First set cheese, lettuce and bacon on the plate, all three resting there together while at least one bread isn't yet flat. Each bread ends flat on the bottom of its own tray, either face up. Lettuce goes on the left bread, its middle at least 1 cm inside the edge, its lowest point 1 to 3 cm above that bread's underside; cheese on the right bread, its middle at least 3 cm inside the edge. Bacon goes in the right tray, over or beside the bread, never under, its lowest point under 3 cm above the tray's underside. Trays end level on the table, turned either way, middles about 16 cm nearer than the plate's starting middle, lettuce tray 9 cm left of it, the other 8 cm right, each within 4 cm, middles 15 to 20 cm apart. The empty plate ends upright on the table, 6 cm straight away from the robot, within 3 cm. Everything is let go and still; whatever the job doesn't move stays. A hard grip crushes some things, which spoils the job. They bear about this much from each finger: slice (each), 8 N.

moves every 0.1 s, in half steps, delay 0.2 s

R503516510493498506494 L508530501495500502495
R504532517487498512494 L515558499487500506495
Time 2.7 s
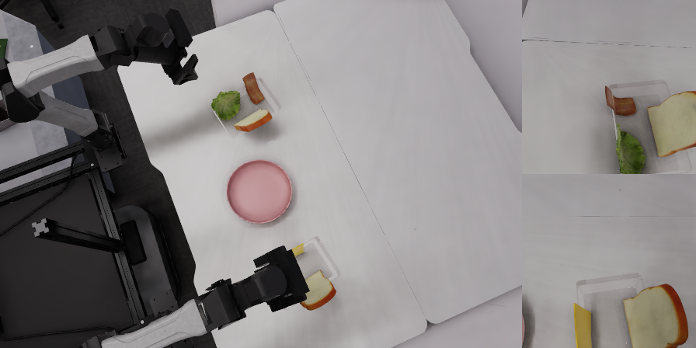C576 R516754252566569530539503408074 L453751394567567532545498411073

R506534517486498514500 L515562501487500506500
R504550517482498521495 L515590499482498513495
R500558511478500524491 L517602500480498514491
R501562515475500527500 L522612499478498513495
R497550509479500522505 L515590499481498510506
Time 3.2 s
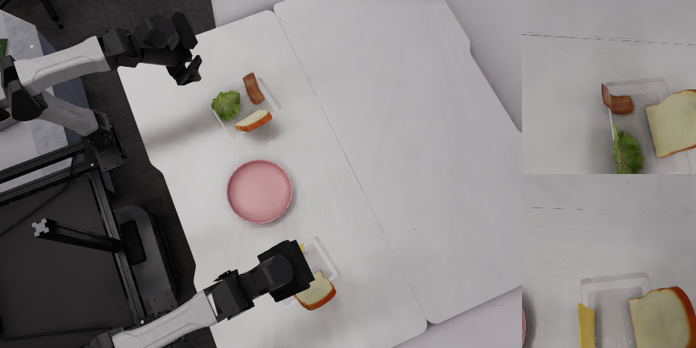C576 R518757256562573529541501409060 L455757395566569529544495410058

R495552507477500521491 L513588499481498510490
R495552507476500523491 L518586498480498508490
R498558512474500524500 L522602499478498509500
R495552507479500522500 L511590498481498510500
R493560506476502525491 L510592495481498510492
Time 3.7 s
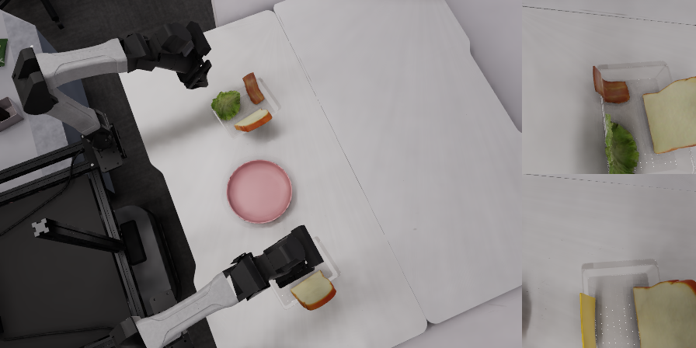C576 R519764261553582521544495410050 L459771395563574522544489411048

R495562509472500528492 L514588497482498508492
R499558515473500526500 L516584497482498508500
R493564514472500528495 L503570497484496509500
R487562506471500527490 L496544494489496507500
R490554505474500524500 L493526495492496504500
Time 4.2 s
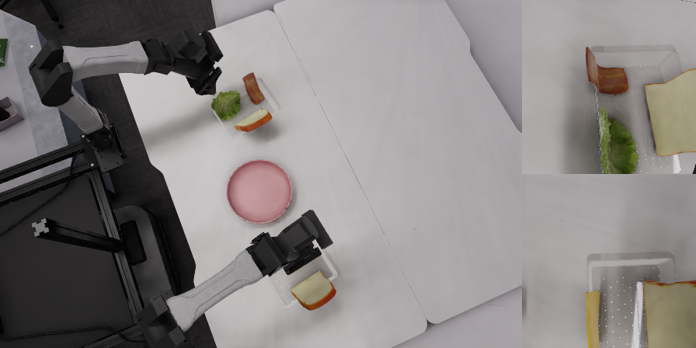C576 R521774266542590512547490412042 L463785395559579515545483412042

R491548501477500521500 L491524497494498504500
R488542498480502520492 L489526496493498506500
R489536496481502516494 L487528495493498506500
R490534498482502515500 L487526495495498507500
R488532498484500515500 L489522496495498507500
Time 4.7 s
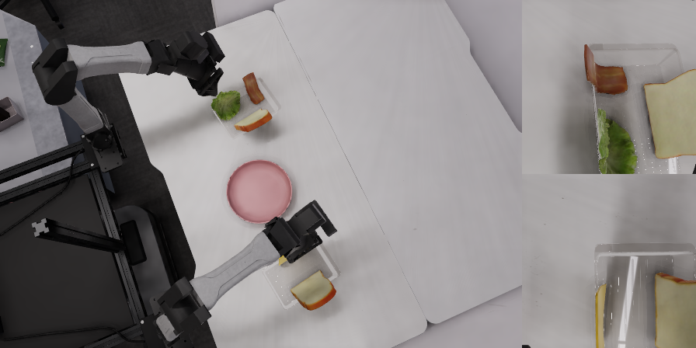C576 R522781269532595502549485414029 L464786395560579514545481413042

R490532498484500515500 L494512498
R491534497484500515500 L498504499
R489532494484502513500
R488528493487502512500
R486522491489502511500
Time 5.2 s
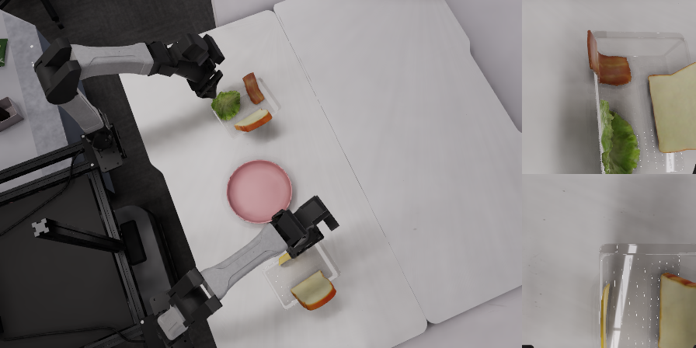C576 R523784271528596498551483416030 L462789394558581513547480414042

R488516491491502507500
R490516492491502507500
R490516492491502507500
R492516493493500506500
R493512495496500505500
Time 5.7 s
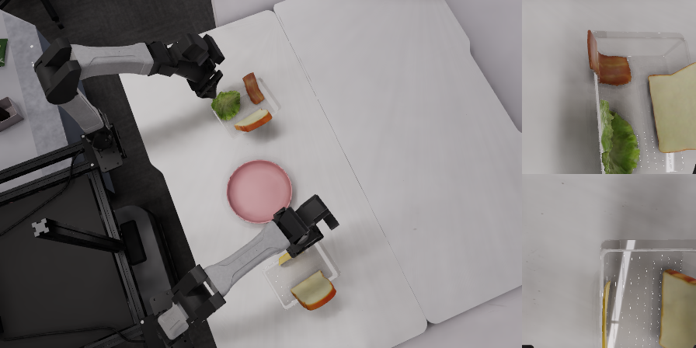C576 R522785271525597495551482416030 L462789394558581513547480414042

R495504496
R497504497
R499504497
hold
hold
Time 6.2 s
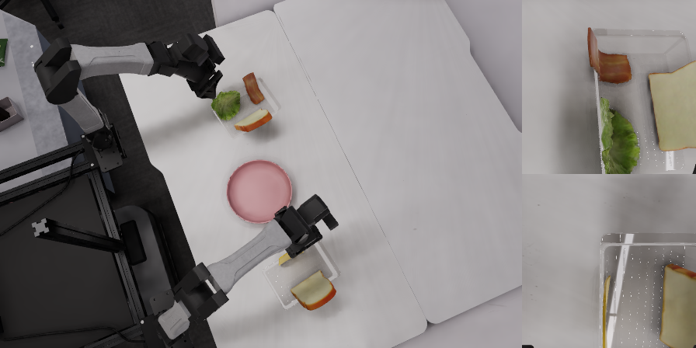C576 R521787270523597493551481416030 L462790394557581512547480414042

hold
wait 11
R506518502 L513516505
R509530499503498499500 L525528507501500498500
R509532499 L527530508
R510530502 L530526507502500494500
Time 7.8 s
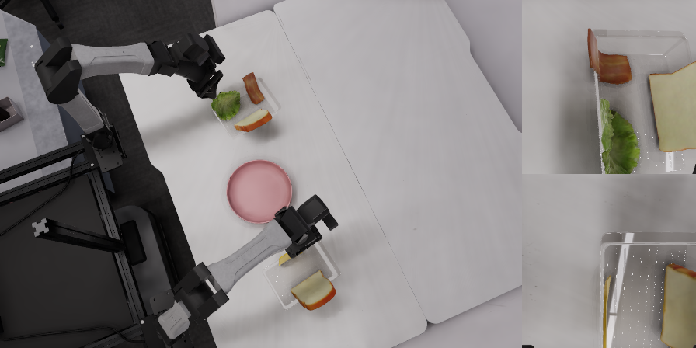C576 R521788270523597492551481416030 L463791394557581512547480414042

R516524504 L531516507505500491500
R516522502506500496500 L533514508505500491500
R513520500 L530516505503500493500
R511514500 L525512503502500494500
R512510502 L523508500502500494500
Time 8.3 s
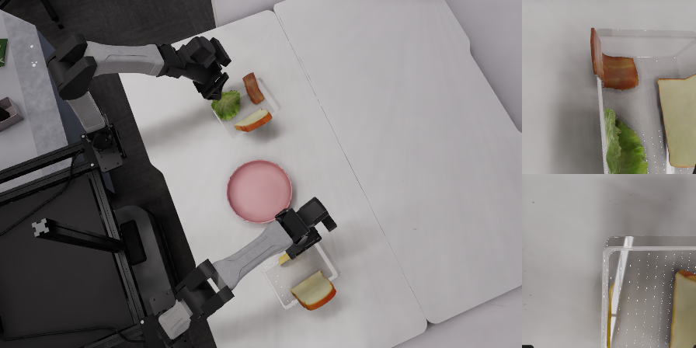C576 R522794270523597492552481416030 L466797396556582512547480414042

R509510503 L523504500502502494500
R508512501 L525506501505502493500
R507514498 L526508499504502495500
R506510500 L522506498504502495500
R504504500 L518500496
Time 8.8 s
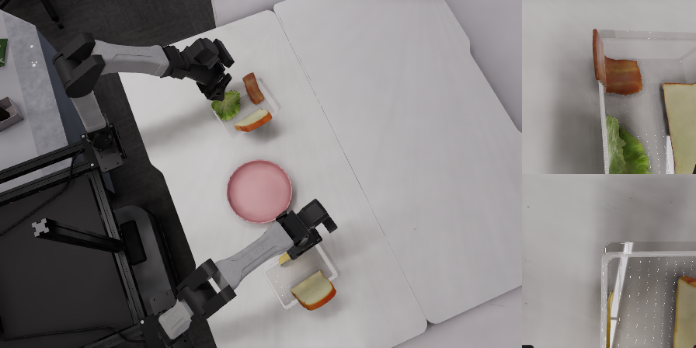C576 R523797270524597493551481416030 L468800397556582512548480414042

L514496497502500494500
L514494497502500494500
L514494497
L512494496
L510496497
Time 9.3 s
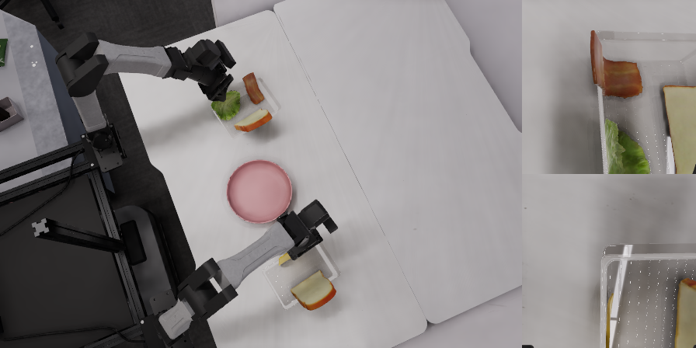C576 R524798270524597493551481416030 L469801397557581513548480414042

L507496498
hold
hold
R500498500500500500475 L498500499500500500467
R500498500500500500475 L498500499500502500467
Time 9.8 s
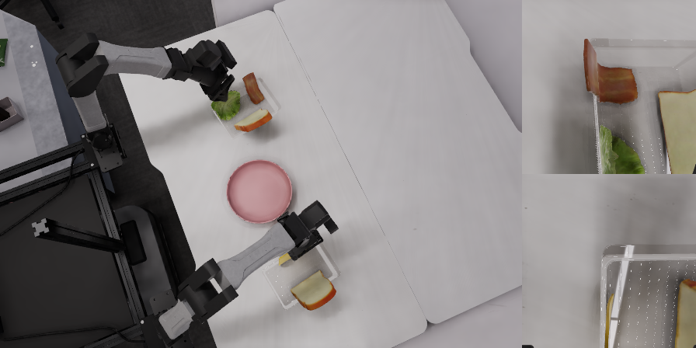C576 R524798270523597494552482416030 L471800397558580513547480414042

R500498500500500500487 L498500499500502500479
hold
hold
hold
hold
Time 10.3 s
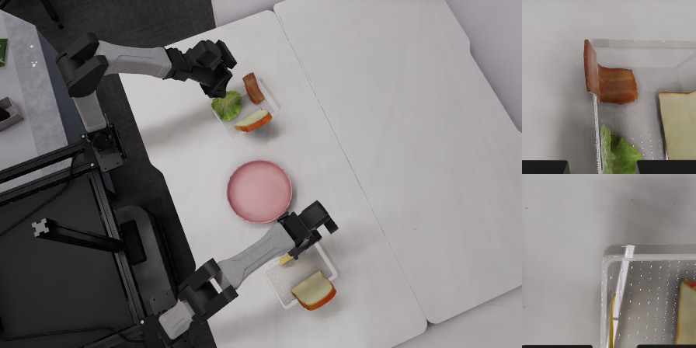C576 R524798270523597494552483416002 L471800397558580513547480414009

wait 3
R500498500500500500496 L497482501
L498462499
L498432499
R500498500500500500508 L499404502
L499412502
R500478500 L496410499
R500460500 L487418495
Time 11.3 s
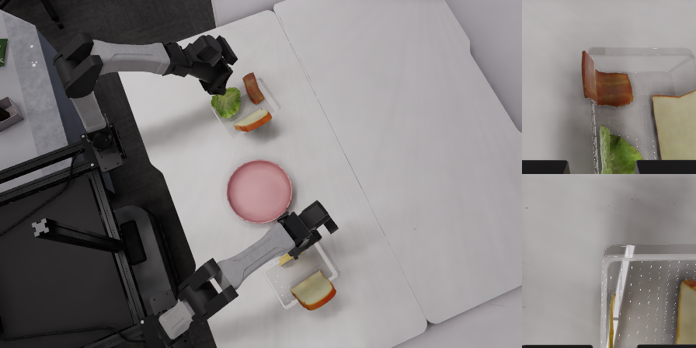C576 R524798270523597494552483416002 L471793397558580513547480414009

R504436501 L483444494498498506500
R505424504 L485460494
R503426503 L485480494
R497444497 L488488493
R493450495 L493486495
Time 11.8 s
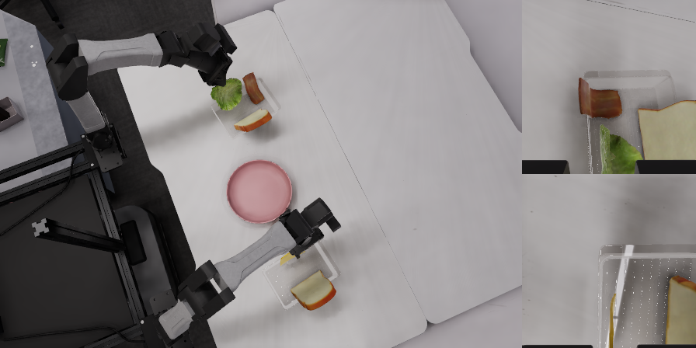C576 R524791270523597494552483416002 L472782398559579514546480414009

R493454495 L495484496
R498452499 L499484497
R502454501 L502484501
R502458501 L504486501
R500462500 L502494501
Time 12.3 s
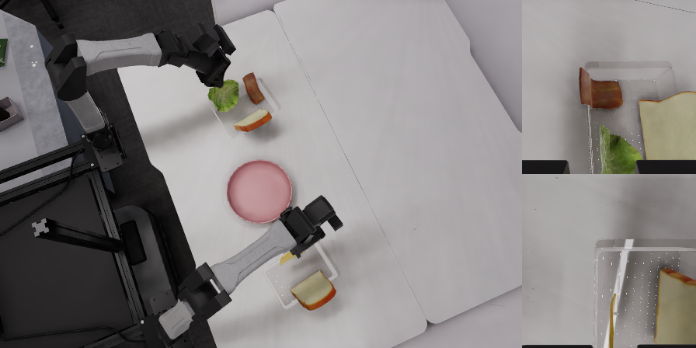C576 R524785270522597493552482416002 L470781397557581513547480414009

R500464500
R500464500
R502470501
R504476501
R502482501
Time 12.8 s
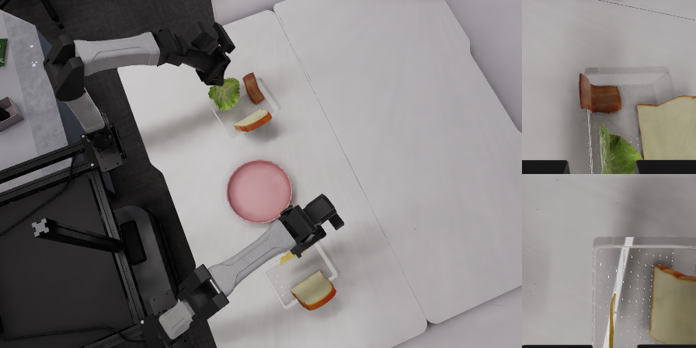C576 R524781270522597493552482416002 L471780397559580514547480414009

R502484501
R503484503
R505484504
R505484504
R503486503
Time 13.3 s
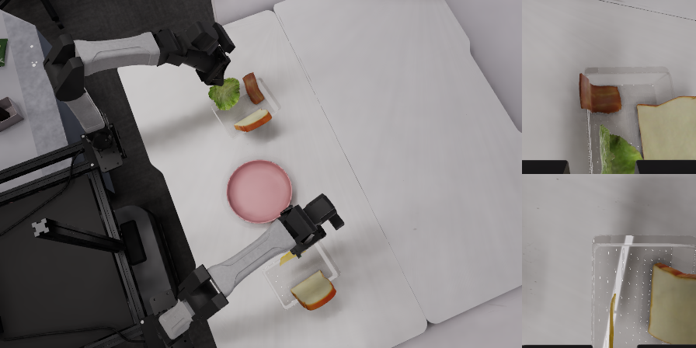C576 R523780270521597493552482417002 L471780397559580514547480414009

R502490501
R500492500
R500492500
R500494500
R500496500
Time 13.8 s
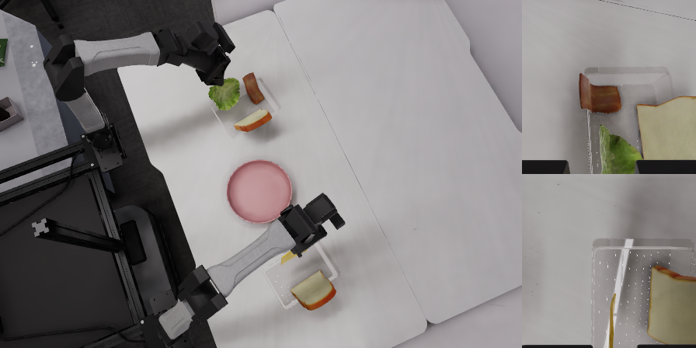C576 R524779270522597494552482416002 L471780397559580514547480414009

hold
hold
hold
hold
hold
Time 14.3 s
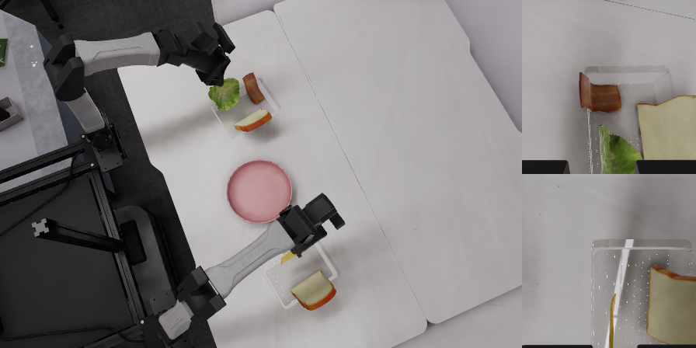C576 R524778270523597494552483416002 L471780397558580513547480414009

hold
R493502508508506501500 L512482485500510494500
R484502513516512502500 L521466472499520487500
R475502523529520502500 L533446457499530480500
R469504527535526504500 L543428448500538472500
R477506528531522503500 L539432457501534475500
R479510535531524503500 L548432452501538475500
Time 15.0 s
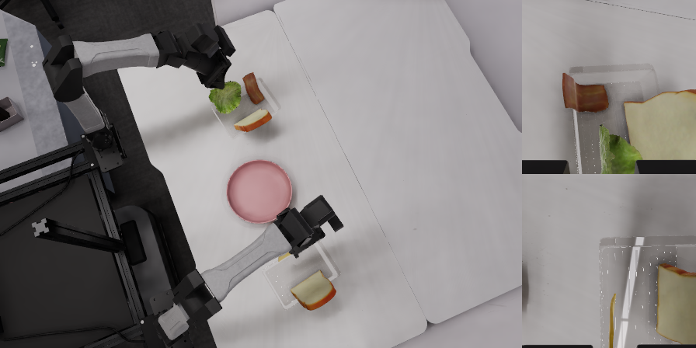C576 R521777271523597500548489413002 L472778393561579508541478411009

R475514540535526504500 L556434446501540475500
R474516535530524505500 L554444447502538477500
R473510537532524506500 L555456439500540483500
R476506540533524502500 L556470435500540487500
R475508540533524504500 L557480438501538492500
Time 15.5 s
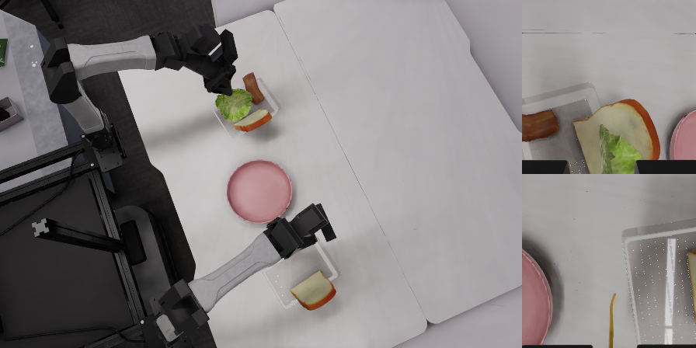C576 R516777275522597514536506407002 L480768382571570494518473405009

R472508541533524504500 L556496431500540496500
R472508545535524504500 L552506430499540502500
R472508545533524504500 L549510433499540502500
R470508546535524504500 L550516429499540504500
R469508550535524504500 L546524428498542506500
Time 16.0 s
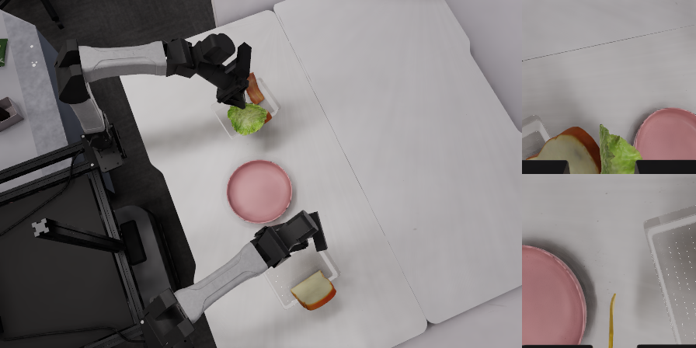C576 R510777279524593528523523405002 L491764369572566478495473404009

R469510550535522504500 L544528433497540507500
R470512551535522504500 L539544436497540509500
R473514550535524504500 L536556439497540514500
R474516548535522504500 L532560444497538514500
R476520547535522504500 L528572447496536518500
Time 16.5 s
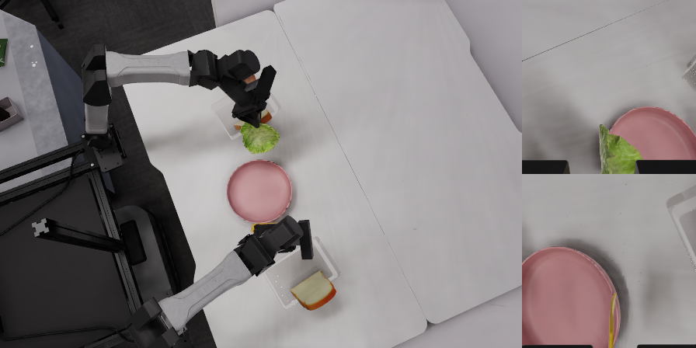C576 R504778284527587541510540409002 L500767356563567461474471408009

R479522545535522504500 L520582452495534519500
R480524544535522502500 L517588455494534521500
R486518537527516502500 L507570469494526517500
R489520536527516502500 L504564472494524517500
R493522536527516502500 L503556475494524515500
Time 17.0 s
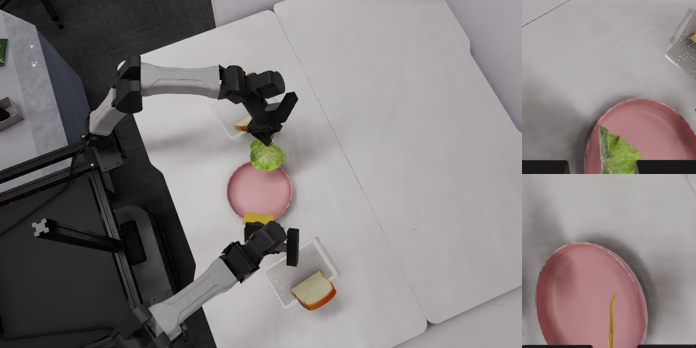C576 R498783289531580552498555417002 L508780346548572449460467415009

R488528532527516502500 L512552474494522511500
R486528527522514504500 L505554474495522513500
R493518525521510501500 L495550479495518513500
R495512524519510501500 L492536486497512509500
R494514521519510501500 L490524492495508507500
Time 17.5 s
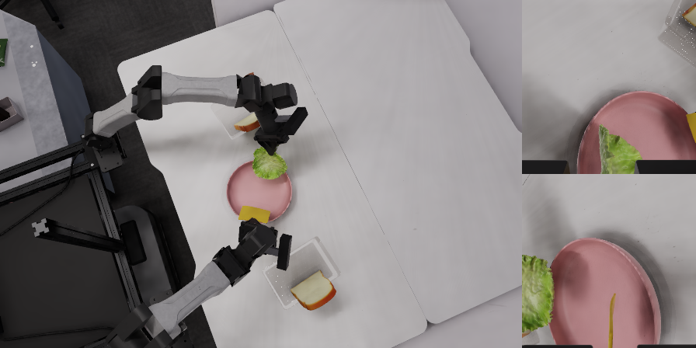C576 R495789292535574558490564424002 L510788342537573443453462420009

R490518520516508502500 L493516495496506505500
R489520517515508501500 L495516496497506503500
R490518515515508501500 L497516497497506503500
R490520515514508503500 L499516497497506503500
R491520512510508502500 L499516497
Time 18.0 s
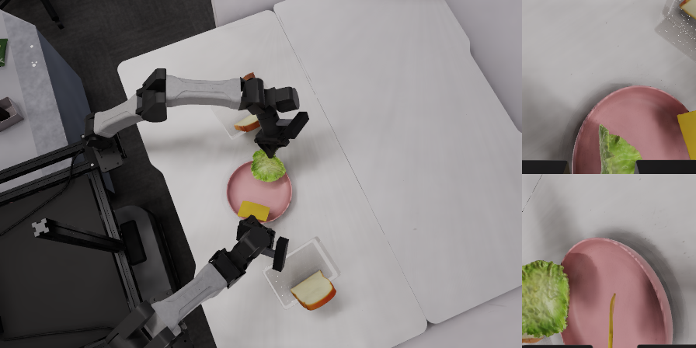C576 R494791294538568562487571431002 L509790341534574442452461422009

R494516511507506503500 L498514499
R495514507504504501500 L497508501
R497516503
R496520500
R494522500 L503498503
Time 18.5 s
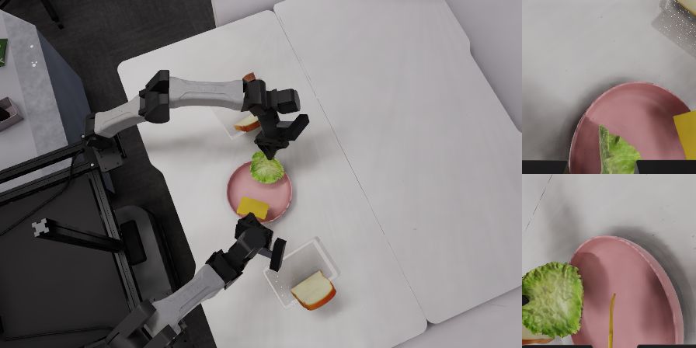C576 R494791296540564565486575435001 L509792340531574440451459423009

R494522498
R494518498
R498514499
R498506499
hold
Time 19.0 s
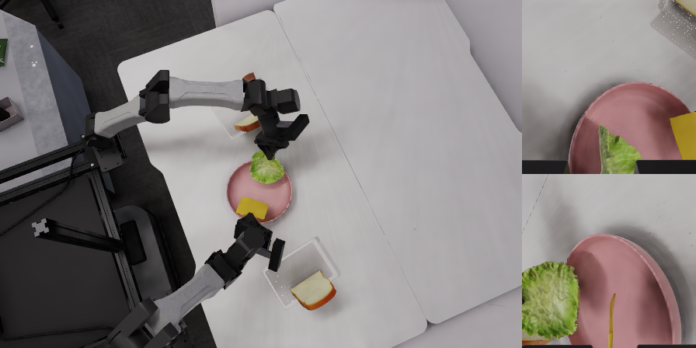C576 R493793296540564565485575435001 L509792340531574440450459424009

hold
hold
R498506495501496496500 L507510498503500503500
R496512488501490492500 L510522495507500505500
R496520488501490492500 L507538498506500507500
R498520495501490492500 L494548498505500508500
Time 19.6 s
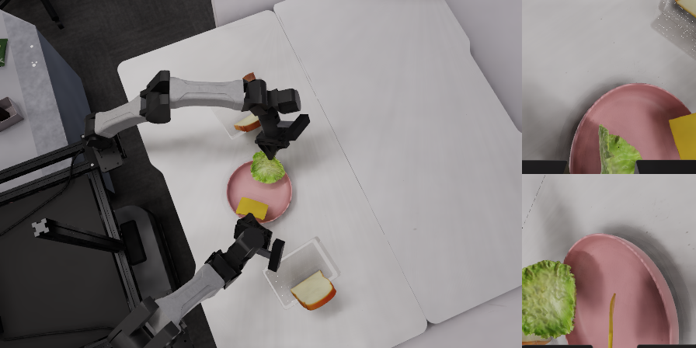C576 R493794296540565565485575435001 L509792340531574440450459424009

R502514501502494494500 L488550498505500508500
R505506504504494495500 L491538497504500506500
R504508501504496495500 L495536496
R504510501503496497500 L500528496
R502516501 L500530496
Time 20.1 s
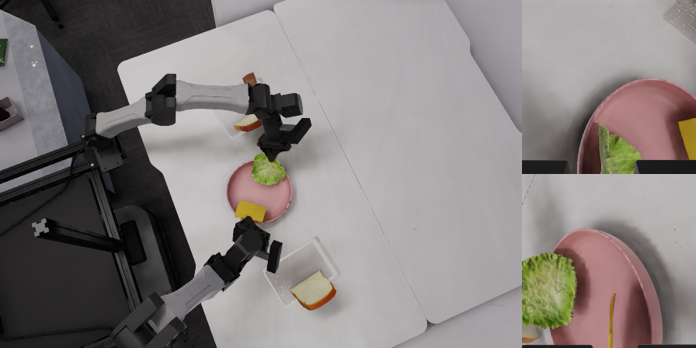C576 R492798295540564565488574434001 L510798340529575441452458423009

R502512501 L499526497
R502510501 L501516496
R502508501 L501512496
R502512501 L499512497
R502508501 L499512497
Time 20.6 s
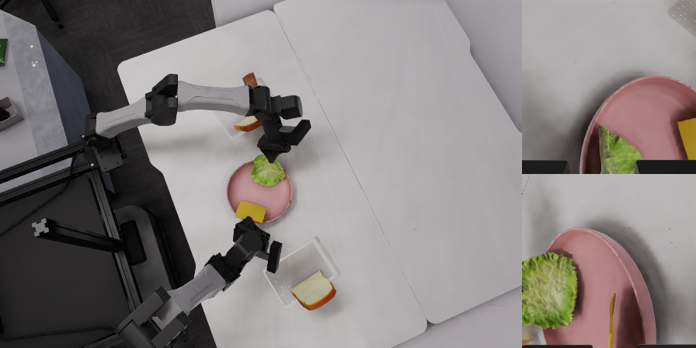C576 R492802295540564566488575435001 L510801340529575441452458423009

L497514497
L497510497
L497508497
L498504499
hold
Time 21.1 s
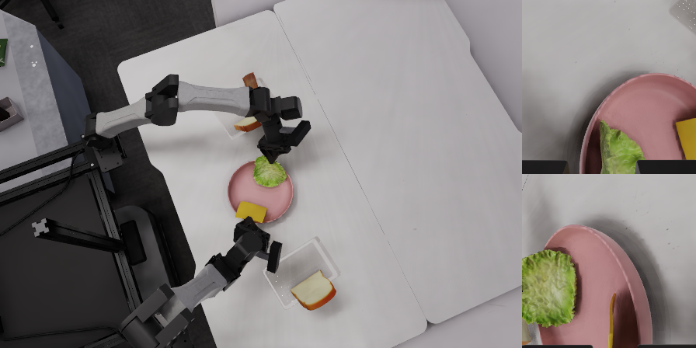C576 R492803295540563566489575435001 L510802340529575441451458423009

hold
R500498500500498500514 L496494500502500501511
R499494502500498500511 L493490497502500501511
R497496497500500500523 L493484497500500500525
R496498494500500500512 L498472499497500497516
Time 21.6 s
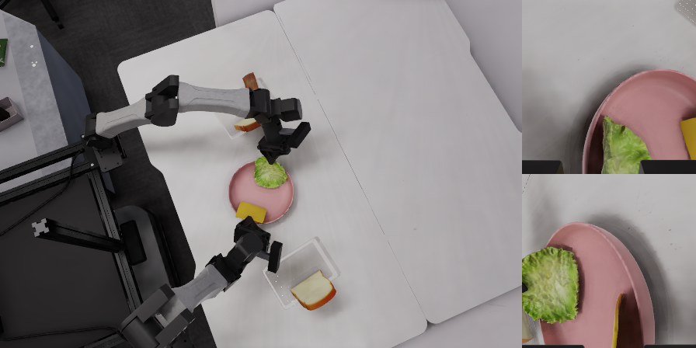C576 R492803295540563567490575435011 L510804340529577443452460422017

R492490482500500500515 L505460504496500492523
R489480472 L508452507496500492510
R490460464 L512434515496500492509
R491448460499498497500 L514416520495500492500
R502430454494492498500 L517400530495496490500
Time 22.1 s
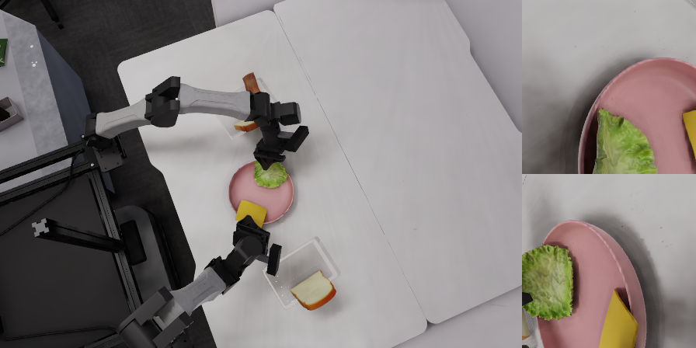C576 R491802293540563567490576435033 L508806340526578444453459422051

R511422448489488500500 L506410536495494496500
R523404443485482501508 L481414561495480507492
R531388441484478498508 L470408581495466513492
R534396425482472497507 L456410601496454518494
R532416409478468501500 L453394610494448515500
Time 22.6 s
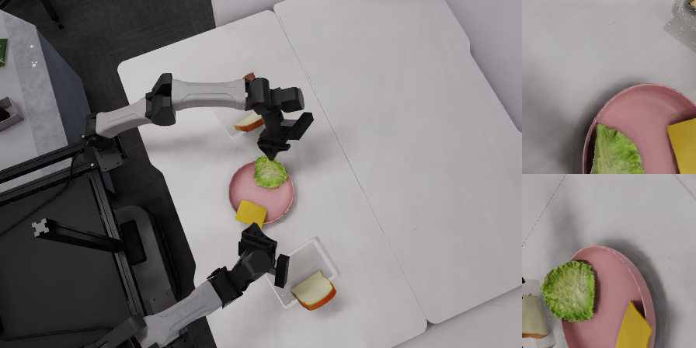C576 R498786284541561567496575434039 L512791344533577445453463420042

R522452408477468504500 L455394603495452509494
R514484416478468507500 L463408593496456505500
R504502427479468509500 L463432582495462507500
R494506449486474510500 L471456555495472507500
R506498449488476504500 L468466558495472507500
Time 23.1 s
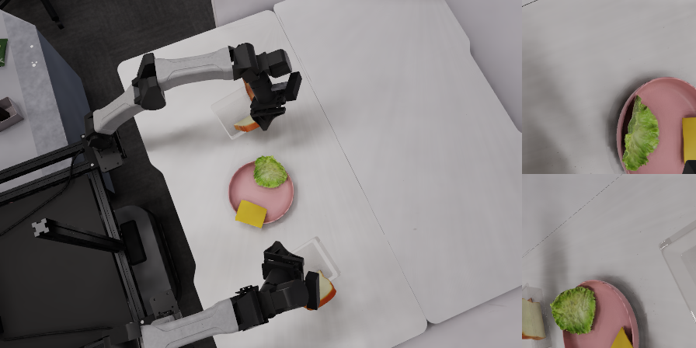C576 R513769268538565566509569428042 L505779363541580456480461410037

R516494446489476500500 L465466566495470507500
R534492436490476498500 L464456580497466503500
R526494448492482499500 L477450573497472497500
R521498450490480498500 L477452573499472497500
R520500448490478498500 L478458571499472497500
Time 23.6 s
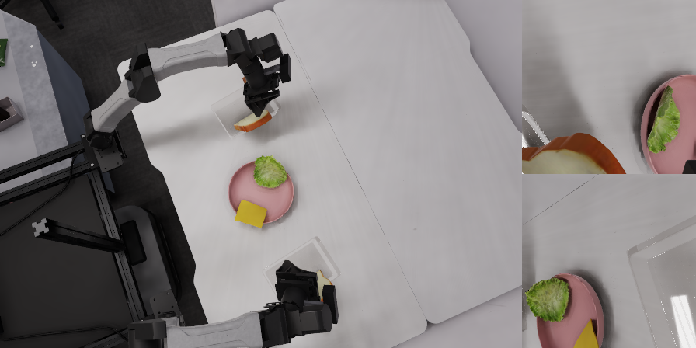C576 R520770256530569565516564425042 L499780375540584463500460409037

R533500440491476497500 L473466578498468499500
R528500448493482497500 L477466562498474499500
R523508449490480498500 L479468569499472497500
R523514451490478498500 L479472569499470497500
R534520442489476496500 L475478572499468497500
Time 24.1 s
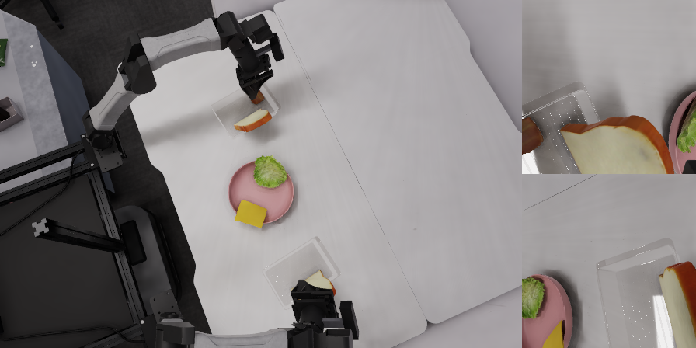C576 R529772244527572564525559423042 L494780388542586470516461409037

R524516453490480498500 L481474561500472496500
R520522452490480498500 L482484566501470496500
R517520459490480498500 L488488562502470494500
R521522461489482496500 L487494559502470494500
R515520465490486498500 L491490554503472493500
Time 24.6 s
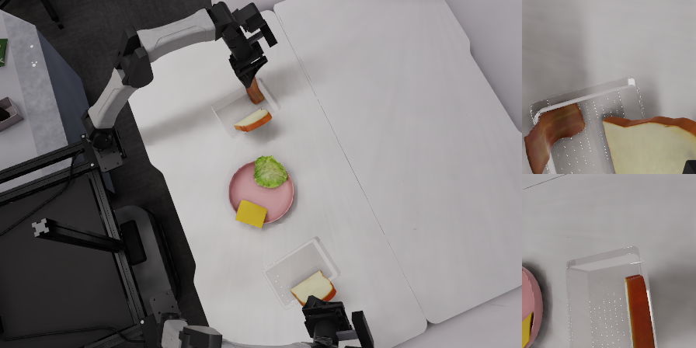C576 R536777235522575563536554424042 L489784399542588478533463413037

R505512476492490499500 L496484552503476493500
R499502485493494502500 L500476545502478490500
R496496492493496502500 L503474537502482488500
R498494495493498502500 L501478532502484490500
R498496495495500502500 L498476529501486492500
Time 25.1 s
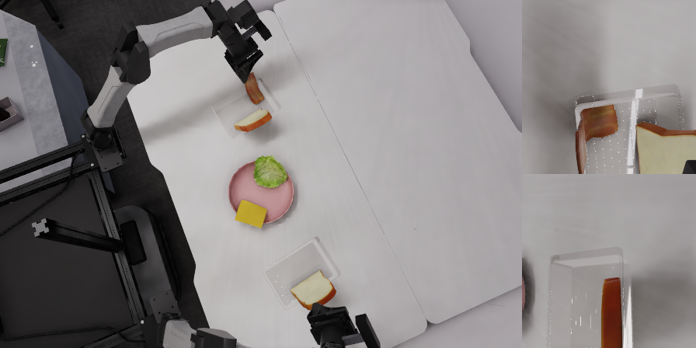C576 R539780231519575563543551426042 L486790407541590485545465418037

R498498495495500502500 L500472530502486490500
R498498495 L501472530502486490500
L498474529499486491500
L499470525499488491500
L501468522500492489500
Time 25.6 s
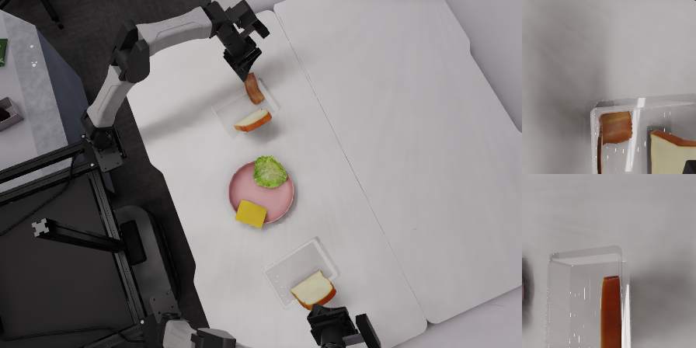C576 R539779230518577562543550425042 L485793409541590488550466421037

L501468515499494491500
L501466513499494491500
L501464513499494491500
L501464513499494491500
L502466511499496491500
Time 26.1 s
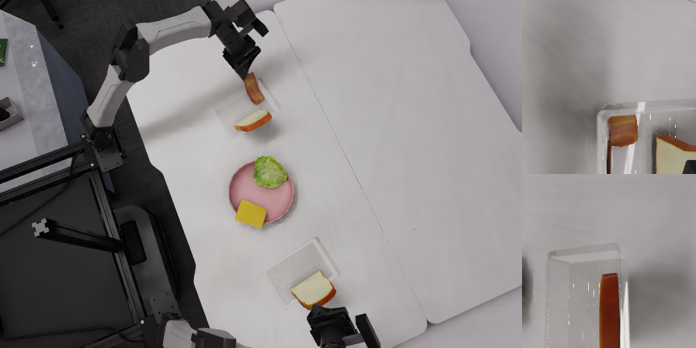C576 R539780230518577561543550425042 L485793411542590489552466422037

L504468506499498491500
L506476500500500494500
L508488496
L506496496
L503502497
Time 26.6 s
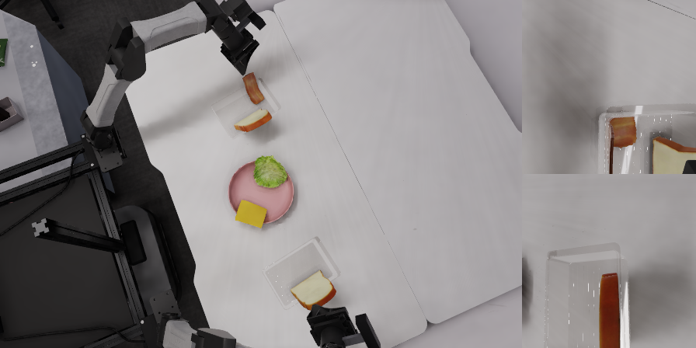C576 R539780230518577561543550425042 L485789413545589491553465423037

L501504496
L499506497
L499506497
L498506499
L498506499
L498506499
L498506499
L498506499
L498506499
L498506499
L498506499
L498506499
L498506499
L498506499
R502508511499502497500 L510522495497504497500
R506516519498502493500 L522538491496508494500
R507528526498504493500 L529552490496508494500
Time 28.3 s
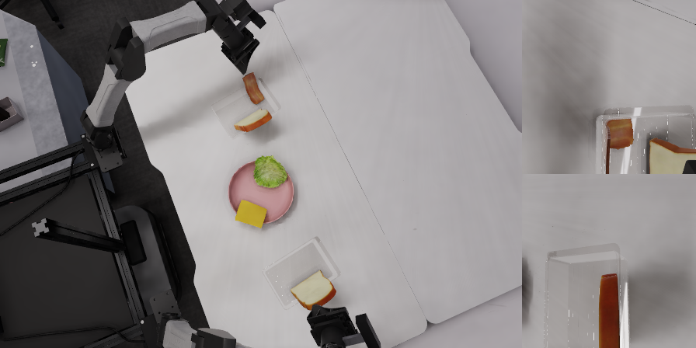C576 R539780230518577561543549424042 L485788413546588490553464423037

R503528531 L531564486497506497500
R505514526498504495500 L527562484496506499500
R510508519496504494500 L522550487
R506508513498504495500 L518538492
R502512511 L515532495
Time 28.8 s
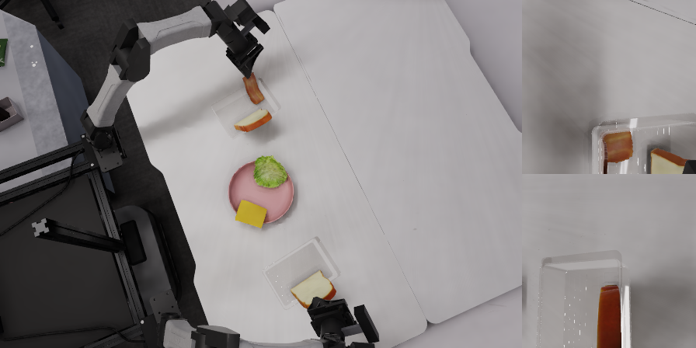C576 R541786234519577561544549425042 L489794412547587489550463422037

R497514509 L515530493
R495510509 L512532492
R495512509 L508532490
R495514509 L506526489
R495516509497504503500 L505522491
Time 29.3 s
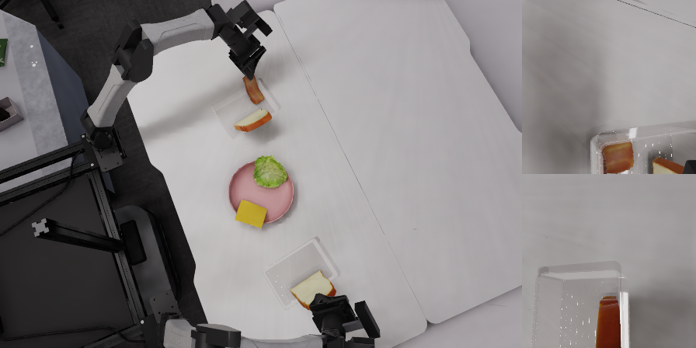C576 R542788236522576561545548425042 L491796412548587489549462421037

R493514506496504505500 L503522491
R490512503496504505500 L503520491
R489512500496504505500 L501516492
R487512500496504505500 L501508496
R487512500496502505500
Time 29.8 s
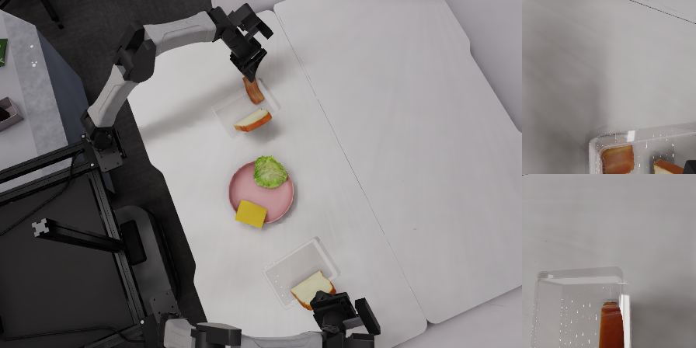C576 R543788238523576561546547425042 L492799411548587488549462422037

R487510500496502505500
R489504500
R492502499
R496498499
R498494499
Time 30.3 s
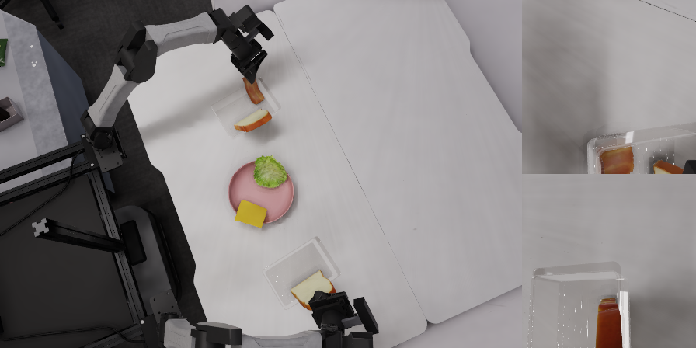C576 R542790238522577560544547424042 L492800411548587487549461422037

R503490499
R502492501
R502492501
R502492501
R502492501
R500494500
hold
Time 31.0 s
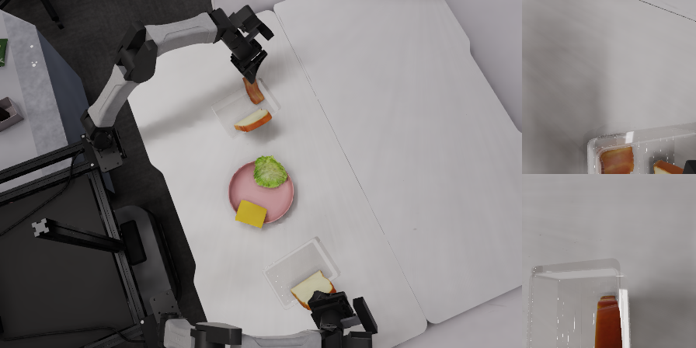C576 R542791238522577560544547423042 L492800411548587487549461422037

hold
hold
hold
R500500500501500503472 L497498501502500501469
R500500500501500503472 L497498501500500500469
R500500500501500503483 L497498501500500500482
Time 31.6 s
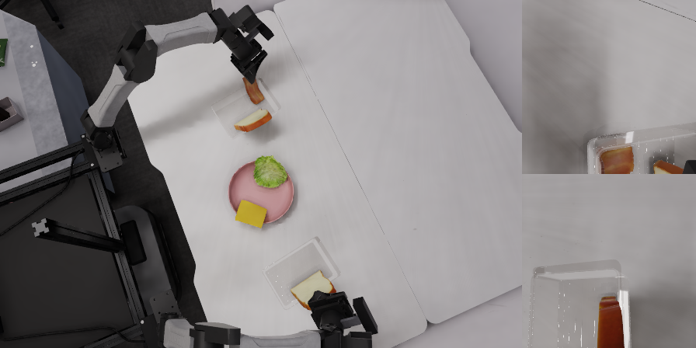C576 R542790238522577559544547423037 L492800411548587487549461422030

hold
L499496502
L500496500
L500496500
R503504499 L500496500
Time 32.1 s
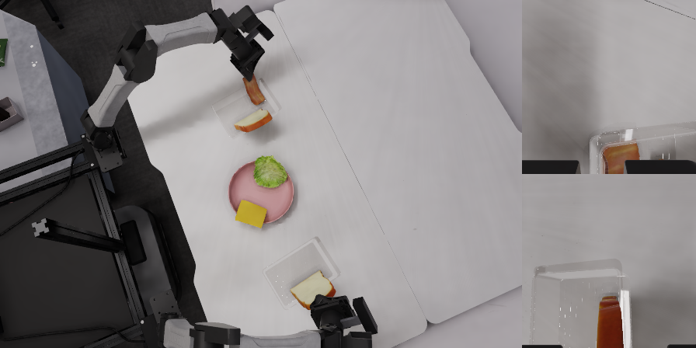C576 R541790238522577560544547423016 L492800411548587487549461422003

R502506501 L500496500
R502506501 L500496500
R502506501 L500496500
R502506501
R500506500 L500496500
R499506502 L500496500
L500496500
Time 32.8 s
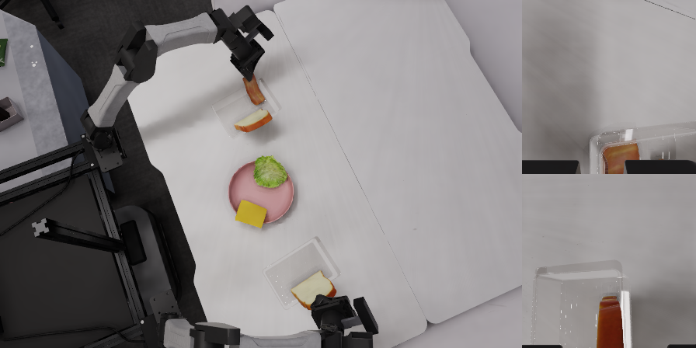C576 R542789238522577560544547423016 L492800411548587487549461422003

hold
hold
hold
hold
hold
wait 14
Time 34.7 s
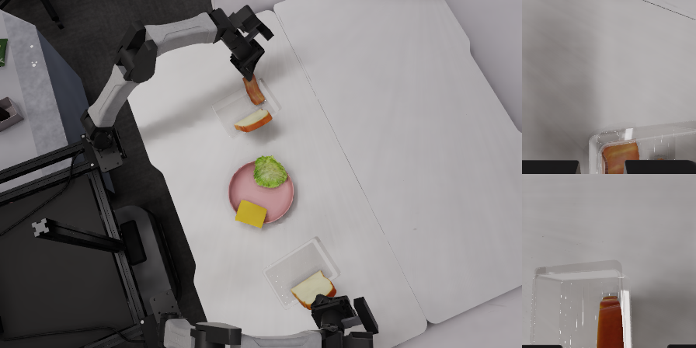C576 R542790238521577560544547423016 L492800411548587487549461422003

hold
R498478499 L502478501
R498454499 L502456501
R498418499 L504424501
R502386501499502497500 L507400505
R498394506499516497500 L504398501
R488418510497530501500 L495408496
R477442515497542507500 L488450493497500507500
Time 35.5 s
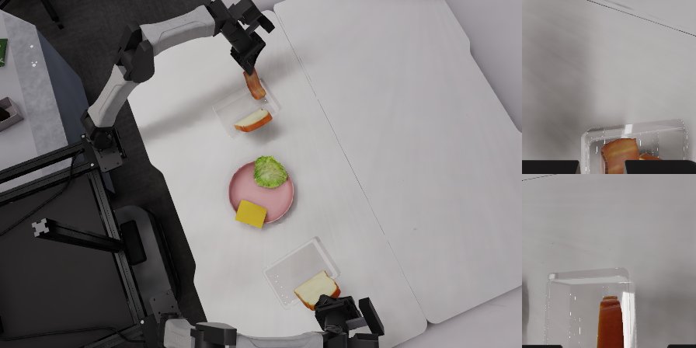C576 R544780238523577560544547423016 L493788411549586488548461422003

R480452518494550504500 L484490492494500511500
R493458519494554500500 L484524492493500512500
R501460515493558497500 L488538493493500512500
R510462514491560495500 L494536498495500509500
R510464514491562495500 L496532499497500509500
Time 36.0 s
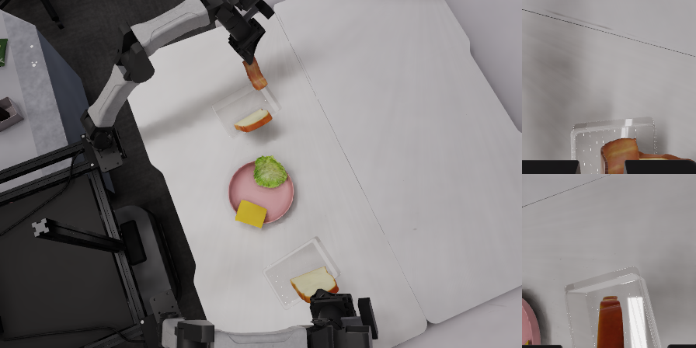C576 R540774242530578554526548416016 L493775411551585489547461421003

R510468514492564493500 L498530499497500507500
R507470515492564493500 L500528500498500506500
R508470514492564493500 L503522503
R510470512493564491500 L503510503
R508472512495566492500 L503504503
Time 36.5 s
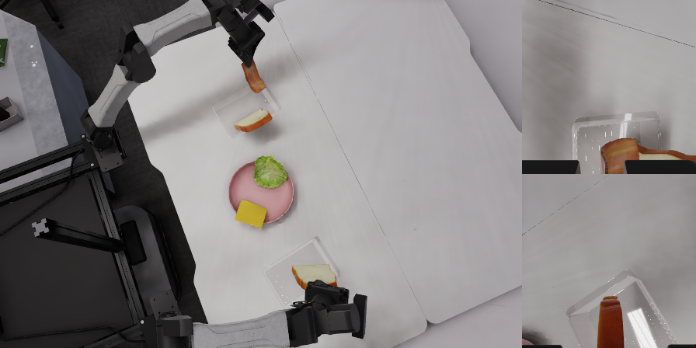C576 R538772248544582537495543410016 L492778411548587487549461422003

R505474510495566492500 L503502503
R505476508495566492500 L503502503
R505478508495566492500 L503502503
R504480506495566492500 L503502503
R500484504495566492500
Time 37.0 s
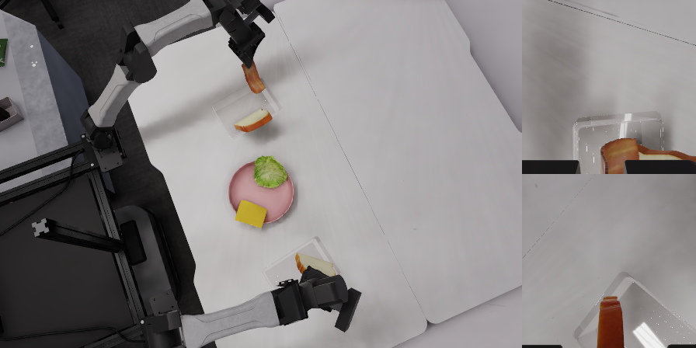C576 R537772253552583519469539414016 L492779411548587487549461422003

R497490501494566493500
R496496499493566495500
R497496490493550495500
R500500487493546497500
R505500487495542496500
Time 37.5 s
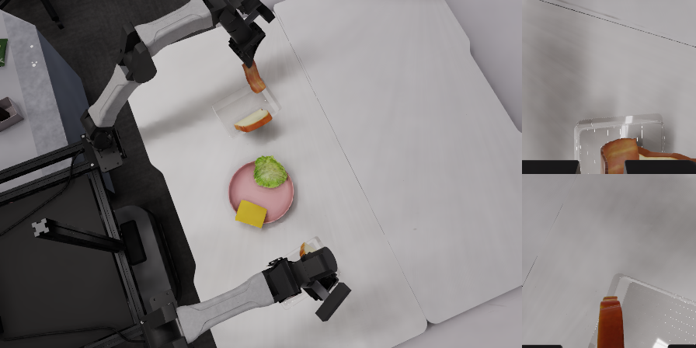C576 R536773259556583497441538429016 L492779411548587488549462422003

R505500491495542496500
R504494495495532496500
R503492497495532496500
R505492498496532494500
R505494498494534493500
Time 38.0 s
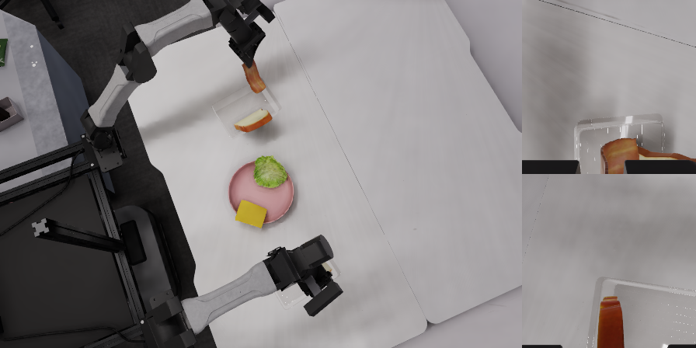C576 R535776259553583484427535442016 L492779411548587488549462422003

R504492495494526493500
R503486491496518494500
R503486491497512497500
R505484491497508497500
R505484491495506496500
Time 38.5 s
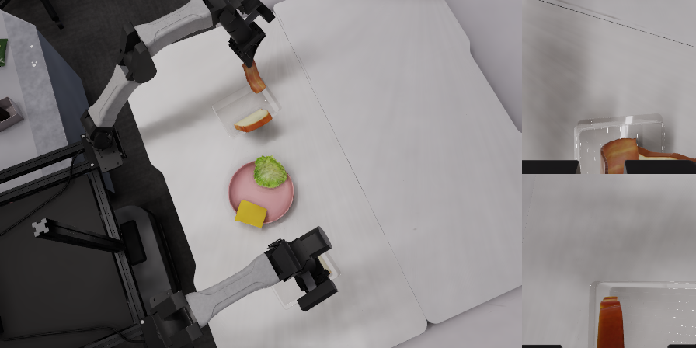C576 R535778260551583476420535451016 L492779411548587488549462422003

R505482491496504494500
R507484494498504495500
R503488497
R503490499
R500494500
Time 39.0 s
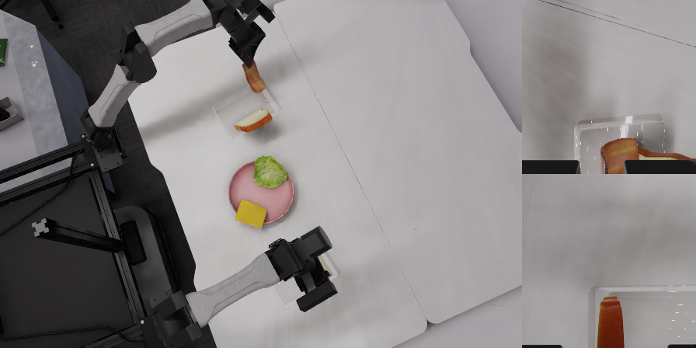C576 R536777259551582474419535453016 L492779411548587488549462422003

hold
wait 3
R502508501501496498500 L494480476497492497500
R507518498502494494500 L490462453495484496500
R507518498504494495500 L490454453496484494500
R503526497503496497500 L504412450503480482500
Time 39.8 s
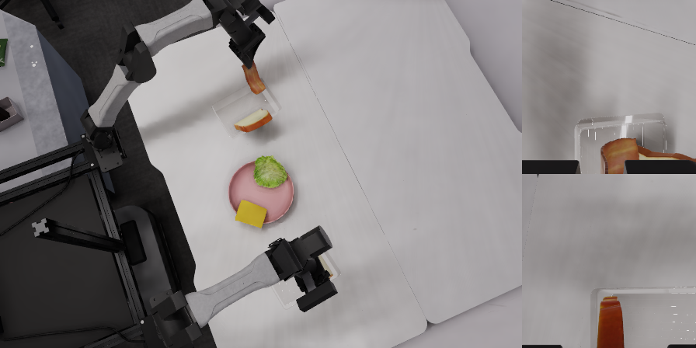C576 R536776259552581473419536453016 L491782410546588486551461423003

R504524501503496497500 L510388450505476474500
R505530504504496495500 L503386441503472474500
R502524501 L508406460502476477500
R502524501 L507424453501476479500
R504524501 L502438448501472481500
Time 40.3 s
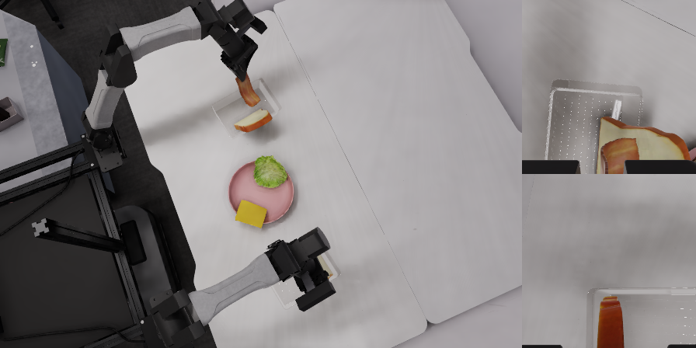C576 R536782259553581474420537452016 L487775397548587488557459429003

R504530501 L490444430497470484500
R502526501 L499438446500476483500
R502522501 L506434449499476478500
R504520501 L504440448500474477500
R500526500 L494450431497470480500
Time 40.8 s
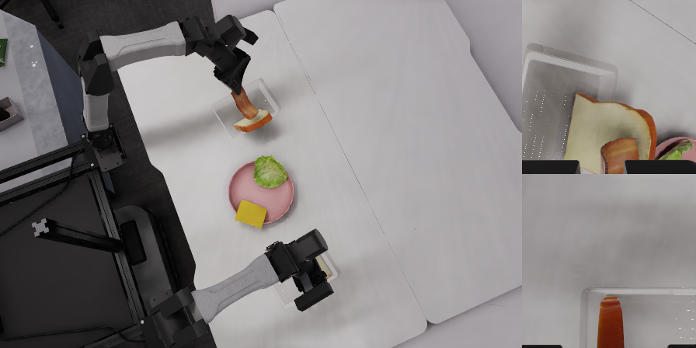C576 R536786259554580474421538452016 L485771384552585492563456437003

R498526499 L499452446498476482500
R496522499 L503450446499476480500
R498518499 L503452446498474478500
R498518499 L491460433497470480500
R496518499 L496458447496476482500
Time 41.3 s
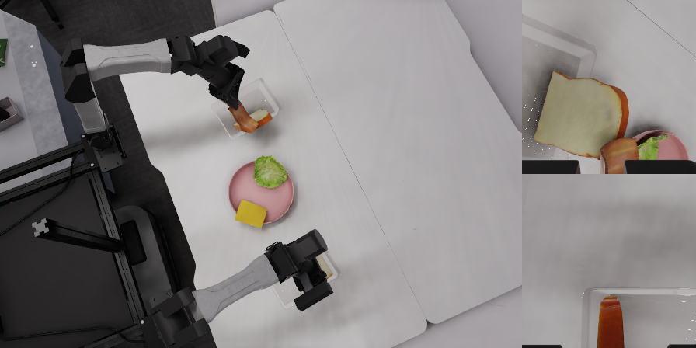C576 R537787260555580475421539452016 L483769371556583497568452444003

R496518499 L502456448497476480500
R496516499 L502460448496472477500
R498510499 L494468436495468479500
R500506500 L495466449494476481500
R500504500 L501472451494474481500
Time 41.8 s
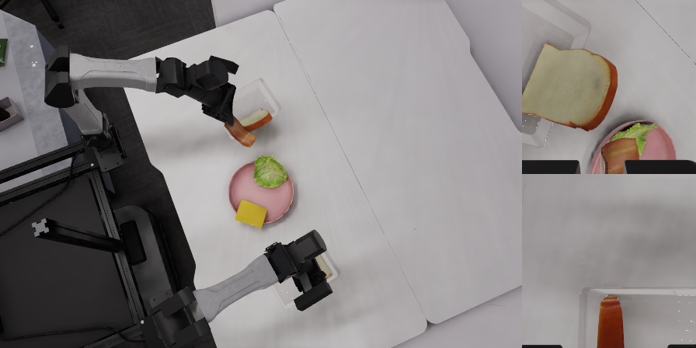C576 R536788260555580475422539451016 L479770357559581502572450452003

R500504500 L503482456493470478500
R498504499 L495494445493466478500
R499504497 L498484452494474481500
R498504499 L506488462493474478500
R498504499 L512494468492470476500
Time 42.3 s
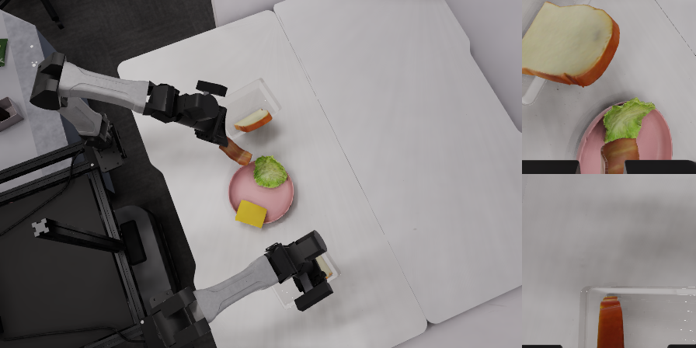C576 R536788260555580476422539451016 L475775343560580507575448459003

R498504499 L504514461492468476500
R498504499 L504502465492476480500
R498504499 L511504470491476478500
L521510473490474475500
L514534467489472477500
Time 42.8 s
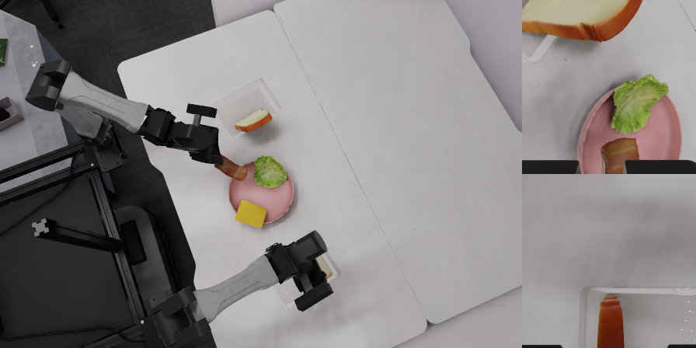C576 R537788260555580476422539451016 L472783334562578513577445467003

L510526472491480484500
R498502499499500502511 L512528473491478484500
R500500500499500502511 L517524470491476479500
R500498500499500502507 L517522472491478479500
R488496491500500500515 L512510479490484486500
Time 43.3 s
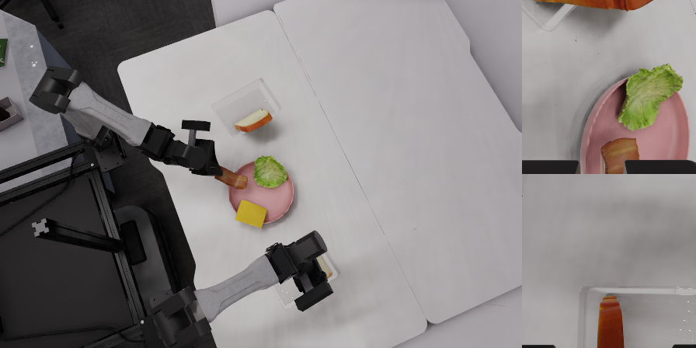C576 R537789260555580476422539451020 L471792328564575517577441474003

R476496485500500500517 L518488496492486486500
R467500479501500498527 L521474501492490486500
R467492479502500494514 L518478504493492489500
R478482485506500489521 L514480503495494492500
R487480489507500486508 L513480505495494492500
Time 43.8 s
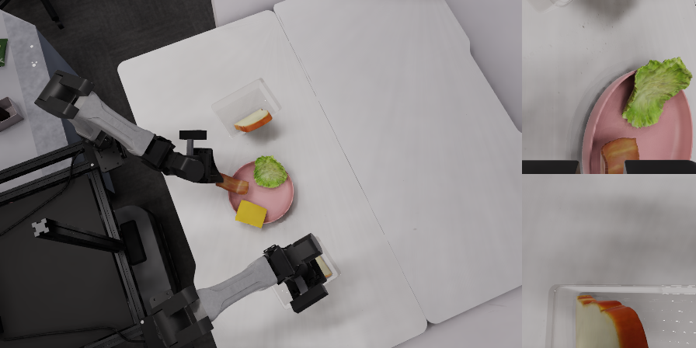C576 R531795257549583473419532450058 L471797324566572521575437480003

R489490489507500486507 L509482503496494492500
R489500489507500486500 L508484501498496495500
R495508492507500488500 L506486502
R500510496507500486500 L504488500
R510510502507500486500 L503488499
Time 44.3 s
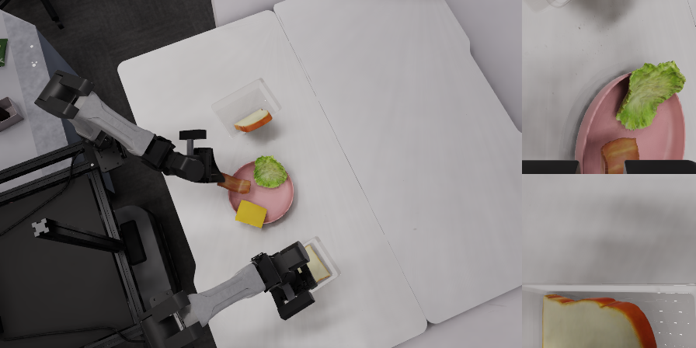C576 R523800252549583473419532450073 L472796324567571521574435483003

R511514504507500486500 L503490499
R513484505507500486500 L503490499
R508460501507500488500 L503492499
R503436499507498488500 L503494499
R497418497507498488500
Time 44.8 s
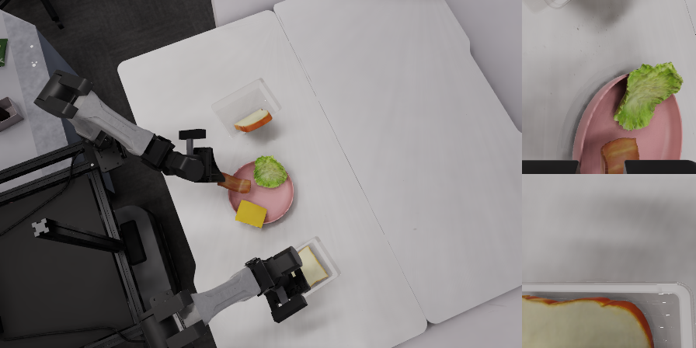C576 R521806250550582473419533451073 L473795325568571521574434483003

R488424504512490492490
R479438511517484496490
R472454524522472498482 L497502501
R463462531529464498490 L497502501
R461464543534458495482
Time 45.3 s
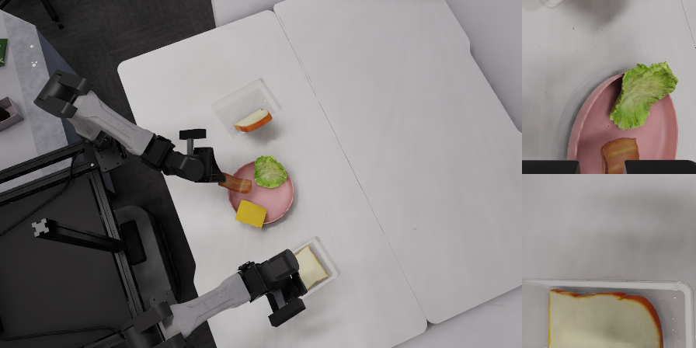C576 R520796251555581481423540450058 L473794324568570521573434484003

R465462555539456493500
R467460565540454489488
R466462568540454489500
R463464570541454487494
R461466571543454488500
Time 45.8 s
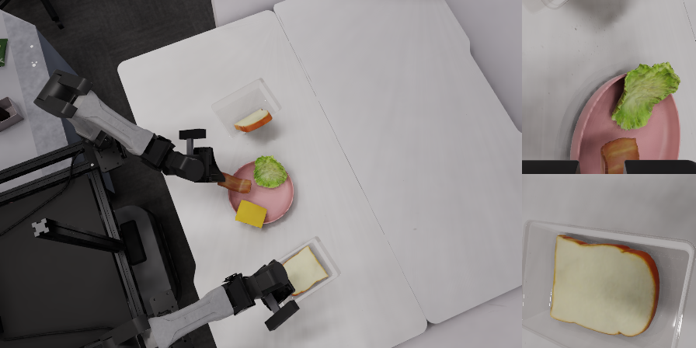C576 R511794257554584509434548442035 L473795324568571521574434483003

R460466573543454488500
R460466573544454486500
R461468571544456486500
R461470571544456484500
R462474569544454484500
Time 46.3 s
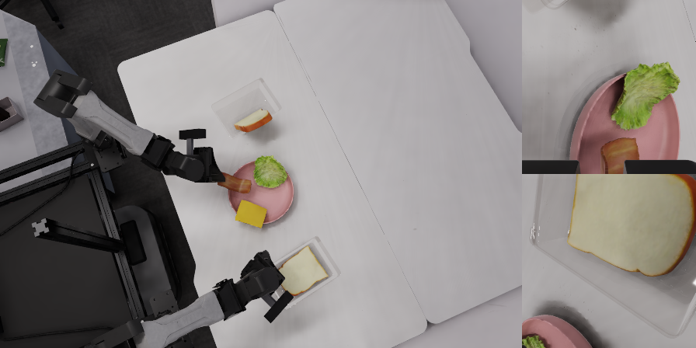C576 R501795267547579540448561440034 L473795324568571521574434483003

R467478567545454483500
R480478552535466485500
R483486545531470486500
R487486540529472485500
R489492536529474485500
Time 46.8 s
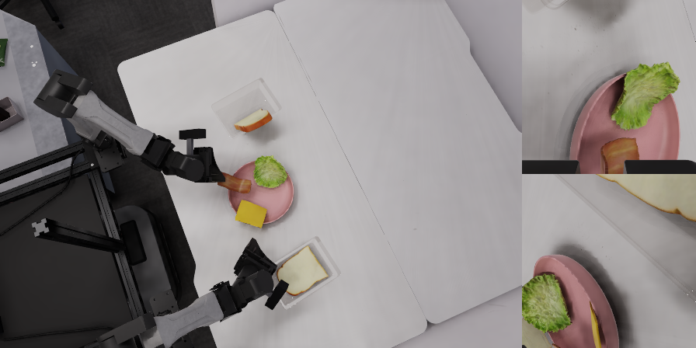C576 R493797276536567566462574445034 L473795324568571521574434483003

R489492530524476488500
R494486528523480485500
R499480525521482484500
R498484523518484485500
R497488520516484487500
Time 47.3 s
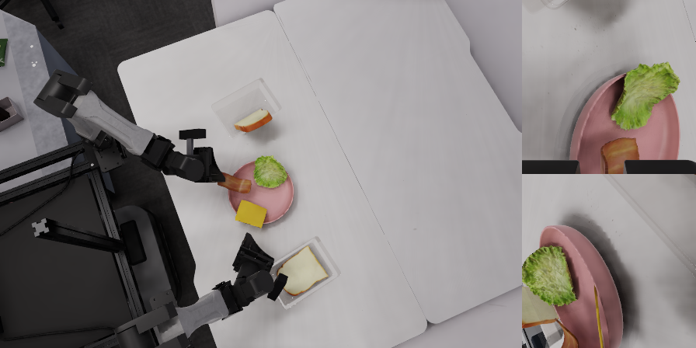C576 R490800280527557577469581451034 L473795324568571521574434483003

R495492519515486488500
R496490518515488488500
R499488515512490490500
R502482511510492491500
R505480510508494490500
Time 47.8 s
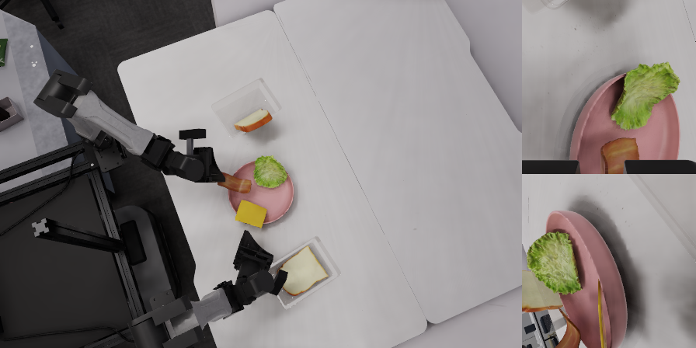C576 R488802282523552583473585454034 L473795324568571521574434483003

R505480508505496491500
R506484507505498491500
R506486507503498493500
R506486507503498493500
R503490503
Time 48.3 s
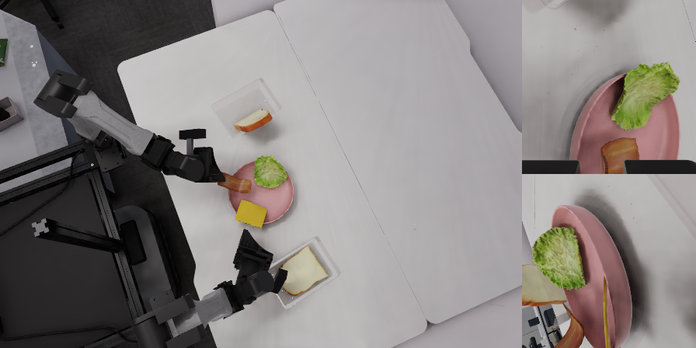C576 R488801283522549584476587456034 L473795324568571521574434483003

R505490504
R505490504
R506492502
R504494501
R504498501
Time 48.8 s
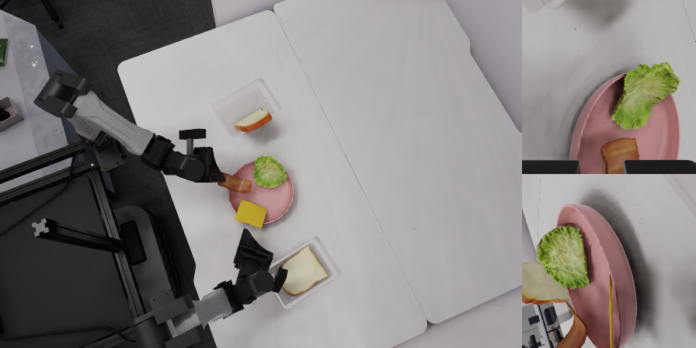C576 R488800284522548585478587457034 L473795324568570521574434483003

hold
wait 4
L507512498500502496500
L515522495499502491500
L513536494500502494500
L503552499
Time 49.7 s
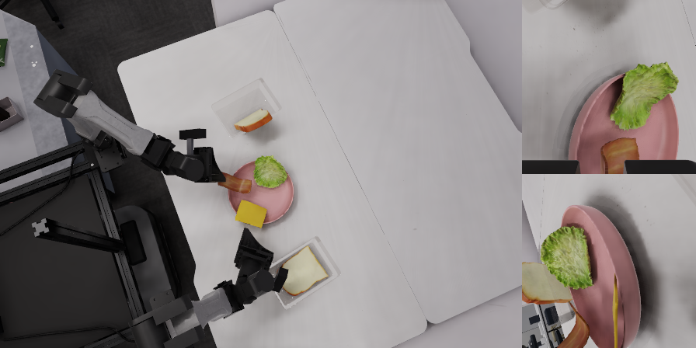C576 R489799284523547585479588457034 L474794324569569521572433484003

L494564504505502504500
L490562505504502506500
L490554505504500506500
L492550505504500506500
L490550505504500506500
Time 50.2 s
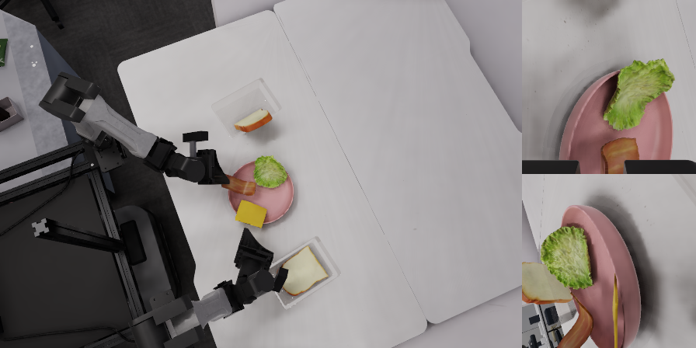C576 R489799284523547585479588457034 L476797323572567519569430484003

L487554506504500506500
L485552507505500508500
L485546507505500508500
L487538506504500506500
L487536506504500506500
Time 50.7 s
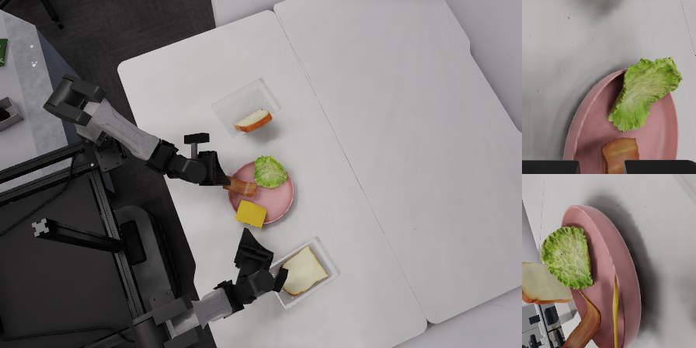C576 R489799284523547585479588457034 L476800323572567519569429485003

L485538507506500507500
L484540509505500508500
L485536507505500508500
L490522505504500506500
L497504501
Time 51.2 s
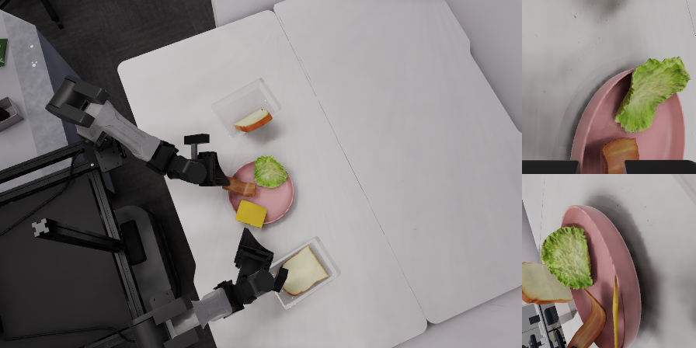C576 R489799284523547585479588457034 L476803323571567520570431484003

hold
L503496499500500500511
L504494500500500500511
L505494498500500500526
L507492498500502500516
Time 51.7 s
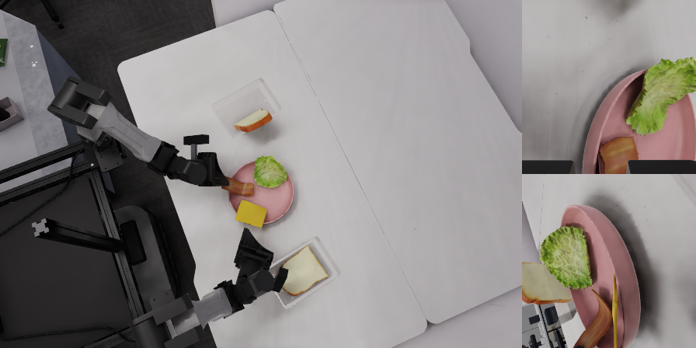C576 R489800284523547585479588457034 L475805324570568520571432484011

L501488498500502500520
L496482499500500500507
L484468503500500500506
L472452507
L474438512504502501500
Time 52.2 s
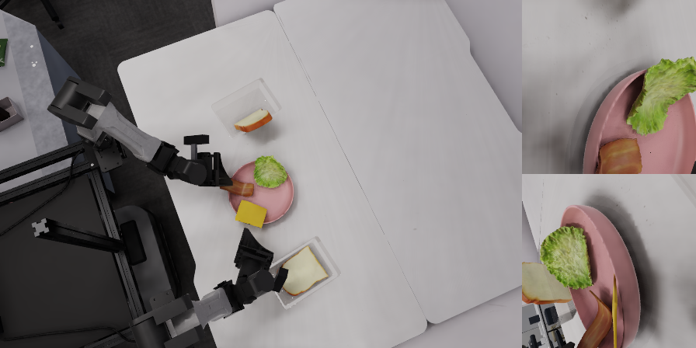C576 R489800284523547585479588457034 L475805324570569521572432483042

L479434516510506508500
L490436520521512518500
L501430526531518526500
L509422533534520530500
L506424541539522534500
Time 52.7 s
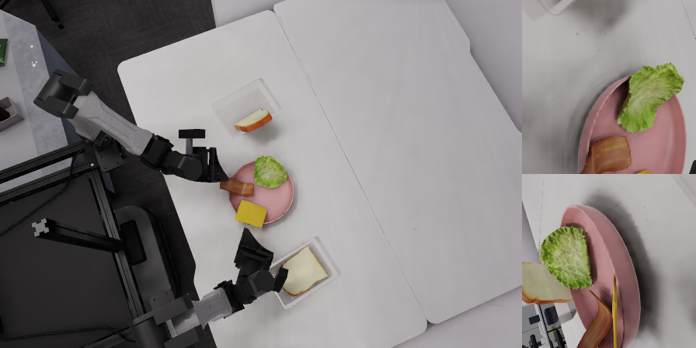C576 R489800284523547585479588457034 L473795326568570522573436477041

L498446546541524539505
L492468550543526544505
L490494556546526547505
L488504560548526550500
L493504559546526547500
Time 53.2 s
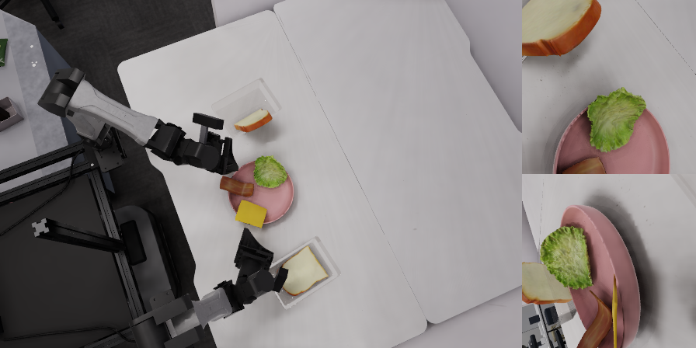C576 R489800284523547585479588457034 L480779331562573529576452457045

L498498557546526543500
L502498558545526540500
L504500559545524540500
L506502560545524540500
L507500560543524539500
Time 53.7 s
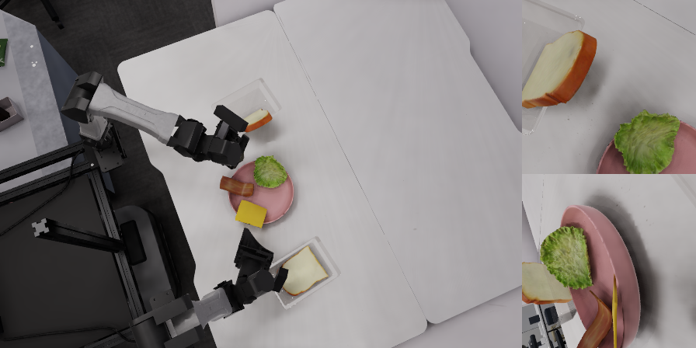C576 R489800284523547585479588457034 L484779340550577541576484437045

L507500560543524539500
L508500558543524539500
L509502557543524539500
L506504551542524537500
L500500540532518529500
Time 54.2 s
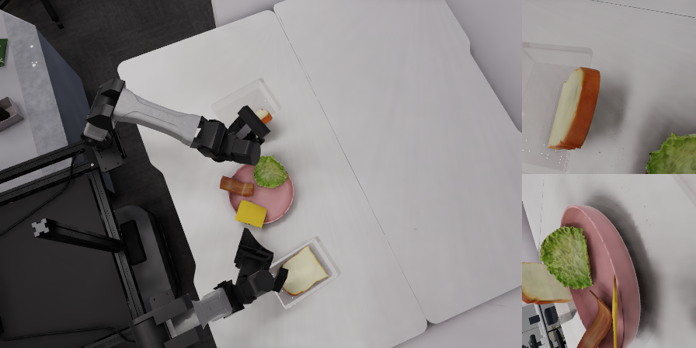C576 R489800284523547585479588457034 L488780349541575552567513427045

L498498535529514526500
L501496532526512522500
L506498530525512520500
L503500527521510518500
L502500524519510518500
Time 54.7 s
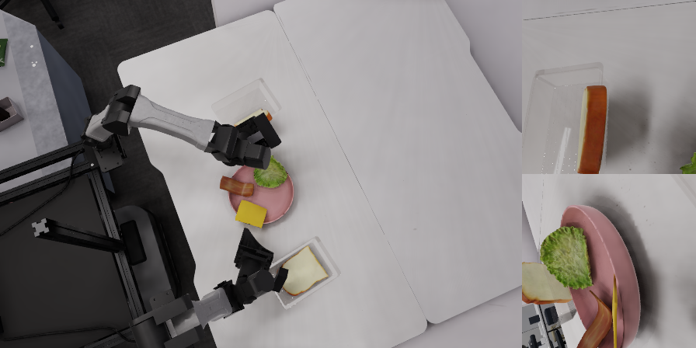C576 R489800284523547585479588457034 L491782355536569562553540425045

L504498523519510518500
L506498524520510516500
L507498522516508514500
L502498518511504511500
L501494513506502507500
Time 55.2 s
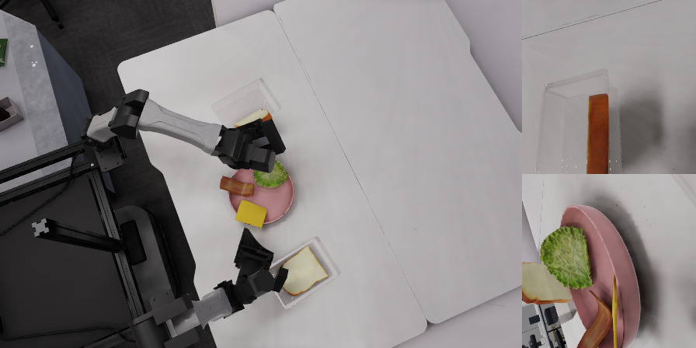C576 R489800284523547585479588457034 L492784357534566567545552427045

L500492511
L499492508
L499492508
L500492506
L500494506
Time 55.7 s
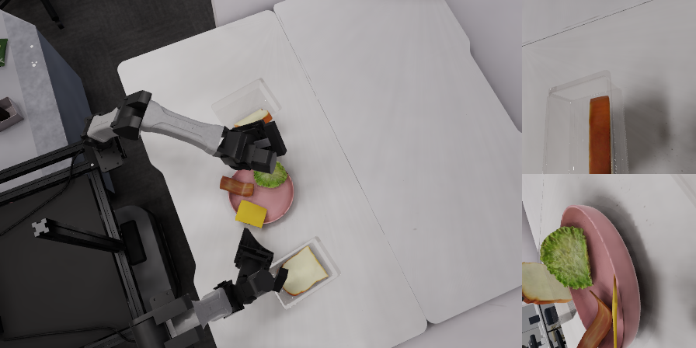C576 R489800284523547585479588457034 L493784359533564569541556428045

L500496504
hold
L497504501
hold
hold
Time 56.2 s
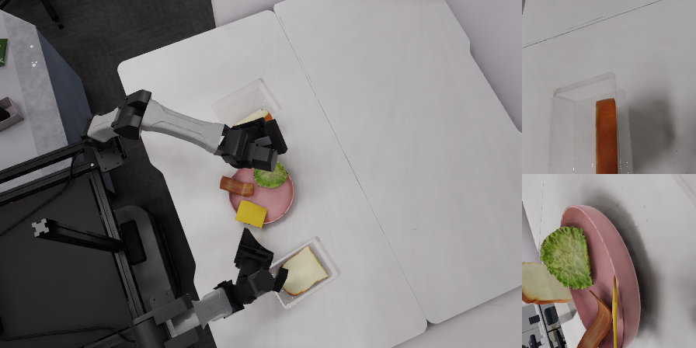C576 R489800284523547585479588457034 L493783360533564570541557429045

hold
R504506517502498501500 L511512517499498497500
R508512531504498500500 L518520532498496495500
R510510531 L520520533498496495500
R510504529 L518528532
R516496525504502495500 L516532521
R516498525 L517534513
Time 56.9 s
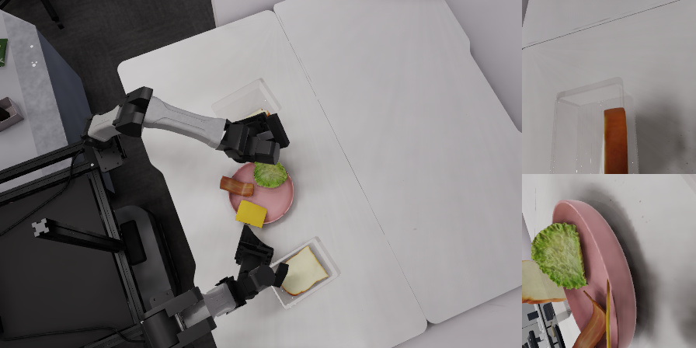C576 R489803287520548586478587456034 L494784365532564571543557430045

R513500522 L515532510
R507502515 L512526507
R506502513 L511522506
R508502514 L509522505
R507502515 L511524506
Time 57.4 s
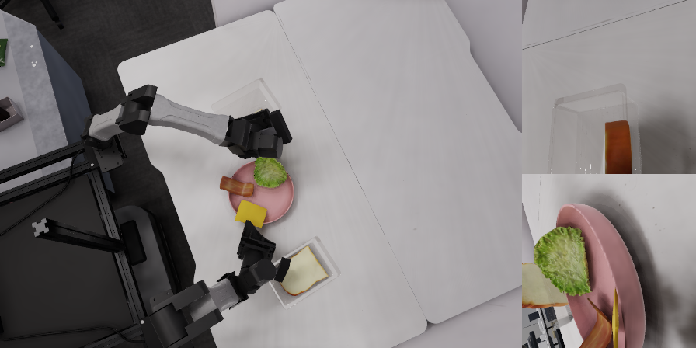C576 R490804290521546586480588457034 L496788369531563571543557430045

R508502518 L509528505
R505500515 L509526505
R505498510 L504522500494502500500
R504498506 L504518495494502500500
R502498505 L503516493494502500500
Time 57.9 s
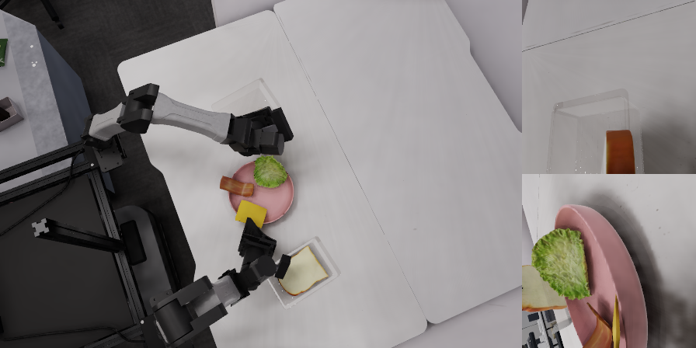C576 R491805293521546586480588457034 L497789371532562571544557431045

R502498505 L503514491494502500500
R502498505 L503514493494502500500
R501498503 L503514493
L500510496
L499506497
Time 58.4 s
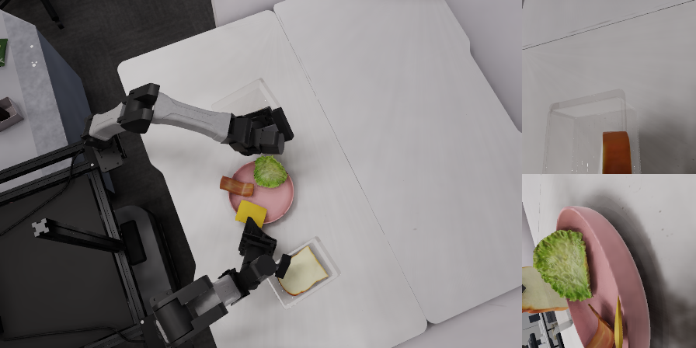C576 R491805293522546586480588458034 L498790371532563570544556429045

hold
hold
hold
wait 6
R500500500500498500471 L500498500501500498472
R500500500500498500471 L500498500500500500472
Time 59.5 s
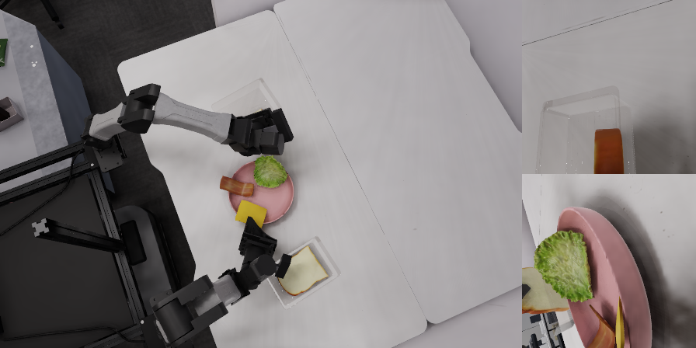C576 R492804293522546586480588458034 L498792370532565569543555428045

R500500500500498500484 L500496500500500500482
L502494501
L502494501
L502496501
L502494501
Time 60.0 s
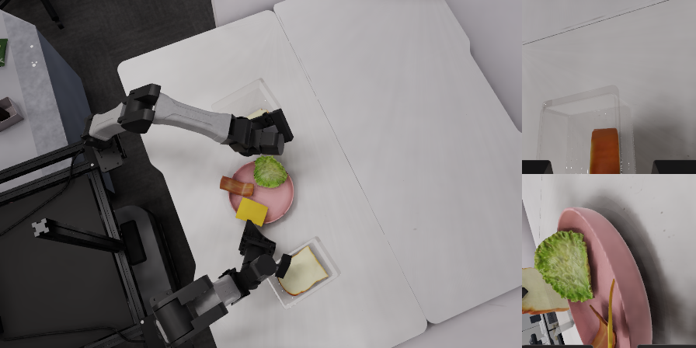C576 R492804293522546586480589458001 L497792370532565569543555429018

R496502499 L502494501
R496502500 L502494501
R496502500 L502496501
hold
hold
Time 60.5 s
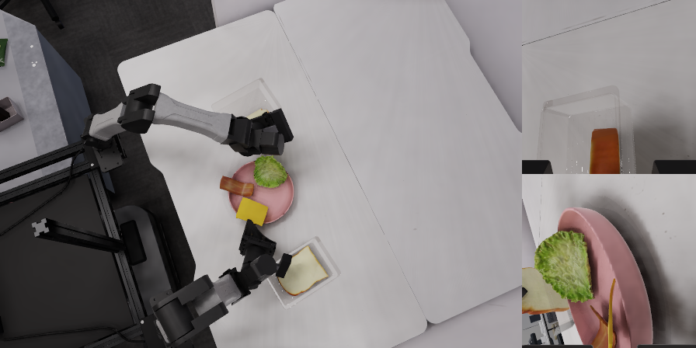C576 R492804293522546586480588458001 L498792370532565569543555428018

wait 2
R500500500500502500496 L500476500
L500452500
L500424500
R500500500500502500508 L498410499
L491420501
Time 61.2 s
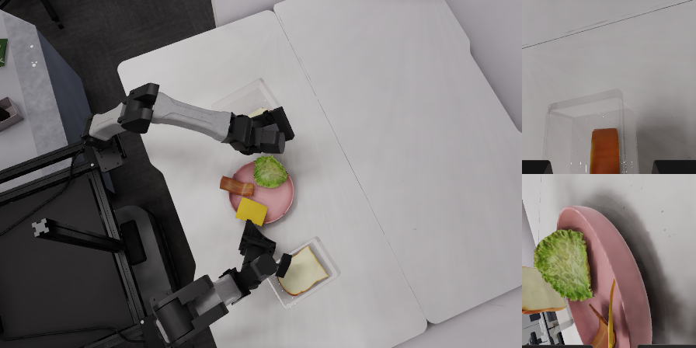C576 R491804293521546586480588458001 L498788370533565569543555428018

R500482500 L486438508500516504500
R500464500 L482456515499528508500
R500444500 L482464519497542509500
R502426501 L499456521493548502500
R504422501 L512454519489554494500
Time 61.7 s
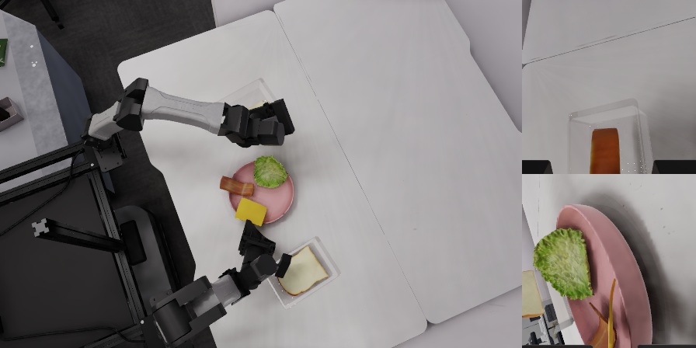C576 R491803293521546586479588458001 L497777371535566566536556425018

R504426501 L520458516490556492500
R500452500 L522468515490560492500
R497478497495500507500 L523474513490560492500
R495496496495500507500 L519478513490562492500
R495500496496500505500 L518478515490562492500
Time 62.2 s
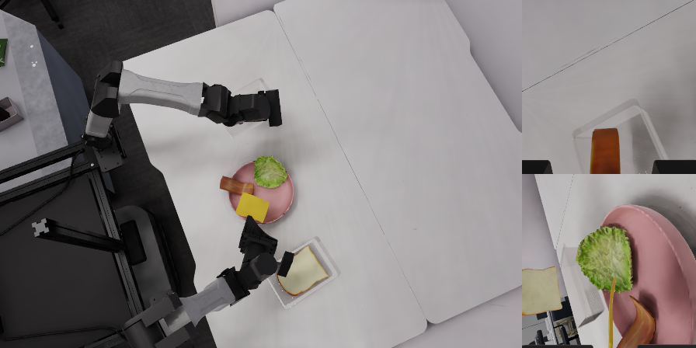C576 R492790294523544587483590460001 L495773377548571551514551415018

R499494497 L516476514490562492500
R502490501 L517476513492562493500
R504488501 L513480511492562493500
R504488501 L509484510492564493500
R504490501 L505488508491564495500
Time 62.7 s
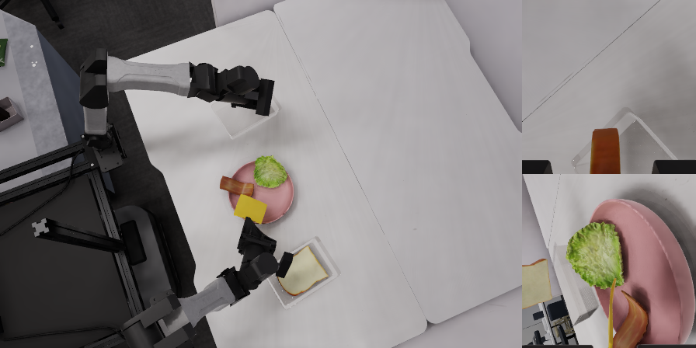C576 R491791293520547586478588457001 L496772384561575525483543411018

R502494501 L504488508491564495500
L502490505491562495500
L499492502493564497500
L500496500493564497500
L502506501492562499500
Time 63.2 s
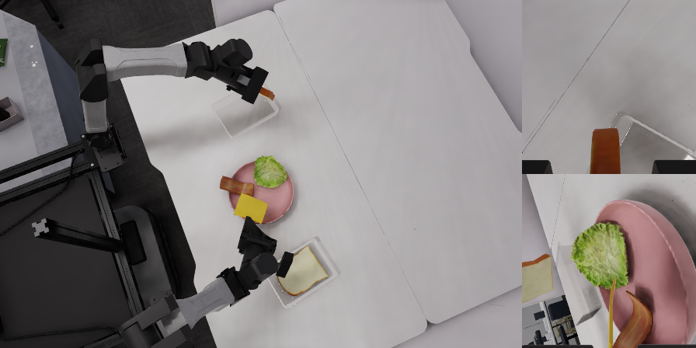C576 R491789293521546586479588458001 L496772390565576499455537419018

L500520494493548502500
L495532490492542505500
L493532485492540505500
L498526489492538504500
L498518495495530502500
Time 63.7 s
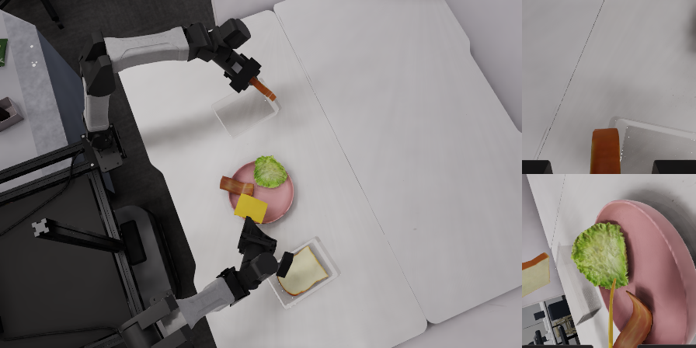C576 R491789293521546586479588458001 L497772393563574477434535434018

L497520497495530502500
L495522496495530502500
L495524496493530502500
L493522495494522504500
L495516492495516502500
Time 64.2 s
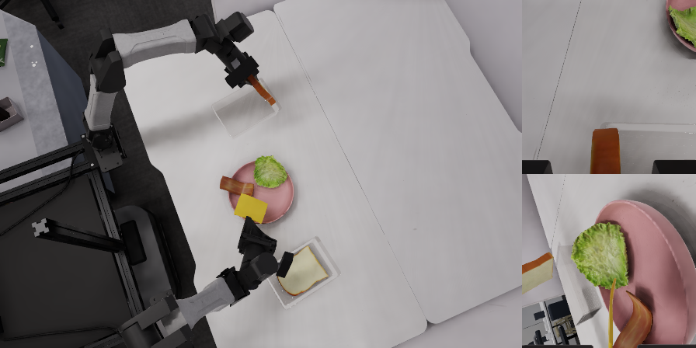C576 R491789293521546586480588458001 L497774394557574464423533445018

L496512488497510503500
L498508489497506501500
L501508492
L503508493
L502508494
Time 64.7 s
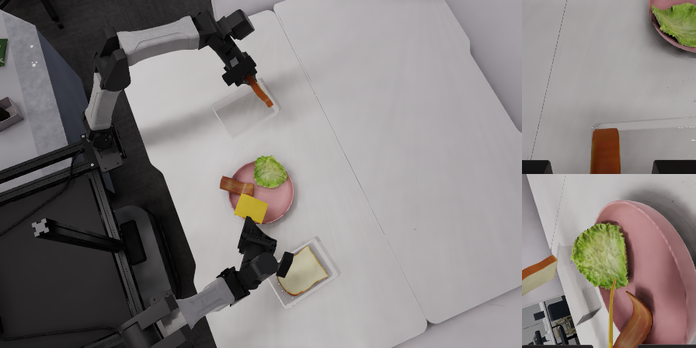C576 R491789293521546586480588458001 L496775394554574459419532450018

L502508494
L501506496
L501504498
hold
hold
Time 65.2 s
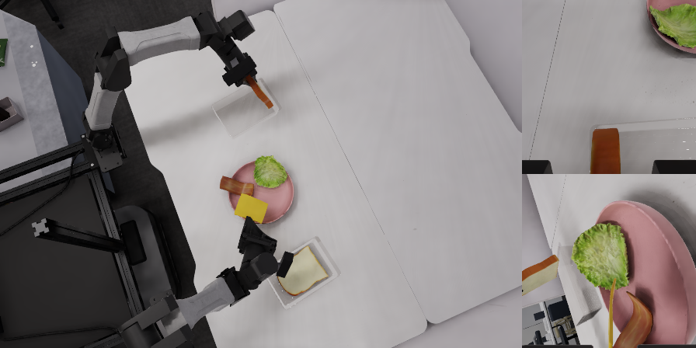C576 R492789293521546586480588458001 L496776394553574458419531451018

R515482488494508504500 L507512498499502497500
R531466475488514508500 L513522499500504496500
R547452460482522513500 L511538498
R556454448477526517500 L507554498
R533484451477520521500 L504546500
R527510444474520529500 L506540500
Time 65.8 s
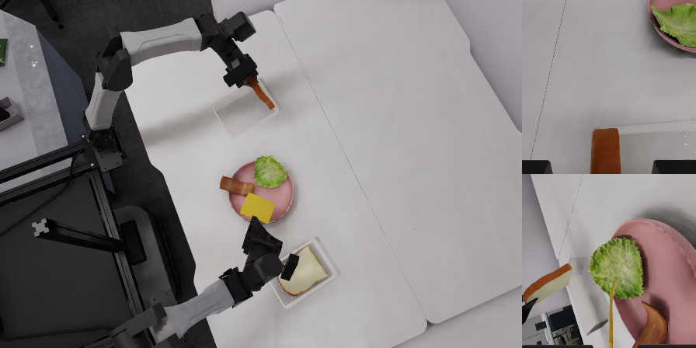C576 R498780292528547584479588458001 L497779394554573457419532452018

R527526438472522534500 L510534502
R535524434471522532500 L508532501
R548522435472524528500 L506530500
R549532433472522530500 L506526502
R547542430473522533500 L506522500
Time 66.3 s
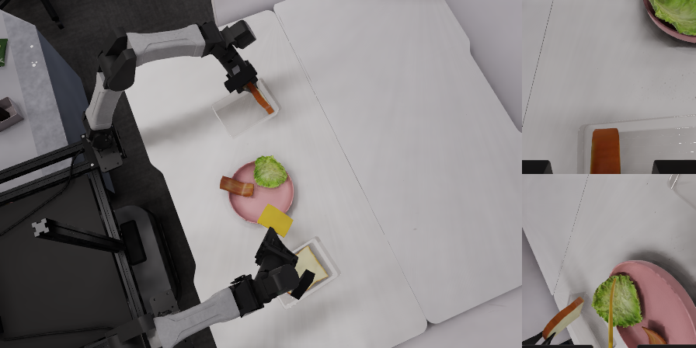C576 R509773282536557573467582453001 L497786394553573457418531452018

R548546428472524534500 L504516500
R548544428473524533500 L503512499
R543542435474524531500 L501508498
R544548433474526531500 L501508498
R543554431471528532500 L501508498
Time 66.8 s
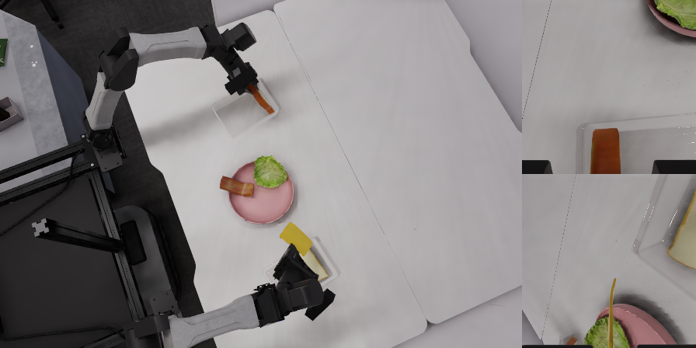C576 R523774271541570559452571449001 L497789394554572457419532452018

R533554440476524531500 L499508497
R530556443476524531500 L499508497
R529558445476526530500 L499504497
R517550459482520525500
R502542471488516521500
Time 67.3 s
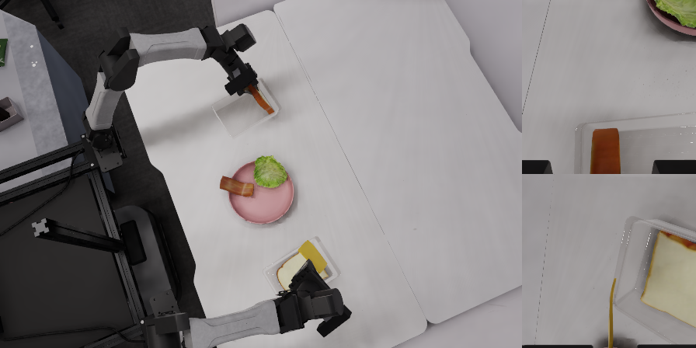C576 R534777261541581542438559448001 L497790394554572457419533452018

R490534481493510519500
R490528488496508518500
R491526490498506516500 L502498501500500500511
R492524493499506515500 L504498501500500500511
R491524495500504513500 L490498492500500500525
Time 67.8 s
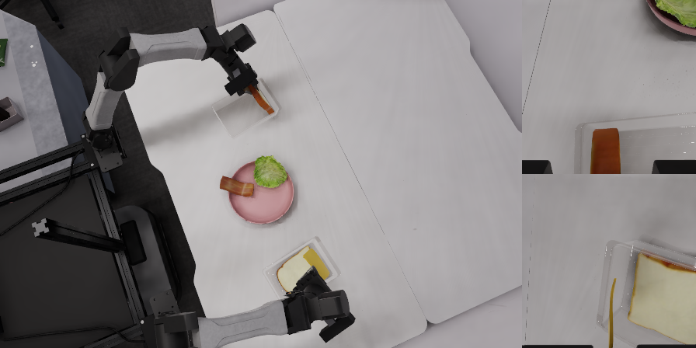C576 R536780258539585535433553448001 L497790394554572457419533452020

R493518495501504509500 L476498485500500500516
R495508496 L464502476500500500528
R498504499 L462488475501500496515
L475470480504500489520
R497502503 L484466486507498486507
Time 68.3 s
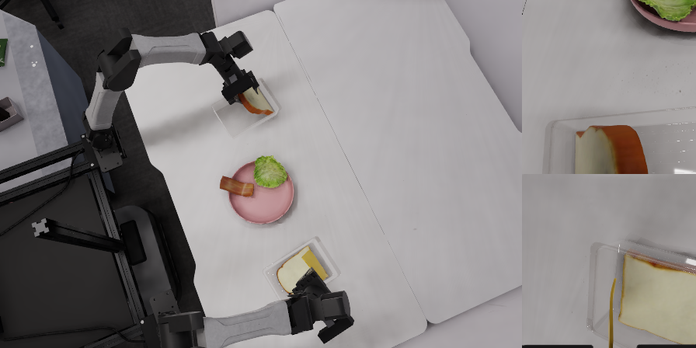C576 R535783256536587534429549450001 L492796390550574455417527451060

R497502501 L487478489507498488507
R497502501 L483490487506498489500
L488504491503498491500
L491508497503496491500
L500508500506496489500
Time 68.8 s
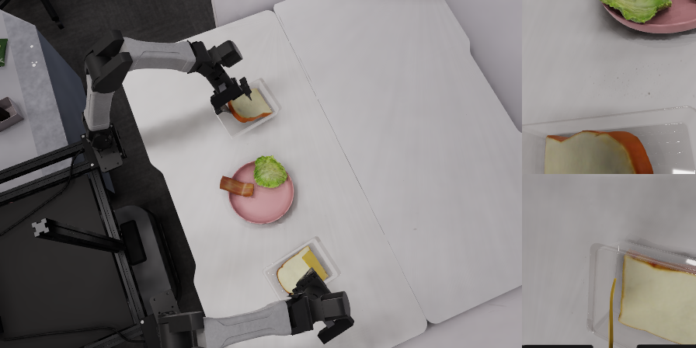C576 R535783256536587533428549450001 L485800386550574455416528453074

L506508502507496488500
L506474502506496489500
L506444502506496489500
L500426500505496493500
L493416495502496494500
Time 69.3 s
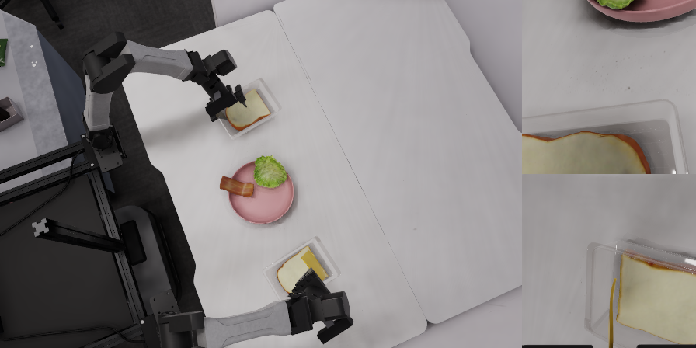C576 R535783256535587533428548450001 L481806384551573455417529453074

L497432484494492504500
L505452474487488512500
L521468461477482521495
L528478453470478529495
L532492448465474536495
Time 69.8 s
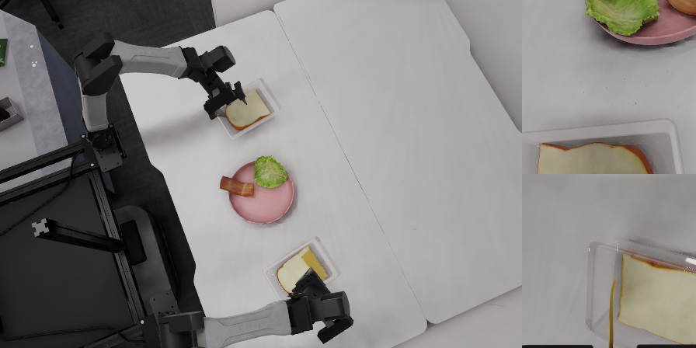C576 R535783257535587534428548450001 L483797381553572455418530451073

L525504443461472541500
L522504440458472544495
L520500439458472544495
L524496441458470544495
L522494440458470544495
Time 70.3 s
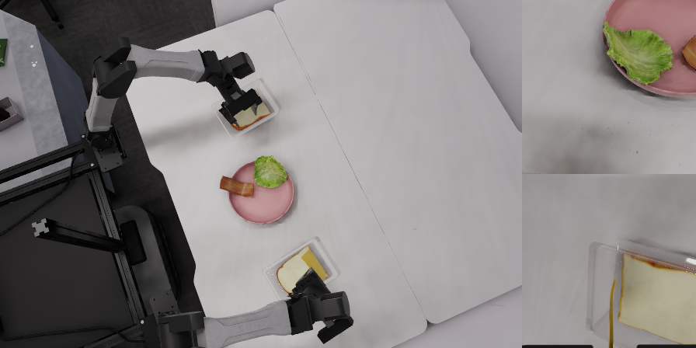C576 R535783257535587534428549450001 L492796371546571447421506439062

L523496438456470543495
L523496438458472544495
L512494455468478535500
L511492459471480532495
L507488464474482529500
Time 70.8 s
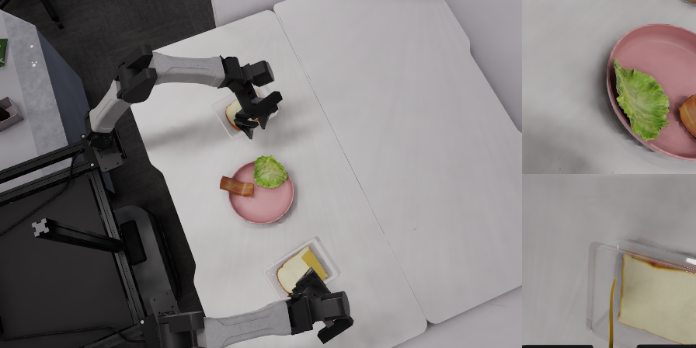C576 R535783257535587534428549450001 L499798361540567438432475430051

L513488464475482527500
L511490470478486524500
L508492473482488521495
L506492477484488520495
L506492479485490518500
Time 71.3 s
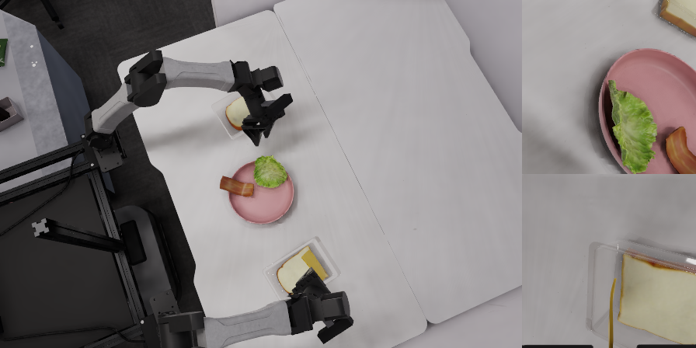C576 R535783257535587534428549450001 L502798355537563432442458430047

L508492479486490516500
L510492480486490516500
L507492481488492515500
L505492487491494512500
L501490492492494510500
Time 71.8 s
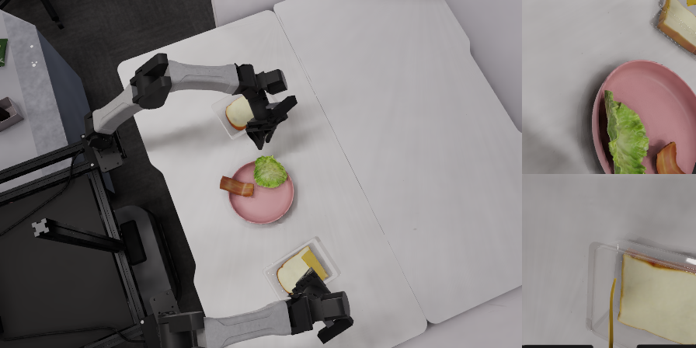C576 R535783257535587534428549450001 L504799352536561429449450430042

L500490496495496509500
L499492497495496507500
L501492498498496506500
L499494497498496506500
L501494498
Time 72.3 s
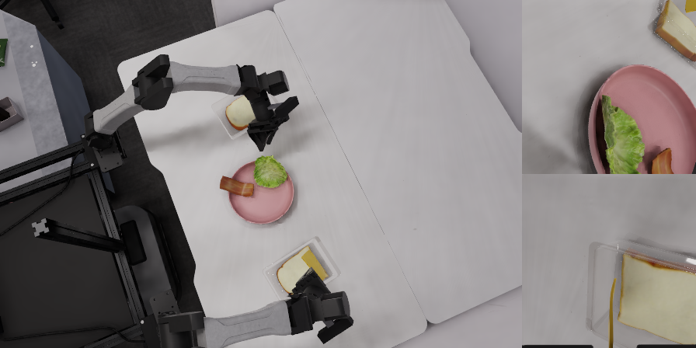C576 R535783257535587534428549450001 L505798351535560428451447431042

L500494500
hold
hold
hold
hold
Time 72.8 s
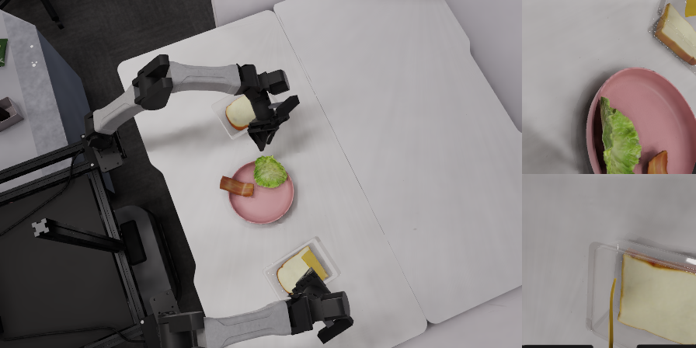C576 R535783257535587534428549450001 L505797351535560428453445431042

hold
R504514500501498498500 L505504493497500497500
R510528502503498497500 L509506488494498493500
R510546502 L515514478493496491500
R510554502 L515518471495496492500
R510550502 L518506475495498490500
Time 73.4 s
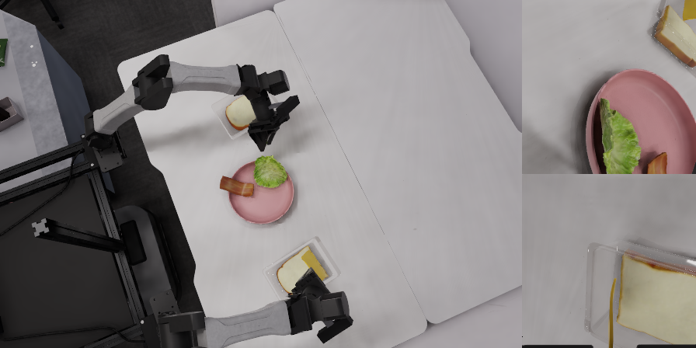C576 R535785257536587535429549450001 L505798350536559428454444431042

R510542502 L526494476499500487500
R510532502 L527494480499500487500
R510526502 L521500482499498491500
R508526501 L517506483500498494500
R506526500 L511510487
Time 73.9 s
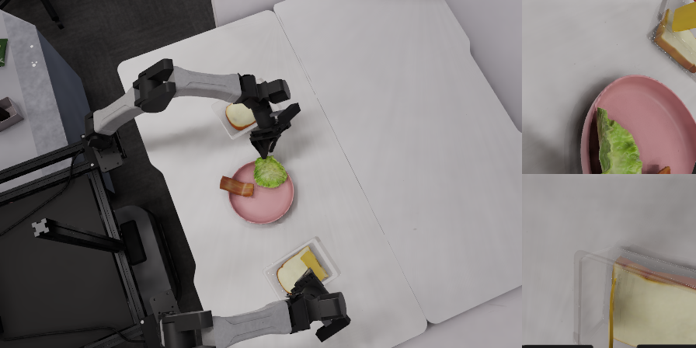C576 R535791257537586535430550450001 L507801345538557427453444432042

R504522500 L509516488
R502518501 L506520489
R502516501 L506524489
R502516501 L505522493
R500516500 L503520497
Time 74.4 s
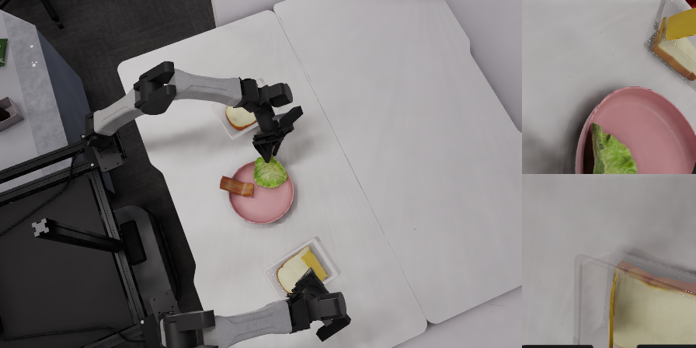C576 R536792257538586535430551450001 L510801342539555426452444432042

R500514500 L502516501
R500510500 L500514504
R500504500 L500512504
L500512504
L500510504
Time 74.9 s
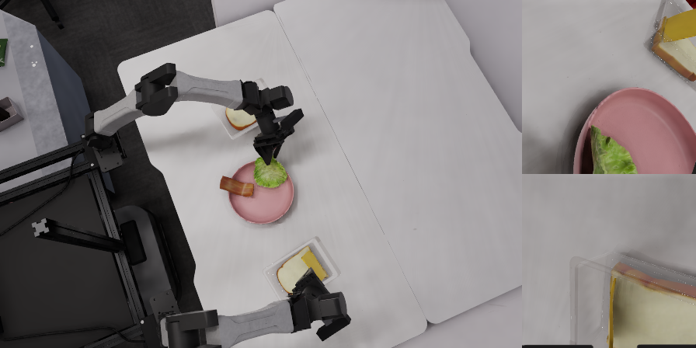C576 R536794257537586536430551450001 L510802341539555426452444433042

L501506503
hold
hold
hold
R502500501500500500514 L500498500500500500467
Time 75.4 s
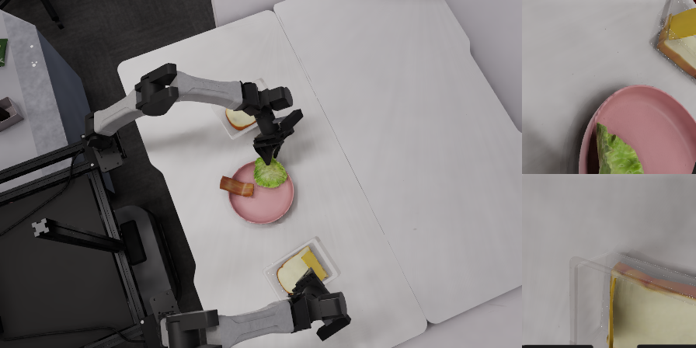C576 R536794257536586536430551450001 L510804341540556427452445432042

R504498501500500500511 L500498500500500500467
R498500499500500500522 L500498500500500500478
R494496498501500498511
R486504493501500498516
R477510487
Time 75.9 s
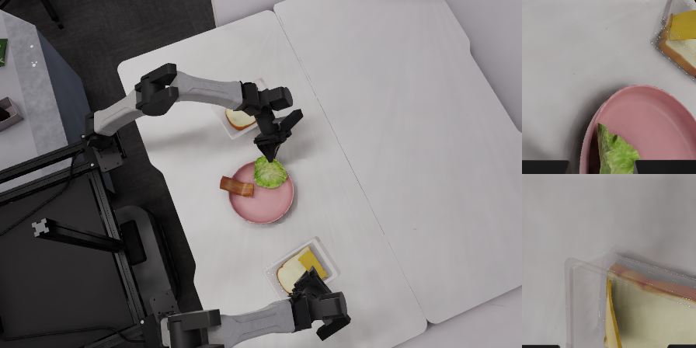C576 R536795257535586536429550450024 L510804341540556427453445431008

R474514484
R478512483501500492500
R488508487502498488500
R497504490504498484500
R501480492504498484500
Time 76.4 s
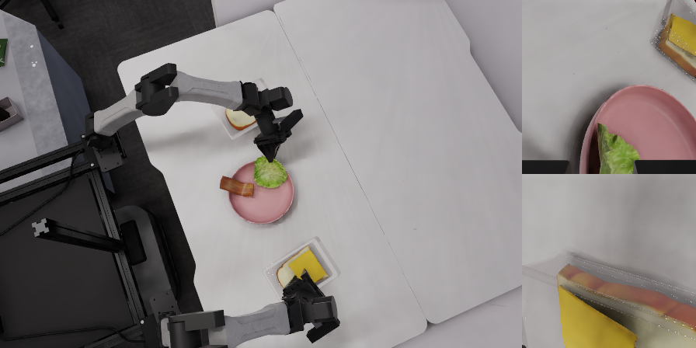C576 R528804254530589534426545450034 L510804341540556427453445431008

R501462492504498484500
R497438497500496483500
R493424497498492482500
R483428511491484479500
R471442519482474480500
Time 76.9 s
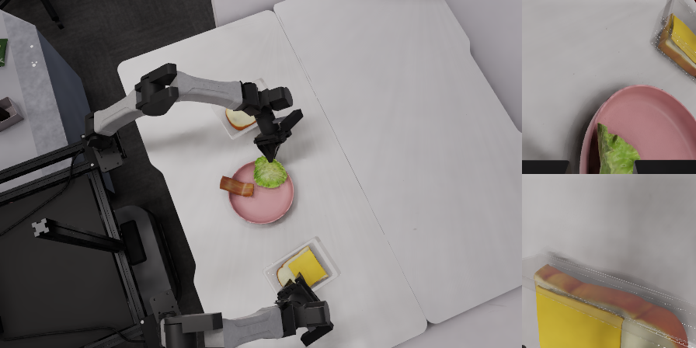C576 R526805252533588535428547449034 L510804341540556427453445431008

R464454529475468482500
R456462533468464482500
R458462527467464479500
R462458522464464476500
R462460522464464476500
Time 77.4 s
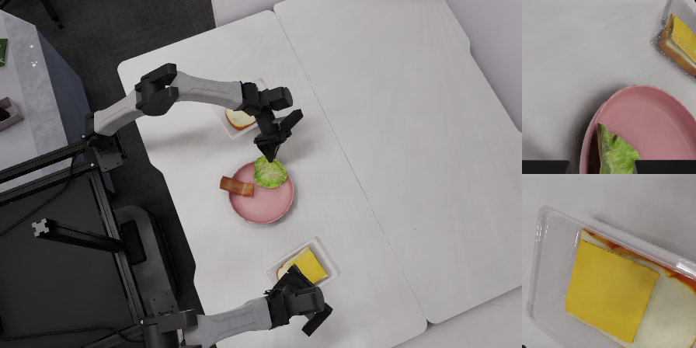C576 R521797258537587533444549433034 L510804341540556427453445431008

R461462524464464476500
R461464526464464476500
R462464527465466474500
R462462527466466472500
R464462529466466472500
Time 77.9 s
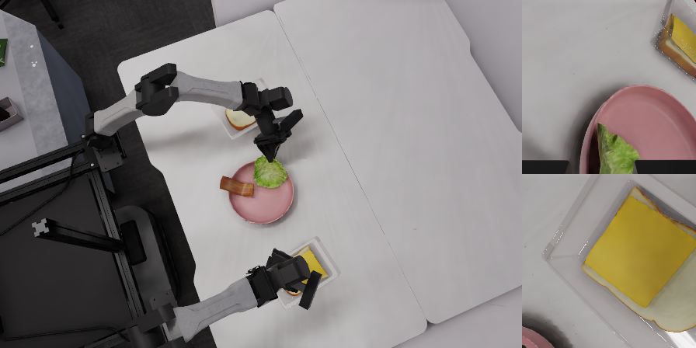C576 R513793266539588527470540413034 L510804341540556427453445431008

R464464529466466470500
R465466532466466470500
R467464532468466471500
R468464535469468469500
R469462538471468470500
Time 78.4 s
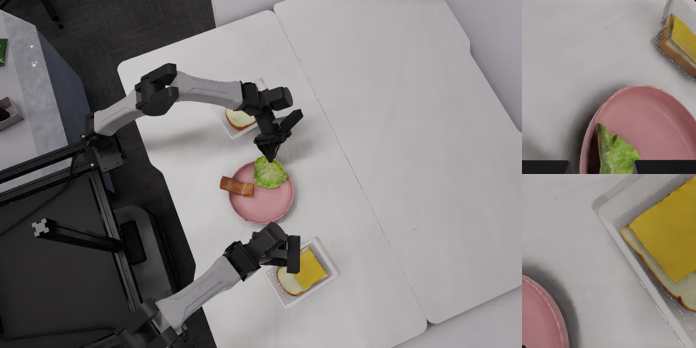C576 R504792274544587521497525403034 L510804341540556427453445431008

R472462541471468468500
R471464543471468470500
R472472541469468469500
R470476540468468471500
R468478539468468471500
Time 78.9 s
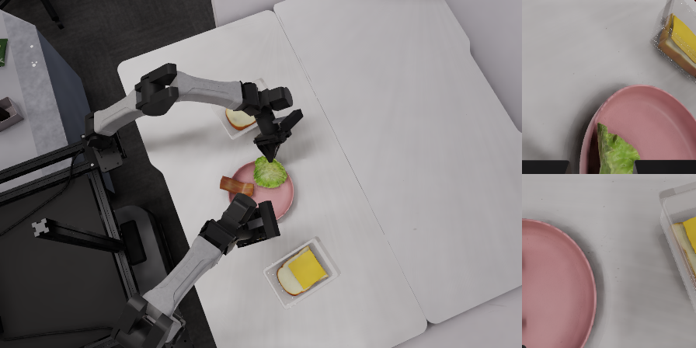C576 R494790285552583518527504404034 L510804341540556427453445431008

R470476540468468471500
R471476543468466471500
R471476543470466472500
R471478543470466472500
R470480540470466472500
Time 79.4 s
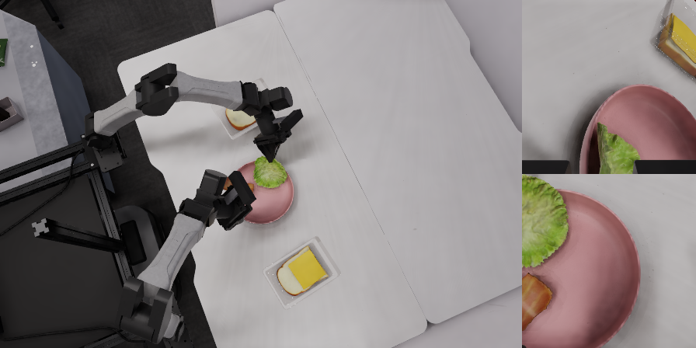C576 R484791296559579517550481415034 L510804341540556427453445431008

R471480543470466472500
R472482541470464472500
R474484541470464472500
R475486540470464472500
R476488542470464472500
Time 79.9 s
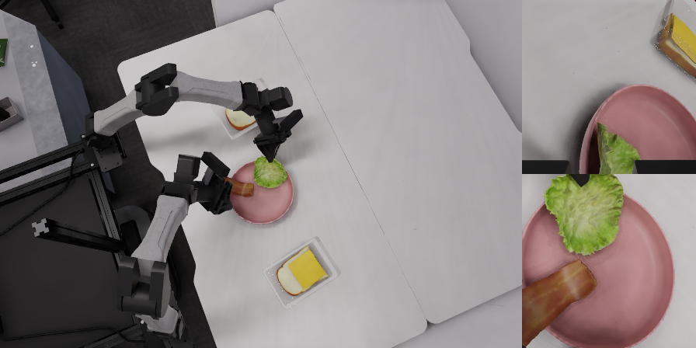C576 R476792305565574518565459436034 L510804341540556427453445431008

R476490540472462472500
R477490538474464473500
R488484532483474477500
R491482535487476478500
R493480536490478481500
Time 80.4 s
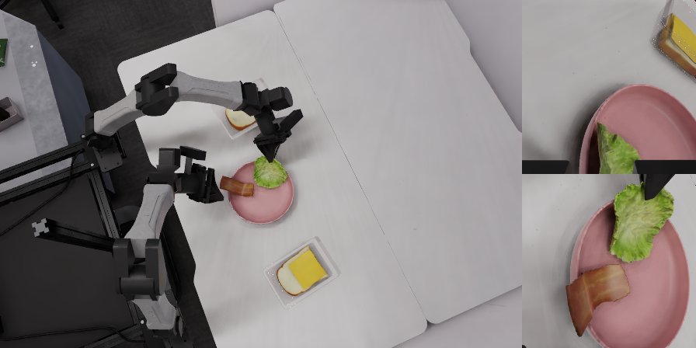C576 R469796311569570519571440464034 L510804341540556427453445431008

R490480537492478482500
R489482536495482485500
R488480532497484486500
R491480531497486486500
R491480531497486486500
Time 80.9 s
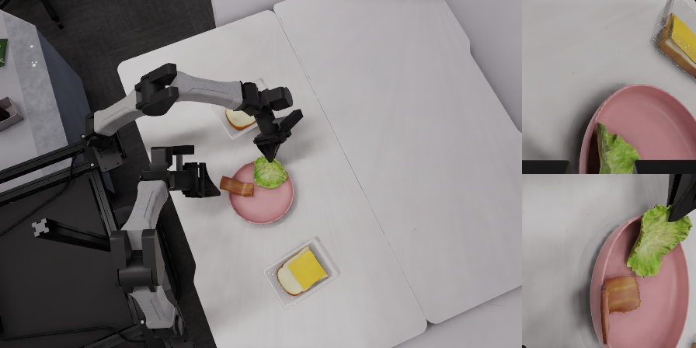C576 R466798315571567522570432480034 L510804341540556427453445431008

R491482531498486489500
R491482529498488489500
R493478525501492492500
R496476522503496493500
R499474519505498493500
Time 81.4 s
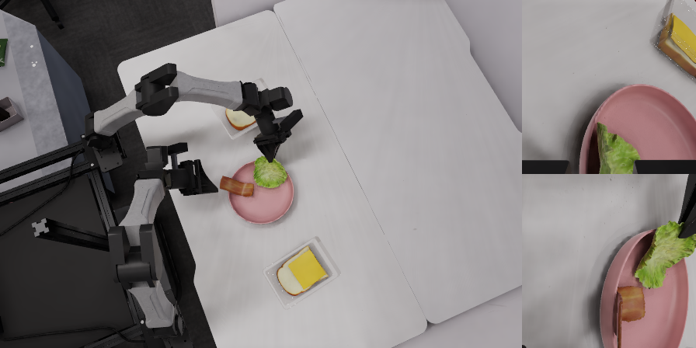C576 R465800317572565524569428489034 L510804341540556427453445431008

R498474516507498494500
R499476515507498494500
R499478515507500494500
R498478512506500496500
R498482510
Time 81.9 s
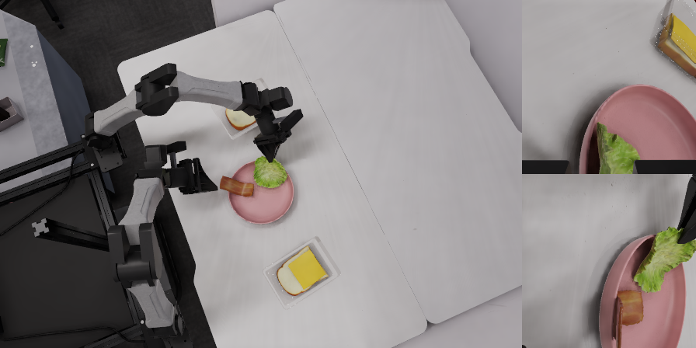C576 R464799318573564525567427491034 L510804341540556427453445431008

R500490504
R501496498
hold
hold
R514506507502500501500 L500476500
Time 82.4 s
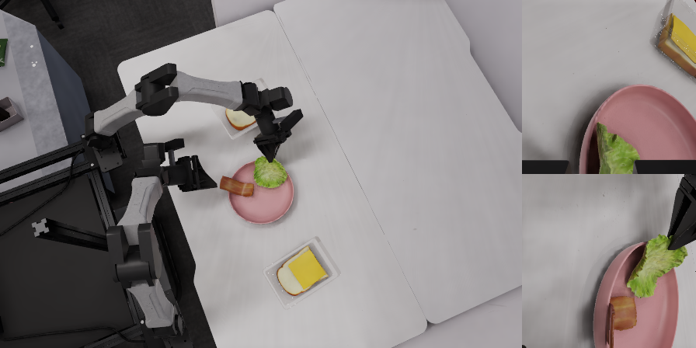C576 R464797320574562527566426490034 L510804341540556427453445431008

R529512515506500500500 L500454500
R526512516506500500500 L500454500
R529520513 L500446500
R526526505 L496442499
R520532503 L496438499
R518536498 L496438499
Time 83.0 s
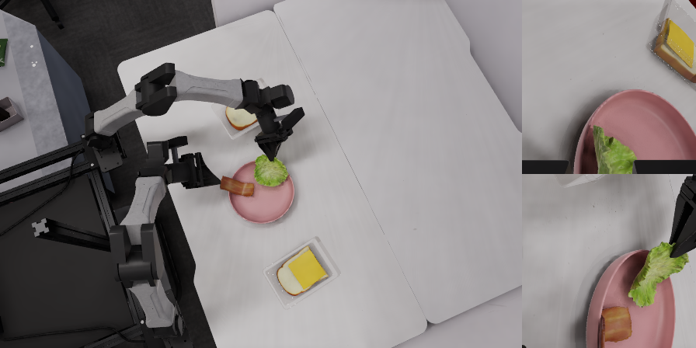C576 R467796323574560529566426486034 L511800342539556427453444431008

R517540496493498502500 L496442499
R515538495493498502500 L494450500
R511536493492500504500 L494460500
R512536492494500504500 L494468500
R514538492494500504500 L494472500
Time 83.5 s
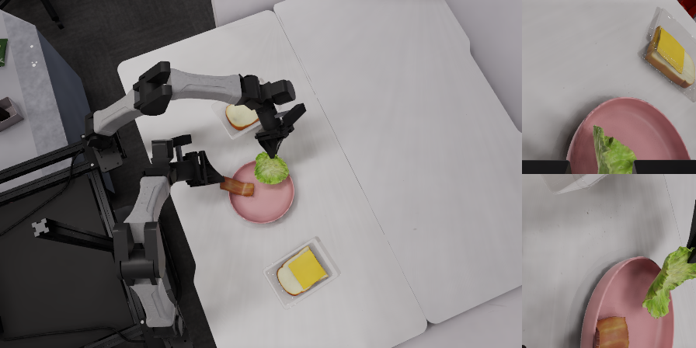C576 R470797324575559530565425486034 L511794342539556427453445431008

R517538496494498504500 L496472499
R515538495494498504500 L498474499
R509538493494498504500 L498476499
R503536491493498506500 L500482500
R502534490493498506500 L500494500
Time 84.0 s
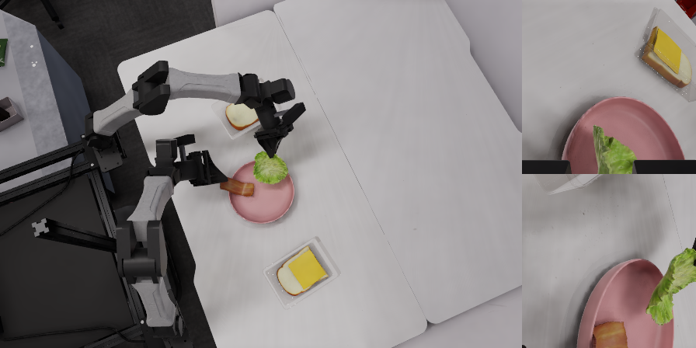C576 R472798325575559530564425485034 L510792341539556427453444431008

R500534489492498505500 L498504499
R502534490492498505500 L498508499
R502530490494498504500 L498508499
R501520492 L498508499
R501508498 L498508499
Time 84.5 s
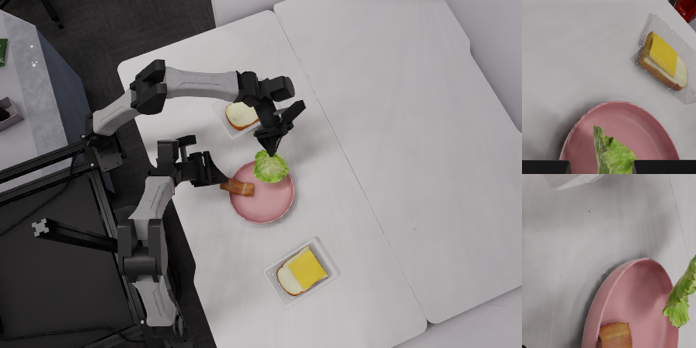C576 R472801325575560529565425487034 L510789341540556427452445431008

R499498504 L498508499
R499496504 L498508499
R499496502 L498508499
L498508499
L498506499
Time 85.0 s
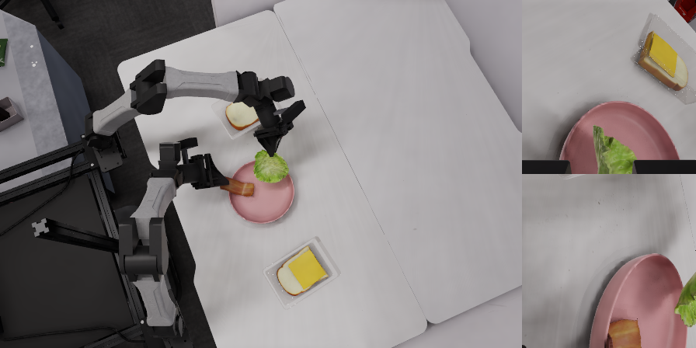C576 R473803324574561529566426488034 L510789341540556427452445431008

L498506499
L498508499
L498506499
L500506500
L500504500
L500504500
L500504500
L500504500
L500504500
L500504500
L500504500
hold
R500498500500500500471
R500498500500500500471
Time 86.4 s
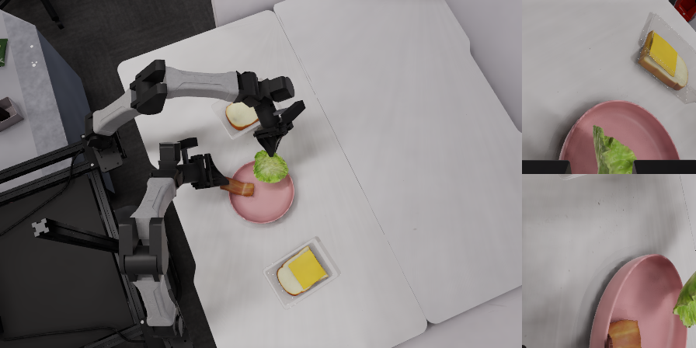C576 R473803324574561529566426488034 L510789341540556427452445431008

R500498500500500500484
hold
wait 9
R502472501 L499498508499490502500
R500446500 L497490514501478503500
R501416503 L495478524501466503500
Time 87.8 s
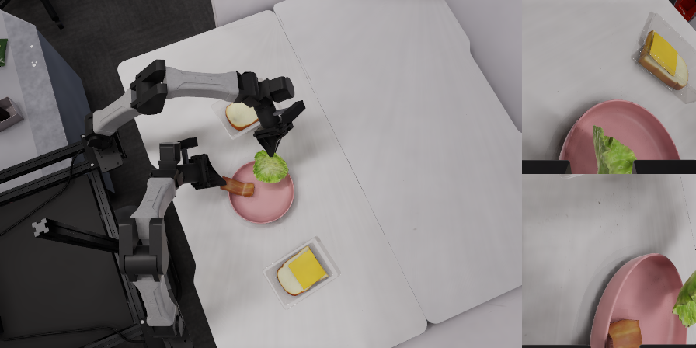C576 R473803323574561529566426488003 L510790341540556427453445431008

R500392511 L503444533506458496500
R499400515506500500500 L523414534506460483500
R501430509 L532402540510456480500
R501458509 L531416550511448483500
R500478504 L521436557511442489500
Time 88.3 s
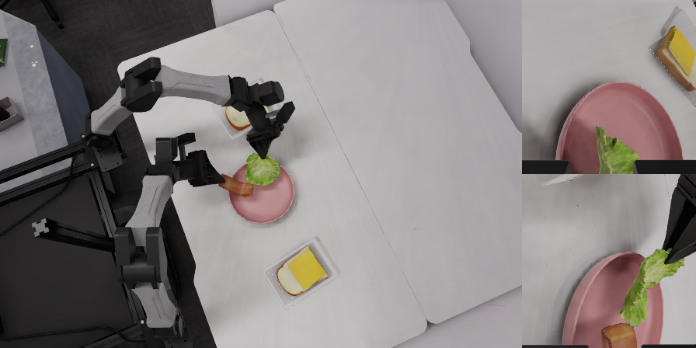C576 R473792323573562528566426490003 L504794342545560434470440426008

R500484504 L513442562509438493500
R502484507 L515436568509436493500
R501484509 L517432570508436490500
R501484509 L516430572509436488500
R502486507 L511434573508436490500
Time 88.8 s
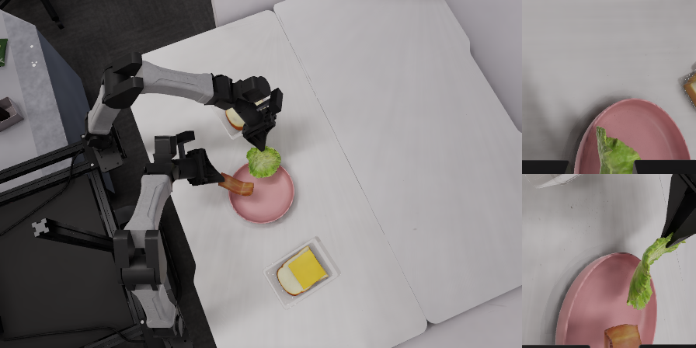C576 R473790323573562527566426490003 L503791348560565453495445417008

R500490504 L507440573508436490500
R499494502 L504444574507434492500
L501448577507434492500
L501448577507434492500
L499448577508434490500
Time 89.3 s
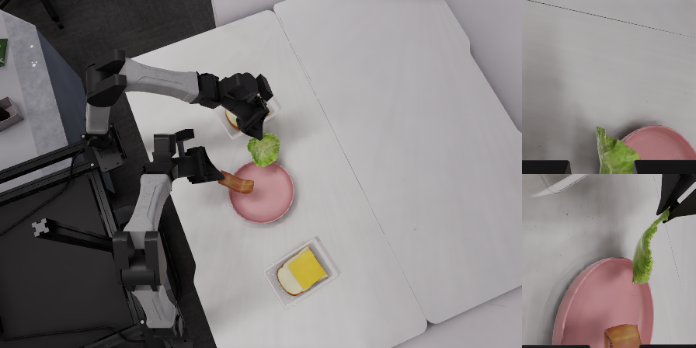C576 R473788324573562529566426489003 L501789357570568479525449417008

L497448578508436490500
L494448574508436490500
L494448573507436492500
L492450572509436493500
L487454570508436495500
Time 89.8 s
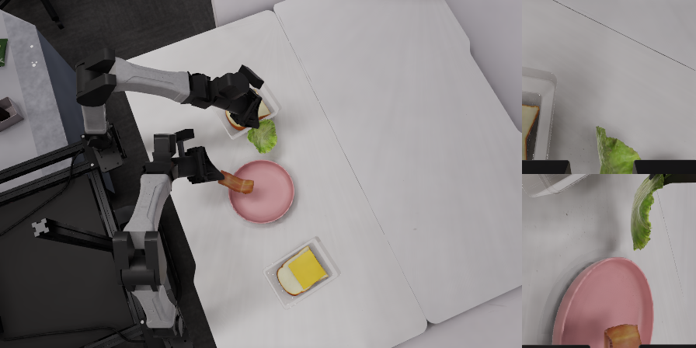C576 R473788324573562529566426489003 L498788367570571507553454429008

L481460568508436496500
L479462563508436496500
L478464558508436496500
L479464556508438496500
L478466558507436498500
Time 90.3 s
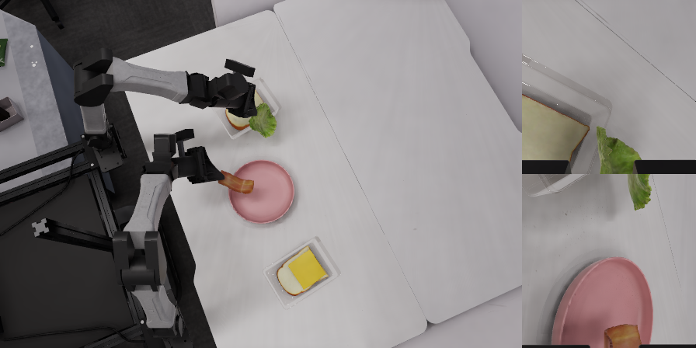C576 R473788324574561528566426488003 L496788377562571534576458450008

L481468557509438499500
L488472545508452496500
L489482536507458498500
L486490531506460502500
L490490533506462502500
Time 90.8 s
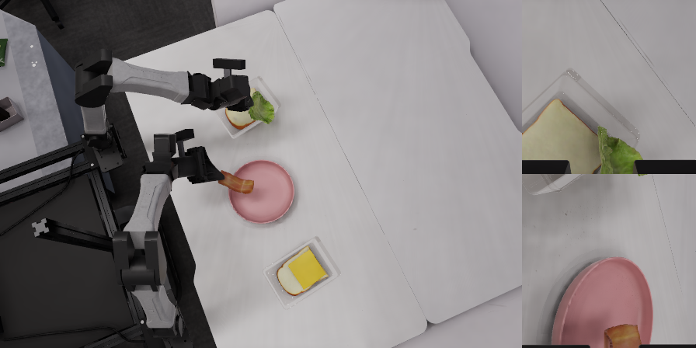C576 R473788324574561528566426488003 L493787384548570553588460475008

L494484528505468498500
L492482527505470498500
L490482526507468498500
L494482528507468498500
L496480522507476498500
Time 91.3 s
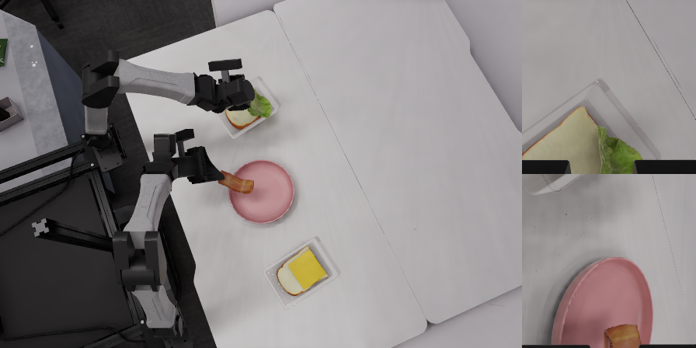C576 R473788324574561528566426488003 L491789387535571562592462491008

L496480518505484498500
L497476514505490498500
L500476511503492497500
L502474511504494495500
L505474510504494495500
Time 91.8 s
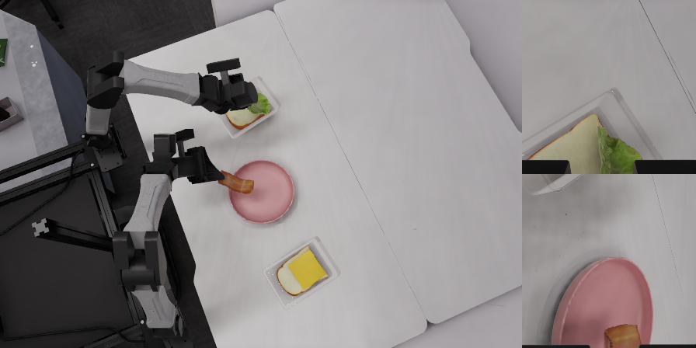C576 R473788324574561528566426488003 L489790389528570565593464499008

L505478510504496495500
L504482508
L500488504
L499492502
L499492502
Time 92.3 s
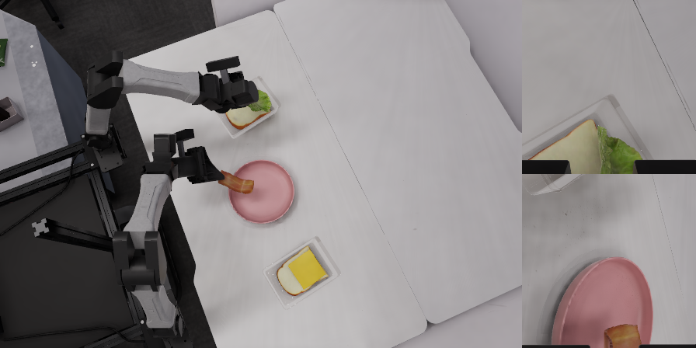C576 R473788324574561528566426488003 L490787390527569567593462501008

L501492503
L502492501
L502492501
L502494501
L500494500
L500494500
L501494498
L501494498
L500494500
L500496500
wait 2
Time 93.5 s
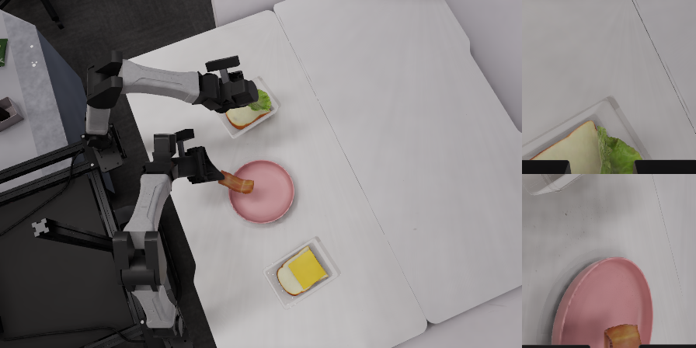C576 R473788324574561528566426488003 L490787390527569567593462501008

hold
hold
R516492474502510501500
R533484451502520501500
R531486450502520501500
R541488436500524500500
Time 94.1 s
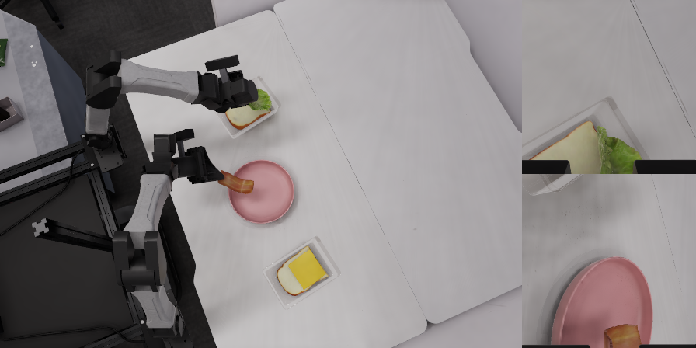C576 R473787323574561528566426487003 L490786390528568568592462501008

R542496426497526501500
R545502412495528502500
R549502407496530500500
R549502407497530501500
R549504409497528501500
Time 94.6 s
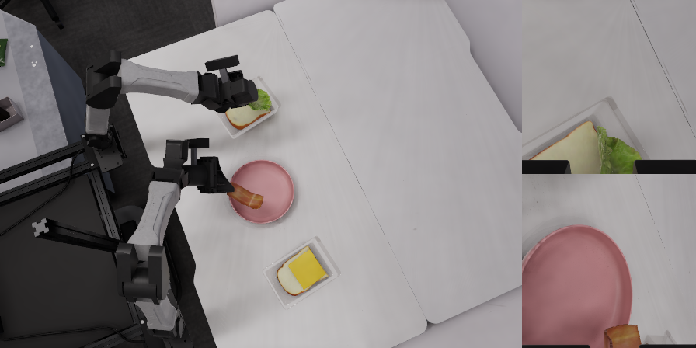C576 R482782312577561518564427475003 L490786390528568568592462501008

R548506411497526501500
R548508411497524501500
R547510413497524501500
R546510417499522502500
R547512419502522501500
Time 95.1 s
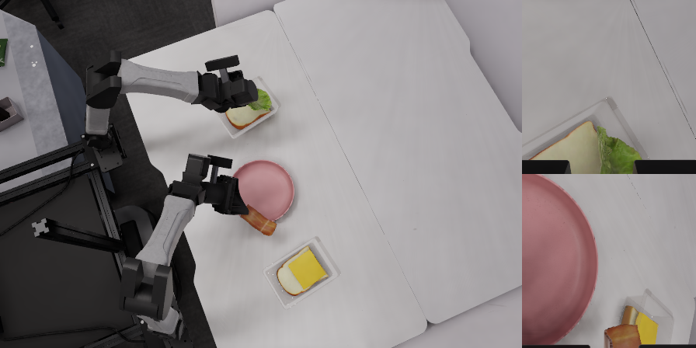C576 R492781295579562504558428463003 L490786390528568568592462501008

R546512423502522501500
R547514426502522501500
R548516428501520503500
R548518428501520503500
R546522428502520505500
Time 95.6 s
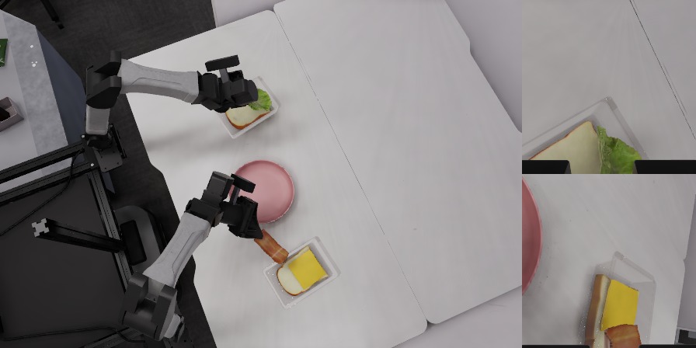C576 R502781278579561491551428453003 L490786390528568568592461501008

R543526435502520505500
R538528444504516506500
R529528457502512505500
R521528467502510505500
R517526477502508505500
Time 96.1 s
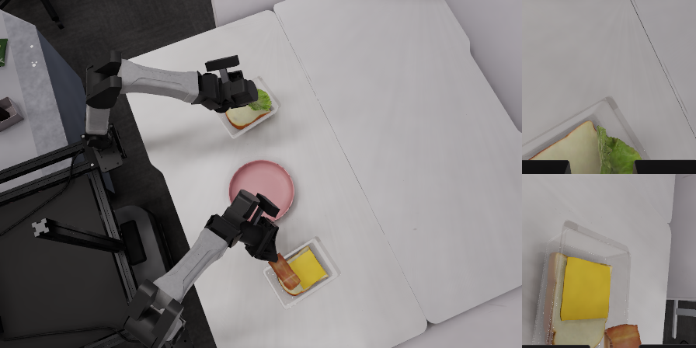C576 R512782263576561478541428444003 L490786390528568567592462501008

R514526480502506505500
R511528481502506507500
R508530484501504509500
R507530488501502509500
R507530488501502509500
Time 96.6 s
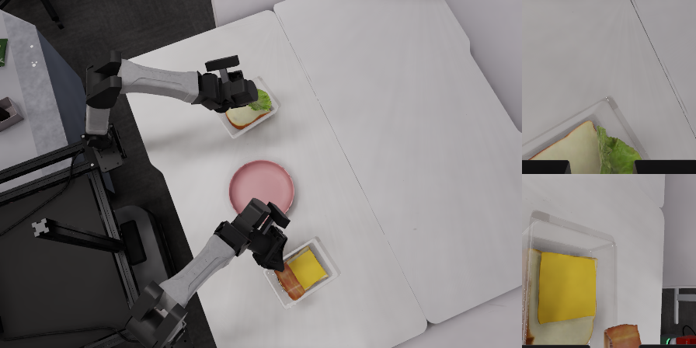C576 R516783257575561473536429440003 L490786390528568567592462501008

R507532488499502508500
R507532488499502508500
R503532493499500508500
R499532497497498507500
R496532500497498509500
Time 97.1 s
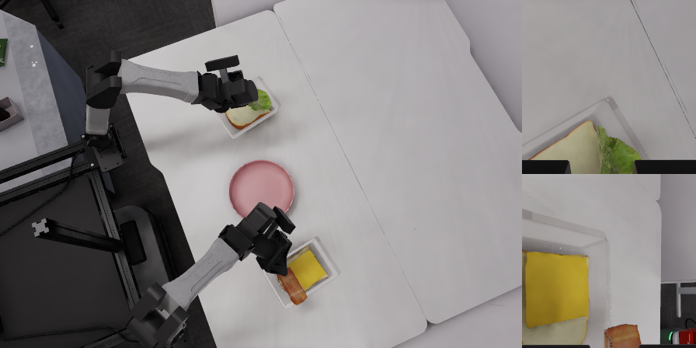C576 R518783254574561472534430437003 L490786390528568567592462501008

R496530500497498509500
R496530500497498509500
R496530500497498509500
R496528500497498509500
R496522499498498506500
R498512499
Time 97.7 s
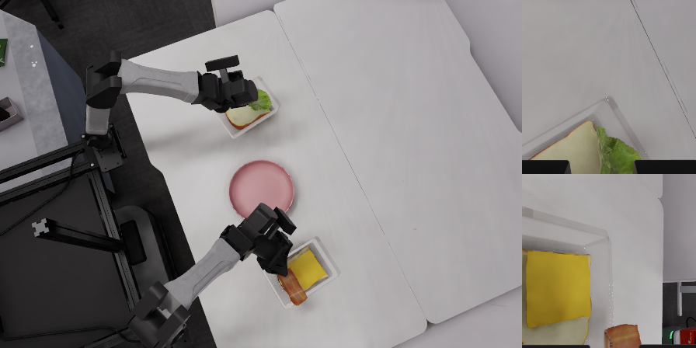C576 R518785254573562471535430438003 L490786390528568567592462501008

hold
hold
R504498501
hold
hold
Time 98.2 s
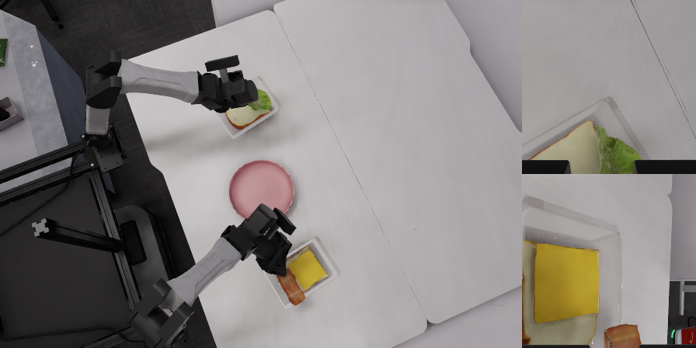C576 R517787254572564471537431438003 L490786390528568567592462501008

hold
hold
R499512504503500499500 L499502502504494506500
R497524507504500495500 L499504502507488509500
R497540507504500495500 L499514504509486510500
R496548505 L499522502509488510500
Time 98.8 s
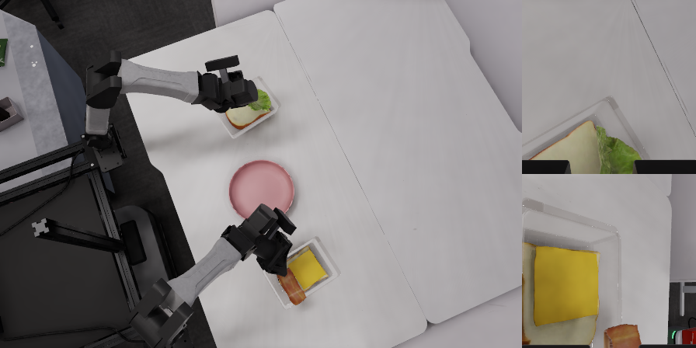C576 R518787254572563472536431438003 L490787390527569568593462502008

R500542506 L495526502509490510500
R502528507504500495500 L496526505508492507500
R504520508504500495500 L502520505507494503500
R500518506 L505514504506496500500
R498520506 L506516502505496498500
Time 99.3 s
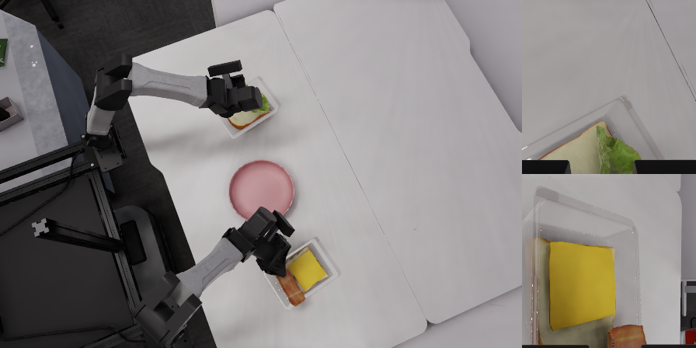C576 R517795254573563472536430438003 L489791390520568570594468505008

R496518505 L506516502505496498500
R496516505 L504522501
R493514506 L504524501
R493512506 L502524501
R492512505 L502520501
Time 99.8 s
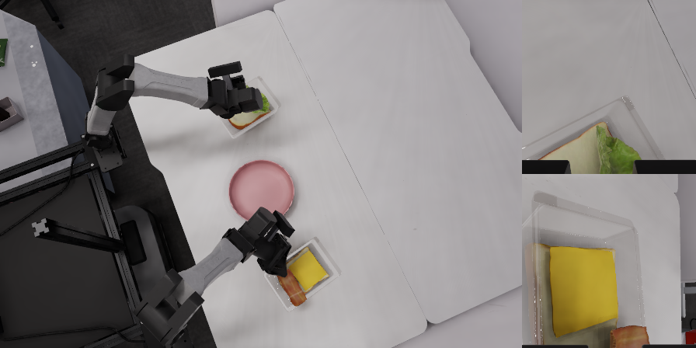C576 R518796254574561472534430437003 L489793390519568571594467506008

R492512505 L502514501
R492512504 L504510501
R494510504 L504508501
R494508504 L502508501
R495506502 L502508501
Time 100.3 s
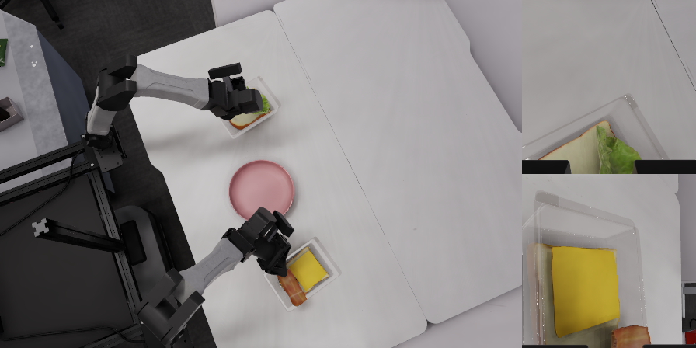C576 R518796254574561472534430437004 L489794390519568571594467506008

R496504500 L502504501
R498504499
hold
hold
R501498496
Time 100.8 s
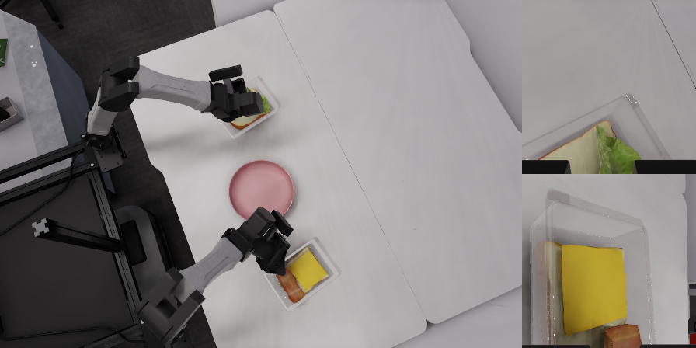C576 R517798255573562473536431437003 L489796390519566572594467506008

R501498498
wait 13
R501494496500500500511 L503498497499500502512
R502492494500500500511 L508498496499500502512
R502494501501500498524 L506500496499500502526
R501494509503500497514 L498506493499500502516
R501494515503500497519 L487514489500500504523
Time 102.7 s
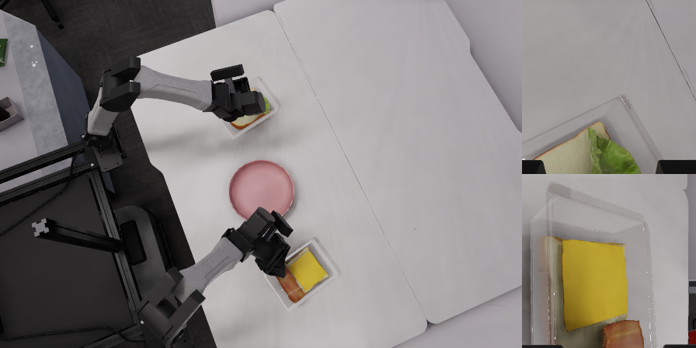C576 R516798254572563472537431438018 L491795390519566573594466506024

R499496519504500495507 L484520486500500504510
R497480531504498495507 L470532483500502504509
R493462542505498493500 L456544480
R488454549509500493500 L453552483
R484454549511502493500 L465538485
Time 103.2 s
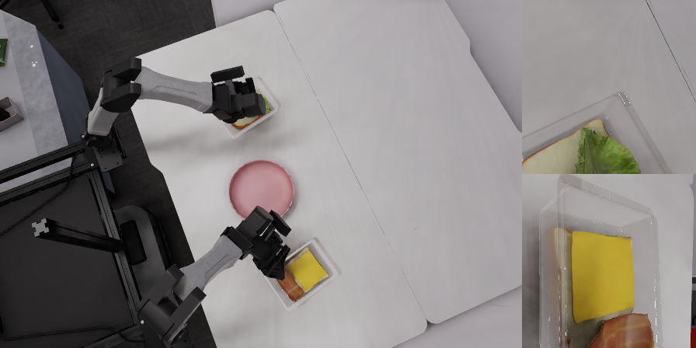C576 R514799255571564471538431439041 L490797389519566573594466506052

R464472551520502497500 L483502487499500491500
R450488554527502502500 L490478488500500489500
R459494542525502501500 L495468490500500489500
R457494552533502504506 L493452489500500489500
R454494562541502505506 L489444489501502492500
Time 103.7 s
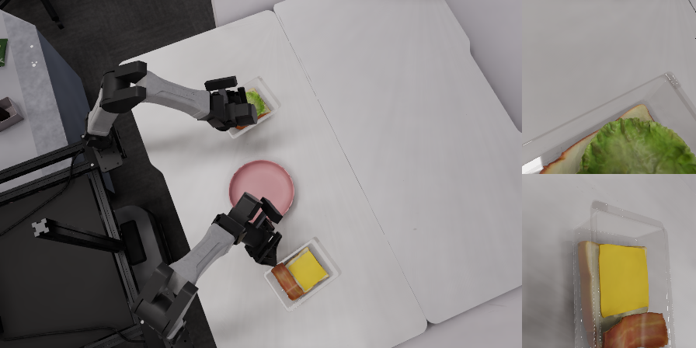C576 R508796265570567476540435435041 L483806387516567572596471506052

R451494569545502504505 L482442491
R443494579550500504500 L474454495497510501500
R440496580549502505500 L467466498495518507500
R441500572547502507500 L464480499494524511500
R440504569546502509506 L468486501491530512500
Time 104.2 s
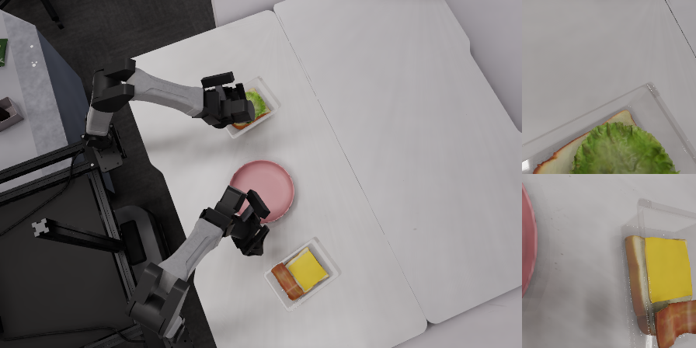C576 R498798274567573488542450425047 L483799387520566572594467505052

R437504571548502509506 L474486505489534511500
R443502573548502507505 L479486505488536510500
R442500581553500507500 L480484503488540510494
R441498585555500508500 L478486501488542510494
R443496583553500507500 L479486499488542510500
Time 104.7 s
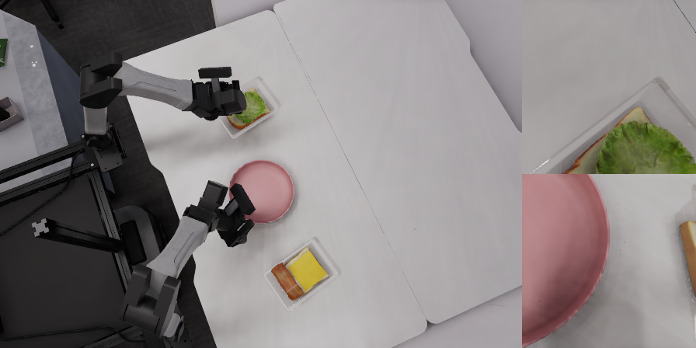C576 R485802284561579503545468416054 L478798388524571566596475492050

R444494588552502509506 L477488498487546512500
R443494590552502509506 L475488499485548512500
R457490576545502506500 L476488495488542510500
R473488554535502502500 L474488497487546512500
R493486536525502501500 L472488494487550512500
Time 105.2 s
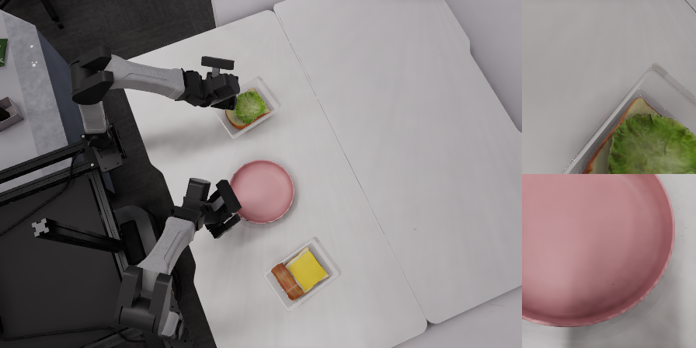C576 R473805295557580520546490412061 L475798391531578554594481473045

R502484524520502499500 L467488498484556515495
R503484520515500499500 L461486501484558515495
R501484520513498499500 L458486499483560517494
R500484517513498499500 L461482496483562517500
R501484515511498498500 L474478490488548510500
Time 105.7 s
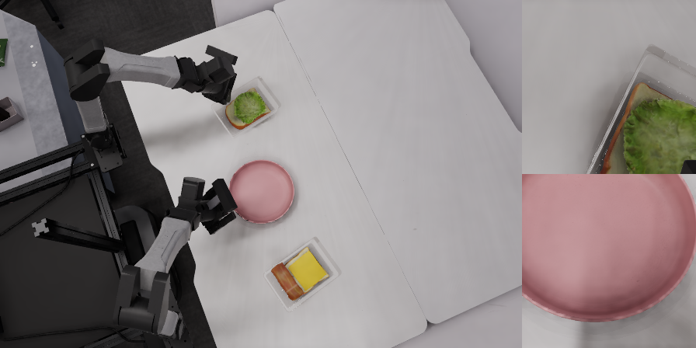C576 R471806299556579526545497411061 L470798394536585538586486451037

R502484511509498499500 L476478489488544508500
R503488510 L473486488489540511500
R500494504 L469488493489540513500
L474490497490532509500
L474494497490530509500
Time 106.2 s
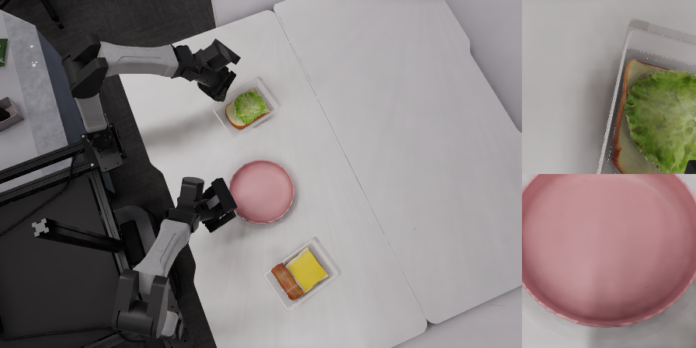C576 R471804301556577531546503411061 L467796394537590522572487432038

L470500493489530513500
L470502495488532515500
L475504493489524511500
L478504492493518508500
L481504489493512506500
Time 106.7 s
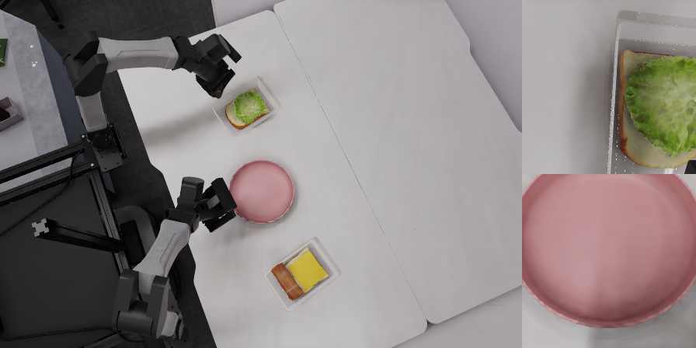C576 R471804301556577531546503411061 L465795396536592514561488422038

L485504490494508504500
L486504491494506504500
L488504491497504503500
L489502494
L491502497
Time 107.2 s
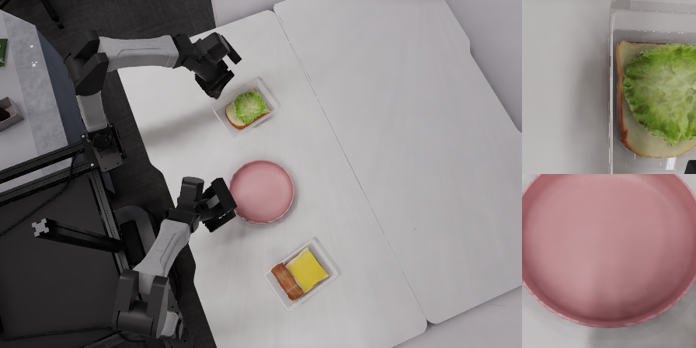C576 R471804301556577531546502411061 L464795396535593510558487419038

L493502497
L494502498
L494502498
L496502499
hold
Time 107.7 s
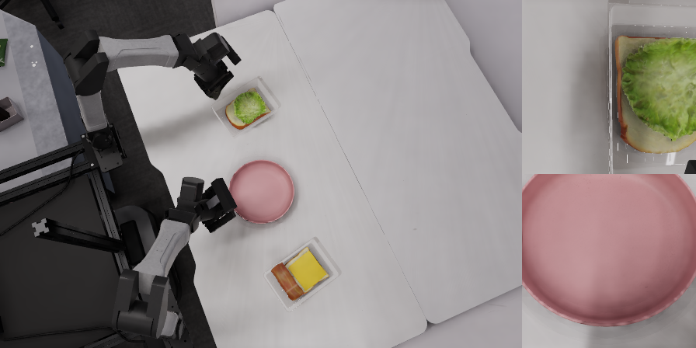C576 R471804301555577530546502411061 L463795395534594509557487419038

hold
L502496501
L502496501
L502496501
L502496501
L502496501
L502496501
L502496501
L502496501
L502496501
hold
L502496501
R512516509 L511516504
R522532517 L522538510
R533540525 L522560508500498500500
R539544527 L518582503
R541530528 L511586498
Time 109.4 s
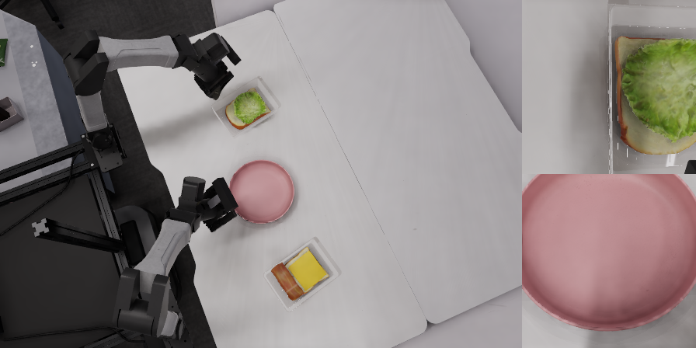C576 R472805302556577530546502411061 L464796396535593510557487419038

R541516532 L508578495
R546508536 L513552499
R551508536 L513532499
R550512531 L511524500
R547516524 L508524496
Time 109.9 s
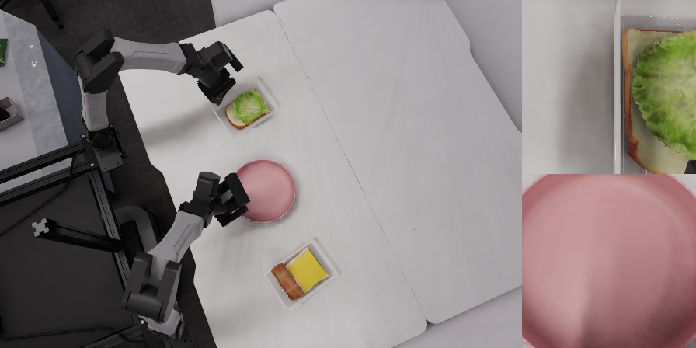C576 R480808306556577530545502411061 L464806396534594509557487419038

R537518520 L504524495
R523520513 L502524494
R518520509 L500522494
R516520508 L500514496
R519522507 L501506498
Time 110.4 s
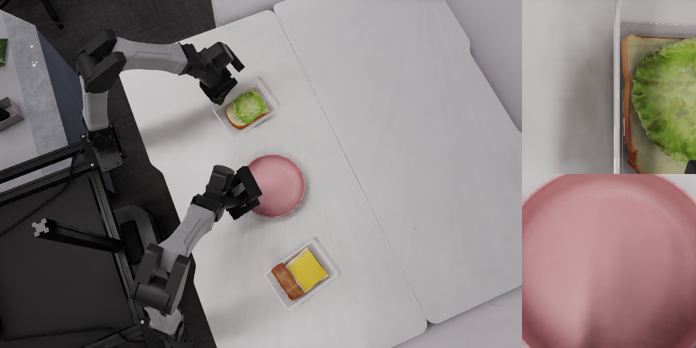C576 R488808311556577531545503411061 L465808396535593509558487419038

R521522508
R521522508
R521522508
R514524503
R509524499
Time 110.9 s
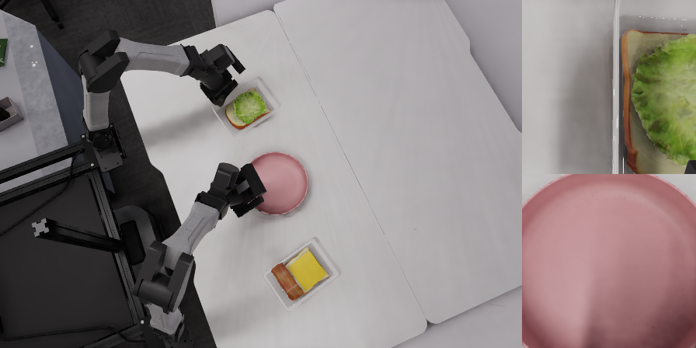C576 R491807313556576532546503411061 L465809396534594509558487419038

R503524497
R503524497
R503524497
R503524497
R503524497
R500522494
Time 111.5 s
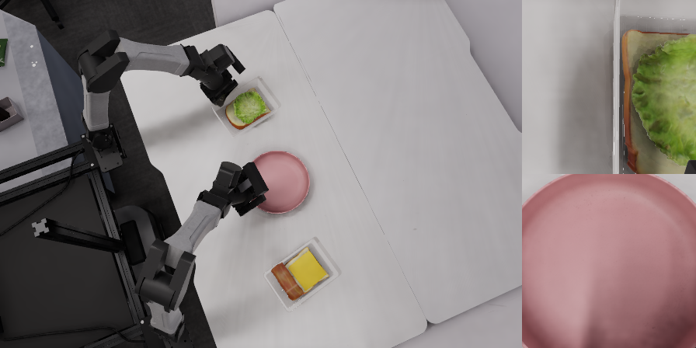C576 R492807314556576532546503411061 L465809396534594509558487419038

R499524491
R497522490
R481500482495502502500 L500500500500500500463
R465478474495502502500 L500500500500500500463
R463464461494502504500 L500500500500500500477
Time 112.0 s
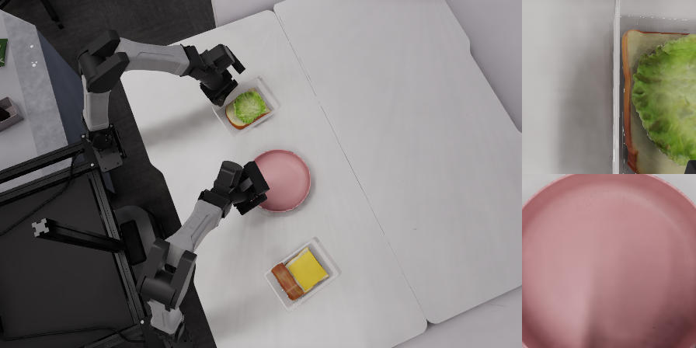C576 R493807315557576533546504412061 L465809396534594509558487419031

R470448448494502504500
R499438440498500506485
R525442433498500510485
R530462436498500510495
R535478428493498512496
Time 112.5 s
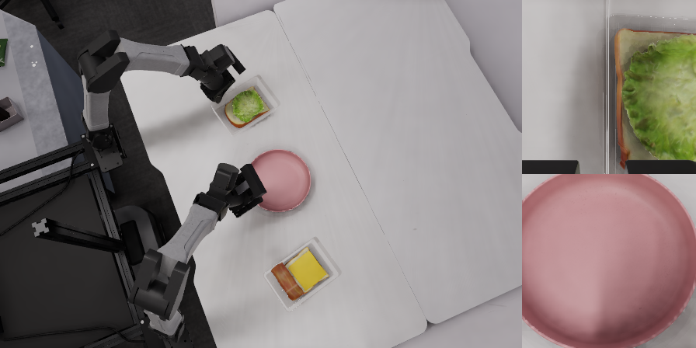C576 R491801310554578532546504411045 L466809396534594509558487419003

R530482430493492512489
R532480426494490515500
R522478442497490509506
R526478441497490509495
R528480442498490510500
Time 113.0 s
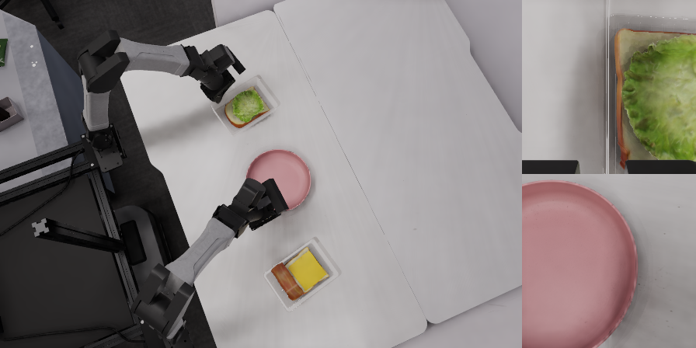C576 R503798298549582529544506410038 L466809396534594509558487419003

R536480437498490510500
R532476448500492506500
R535472453500490504500
R540470455502490505500
R548472452502488505500
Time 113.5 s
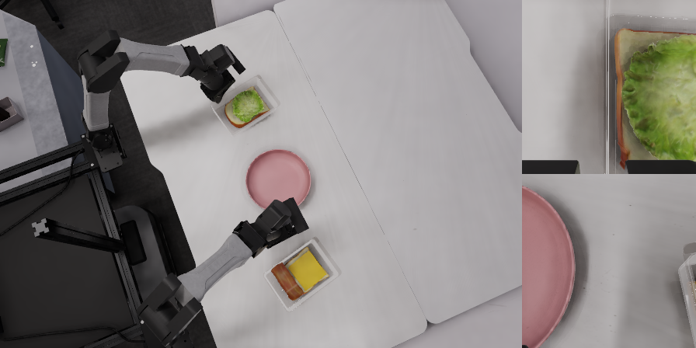C576 R512798285543586527543506410033 L466809396534594509558487419003

R539478457500492504500
R537490452498492506500
R533500451498490512500
R538504444497488514500
R533500452498492510500
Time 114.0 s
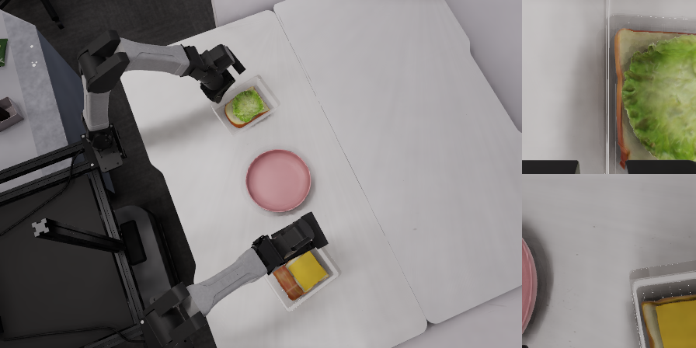C576 R522794276541586530545509411033 L466809396534594509558487419003

R533498451497492509500
R533496452498490512500
R543496448498490512500
R530498454498492510500
R528500448496492511500
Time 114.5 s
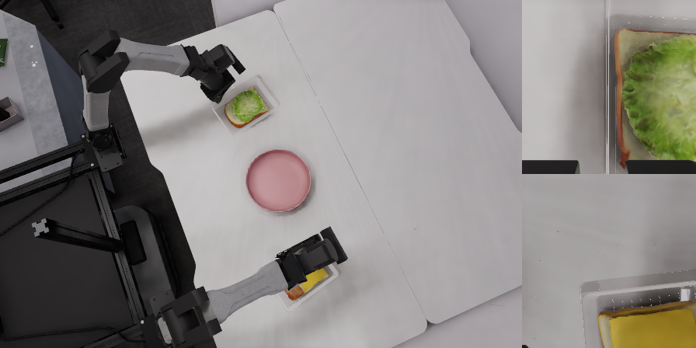C576 R533795266535589530546512412033 L466809396534594509558487419003

R526500452497490514500
R532498454496490516500
R527498457497492514500
R516498457497492514500
R506500468497492514500
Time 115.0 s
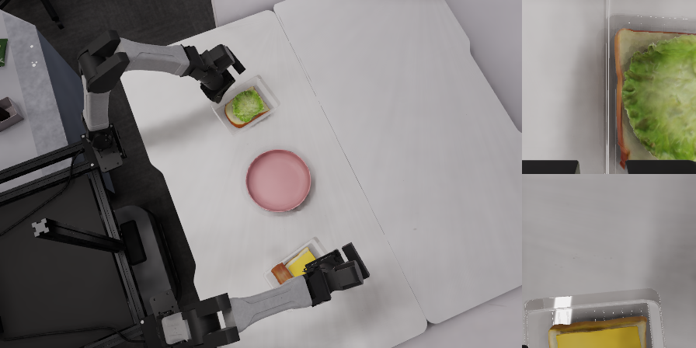C576 R544795255531590530547513413033 L466809396534594509558487419003

R502500477498492512500
R501500481498494510500
R497498484498496510500
R499498485499496508500
R500498487499496508500
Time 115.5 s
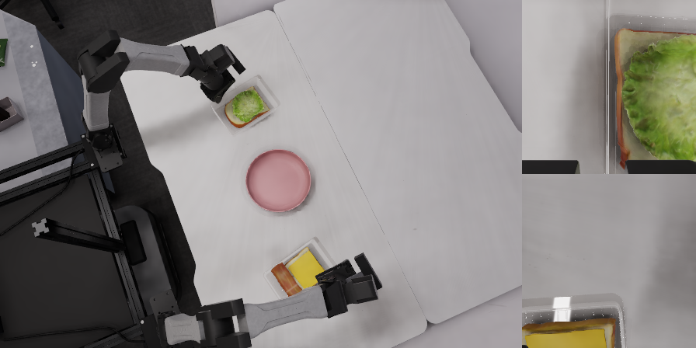C576 R549795249525592530548515414033 L466809396534594509558487419003

R500498487500496506500
R500498487500498506500
R497498490498498506500
R494498493
R492498499
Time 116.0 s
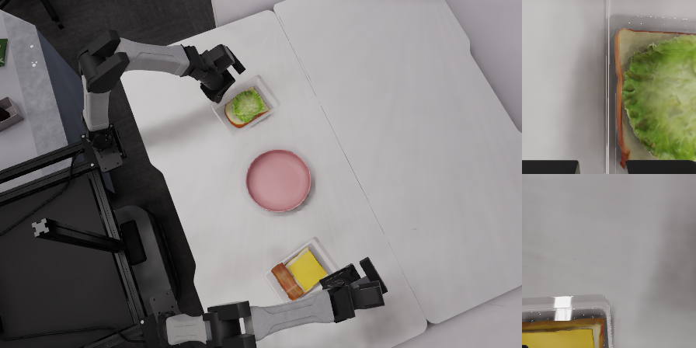C576 R551795246523592530549516414033 L466809396534594509558487419003

R491498501
R494498500
R494498500
R496498500
R496500500
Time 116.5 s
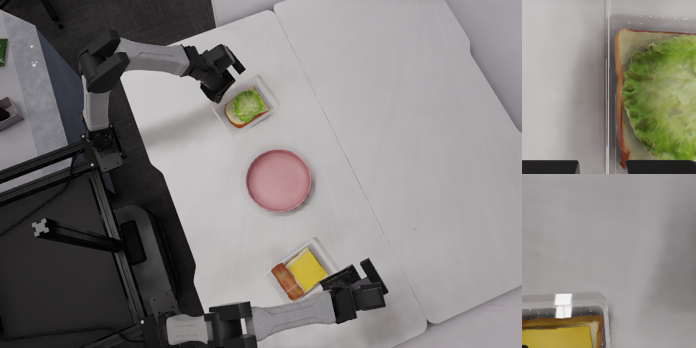C576 R551795246522593530549516414033 L466809396534594509558487419003

hold
hold
hold
R506502502496498505500 L489490483500502500498
R509506503495494509500 L478482466
R511508504491492512500 L461482445500506500498
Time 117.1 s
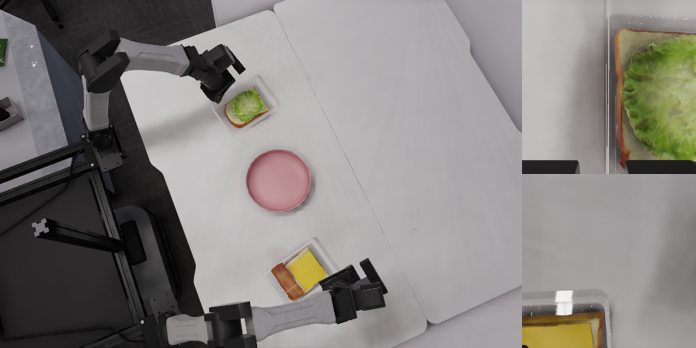C576 R550795246521593530549517414033 L466809396534594509558487419003

R501514503491492514500 L447480425498510499498
R491512501491494514500 L458480435499508497498
R489510502491494514500 L463478439500508494498
R491508501491494514500 L467478441501508492498
R496508500492494510500 L470478444503508491498
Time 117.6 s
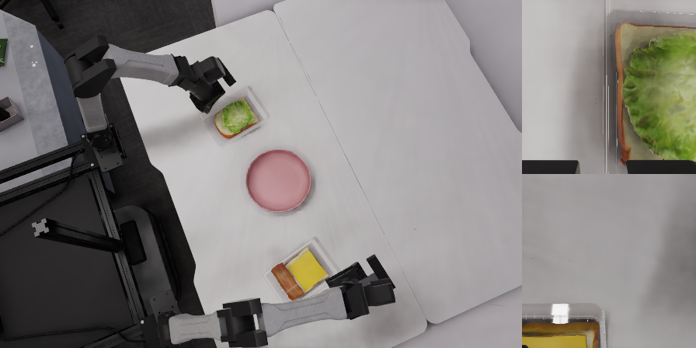C576 R554796247516595528551517416033 L457809386531595507555488417003

R494510500492494510500 L471476440503508491498
R490514498491494512500 L472476438502508488498
R494512500492496510500 L478476445503506486498
R495518502492496510500 L479476441503506486498
R491524501492496510500 L483476438503504486498
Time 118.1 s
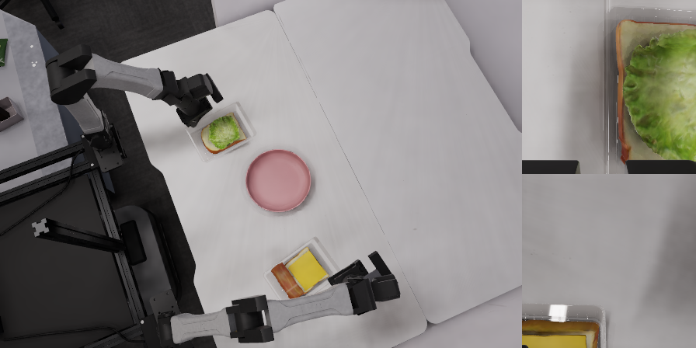C576 R555797247510596526553517417033 L445809372529596504549489414003

R493526502493496508500 L487478442501504485498
R490532503496498505500 L487478438501502485498
R493536502 L487480431501502485498
R495536502 L490482434500500487498
R499530504 L495484428500500487498
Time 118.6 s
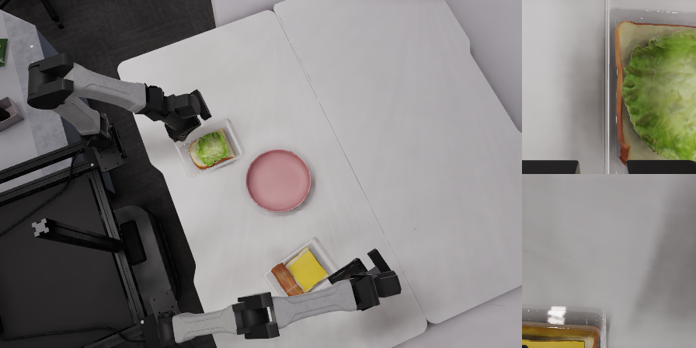C576 R554802248504597523554517418033 L437808360530595503544490411003

R506520507498498495500 L501486428500496489498
R510514508498498493500 L504486431498496489498
R508508507498500493500 L506488438498494489498
R505508504 L509490452498492489498
R500506500 L511490459498494489498
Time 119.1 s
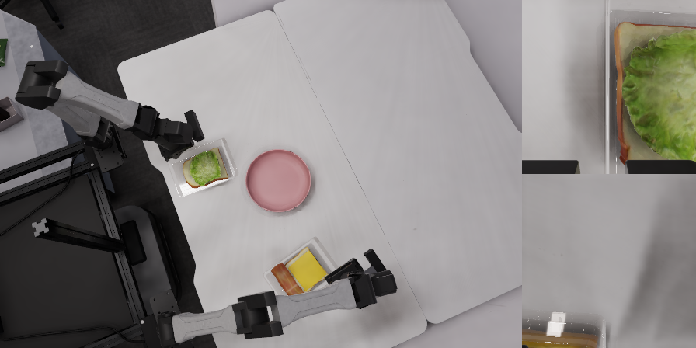C576 R553807248503597523554518418033 L434808345530595502539490408003

R502500501 L513492464498494489498
L514492473497494490498
R502496501 L514494475499496491498
R502494501 L515496478499496491498
R501490503 L515498476499498491498
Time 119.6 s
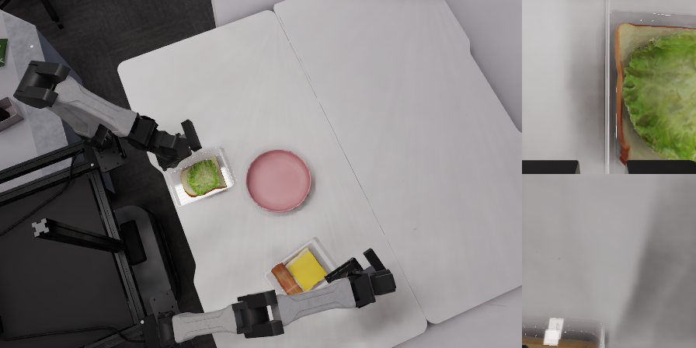C576 R553809248503597523554517418033 L433808339531595503540490409003

R503488503 L517498477497498490498
R504486501 L518496475497498490498
R504486501 L518496481497498490498
R504486500 L518494485499500491498
R502490501 L518494492499500491498
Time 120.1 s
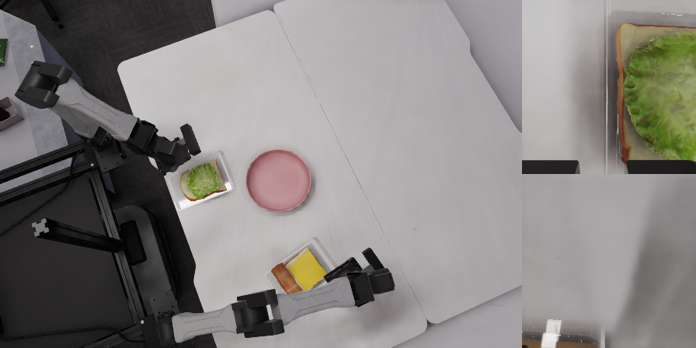C576 R553810248503598522554516418033 L432809336532595503540490409003

R500496500 L518494492499500491498
L517494494499500491498
L517494494499500491498
L515494493499500491498
L515494495500500494498
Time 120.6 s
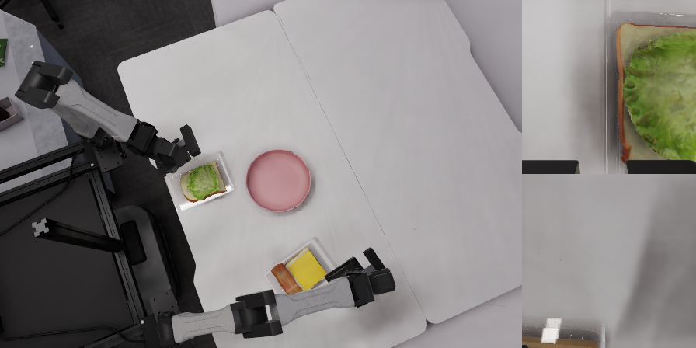C576 R553808248505597522554516418033 L432809335532595503540489409003

L511496498
L510496497
L507494498
L505494498
L505496498
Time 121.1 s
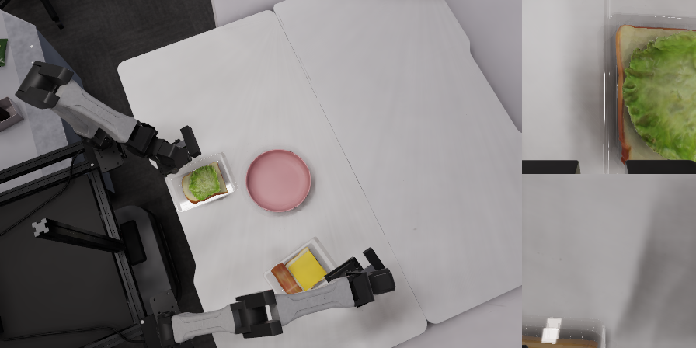C576 R553808248505597522554516417033 L434809334534594503540489409003

L505496498
L505496498
L505496498
L503496499
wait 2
R500500500500500500467 L500500500498500499514
R500500500500500500467 L499500502498500499509
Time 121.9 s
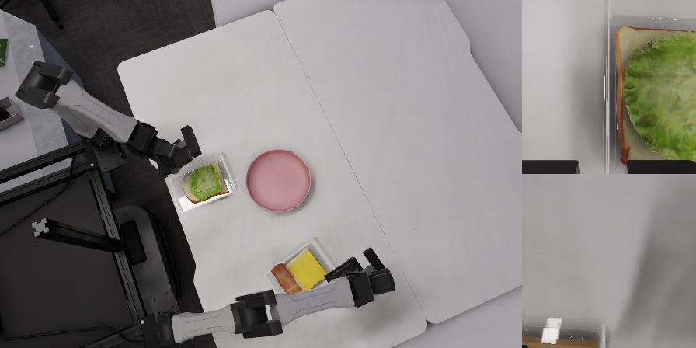C576 R553808248505597522554516417033 L434808334535594503540488409003

R500500500500498500479 L499500504498500499524
L493500506499500502511
L489496507499500502517
L488492508500500504505
L485468512500500504505
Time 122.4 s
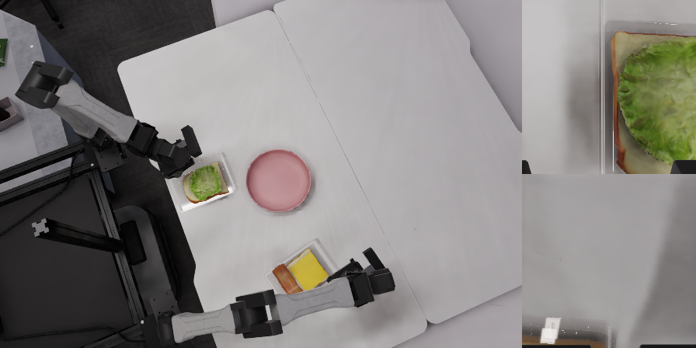C576 R553808249505597522554516417002 L435808334537593503540487409030

L484446515
L476426525502502507511
L468420535501502509511
L456446537504504512507
L447460540506504517516
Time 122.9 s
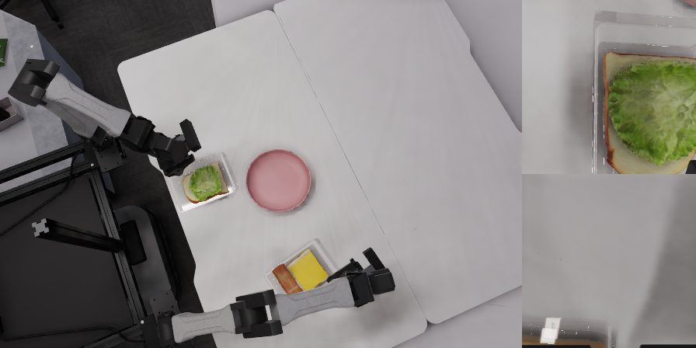C576 R553808249505597522554516417002 L438798334541591501541483410043

L443472539506506519516
L447472538506506519510
L457474531503506514500
L461480524503508514511
L462486522503506514513
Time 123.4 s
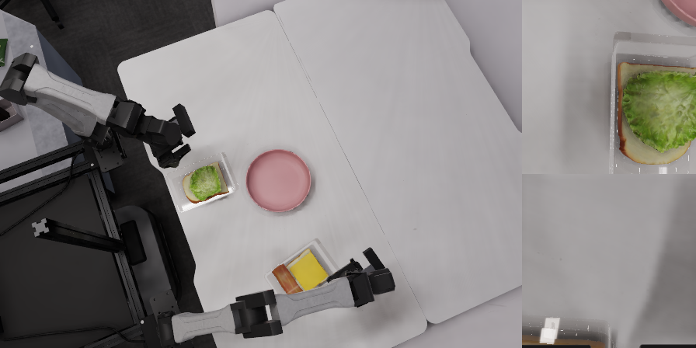C576 R553808248505597522554516418002 L435787340541591502542484411063

L464488521503506514508
L466490517502506511500
L468490516503506510500
L471490515501506509500
L473490516501504509500
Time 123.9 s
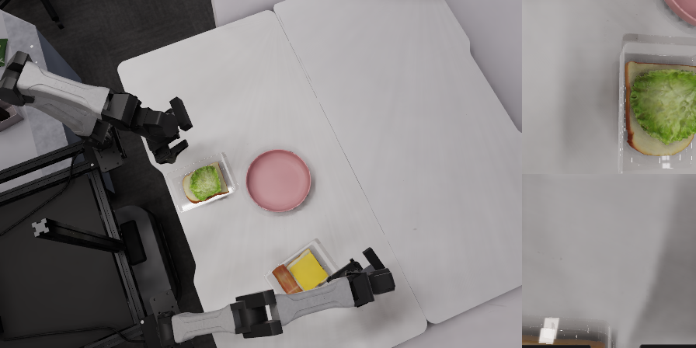C576 R553808248505597522555516418002 L433783343539592503541485410075

L474492512501504509500
L475498510501504509500
L476504506501506509500
L476506506501504509500
L479506505501504509500
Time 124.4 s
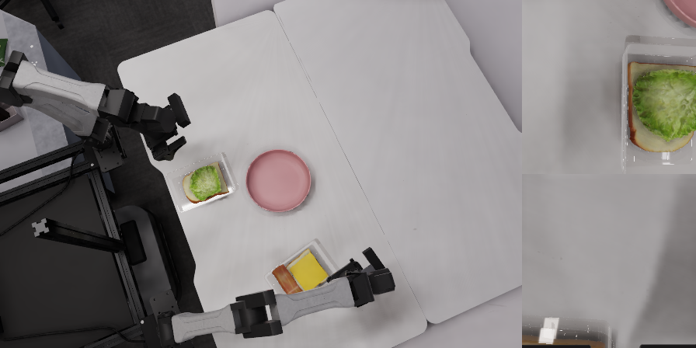C576 R553808248505597522555516418002 L433780344539592503541485410075

L478506507501504509500
L481504506501504509500
L486504503502502505500
L491502501
hold
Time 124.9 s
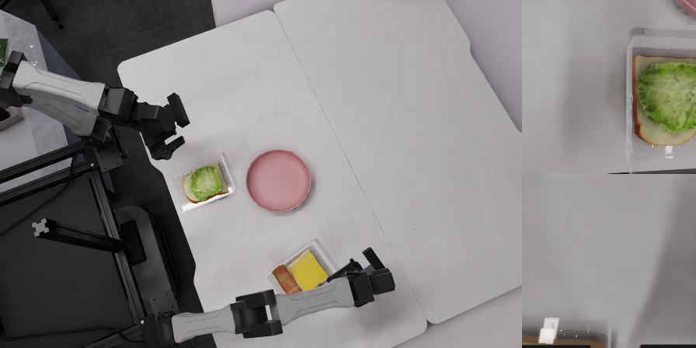C576 R553808248505597522555516418002 L430781345536593502540487409075

hold
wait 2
R485494505502502501498
R471486510502504501498
R452484514502506501498
R438480522502508501498
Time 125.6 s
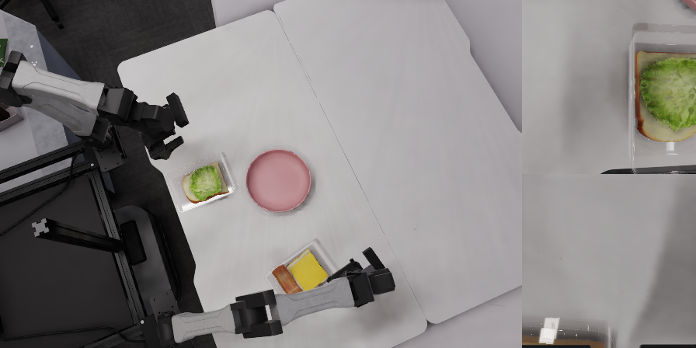C576 R553808248505597522555516418002 L430780345535594502540487409075

R435480527501508498498
R436480529502510494498
R434482529503514493497
R429484529503516491497
R427486530503516491497
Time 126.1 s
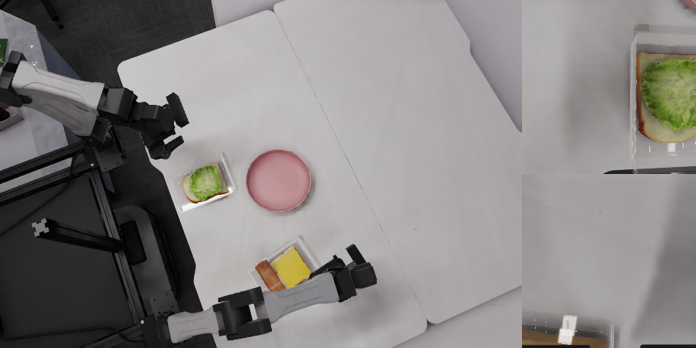C576 R538807251501598521552517416003 L430780345535594503540488409075

R427488535503516491497
R448492532503514491497
R447494534503514491497
R442496536503516493497
R443498532502514494497
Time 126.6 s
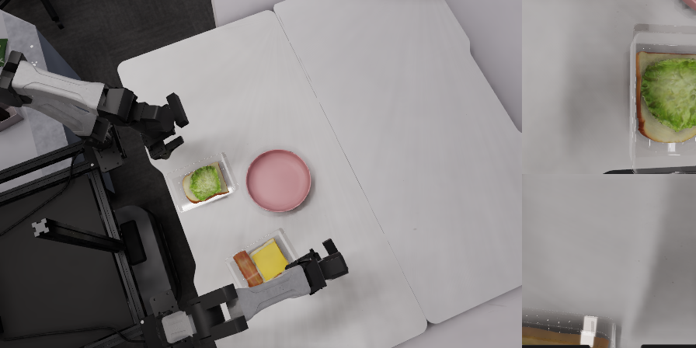C576 R523805256504598520547516413003 L430780345535594503540488409075

R439496539504514495497
R438498545504514495497
R443500539504514495497
R439500543504512495497
R443500545504512495497
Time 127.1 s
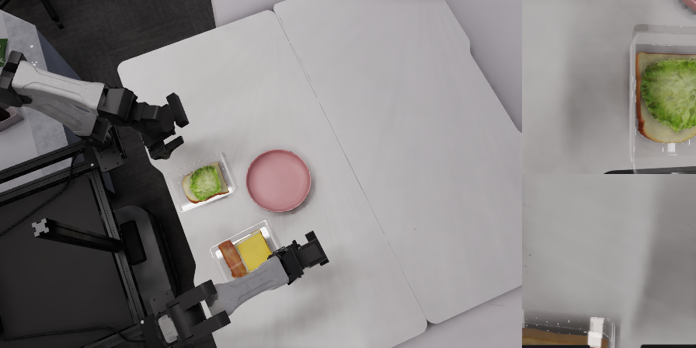C576 R510805262506598519543515411003 L430780345535593503540488409075

R444502541504512495497
R452502538503512497497
R461506530505512498497
R470506523503512497497
R474506518503510497497
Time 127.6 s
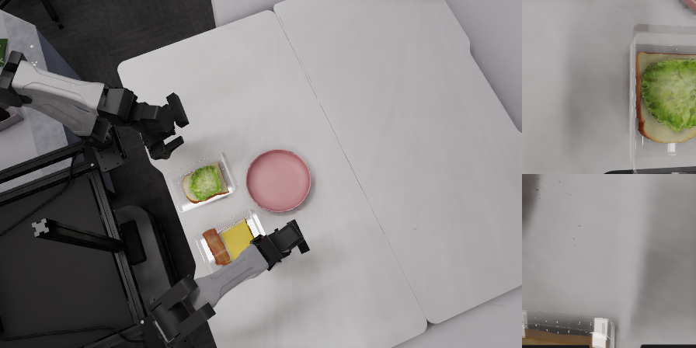C576 R499805270507598519542514410003 L430781345535593503540488409075

R480504514503508497497
R482504513505508498497
R485504512505506498497
R482506513505506498497
R482506515503504497497
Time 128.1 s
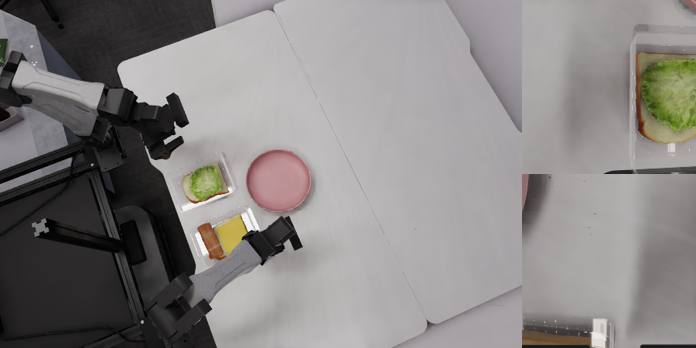C576 R494806273508598518538514409003 L430781345535593503540488409075

R481506512503504497497
R486504510503504497497
R492504504503504497497
R495502502503504497497
R496502500503504497497
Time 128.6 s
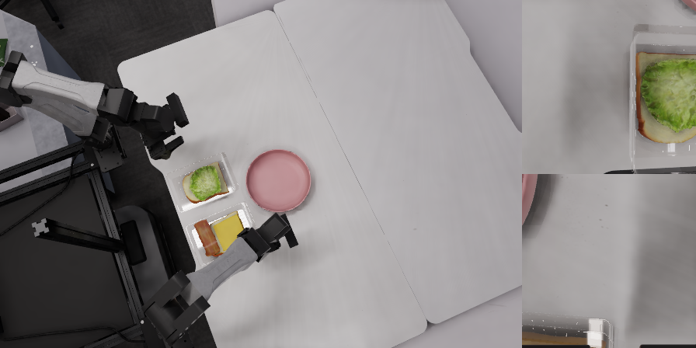C576 R492807275508598518537514408003 L430781345535593503540488409075

R496502500505504498497
R497502503506502496497
hold
R500500504
R500500504
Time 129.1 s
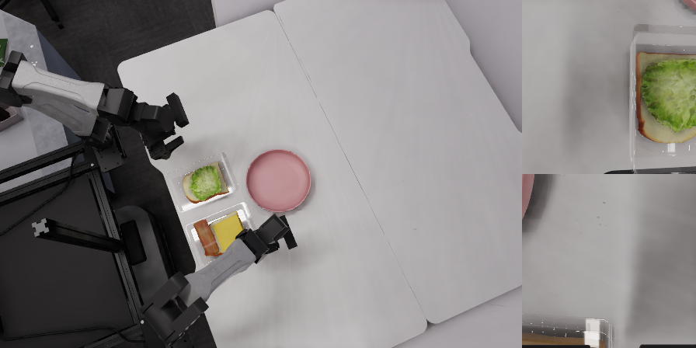C576 R491807274509598519536514408003 L430781345535593503540488409075

hold
hold
R500500500500500500514
R501500496500500500509
R503500493499500502524
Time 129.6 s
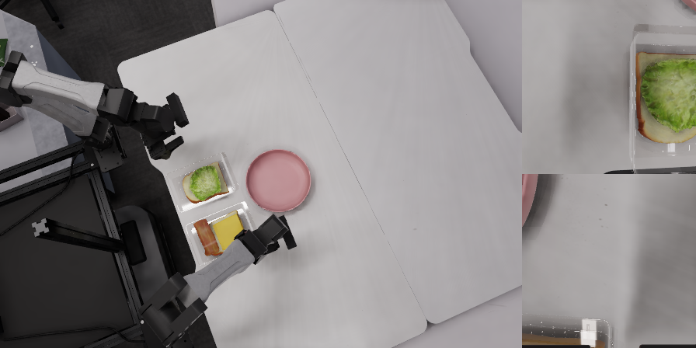C576 R491807275510598520536515408003 L430781345535593503540488409075

R502502488499500502509
R499500485497500503517
R499496485
R501472481497498503505
R500448477
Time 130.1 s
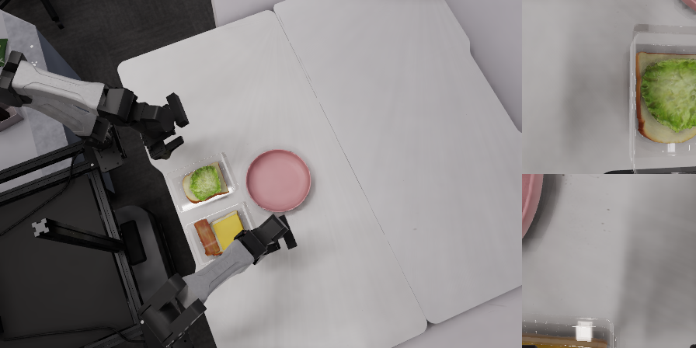C576 R492806275511597521536516408032 L430781345535593503540488409075

R505420470496498505509
R511400466497498503511
R512398455497496503523
R506406445493496506515
R499422440492494510522
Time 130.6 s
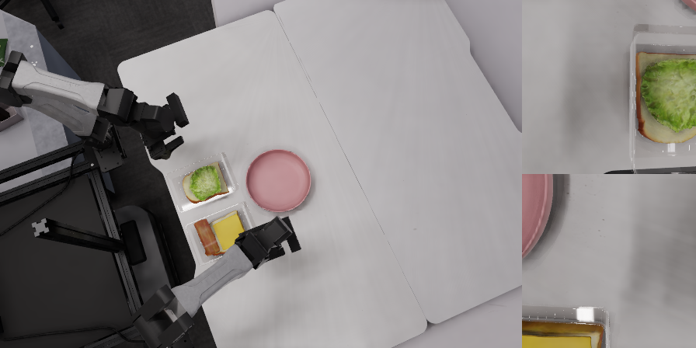C576 R495794273514596523535517408049 L430781345535593503540488409075

R496432443491494512510
R490458458491492512508
R485478471491492512500
R484494481492492510500
R488498487495494509500
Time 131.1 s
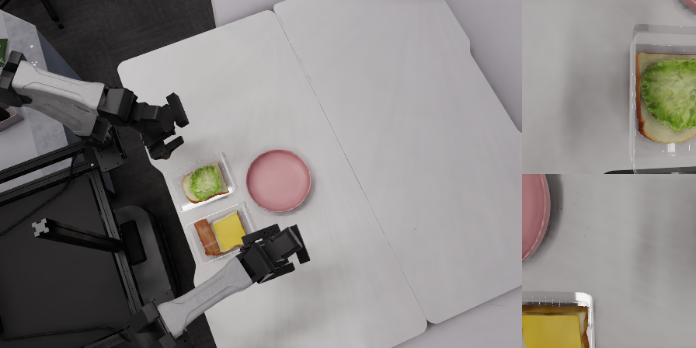C576 R498780266514596522534516407075 L430781345535593503540488409075

R493498491495496507500
R496498492496496505500
R498498493
R500500496
R501504496
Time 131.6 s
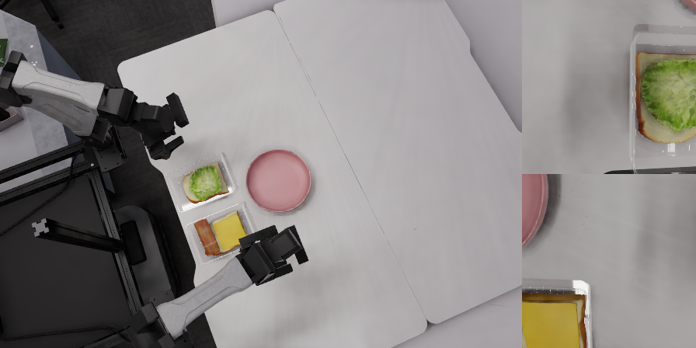C576 R496779265511597521536516408074 L430781345535593503540488409075

R501506498
R502506501
R502506501
hold
hold
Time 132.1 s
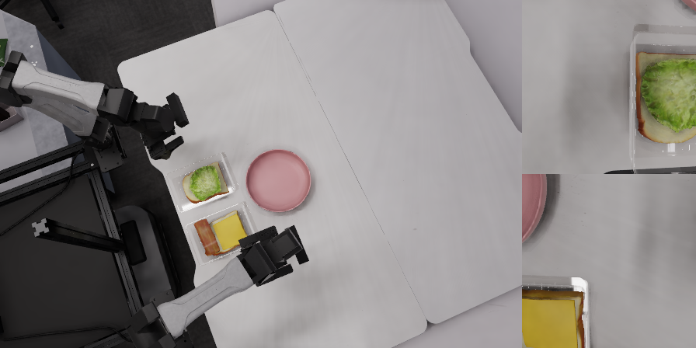C576 R496779264510598520536515408074 L430781345535593503540488409075

hold
hold
hold
hold
hold
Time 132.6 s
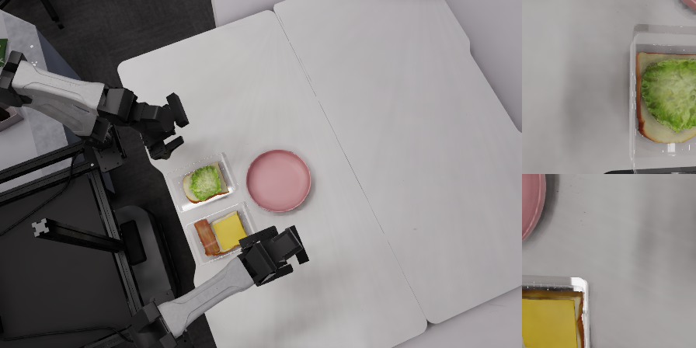C576 R496779264509598520536515408074 L430781345535593503540488409075

hold
hold
hold
hold
hold
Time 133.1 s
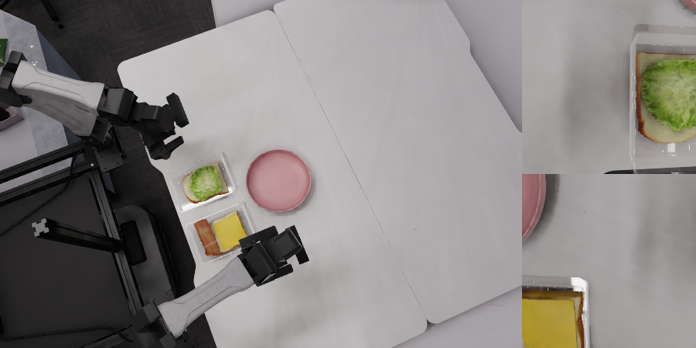C576 R496779264509598520536515408074 L430781345535593503540488409075

hold
hold
hold
hold
hold
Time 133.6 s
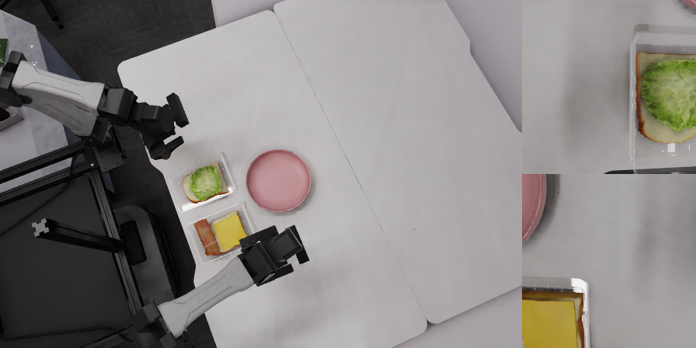C576 R496779264510598520536515408074 L430781345535593503540488409075

done
